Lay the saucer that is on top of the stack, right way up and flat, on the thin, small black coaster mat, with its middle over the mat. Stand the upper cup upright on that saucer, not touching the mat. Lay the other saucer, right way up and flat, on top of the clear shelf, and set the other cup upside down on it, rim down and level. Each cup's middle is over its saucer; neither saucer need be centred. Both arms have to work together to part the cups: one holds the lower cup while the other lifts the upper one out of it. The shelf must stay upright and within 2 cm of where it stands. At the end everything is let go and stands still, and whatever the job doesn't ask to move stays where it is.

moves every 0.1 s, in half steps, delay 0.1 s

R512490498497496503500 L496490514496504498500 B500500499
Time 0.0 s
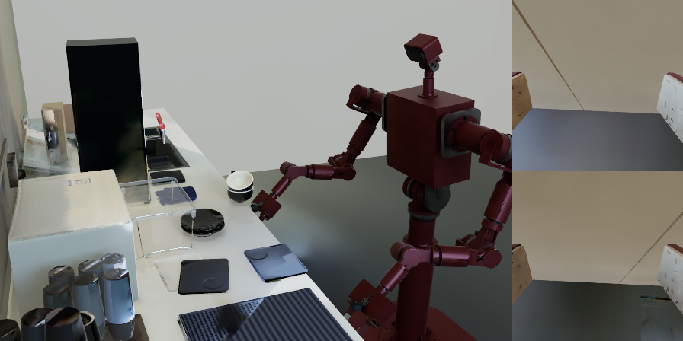C520 R489758778436570470460503592074e600717832 L566757594434569470461503592074e682716637 E500530

R526478496494490504500 L490476528494508500500
R552454496490480509493 L485456557484516496491
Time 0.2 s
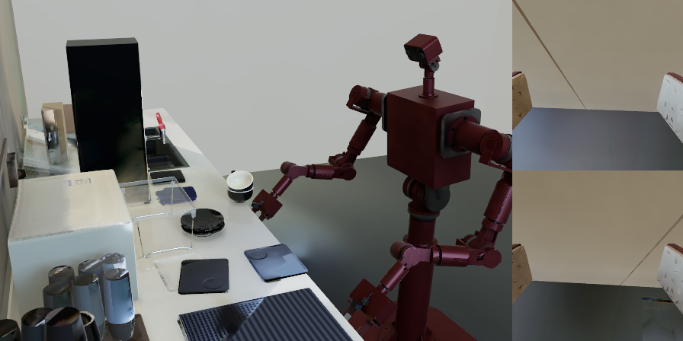C520 R491756778435569467459504591074e601717834 L566756594434569469463506593074e682716637 E500530

R574434494486472514493 L481440581475524492491
R587424493482468516491 L476428594473528493490
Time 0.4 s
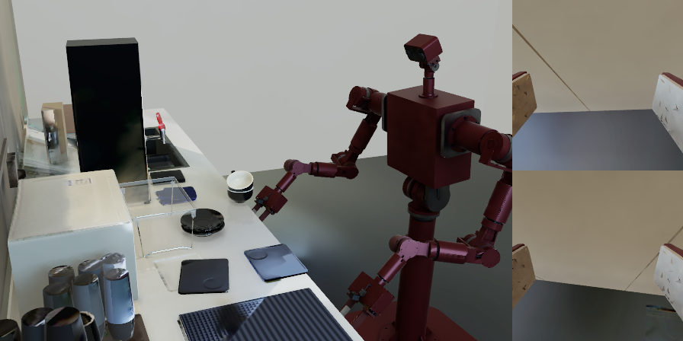C520 R496749777435564459451506587069e605717841 L565751601434568469470514594067e681716639 E500530

R590418492481466518492 L475426600471530492492
R594420494480466516490 L475426600471530492490
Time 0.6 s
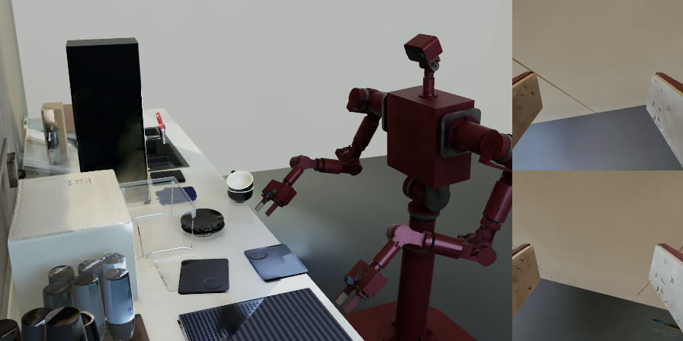C520 R505740776437556447440508579063e611716851 L563744611434568468482526595061e679716640 E500530

R591418495480466516492 L474426602471530492491
R593420496482466516491 L475426600472530490490
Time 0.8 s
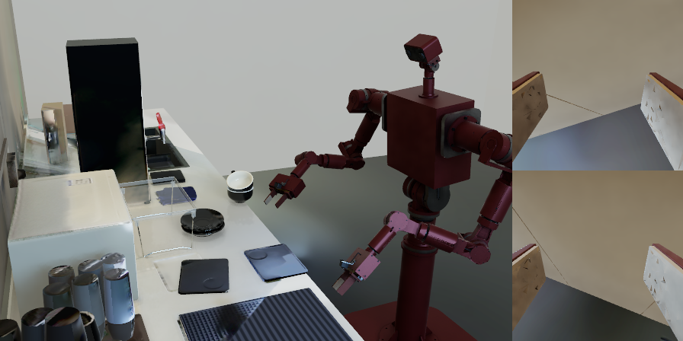C520 R515731776441548435429508570057e616713862 L561736622433567468494538592053e675716642 E500530

R592418493482466516492 L475426602472530490492
R592418493480466516490 L475426602472530490490
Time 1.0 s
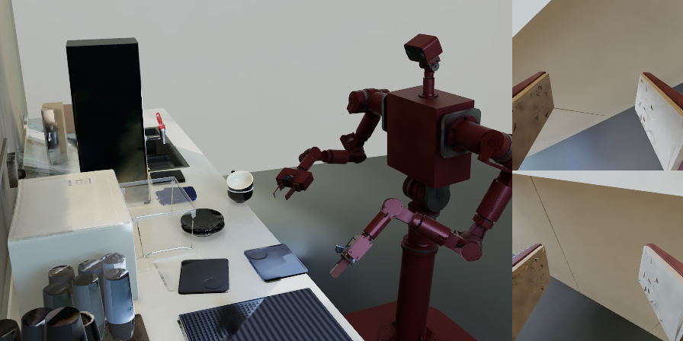C520 R525721775447539424420507560051e619708872 L558729633433566468506549587047e669714645 E500530

R591416495480466516492 L475426602473530491491e426470506
R587422493481468514491 L475424600473530493489e420462503
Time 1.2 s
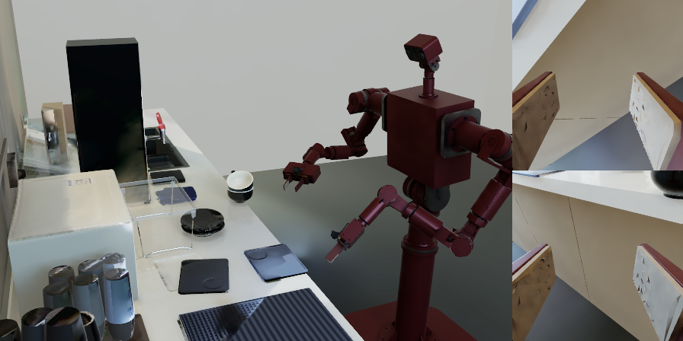C520 R535712774456530415412505548044e621704879 L555721644432566468518558580039e662711647 E500530

R583424494482470512492 L475424602471532492491
R558446496487478510500 L475424600472530490490
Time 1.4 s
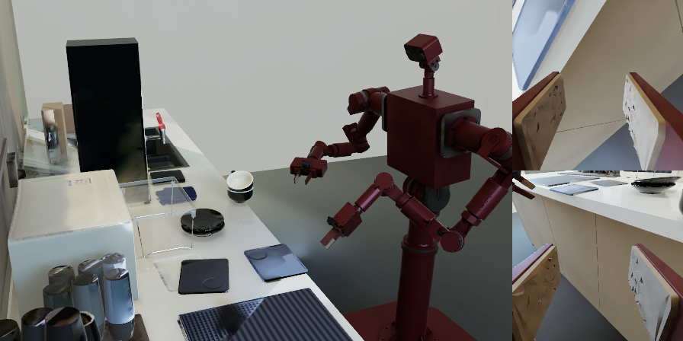C520 R544704772465522409407502536038e624701883 L553713654431565468529565570032e653707648 E500530

R536468498491486505500 L476424603472530490492
R518486499495494502500 L476428598473530491490e415432516
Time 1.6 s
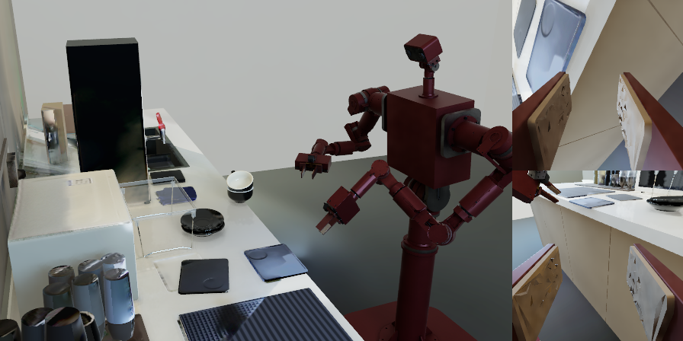C520 R550699772471517406404500529037e626700884 L550705665430564469539571558025e644702651 E500530

R504498500 L478432593475528492491e417424511
L483446567482520497495
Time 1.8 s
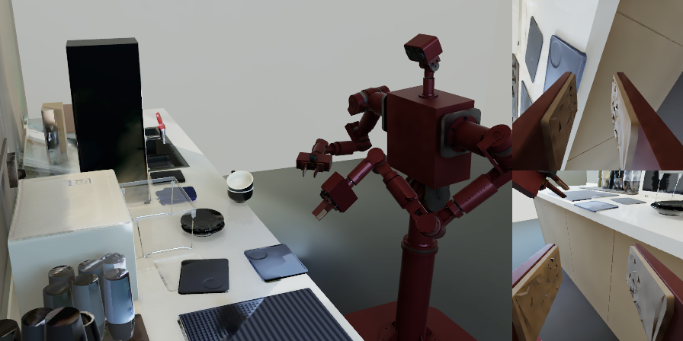C520 R551698772472516405404500528037e626700884 L548698676429564470548575546018e636695654 E500530

L490466544490512498500
L495484522496506498500e480476496
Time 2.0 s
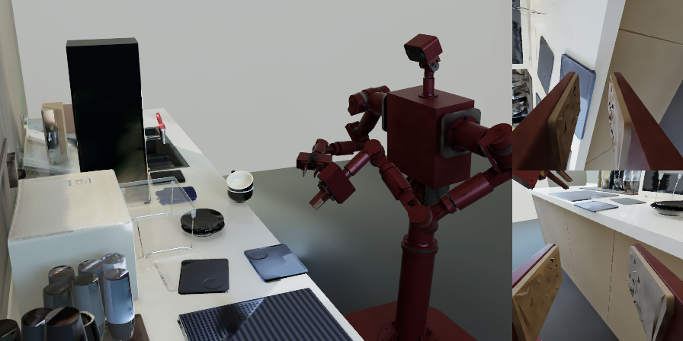C520 R551698772472516405404500528037e627700884 L546693682428563470552577538015e630690656 E500530

L497496507e488488486
L500498506
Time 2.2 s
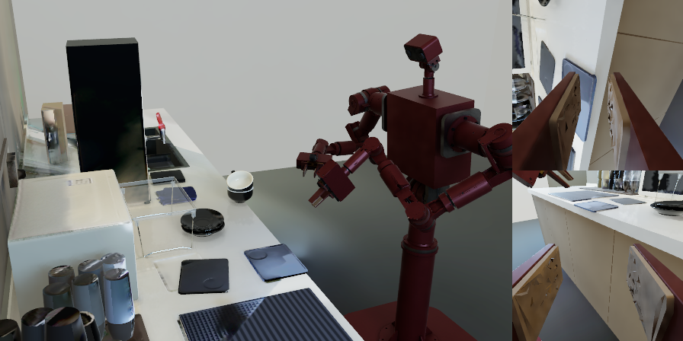C520 R551698772472516405404500528037e627700884 L546692684428563470553577536015e629688656 E500530

L500500504
L500500504
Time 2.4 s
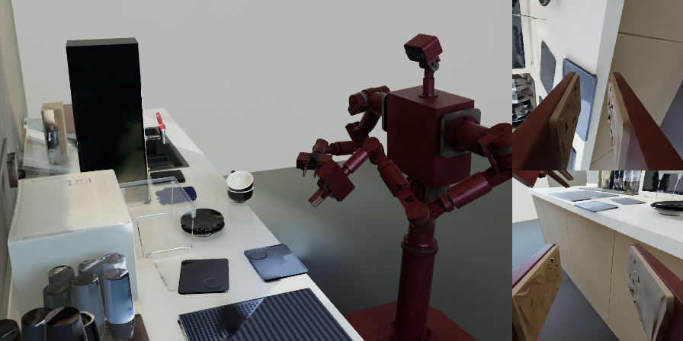C520 R551698772472516405404500528037e627700884 L546692684428563470553577535015e628687656 E500530

L500498504
hold
hold
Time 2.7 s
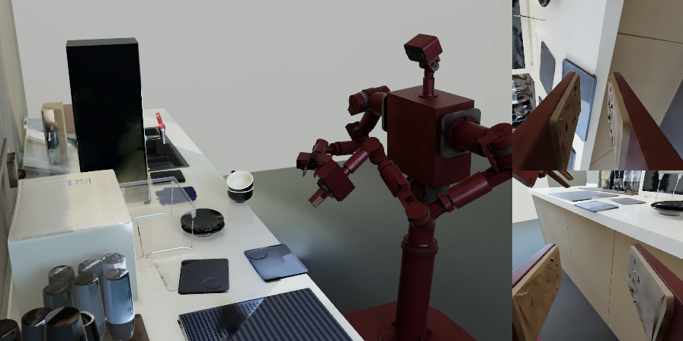C520 R551698772472516405404500528037e627700884 L546692684428563471553577536015e628687656 E500530

hold
B505498498
B510497497
B514496496
B517495496
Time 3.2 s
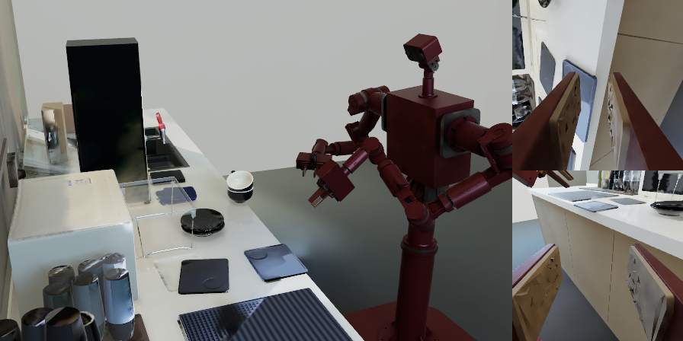C520 R550698772472516405404500528037e626700884 L545692684428563471553577536015e627687656 E500530

B518494495
B519494494
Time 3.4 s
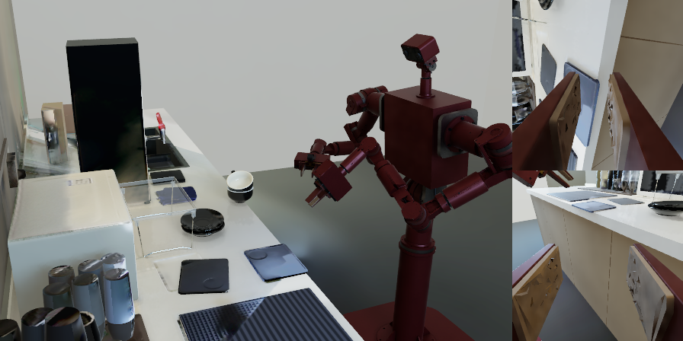C520 R548698773472516405404500528037e624700884 L542692684428563471553577535015e625687655 E500530

B519494494
B519494494
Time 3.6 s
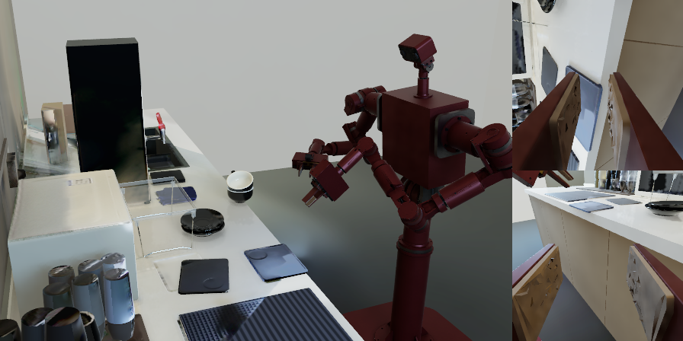C520 R546698773471516405404500529037e623700884 L539692685428563472554577535015e622687655 E500530

B519494495
B518494495
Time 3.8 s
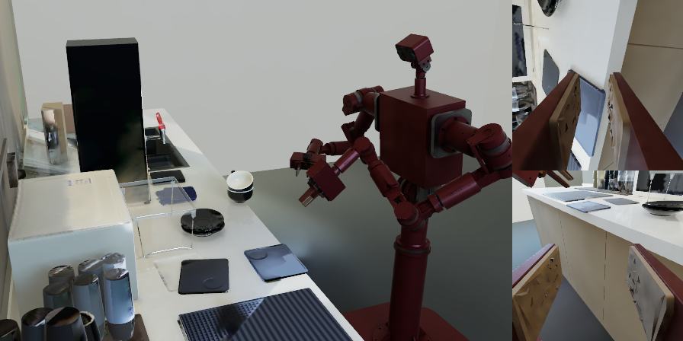C520 R543698773471516406404500530037e621700884 L536692685428563472554577535015e619687655 E500530

B518494495
B518494494
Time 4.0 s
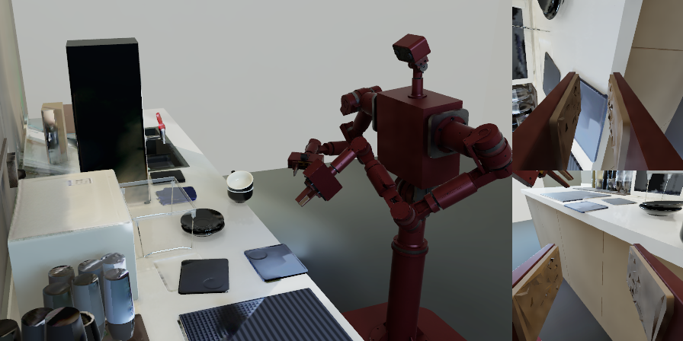C520 R541698774470516406405500530037e619700884 L534692685428563472554577534015e616687655 E500530

B519494494
B519494494
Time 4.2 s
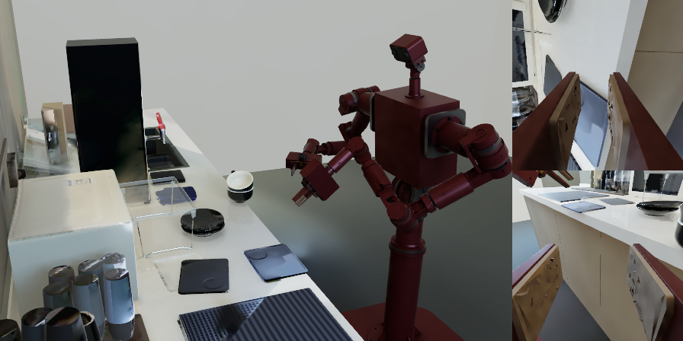C520 R539698774470516406405500531037e617700884 L531692686427563473554577534015e613687655 E500530

B519494495
B519494495
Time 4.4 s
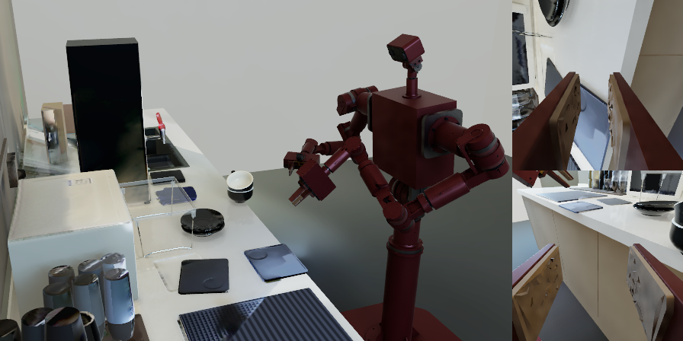C520 R536698774469516406405500531037e616700884 L528692686427563473554577534015e609687655 E500530

B518494495
B518494495
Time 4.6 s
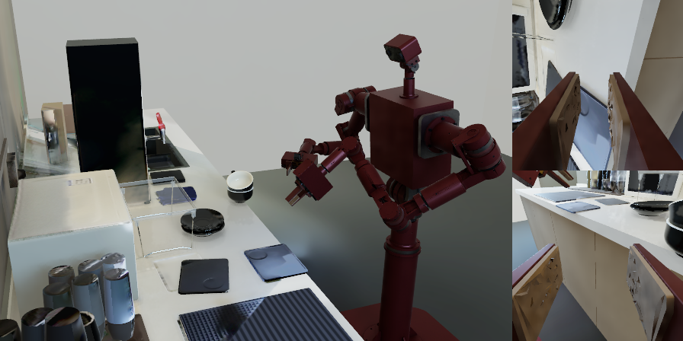C520 R534698775469516406405500532037e614700883 L525692687427563474555577534015e606687655 E500530

B518494494
B519494494
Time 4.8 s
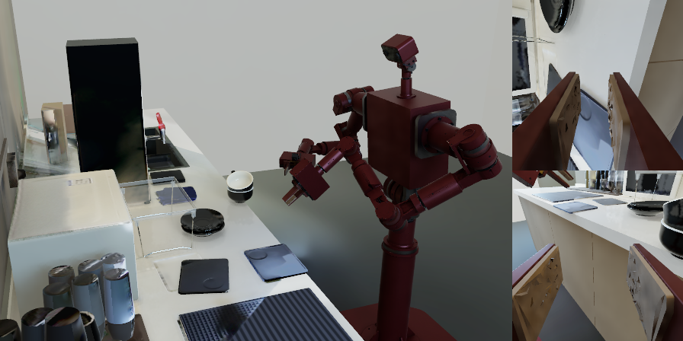C520 R531698775468516406405500532037e612700883 L522692687427563474555577533015e604687655 E500530

B519494494
B519494495
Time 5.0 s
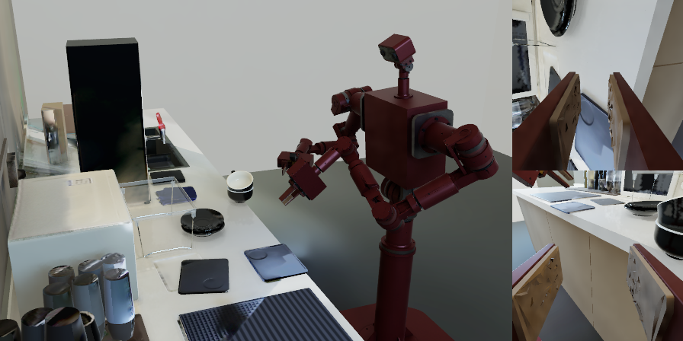C520 R529698776468516407405500533037e610700884 L519692688427563475555577533015e600687655 E500530

B519494495
B519494495
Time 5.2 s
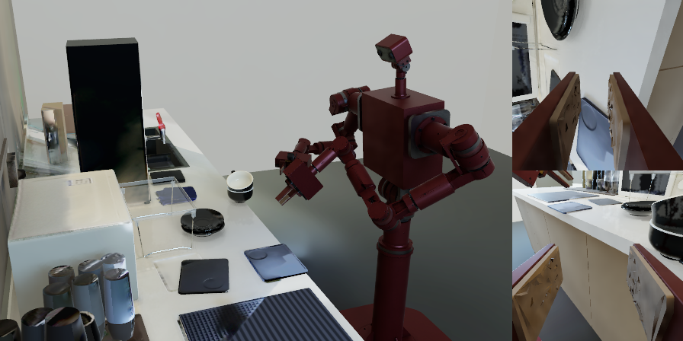C520 R527698776467516407406500533037e609700883 L517692688427563475555577533015e597687655 E500530

B518494494
B518494494
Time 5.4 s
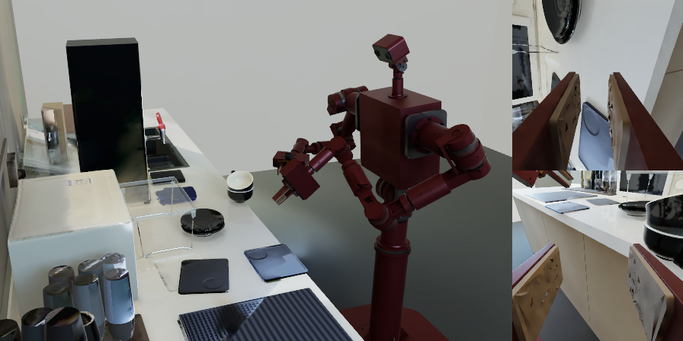C520 R524698777467516407406500534037e607700883 L514692689427563475555577532015e594687655 E500530

B518494494
B519494494
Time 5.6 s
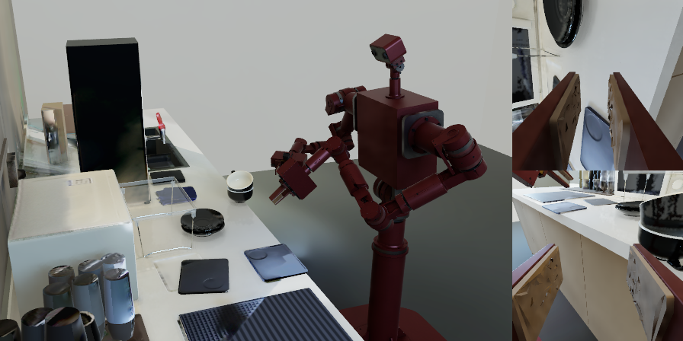C520 R522698777466516407406500534037e605700884 L511692689426563476556577532015e591687656 E500530

B519494495
B519494495
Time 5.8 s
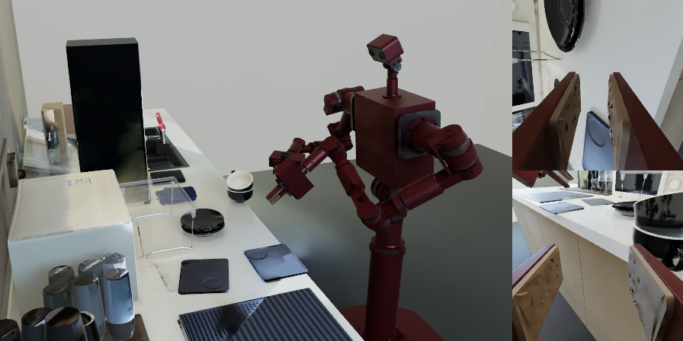C520 R520698778466516407406500535037e603700884 L508692690426563476556577532015e588687656 E500530

B519494495
B518494495
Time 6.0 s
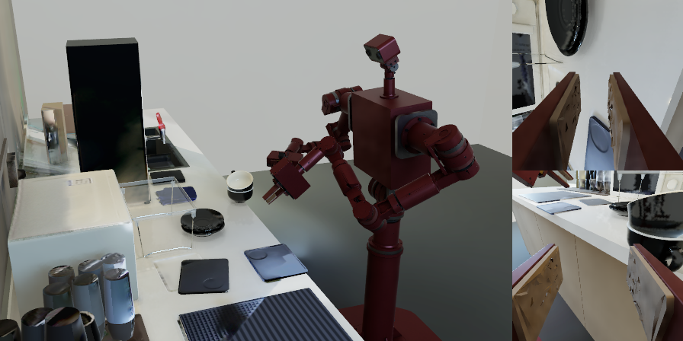C520 R517698778465516408406500535037e602700884 L505692690426563477556577531015e585687656 E500530

B518494494
B518495494
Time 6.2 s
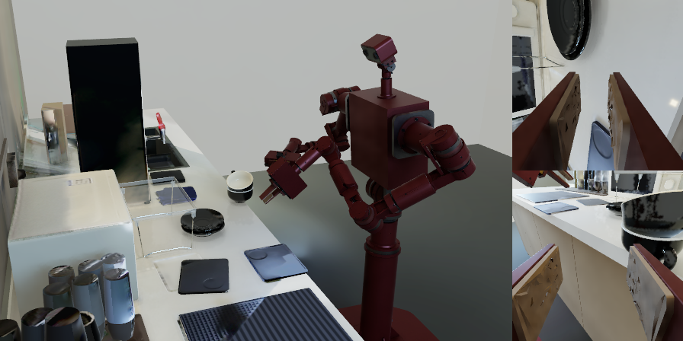C520 R515698779465516408407500536037e600700884 L502692691426563477556577531015e582687656 E500530

B519495494
B519495494
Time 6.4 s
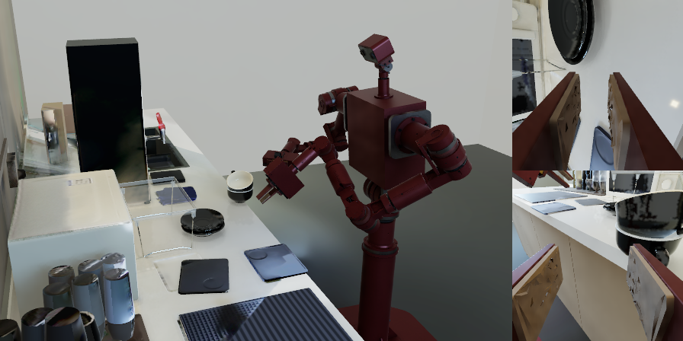C520 R513698779464516408407500536037e598700884 L500692692426563477556577531015e579687656 E500530

B519494495
B519494495
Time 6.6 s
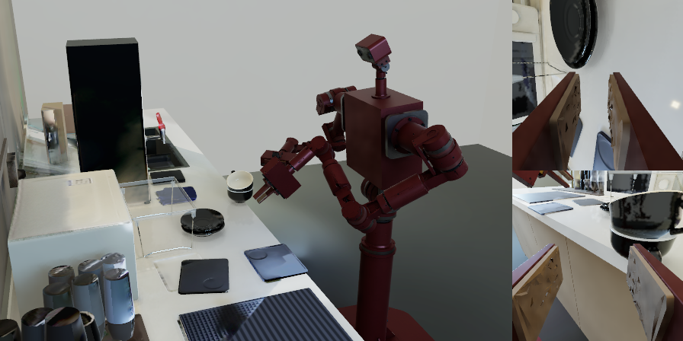C520 R510698780464516408407500537037e596700884 L497692692426563478556577530015e576687656 E500530

B519494495
B519494495
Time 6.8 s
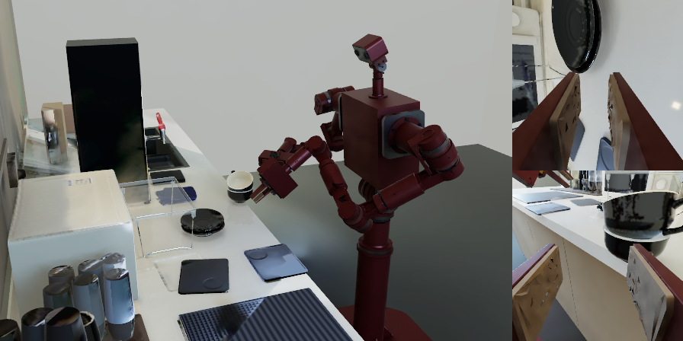C520 R508698780463516408407500537037e595700884 L494692693426563478557577530015e573687656 E500530

B518494494
B518494494
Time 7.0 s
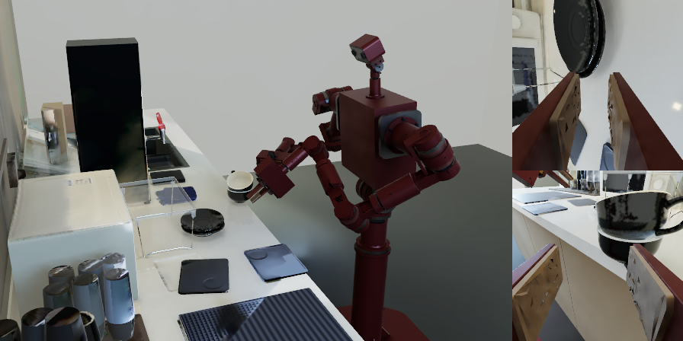C520 R506698781463516409407500538037e593700884 L491692693426563479557577530015e570687656 E500530

B518494494
B519494494
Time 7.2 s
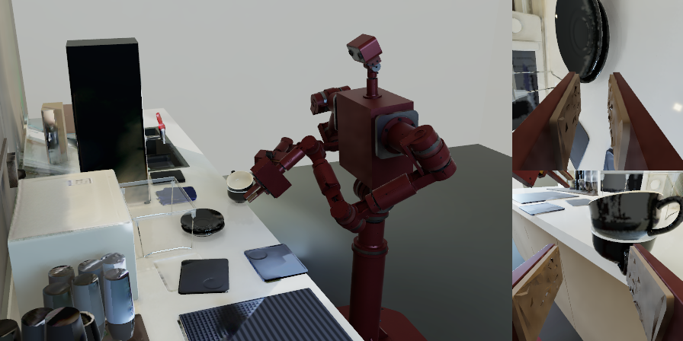C520 R503698781462516409408500538037e591700884 L488692694425563479557577530015e567687657 E500530

B519494495
B519494495
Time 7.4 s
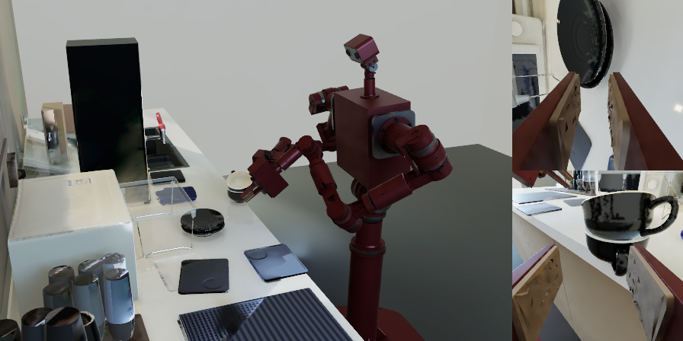C520 R501698782462516409408500539037e589700884 L486692695425563479557577529015e564687657 E500530

B519494495
B518494494
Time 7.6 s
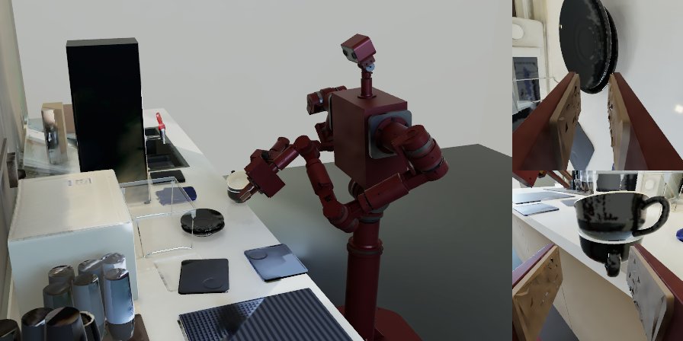C520 R499698782461516409408500539037e588700884 L483692695425563480557577529015e561687657 E500530

B518494494
B518494494
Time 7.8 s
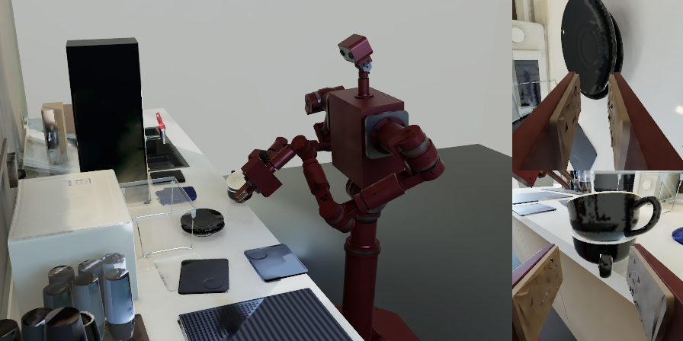C520 R496698783461516409408500540037e586700884 L480692696425563480557577529015e558687658 E500530

B514496496
B509497498
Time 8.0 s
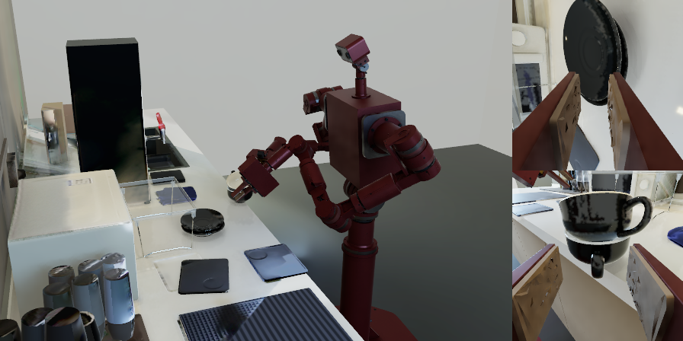C520 R494698784460516410409500540037e584700884 L477692697425563481558577528015e556687658 E500530

B505499499
hold
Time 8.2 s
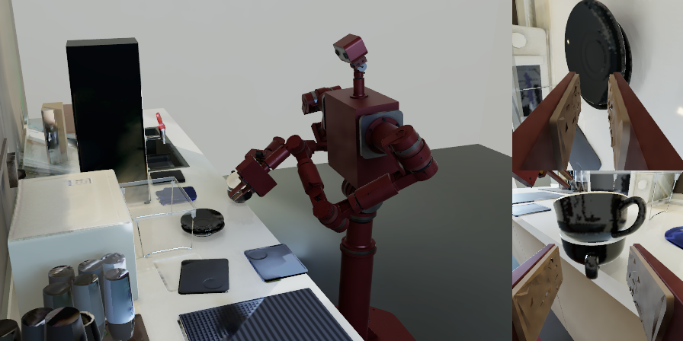C520 R493698784460516410409500541037e583700884 L476692697425563481558577528015e554687658 E500530

hold
hold
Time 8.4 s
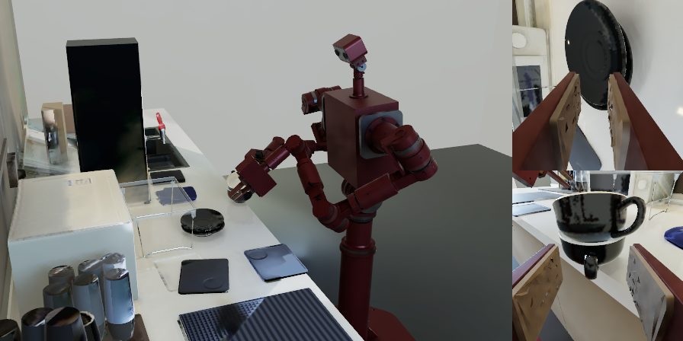C520 R493698784460516410409500541037e583700884 L476692697425563481558577528015e554688658 E500530

hold
L499526498
L496552491
L487558488501500498500
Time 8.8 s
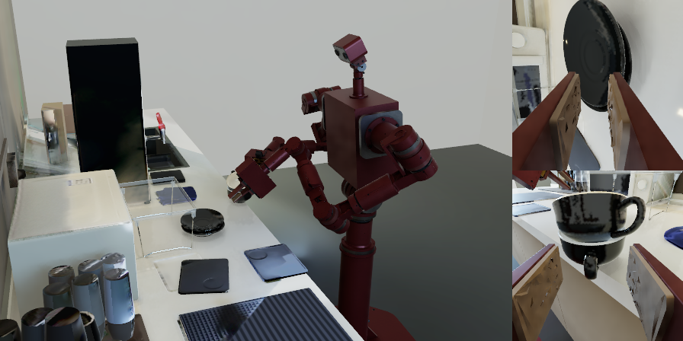C520 R493698784460516410409500541037e583700884 L475695697425563481557577528015e555689657 E500530

L476554489e494496467
L479534492e483486469
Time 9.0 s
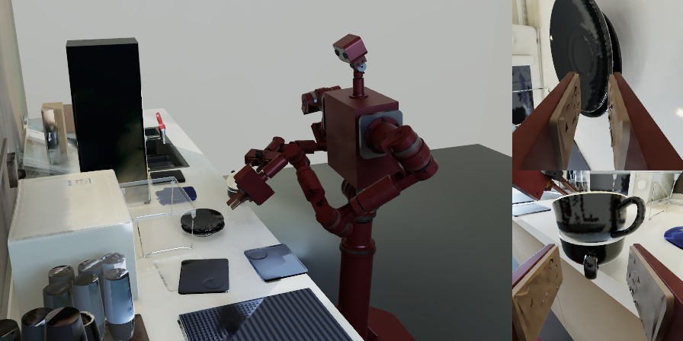C520 R493698784460516410409500541037e583700884 L473701696425564482558576529015e556691654 E500530

L483518493
L489506495
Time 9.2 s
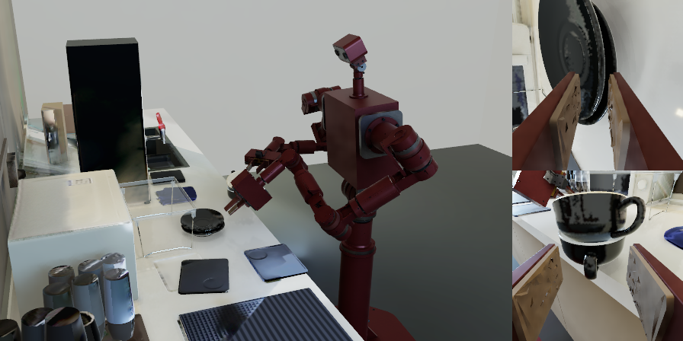C520 R493698784460516410409500541037e583700884 L471705695425564481558576529015e555690651 E500530

L498500499
hold
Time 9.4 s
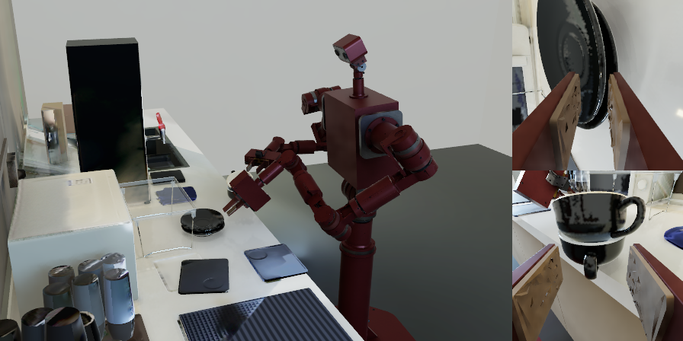C520 R493698784460516410409500541037e583700884 L471705694425564481558576529015e554689651 E500530

hold
L490510499
L482518499498498499500
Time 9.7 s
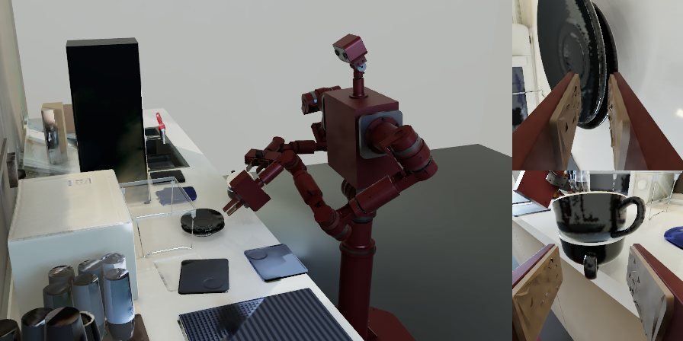C520 R493698784460516410409500541037e583700884 L470705694425564481558576529015e554689651 E500530

L480518499
L480516497e485484486
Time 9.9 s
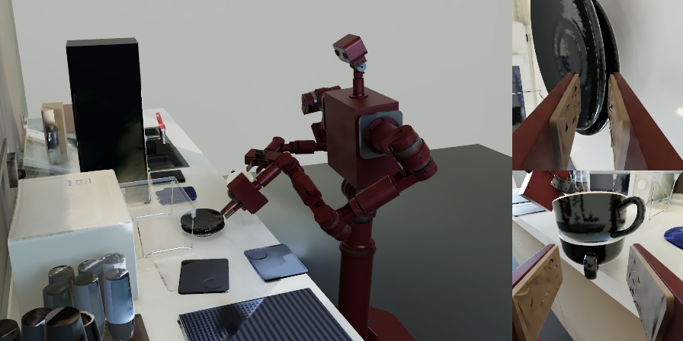C520 R493698784460516410409500541037e583700884 L468708693426564480558576529014e554689650 E500530

L485512496e484482481
L488506497
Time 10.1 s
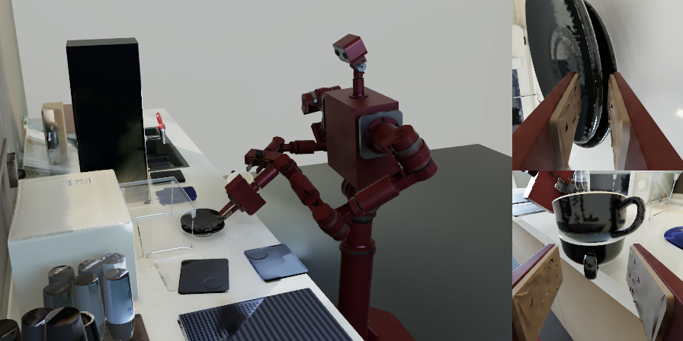C520 R493698784460516410409500541037e583700884 L466709694426564480558576529014e553687650 E500530

L496504499500500500486
L500502500500500500485
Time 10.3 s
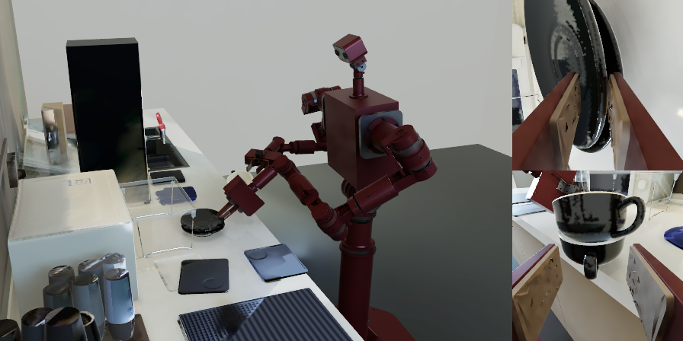C520 R493698784460516410409500541037e583700884 L465710694426564480558576528010e552687649 E500530

hold
hold
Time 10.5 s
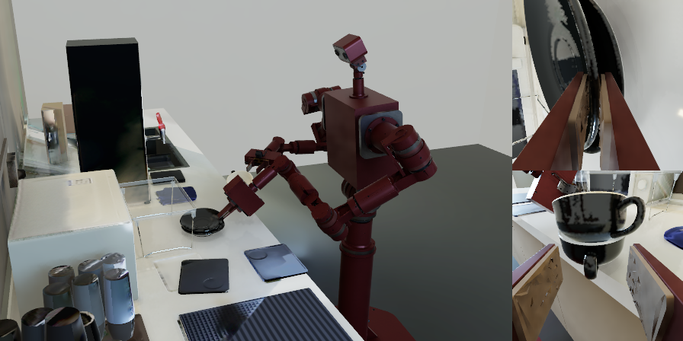C520 R493698784460516410409500541037e583700884 L465710694425564480558577528005e552687649 E500530

hold
L502490501498502501496
L506482502493504504496
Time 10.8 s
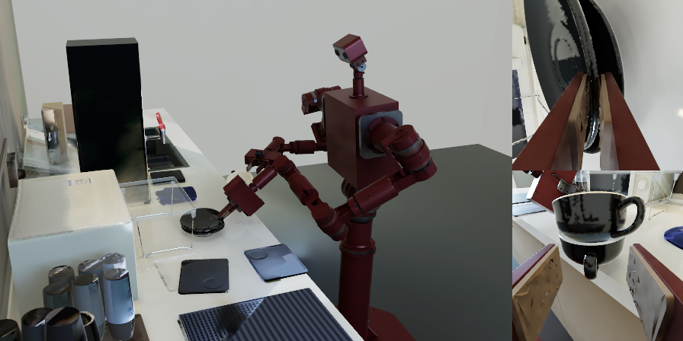C520 R493698784460516410409500541037e583700884 L465710694425563480558577528005e552687649 E500530

L510466503487508509496
L512452503482512512496e482476481
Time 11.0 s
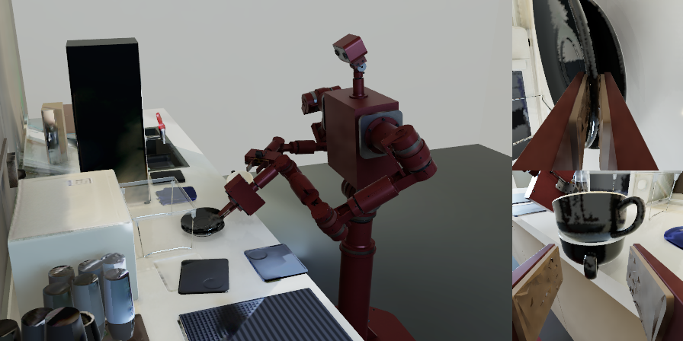C520 R493698784460516410409500541037e583700884 L466707694424561480557579524004e551686648 E500530

L508460502485508509496e480474482
L504474499490504506496
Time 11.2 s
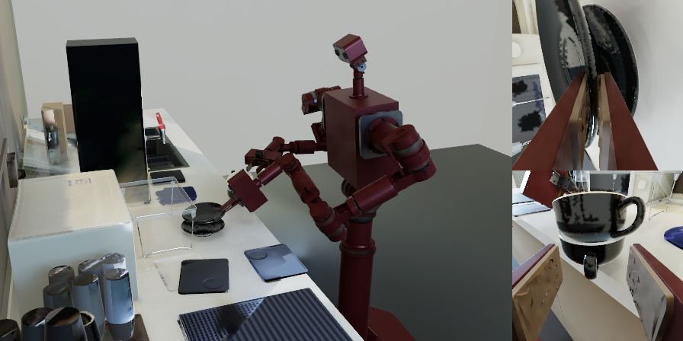C520 R493698784460516410409500541037e583700884 L467703695421557479555582517004e550684647 E500530

L502486501495502505496
L500496500
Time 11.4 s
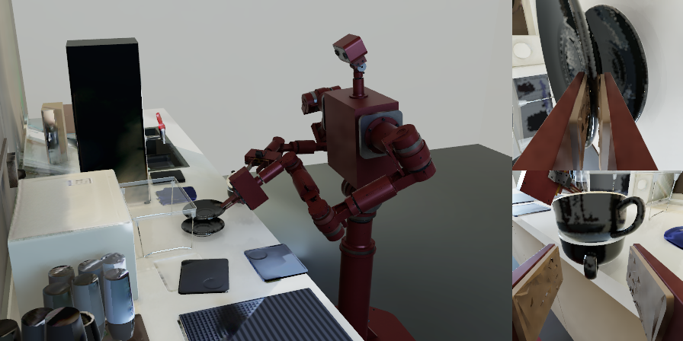C520 R493698784460516410409500541037e583700884 L468700695419555479553583514004e549683646 E500530

hold
hold
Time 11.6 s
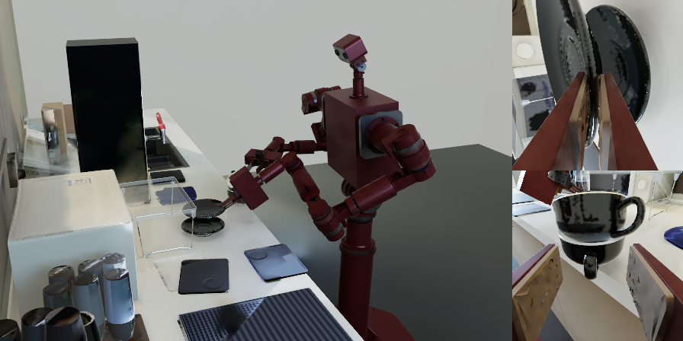C520 R493698784460516410409500541037e583700884 L467700695419554478553584514004e549683646 E500530

hold
L510500486500504500496
L519500474500508500496
L536502443501516498496
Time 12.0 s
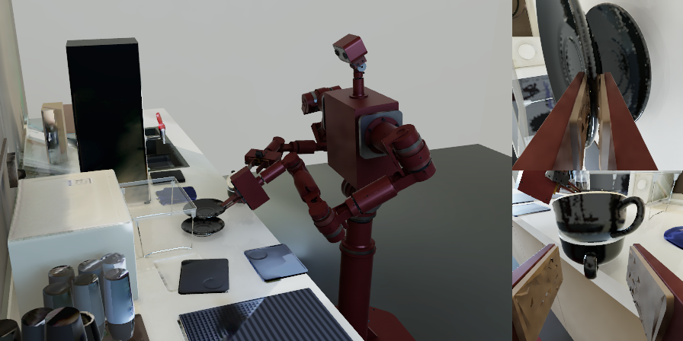C520 R493698784460516410409500541037e583700884 L469700693418554480553584512004e550683642 E500530

L551504418499522498496
L558508397498524499496
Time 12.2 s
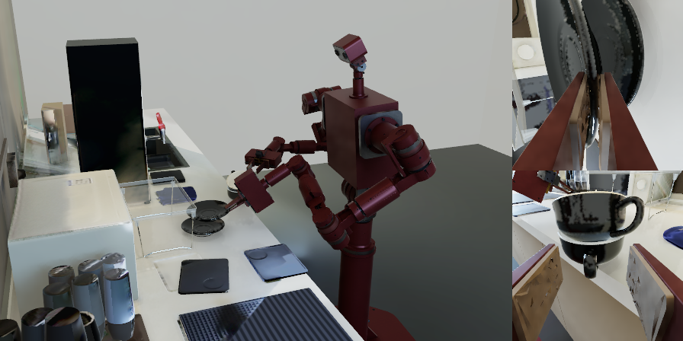C520 R493698784459516410409500541037e584700884 L473700687417555487554584508004e553686632 E500530

L561508392498526499496
L550508387497524497496
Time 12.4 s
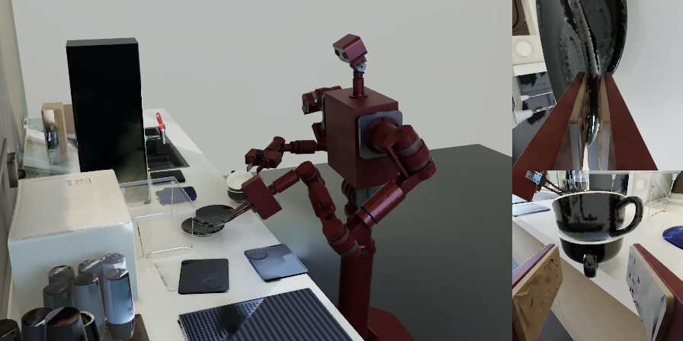C520 R493698785459516410409500541037e584700884 L480700676416555495555584502004e560687617 E500530

L537508388499522498496
L521508388499522498496e617482382
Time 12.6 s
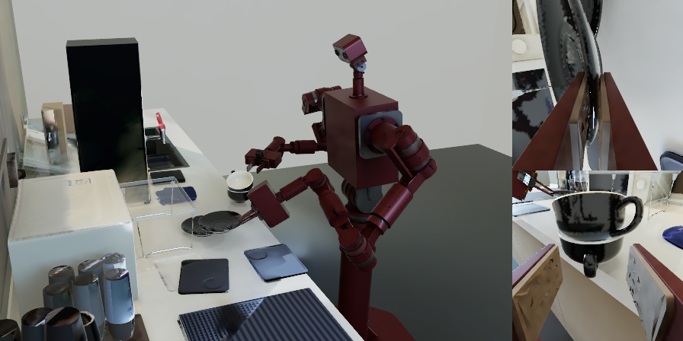C520 R493698785459516410409500541037e584700884 L485701665417556503556583496004e571687602 E500530

L506506388498522500496e615470399
L490508388500520498497
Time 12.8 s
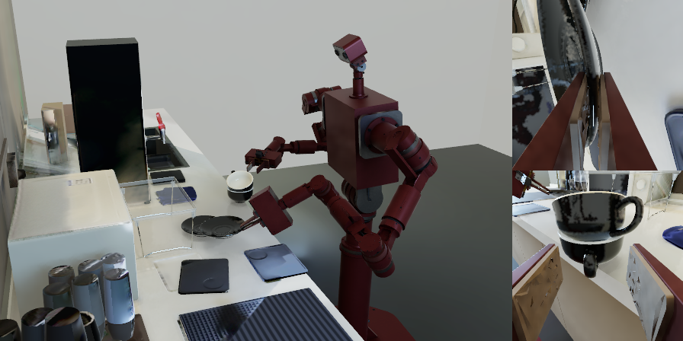C520 R493698785459516410409500541037e584700884 L486702654418556511555583490004e582684589 E500530

L475504390499518498497
L466502386498516499497
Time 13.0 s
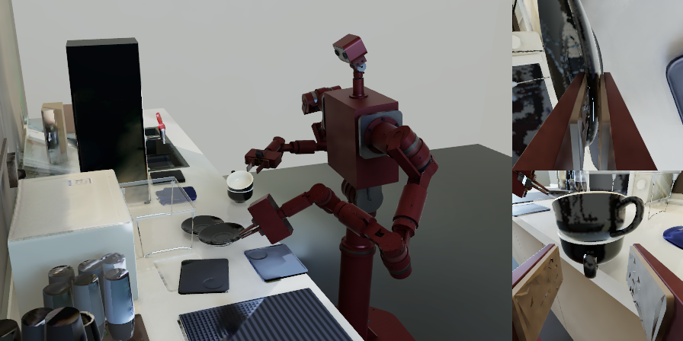C520 R493698784460516410409500541037e584700884 L485703642420557517555582485004e592677580 E500530

L461500388500518500497
L458500392501518498497
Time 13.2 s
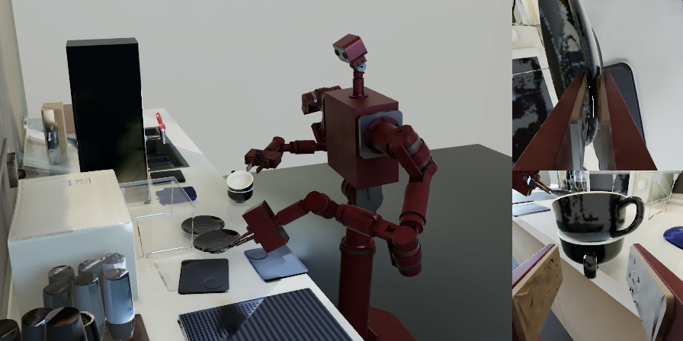C520 R493698784460516410409500541037e583700884 L481703631421557523554582480004e597670574 E500530

L458498392502516499497e500436475
L461500399502514499497e487452486
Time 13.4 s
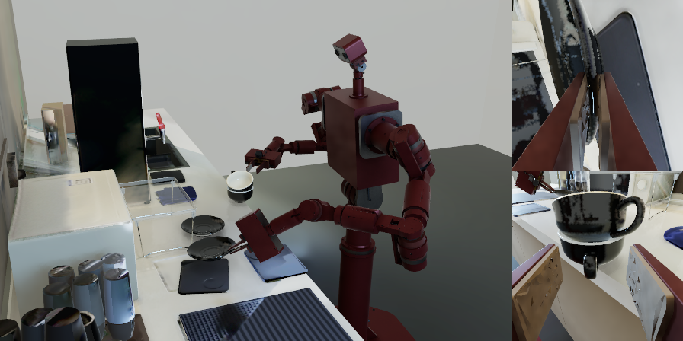C520 R493698784460516410409500541037e583700884 L477704619424558528553581475004e599662570 E500530

L461502405504512499497
L476522444504508499497
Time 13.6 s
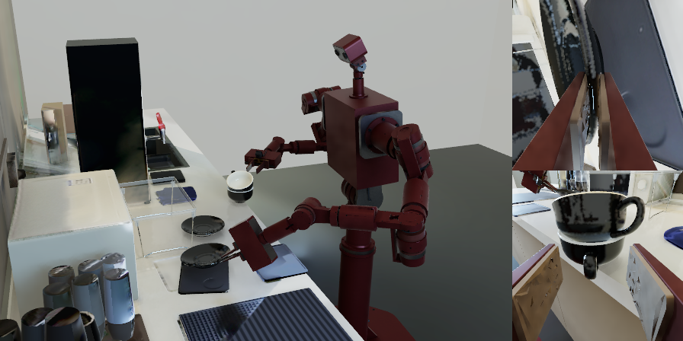C520 R493698784460516410409500541037e583700884 L473705607426559533551581471004e597657569 E500530

L489542480
L497540495
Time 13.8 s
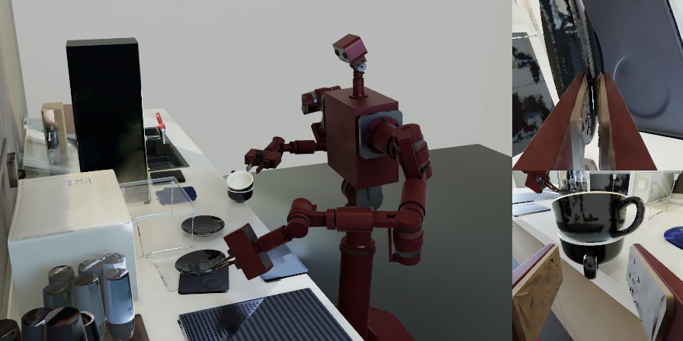C520 R493698784460516410409500541037e583700884 L471707601426558534551581471004e596657569 E500530

L500530500
L500518500
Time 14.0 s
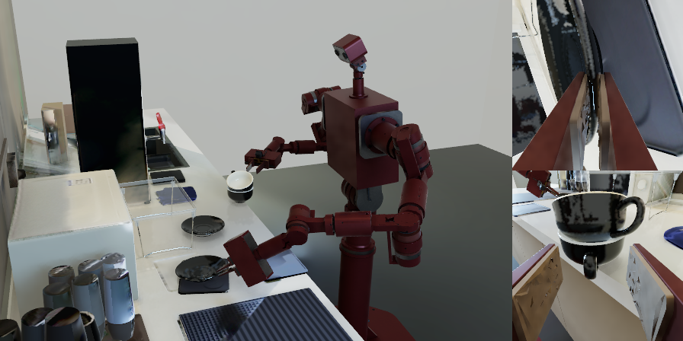C520 R493698784460516410409500541037e583700884 L471711601426558535551581471004e595659570 E500530

L500512500
L500506500
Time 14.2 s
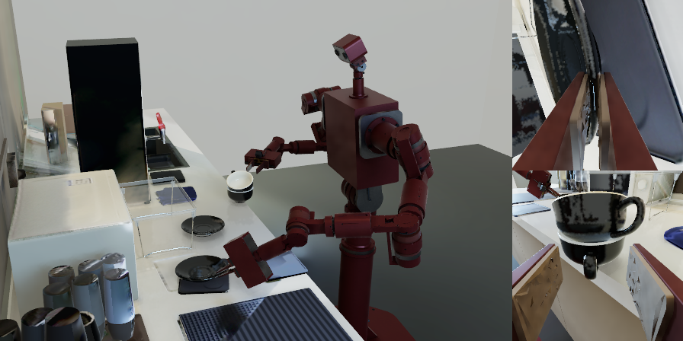C520 R493698784460516410409500541037e583700884 L471712601426558535550582471004e595659570 E500530

hold
hold
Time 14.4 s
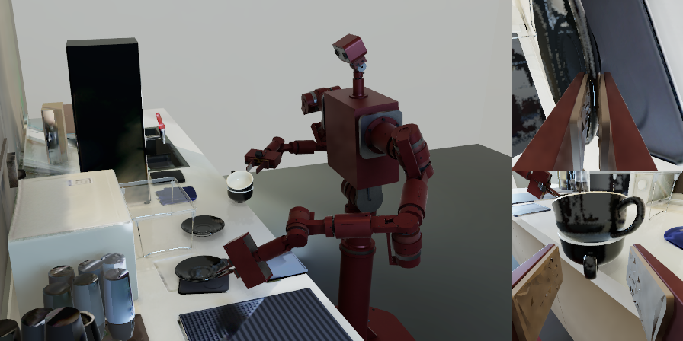C520 R493698784460516410409500541037e583700884 L471712601426558535550582471004e595660570 E500530

hold
L499500502500500500509
hold
L500498500500500500514
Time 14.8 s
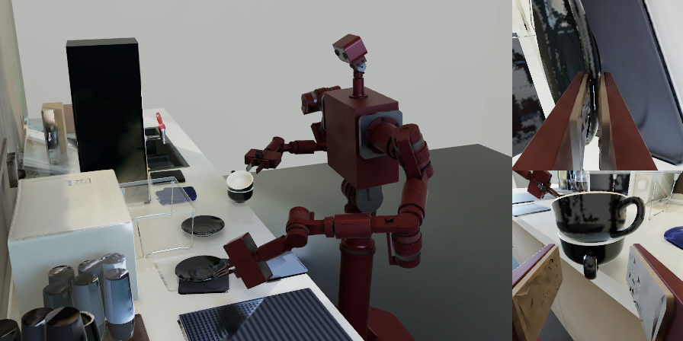C520 R493698784460516410409500541037e583700884 L471712601426558535550582472004e595660570 E500530

L498496499500500500508
L514486493
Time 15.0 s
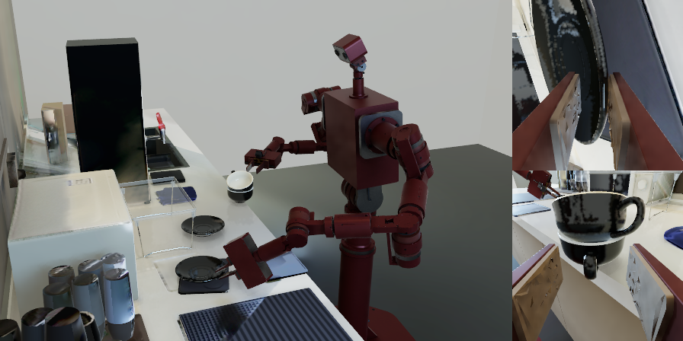C520 R493698784460516410409500541037e583700884 L471712601426558535550582472014e595660570 E500530

L531474485
L536452489
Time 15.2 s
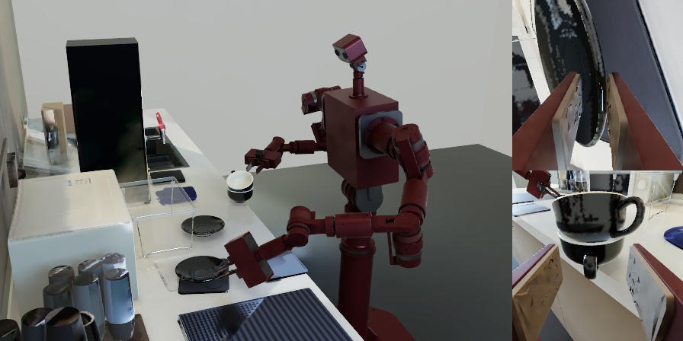C520 R493698784460516410409500541037e583700884 L472711601427558535550582471013e597659570 E500530

L537434493
L520460534500496500500
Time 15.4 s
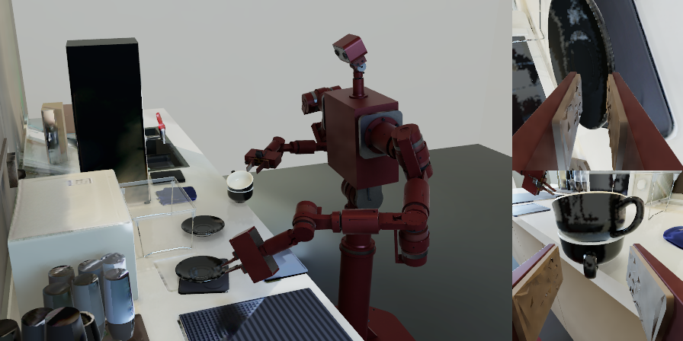C520 R493698784460516410409500541037e583700884 L476705601427558536551582472013e601656568 E500530

L504492578500494500500
L498502593498496501500
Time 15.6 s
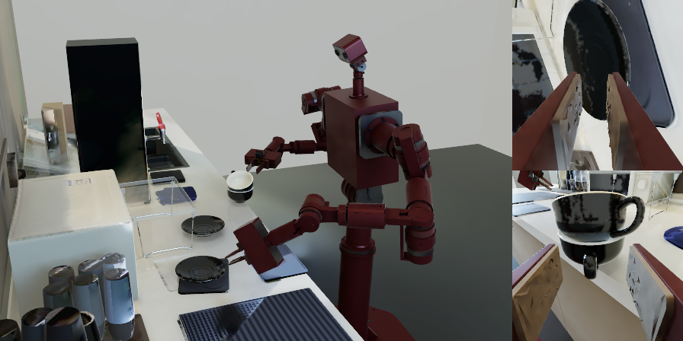C520 R493698784460516410409500541037e583700884 L478701604425558533552582474013e603654567 E500530

L498504595498496499500e475538516
L499504599498496501500e469554525
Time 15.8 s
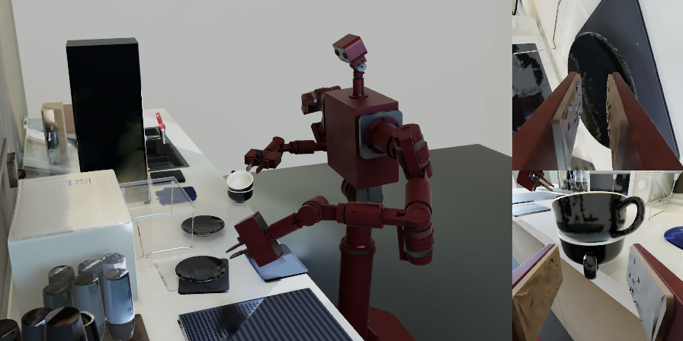C520 R493698784460516410409500541037e583700884 L478702614425558531553581476013e601657568 E500530

L499508607500494500500
L496508615500494500504
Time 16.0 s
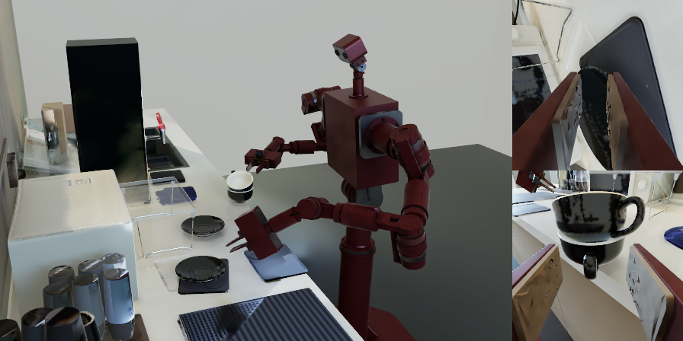C520 R493698784460516410409500541037e583700884 L478702625424558530553581477013e597663571 E500530

L497506619498494499500
L498508624498494499500
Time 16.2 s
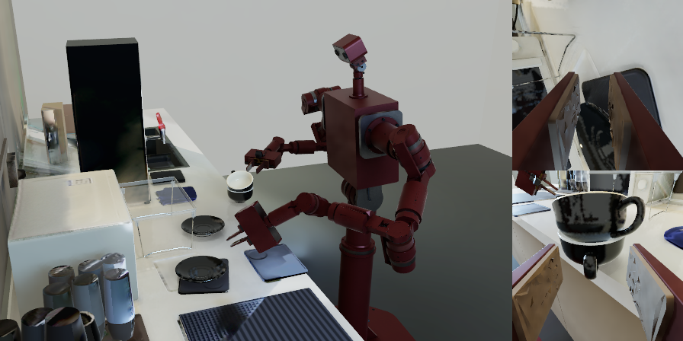C520 R493698784460516410409500541037e583700884 L477704638424559527555581478016e591669576 E500530

L496506625500494500500
L496504625500494500500
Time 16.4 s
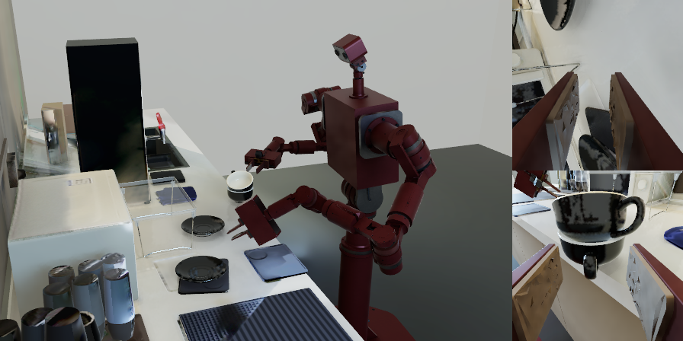C520 R493698784460516410409500541037e583700884 L477704651423559525555581480016e583675583 E500530

L500506626500494500500e432560602
L491512603502494501500e448552594
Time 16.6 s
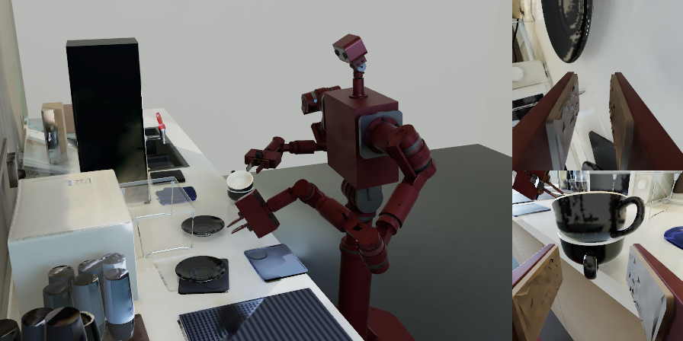C520 R493698784460516410409500541037e583700884 L477705664422559523556581481016e575681592 E500530

L482520584
L478516546
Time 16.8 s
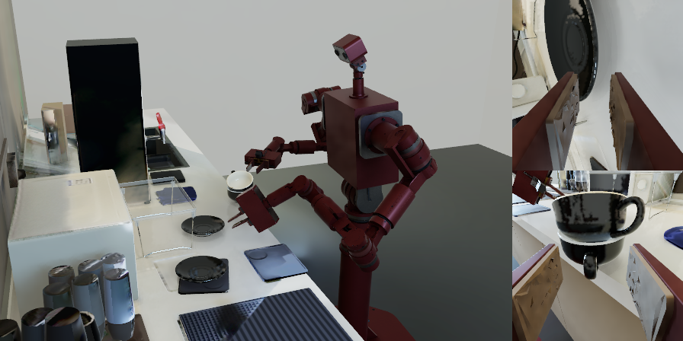C520 R493698784460516410409500541037e583700884 L475707675422559522556581483016e570686601 E500530

L477514515
L486508505
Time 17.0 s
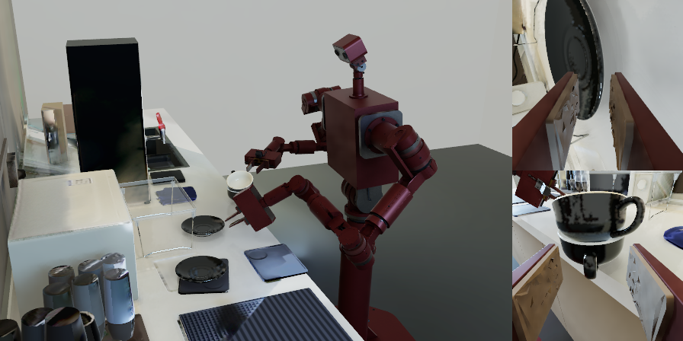C520 R493698784460516410409500541037e583700884 L473709679422559522556581483016e567687605 E500530

L497500503
hold
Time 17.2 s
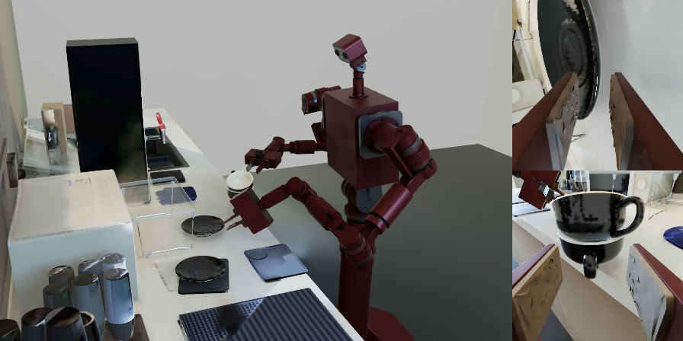C520 R493698784460516410409500541036e583700884 L471710678422559521557581484016e567687605 E500530

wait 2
L493504504
L487512511
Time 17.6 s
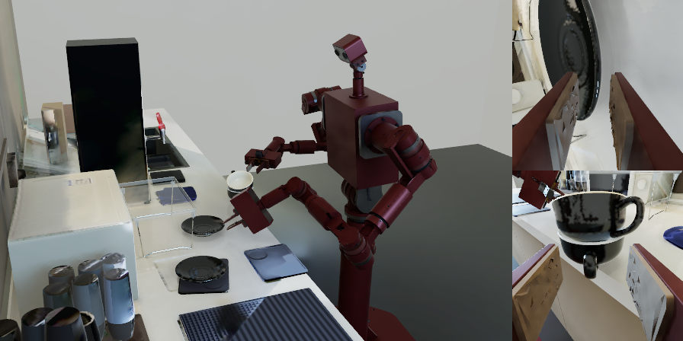C520 R493698784460516410409500541036e583700884 L471710678422559522557581483016e567687606 E500530

L482514512
L479514511499498502500
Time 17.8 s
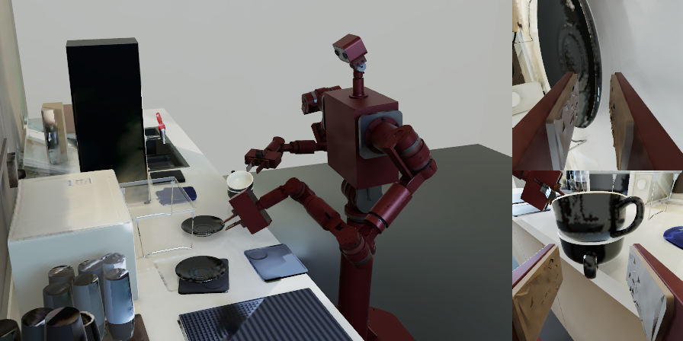C520 R493698784460516410409500541036e583700884 L470711680422559522556581483016e566687607 E500530

L481514509
L484514506
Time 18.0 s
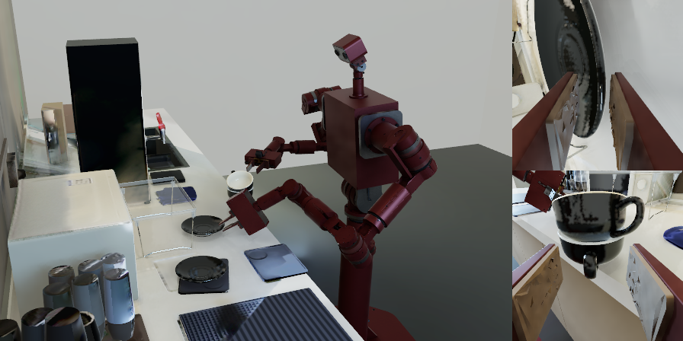C520 R493698784460516410409500541037e583700884 L467713681421558521556581484016e565687609 E500530

L487510503
L491504504
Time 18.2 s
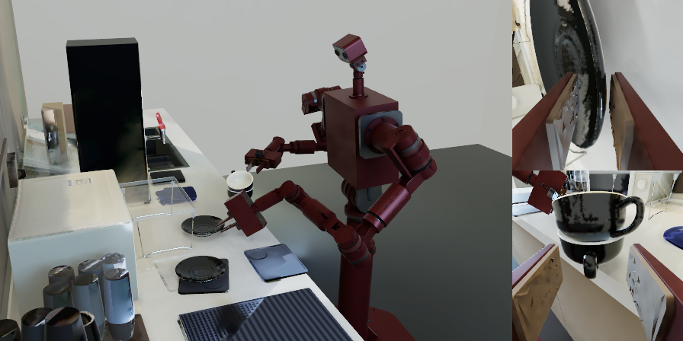C520 R493698784460516410409500541036e583700884 L466714681421558521556581484016e565688610 E500530

L497502503500500500483
L500500500500500500483
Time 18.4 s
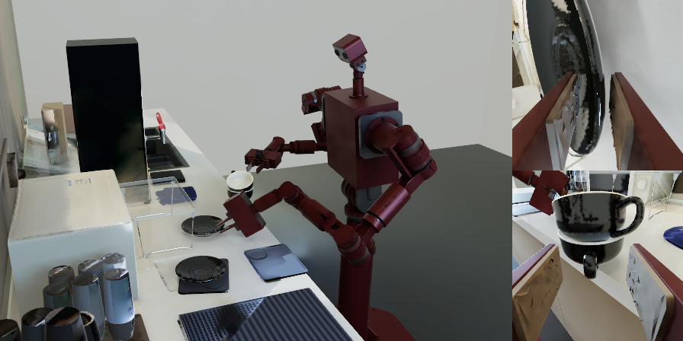C520 R493698784460516410409500541037e583700884 L465715682421558521556581484011e564688610 E500530

L500500500500500500495
L500500500500500500495
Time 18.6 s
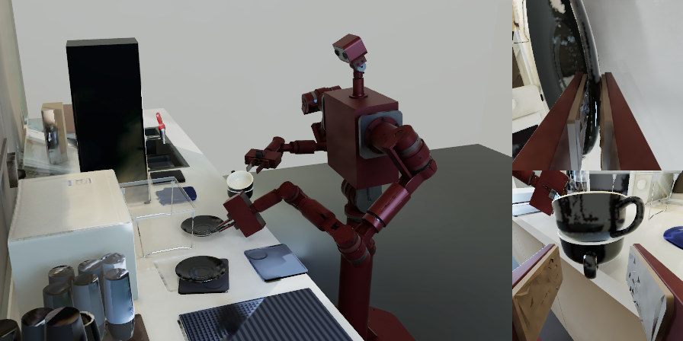C520 R493698784460516410409500541036e583700884 L465715682421558521556581484005e564688610 E500530

L500500500500500500495
L502490499
L504482499501500502495
L509466498503500505495
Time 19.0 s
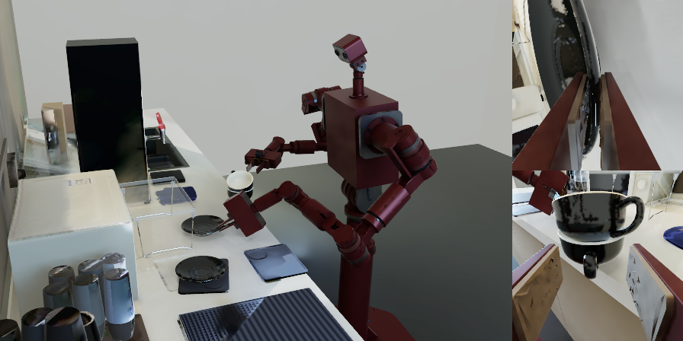C520 R493698784460516410409500541036e583700884 L465714682421558521556581484005e564688610 E500530

L514452495503500505496
L509460496501500504496
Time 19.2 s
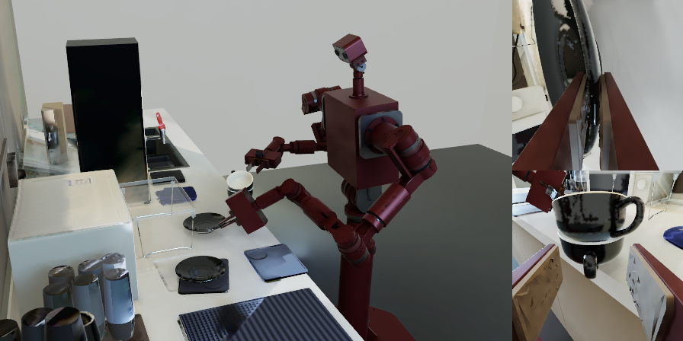C520 R493698784460516410409500541036e583700884 L467710682421557522555582484005e564687609 E500530

L505476497
L502488499
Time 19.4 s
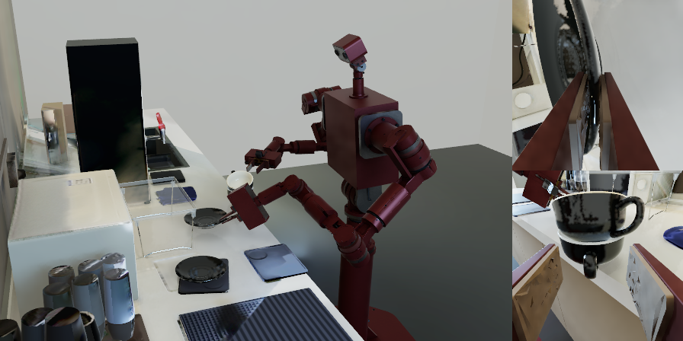C520 R493698784460516410409500541036e583700884 L468707682420556522554583484005e564687609 E500530

L500496500
hold
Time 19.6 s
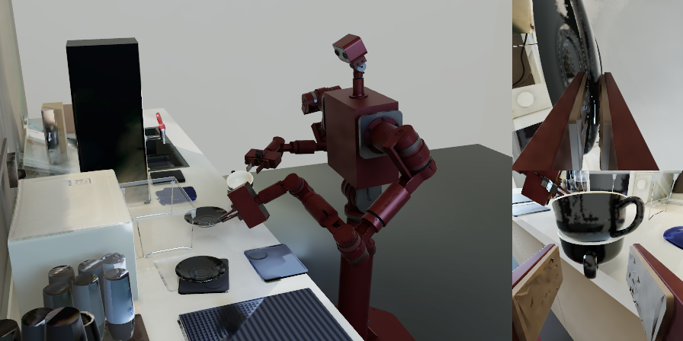C520 R493698784460516410409500541036e583700884 L468706682420556522554583484005e564686608 E500530

hold
L509486506
L515474514
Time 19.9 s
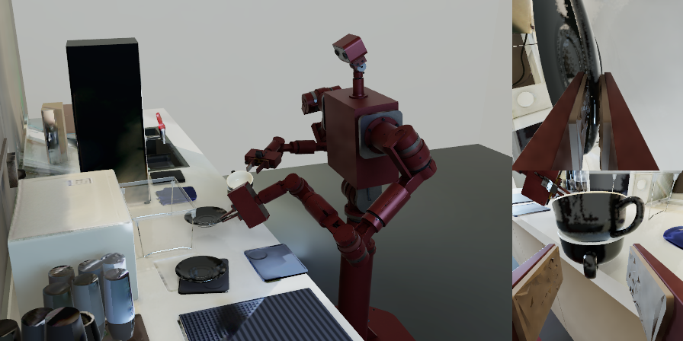C520 R493698784460516410409500541036e583700884 L469705682420556522554583484005e564686608 E500530

L527448530
L537426541
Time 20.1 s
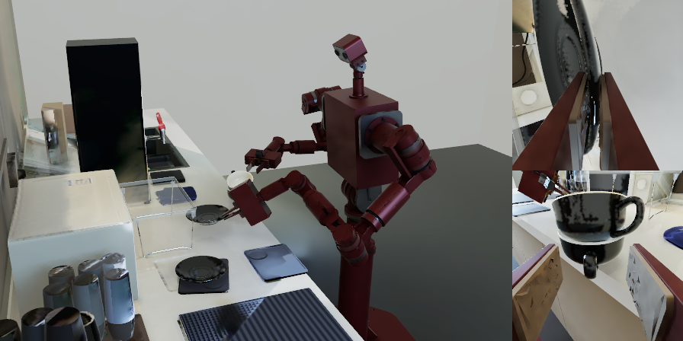C520 R493698784460516410409500541036e583700884 L471702683420556521554583484005e562685609 E500530

L514414543499498502496
L491408543500496500496e437458560
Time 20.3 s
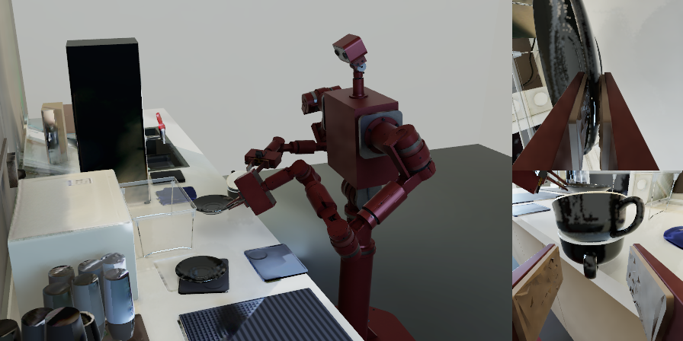C520 R493698784460516410409500541036e583700884 L474693688420556521554583485005e558682613 E500530

L466410541e437446560
L449416538498498499496
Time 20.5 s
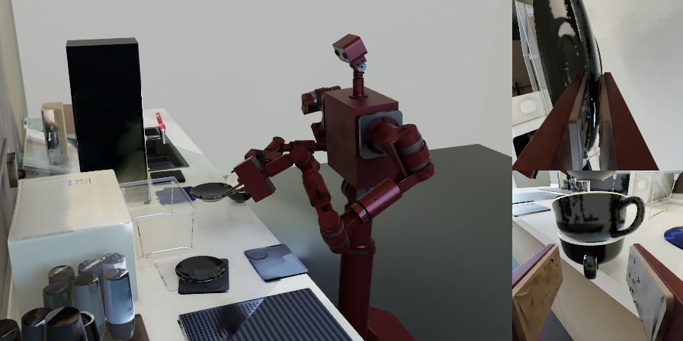C520 R493698784460516410409500541036e583700884 L472684692420556520554583486005e551677619 E500530

L431436519
L419454510
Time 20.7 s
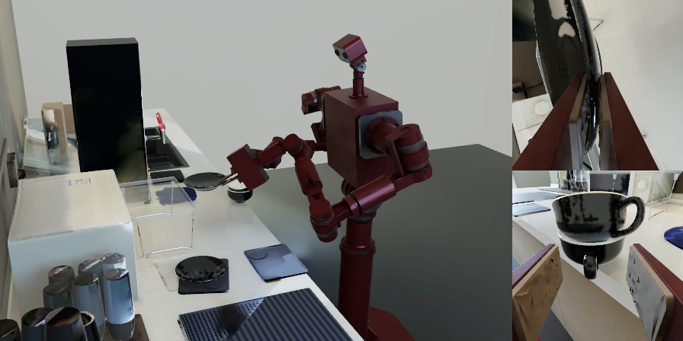C520 R493698784460516410409500541036e583700884 L466675696420557519555582486005e545671624 E500530

L404474495
L395490483
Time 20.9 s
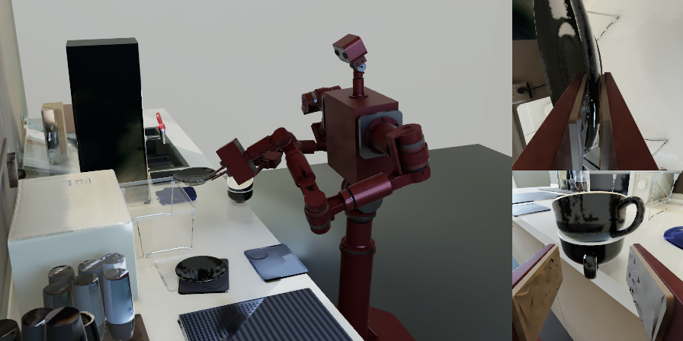C520 R493698784460516410409500541036e583700884 L456672696420557518555582486005e542665626 E500530

L392498480
L390498479
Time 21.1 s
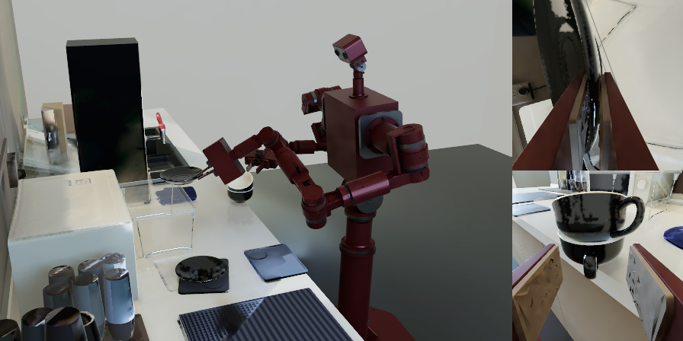C520 R493698784460516410409500541036e583700884 L444671693420557519555582485005e540661628 E500530

L410510482
L429522486
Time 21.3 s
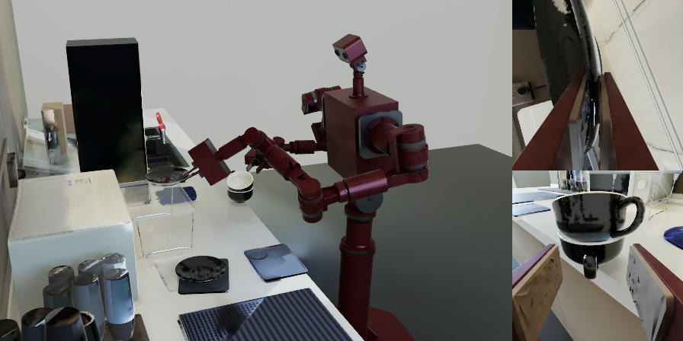C520 R493698784460516410409500541036e583700884 L433671691420556518555583486005e538658631 E500530

L463538492
L490548499
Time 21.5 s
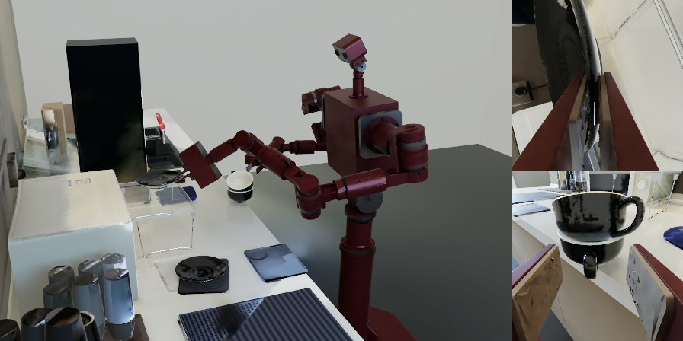C520 R493698784460516410409500541036e583700884 L426674690419556519554583486005e537657633 E500530

L498542499
L500530500
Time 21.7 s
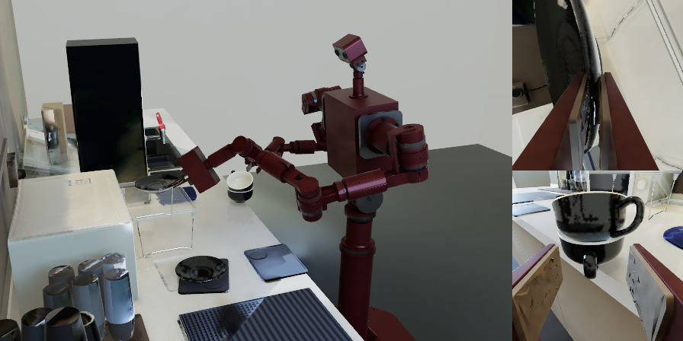C520 R493698784460516410409500541036e583700884 L426679690419556519554583485005e538659634 E500530

L500518500
L502512501
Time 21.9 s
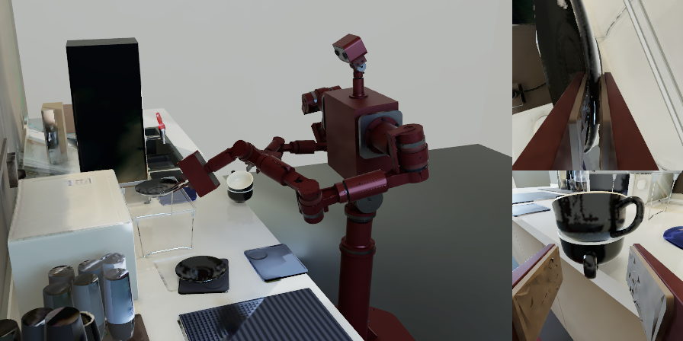C520 R493698784460516410409500541036e583700884 L426681691419556519554583485005e538661634 E500530

L500506500
hold
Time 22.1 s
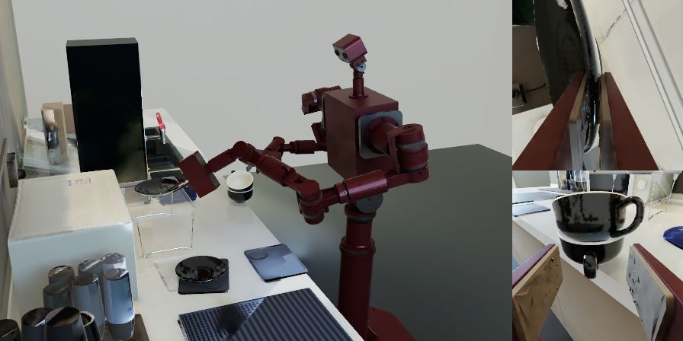C520 R493698784460516410409500541036e583700884 L425682691419555519554583486005e539661634 E500530

hold
hold
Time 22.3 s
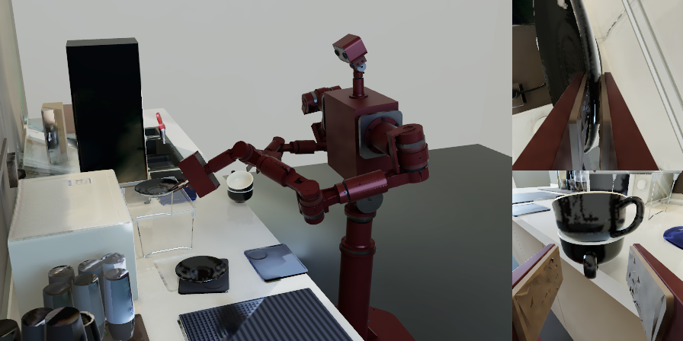C520 R493698784460516410409500541036e583700884 L425682691419555519554583486005e539661634 E500530

L502500501500500500509
hold
L500498500500498500514
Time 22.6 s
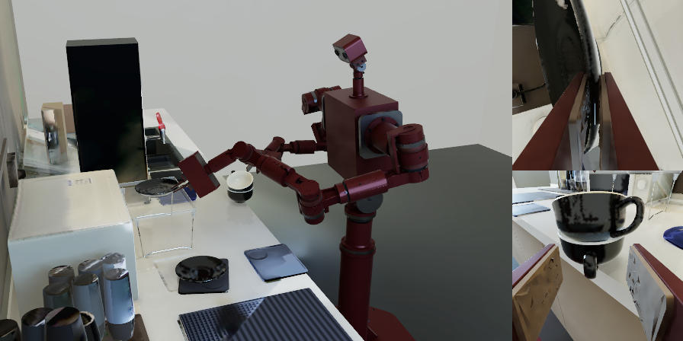C520 R493698784460516410409500541036e583700884 L426682691419556519554583486005e539661634 E500530

L500496500500500500508
L518484496
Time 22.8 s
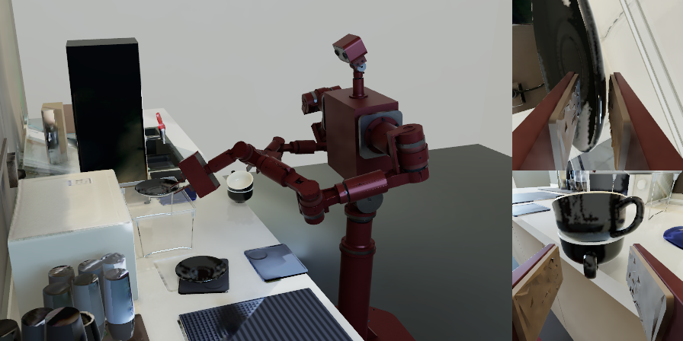C520 R493698784460516410409500541036e583700884 L426682691419556519554583486015e539662634 E500530

L537472491
L550454497505500495500
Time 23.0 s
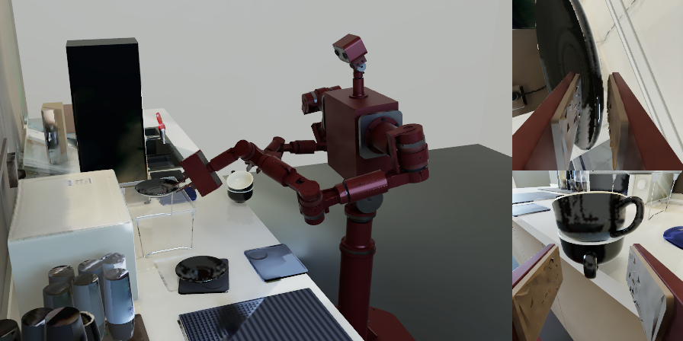C520 R493698784460516410409500541036e583700884 L429680691419556520554583485014e539661632 E500530

L555440504508500492500e497472470
L573474538525506477504
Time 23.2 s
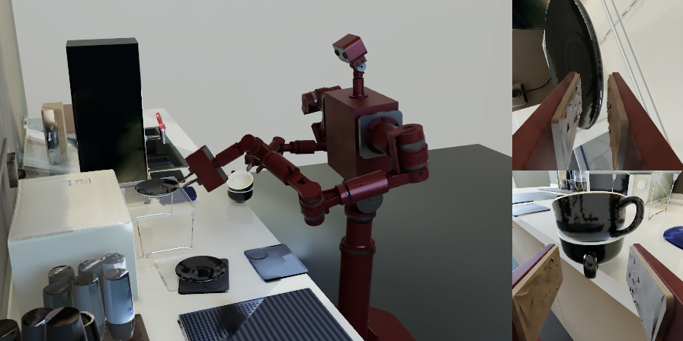C520 R493698784460516410409500541036e583700884 L434675691421557521556582487014e539661629 E500530

L590514567541510463500
L596528577546510458500
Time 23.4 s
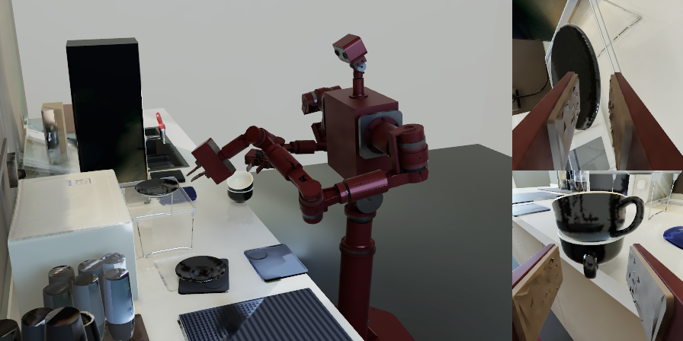C520 R493698784460516410409500541036e583700884 L443673696428562530564577495016e539660627 E500530

L597532579547510456500
L596528577546510458505
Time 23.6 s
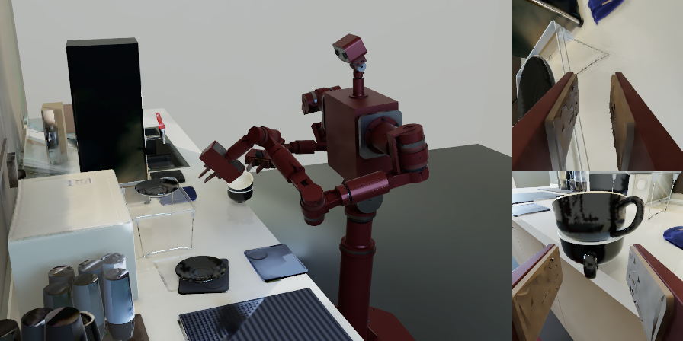C520 R493698784460516410409500541036e583700884 L453676704439566544575565505017e540663627 E500530

L599528580546510458505
L599530580547510456500
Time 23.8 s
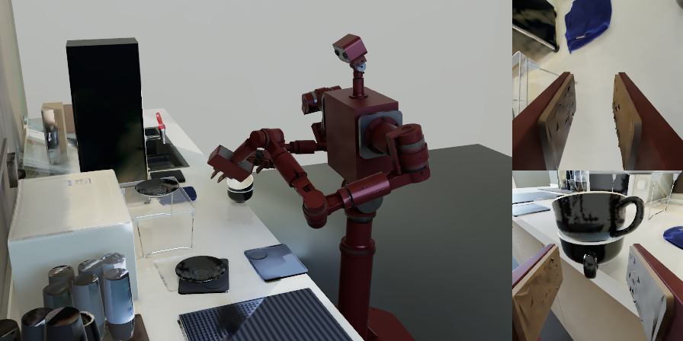C520 R493698784460516410409500541036e583700884 L463680713452566558585551513021e543669628 E500530

L598530577547510456500
L596528577546510458505
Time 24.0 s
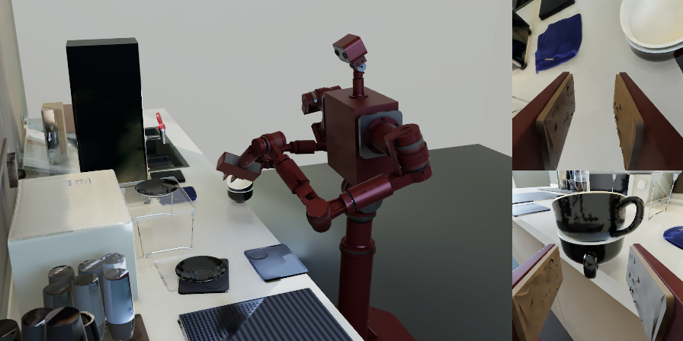C520 R493698784460516410409500541036e583700884 L474683721465562570593533517021e546676630 E500530

L598526577546510458505
L578526574538508466500
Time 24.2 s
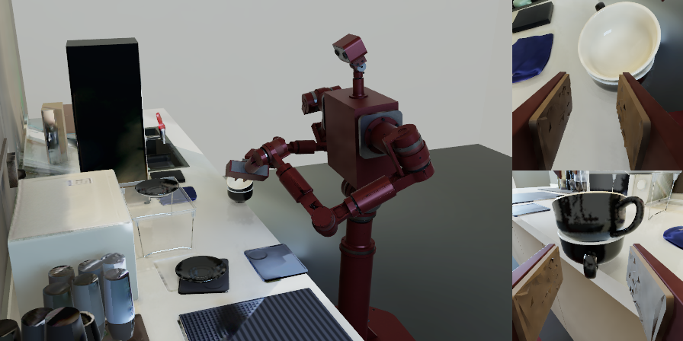C520 R493698784460516410409500541036e583700884 L485686730477553582597515518025e550684633 E500530

L558528569527506474500
L528520551514504485500
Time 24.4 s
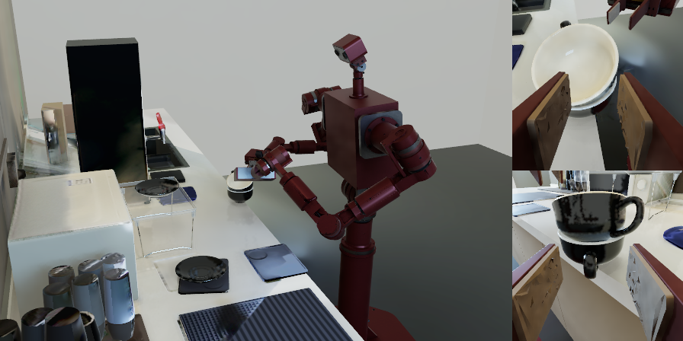C520 R493698784460516410409500541036e583700884 L493689738485544589599502516026e555690637 E500530

L504514532
L500504516e493492496
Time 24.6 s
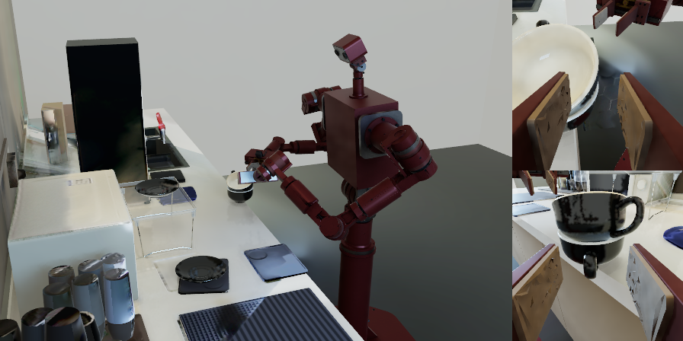C520 R493698784460516410409500541036e583700884 L495691743488540591599496515026e557692640 E500530

Le495492486
hold
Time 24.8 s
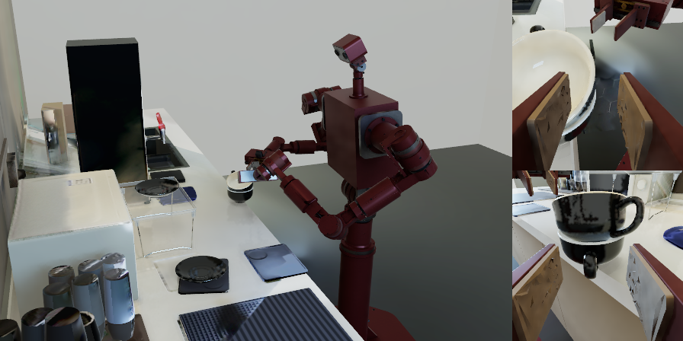C520 R493698784460516410409500541036e583700884 L495691746489540591599496514026e556692640 E500530

hold
hold
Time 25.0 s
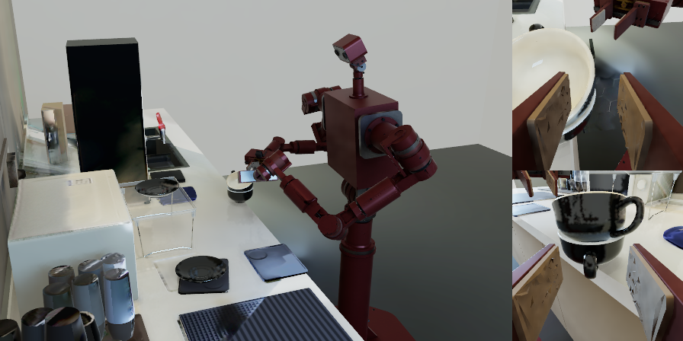C520 R493698784460516410409500541036e583700884 L495691745489540591599497514026e556691640 E500530

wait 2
R499506496
R499512489
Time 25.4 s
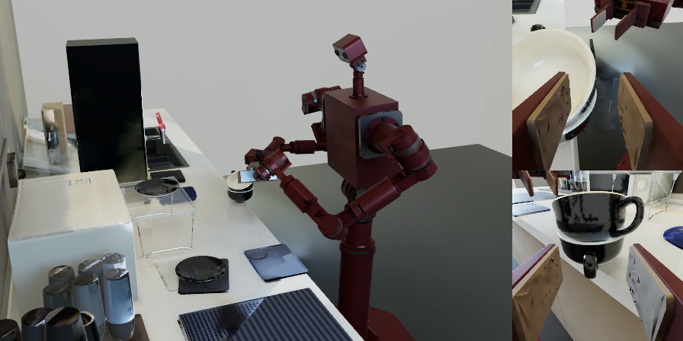C520 R493698784460515410409500541036e583700884 L495691745488540591599496514026e556691640 E500530

R495528478
R492542469
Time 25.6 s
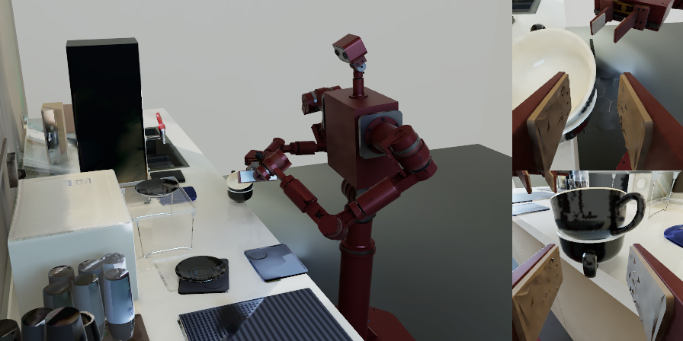C520 R492700783459516410409500541036e584701883 L495691745488540591599496514026e556691640 E500530

R491544464 L497504510e490486489
R491546463 L493506519501500498500e485482496
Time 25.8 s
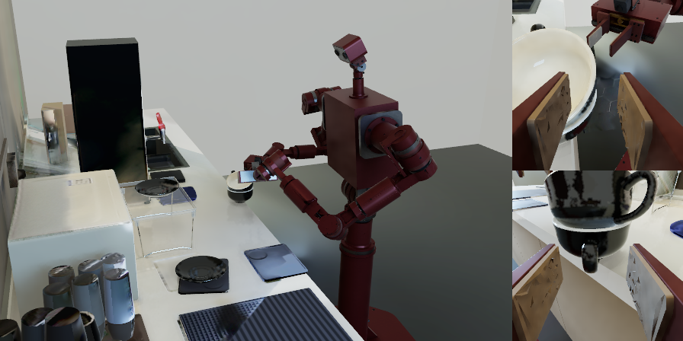C520 R491705780459516410409500541036e583704879 L495691746488540591599497514026e555691639 E500530

R491534464 L494510523
R490522468 L495510528501502498500
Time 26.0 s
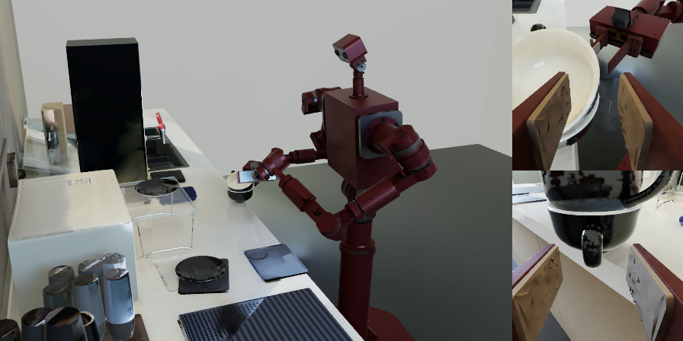C520 R490710776459516410409500541036e583707874 L494692747488540591599496515026e554689639 E500530

R490510475 L497510526
R490504477 L498510524
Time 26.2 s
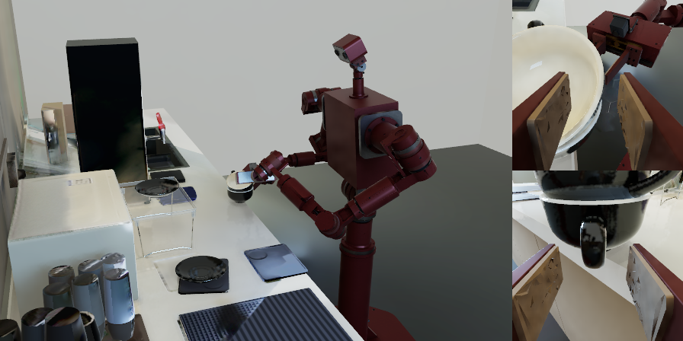C520 R489712773459516410409500541036e582709872 L493693750489540591599495514026e553689641 E500530

R491504479 L498510524e489486503
R491502479 L498508524e486484498
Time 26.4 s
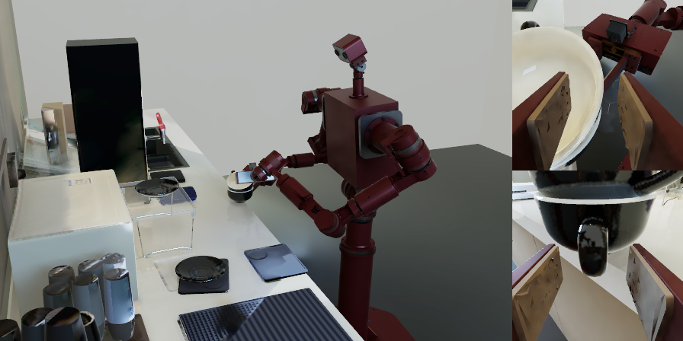C520 R488713770459516410409500541036e580710870 L493694753489540591599495514026e553688642 E500530

R493500486 L496506514
R496500493 L500504508
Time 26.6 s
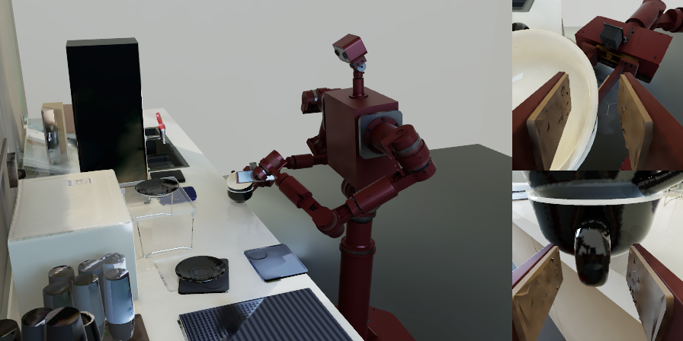C520 R487713768459516410409500541036e579711868 L493695755489540591599495514026e552687643 E500530

R499502496500500500464 L501502504500500500474
R501500498500500500464 L499502502500500500474
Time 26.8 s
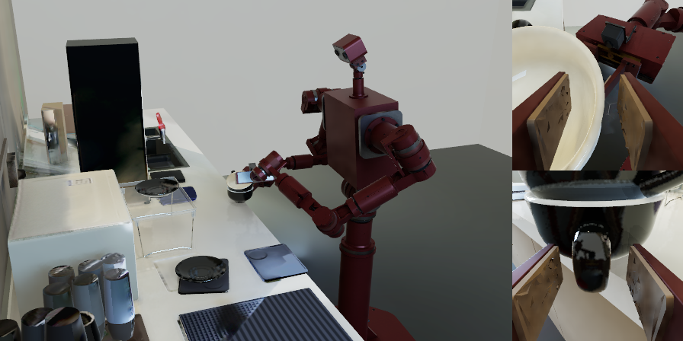C520 R487713767459515410409500541026e578711868 L493696755489540591599495514016e552687643 E500530

R500500500500500500486 L500500500500500500495
R500500500500500500486 L500500500500500500495e496494493
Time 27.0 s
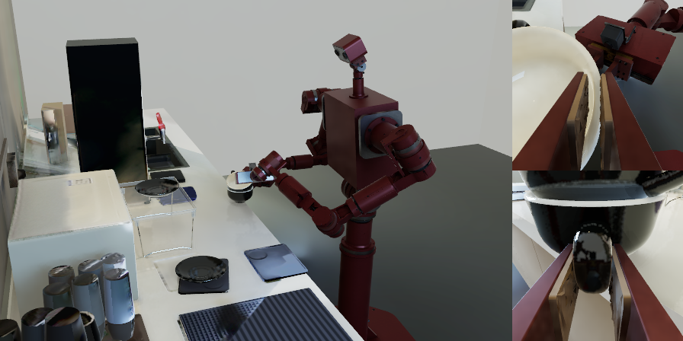C520 R487713767459515410409500541015e578711868 L493696755489540591599495514006e551687643 E500530

R500500500500500500486 L500500500500500500495
hold
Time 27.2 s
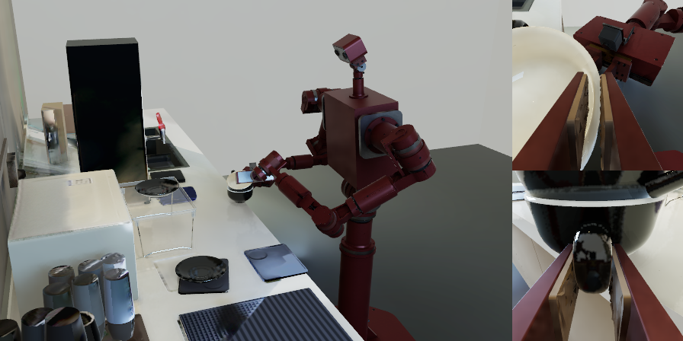C520 R487713767459515410409500541015e578711868 L493696756490540591599495513006e551686643 E500530

hold
hold
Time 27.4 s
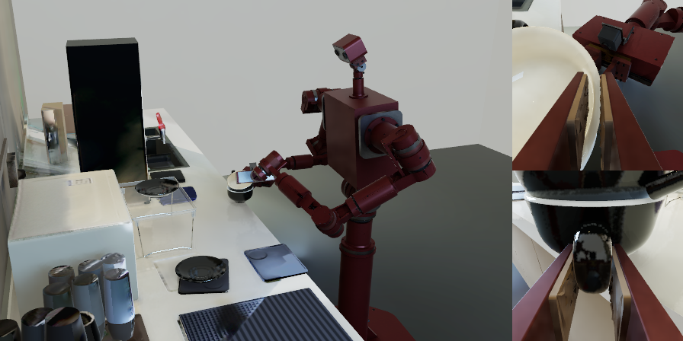C520 R487713767459515410409500541015e578711868 L493696756490540591599495513006e551686643 E500530

hold
L500490500
L500478500
L501458498
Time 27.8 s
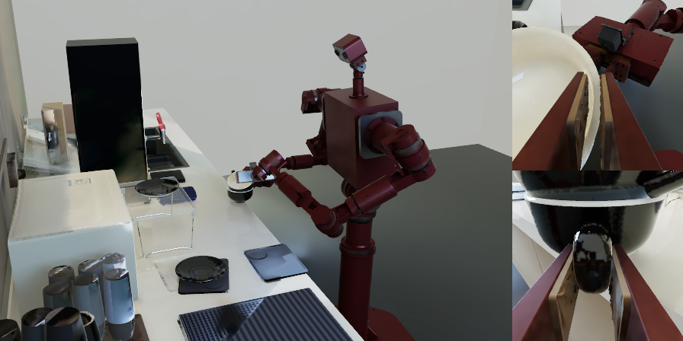C520 R487713767459515410409500541015e578711868 L493695756490540591599494514005e550685643 E500530

L499440496
L496448466496492501495e484470457
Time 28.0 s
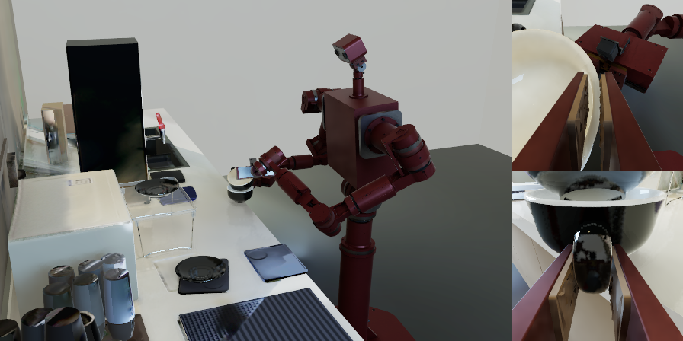C520 R487713767459515410409500541015e579711868 L493690756490540591599494514005e549683641 E500530

L495462439494484498495e494480434
L489486406492478500495
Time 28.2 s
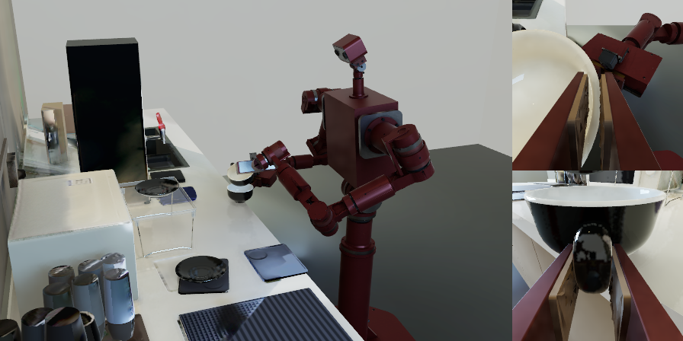C520 R487713768459515410409500541015e579711868 L493684752487542590598493518005e548681637 E500530

L487500383490472499495
L486504377490470497495
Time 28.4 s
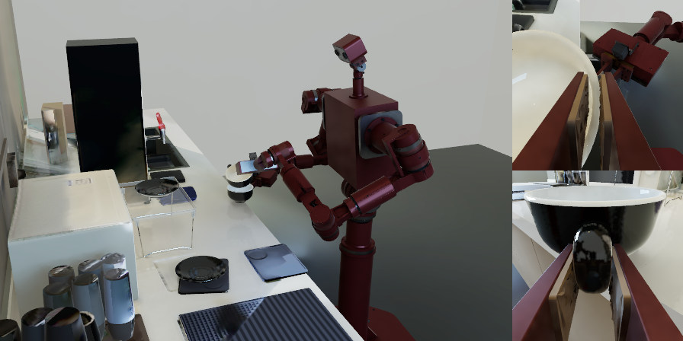C520 R487713768459515410409500541015e579711868 L492683741478545587596493527005e549680628 E500530

L489508375490470497496
R500478500 L487508373490468499496
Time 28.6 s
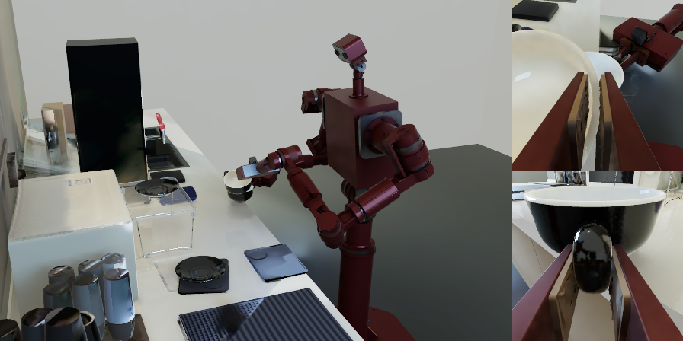C520 R487713768459515410409500541015e579711868 L491683727469548582592493539005e553682619 E500530

R500458500 L489506375490468498495e546516442
R498444501490502481490 L484508376490470498496e544512449
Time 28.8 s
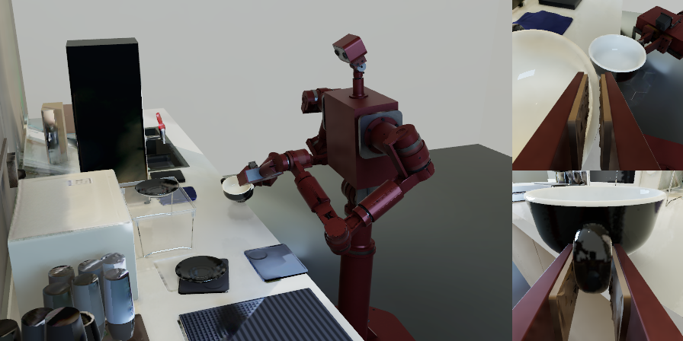C520 R488711767460516410409501541015e578711868 L489684714460551576586494550005e558683611 E500530

R498436501483506463490 L480508377490470498495
R498440500478508451490 L474508378488468497495
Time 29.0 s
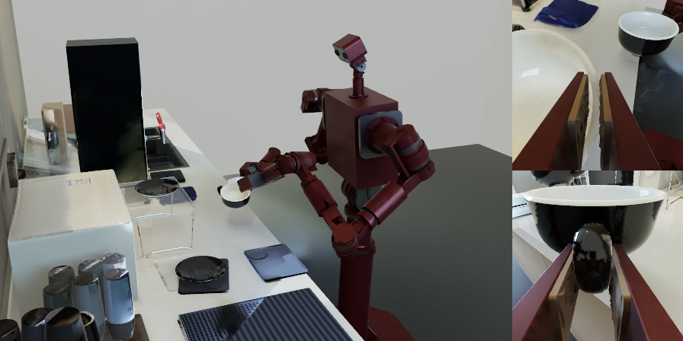C520 R488704767460516410410514542015e575711870 L488685700452555569580495560005e563684606 E500530

R497446497473510444490 L469506378488468497495
R483450485468508438490 L465506381488468497495
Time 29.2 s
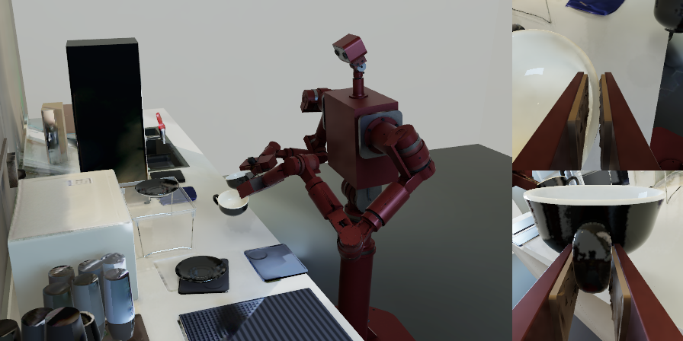C520 R488698767460516410417536543015e572711870 L485686687445558560572496570005e566683601 E500530

R472454474461506434490 L460506384488468497495e516496479
R455458457453506434490 L453504387490468498495e509496488
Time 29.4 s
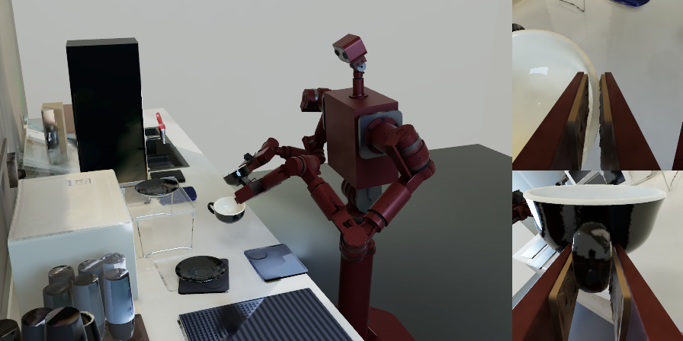C520 R485693765461514409431561539015e569712866 L481686674439561550563499578005e568682597 E500530

R444462444451506436490 L450506388490466498495
R441464441449504435490 L446506389488466497495
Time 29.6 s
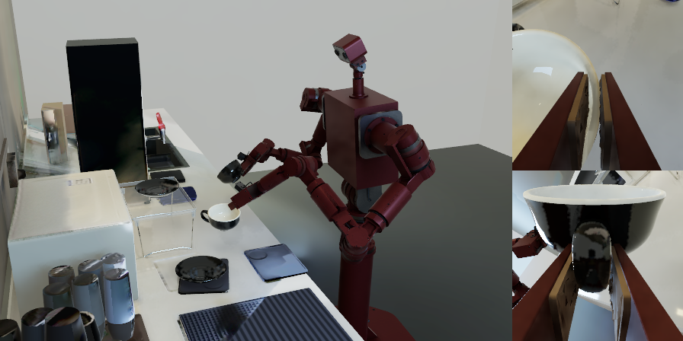C520 R480689760460507408451583527015e565715858 L476687662434563540552501585005e569681596 E500530

R441464441447504435490 L442504390488468497495
R445466442447506435490 L439504391488466497495
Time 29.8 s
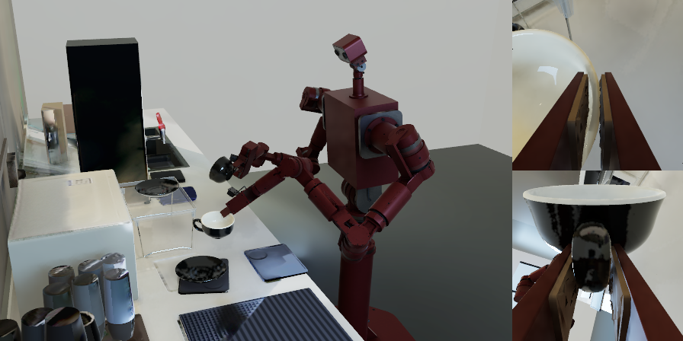C520 R473685754459498409475596510015e561718848 L470687650430566528540504591005e569679595 E500530

R449466443447506435490 L439504391489466495495
R457464443447506435490 L446512405491472496495
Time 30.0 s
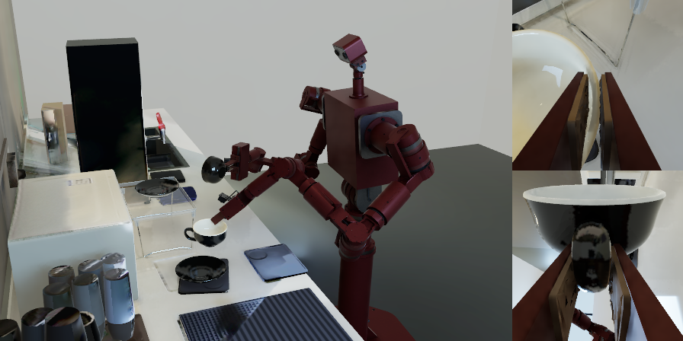C520 R467682747456491411501599489015e560719837 L463688637428568515528508596005e567677594 E500530

R462464447447504435490 L455518420492476498495
R467466452447504435490 L475536452494486498495
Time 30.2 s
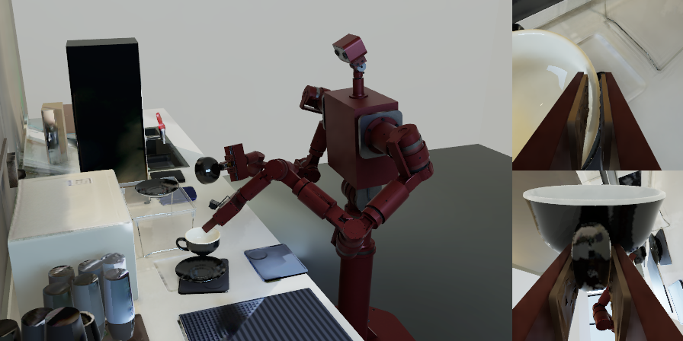C520 R463679741450485414526592469015e560719827 L458690626428569505517510598005e565675594 E500530

R473468454449506435490 L490550481498494499495
R478470457450506438490 L497540495e512526511
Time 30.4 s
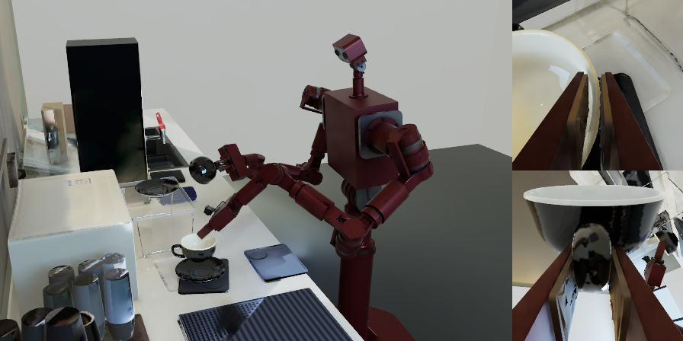C520 R459675736444482419547574451015e562717816 L455693622428569501513512598005e565676595 E500530

R480470458453506442490 L500528500e508520510
R474472456458504448490e509474426 L500512500
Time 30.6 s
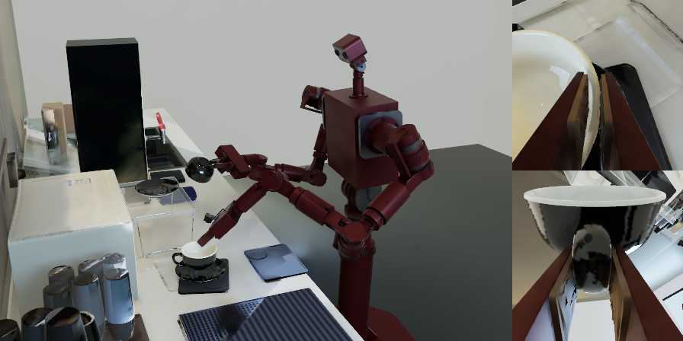C520 R457672732438481424560550438015e564715806 L455698621429570500512512599005e567678596 E500530

R468474455461504453490e496472435
R458480454470506463490
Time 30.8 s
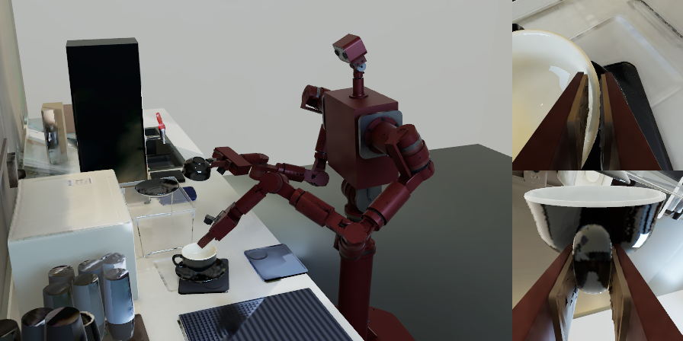C520 R453670727433482428567526430015e565712798 L455699621429570500512512599005e567679596 E500530

R448484454476506471490
R436488451484506481490e449474464
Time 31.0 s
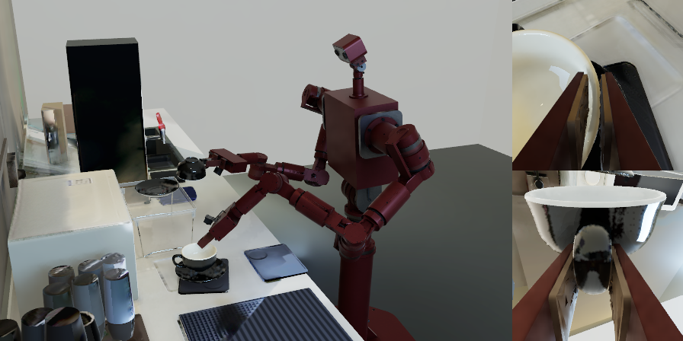C520 R448668722429484432568510427015e563708791 L455699621429570500512512599005e567679596 E500530

R429492447490504489490e427482487
R420496450497506495490
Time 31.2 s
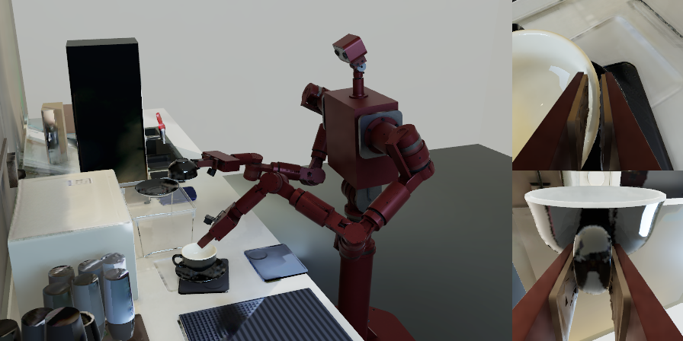C520 R440668717426485435566501425015e558705786 L455699621429570500512512599005e567679596 E500530

R419496446
R430502453500504500490e400486528
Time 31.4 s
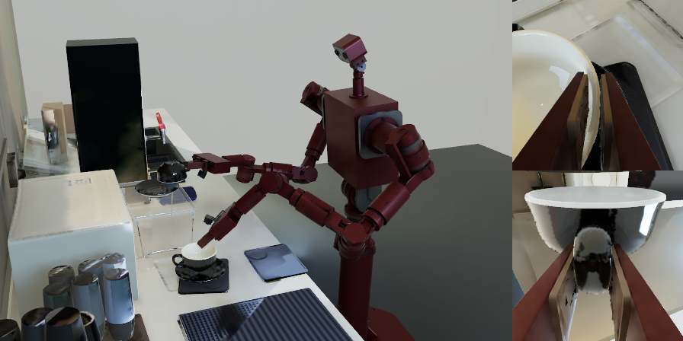C520 R432667711424486436565499424015e549702786 L455699621429570500512512599005e567679596 E500530

R440510462e399492546
R468518479
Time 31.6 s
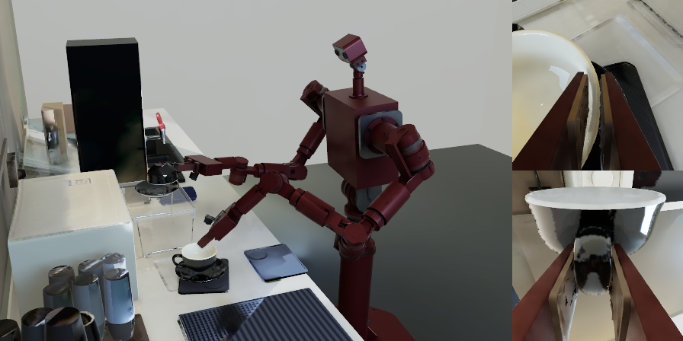C520 R425668706424486437564498423015e539701788 L455699621429570500512512599005e567679596 E500530

R490524497
R498514501
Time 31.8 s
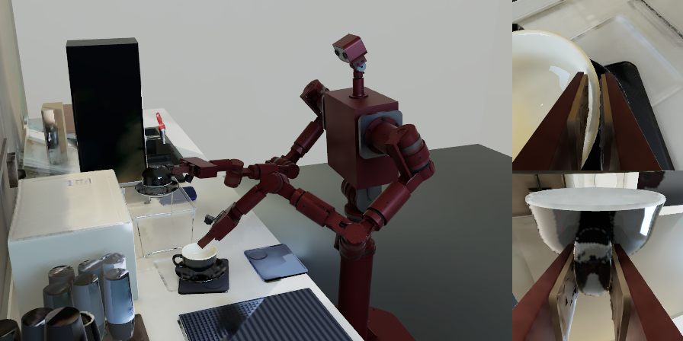C520 R422669705423485437563499423015e532701792 L456699621429570500512512599005e567679596 E500530

hold
hold
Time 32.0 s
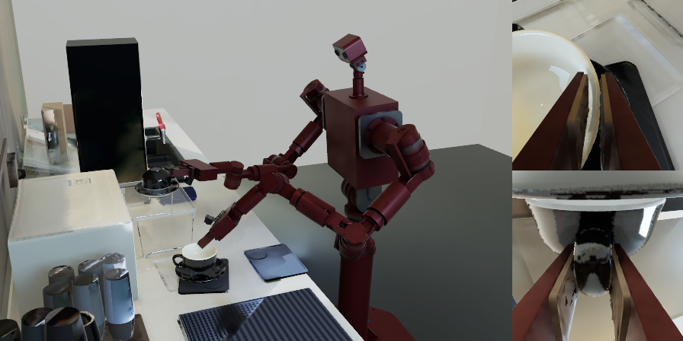C520 R422671705424486437564500423015e530701795 L456699621429570500512512599005e567679596 E500530

hold
R497504497499502502490 L496506499
R495508495 L492512500498500501495
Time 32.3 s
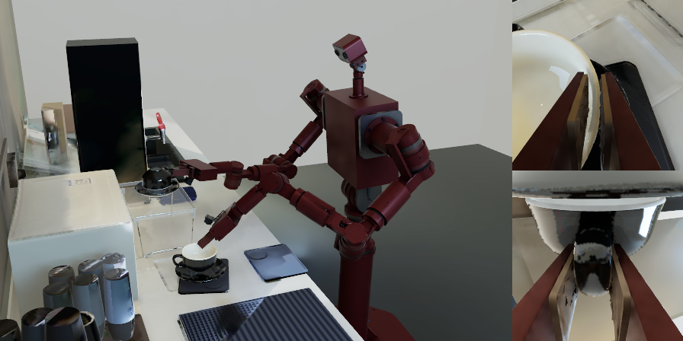C520 R422671704423485437563499423015e530701795 L455699621428570500512512599005e567679596 E500530

R495514495 L496518501
R495516497 L498520499
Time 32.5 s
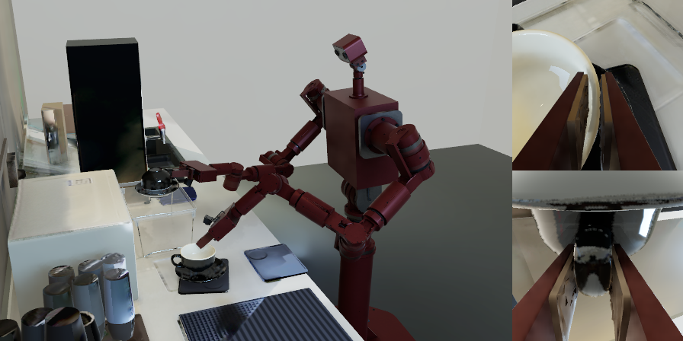C520 R421672704423485438563499422015e526701798 L454699621428569500512513598005e567679596 E500530

R497518497e467494531 L498520499
R499516498e475496526 L500518500
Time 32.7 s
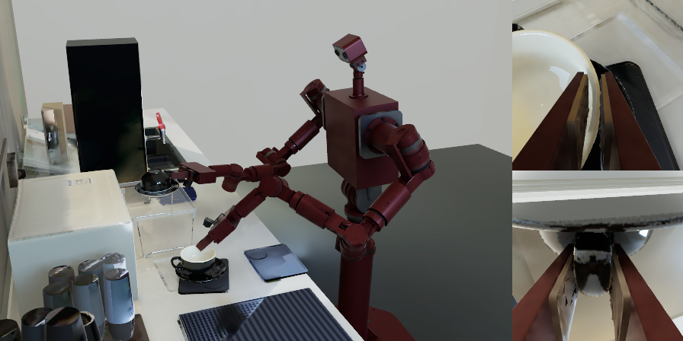C520 R421673703423485438563499422015e523701801 L454702621428569499512513598005e568680597 E500530

R501512498 L500512500
R500506500 L500508500
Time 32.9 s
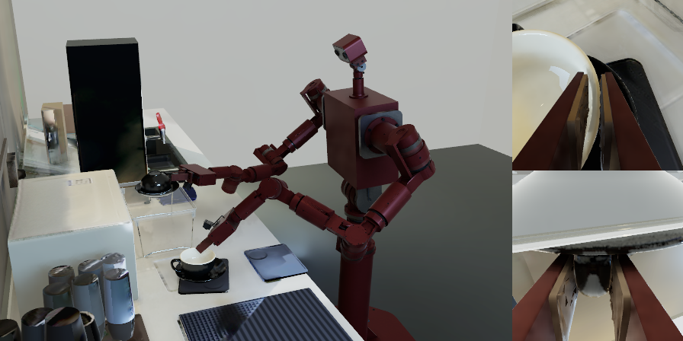C520 R421675703423484438563499422015e520700803 L454703621428569499512514598005e568681597 E500530

R499504502 L502504501
hold
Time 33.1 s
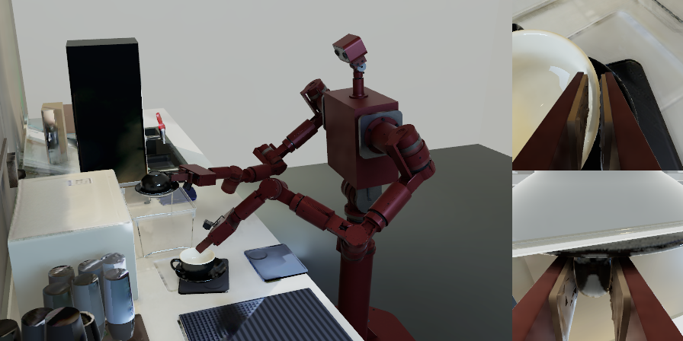C520 R421675703423484438563500422015e520700804 L454703621427569499512514598005e568681597 E500530

hold
hold
R500500500498500501518e492498508 L500502500501500498519
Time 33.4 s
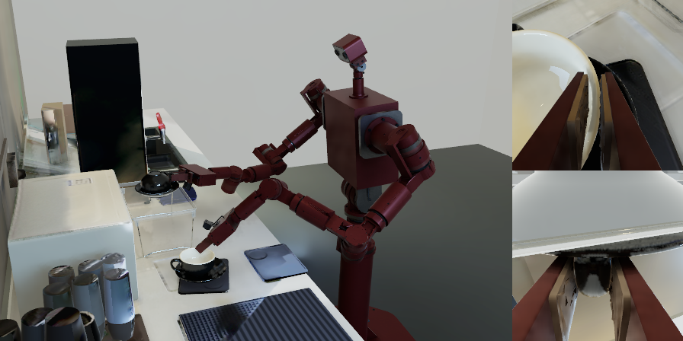C520 R421675703423484438563500422015e520700804 L454703621427569499512514598005e568681597 E500530

R500500500498500501518e492498508 L500502500500500500519
R498500499502500501507 L500500500500500500506
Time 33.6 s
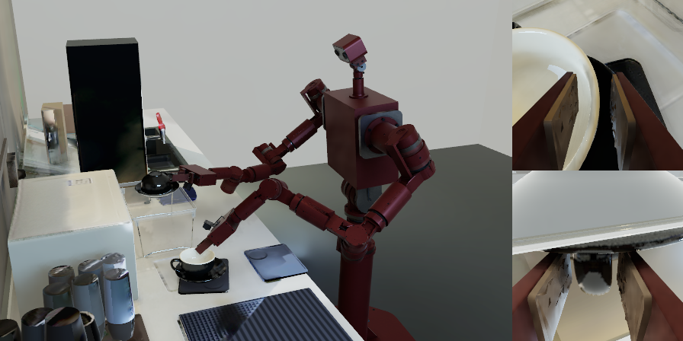C520 R421675703423483438563499422029e519700805 L454703621427569500512514598021e568681597 E500530

R500502500
hold
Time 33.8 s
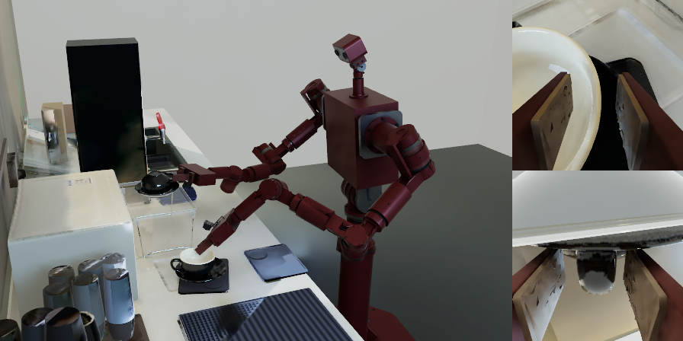C520 R421674703423483438563500422033e519700804 L454704621427569500512514598024e568681597 E500530

hold
R505502505 L506494500
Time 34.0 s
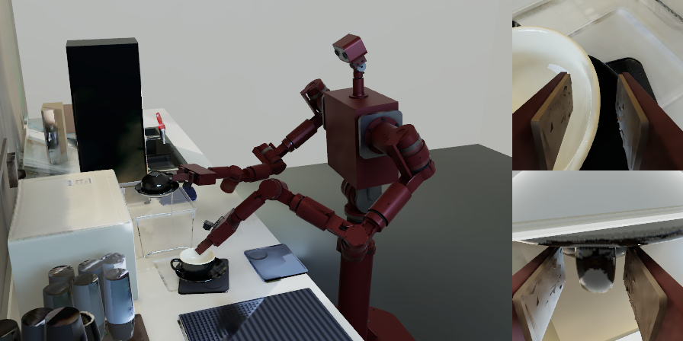C520 R421674703423483438563499422033e519700804 L454704621428569500512514598024e568681597 E500530

R512502509 L513488499
R525506521 L525474498
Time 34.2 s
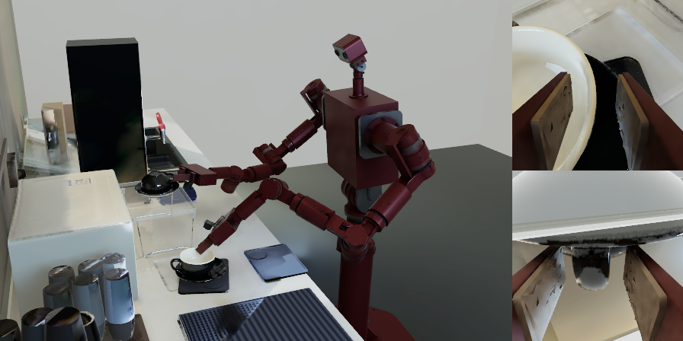C520 R422674704423483438563500422033e521701805 L455703622428569500513514598024e569681597 E500530

R536508530 L537460499
R541502533 L542446499
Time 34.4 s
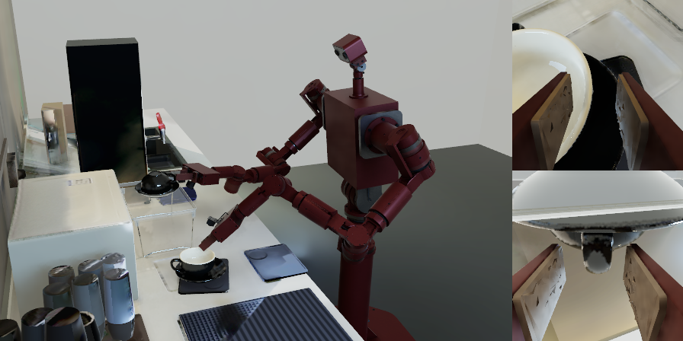C520 R425675707423483438563501422033e526704804 L458700622428569500513513598024e569680595 E500530

R543498534 L542434498
R536496528 L531448500
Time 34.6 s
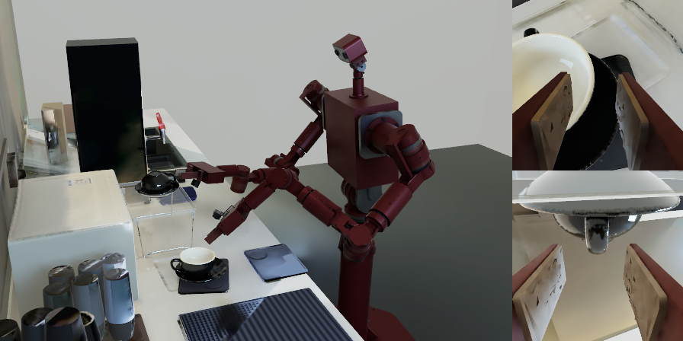C520 R429674710424483438563501422033e536707801 L463693622428569500513513598024e570679593 E500530

R532500521 L519466499
R515502514 L509484498
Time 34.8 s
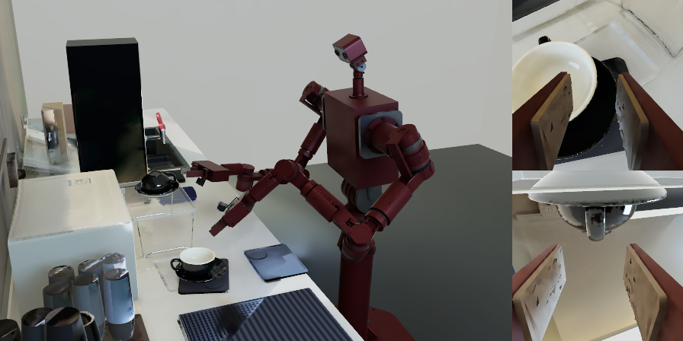C520 R433674713424483438563500422033e545708797 L466688622428569500513513598024e570677592 E500530

R503504503
hold
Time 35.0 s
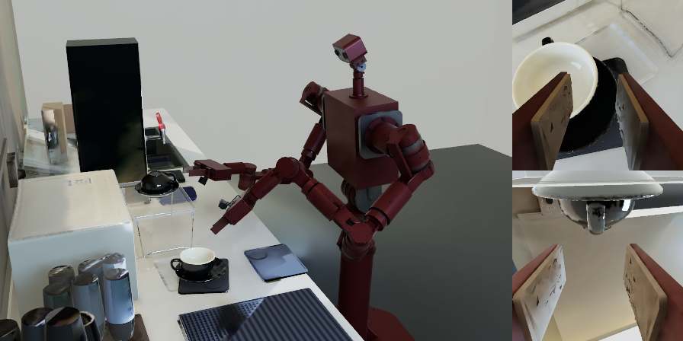C520 R434674714423483438563500422033e548708795 L466687622428569500513513598024e570677592 E500530

hold
hold
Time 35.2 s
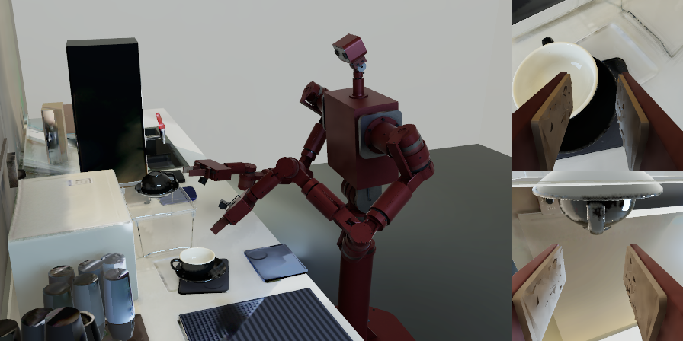C520 R434674714423483438563500422033e548708795 L466687622428569500513513598024e570677592 E500530

hold
hold
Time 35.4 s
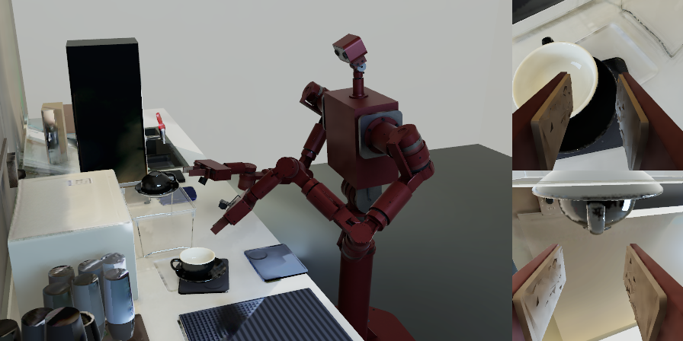C520 R434674714423483438563500422033e548708795 L466687622428569500513513598024e570677592 E500530

hold
hold
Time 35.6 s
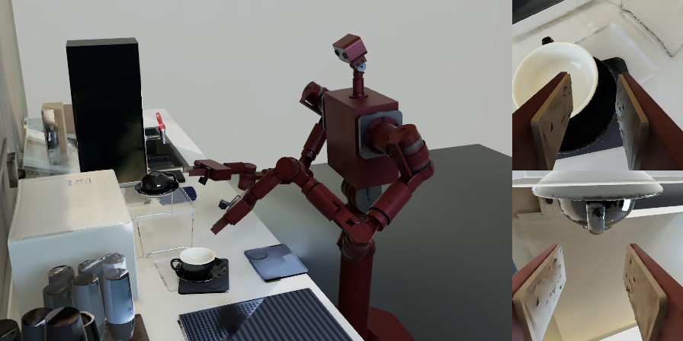C520 R434674714424483438563500422033e548708795 L466687622428569500513513598024e570677592 E500530

hold
hold
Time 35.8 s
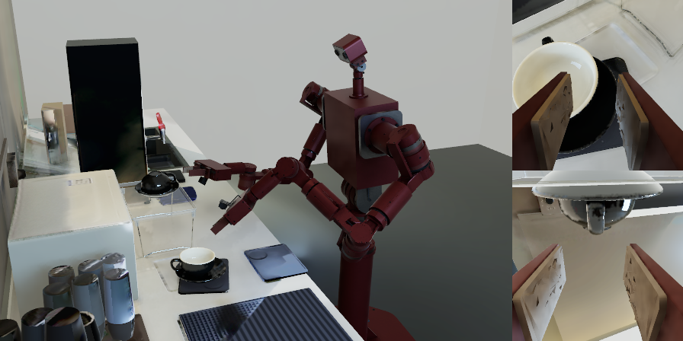C520 R434674714424483438563500422033e548708795 L466687622428569500513513598024e570677592 E500530

hold
hold
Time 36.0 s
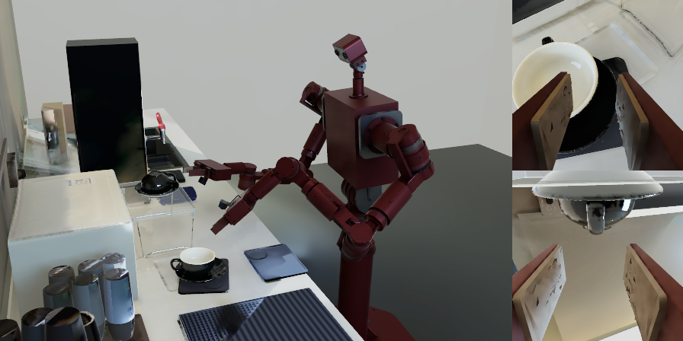C520 R434674714423483438563500422033e548708795 L466687622428569500513513598024e570677592 E500530

hold
hold
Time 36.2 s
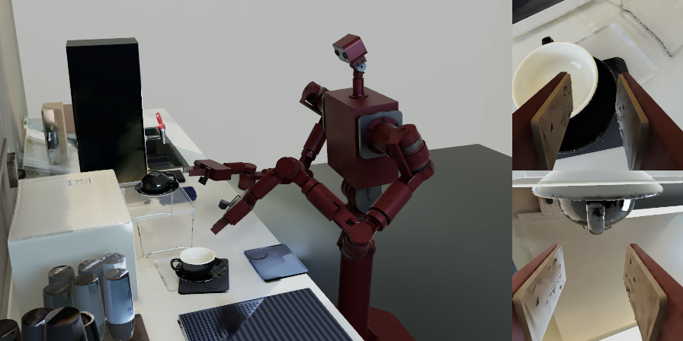C520 R434674714423483438563500422033e548708795 L466687622428569500513513598024e570677592 E500530

done
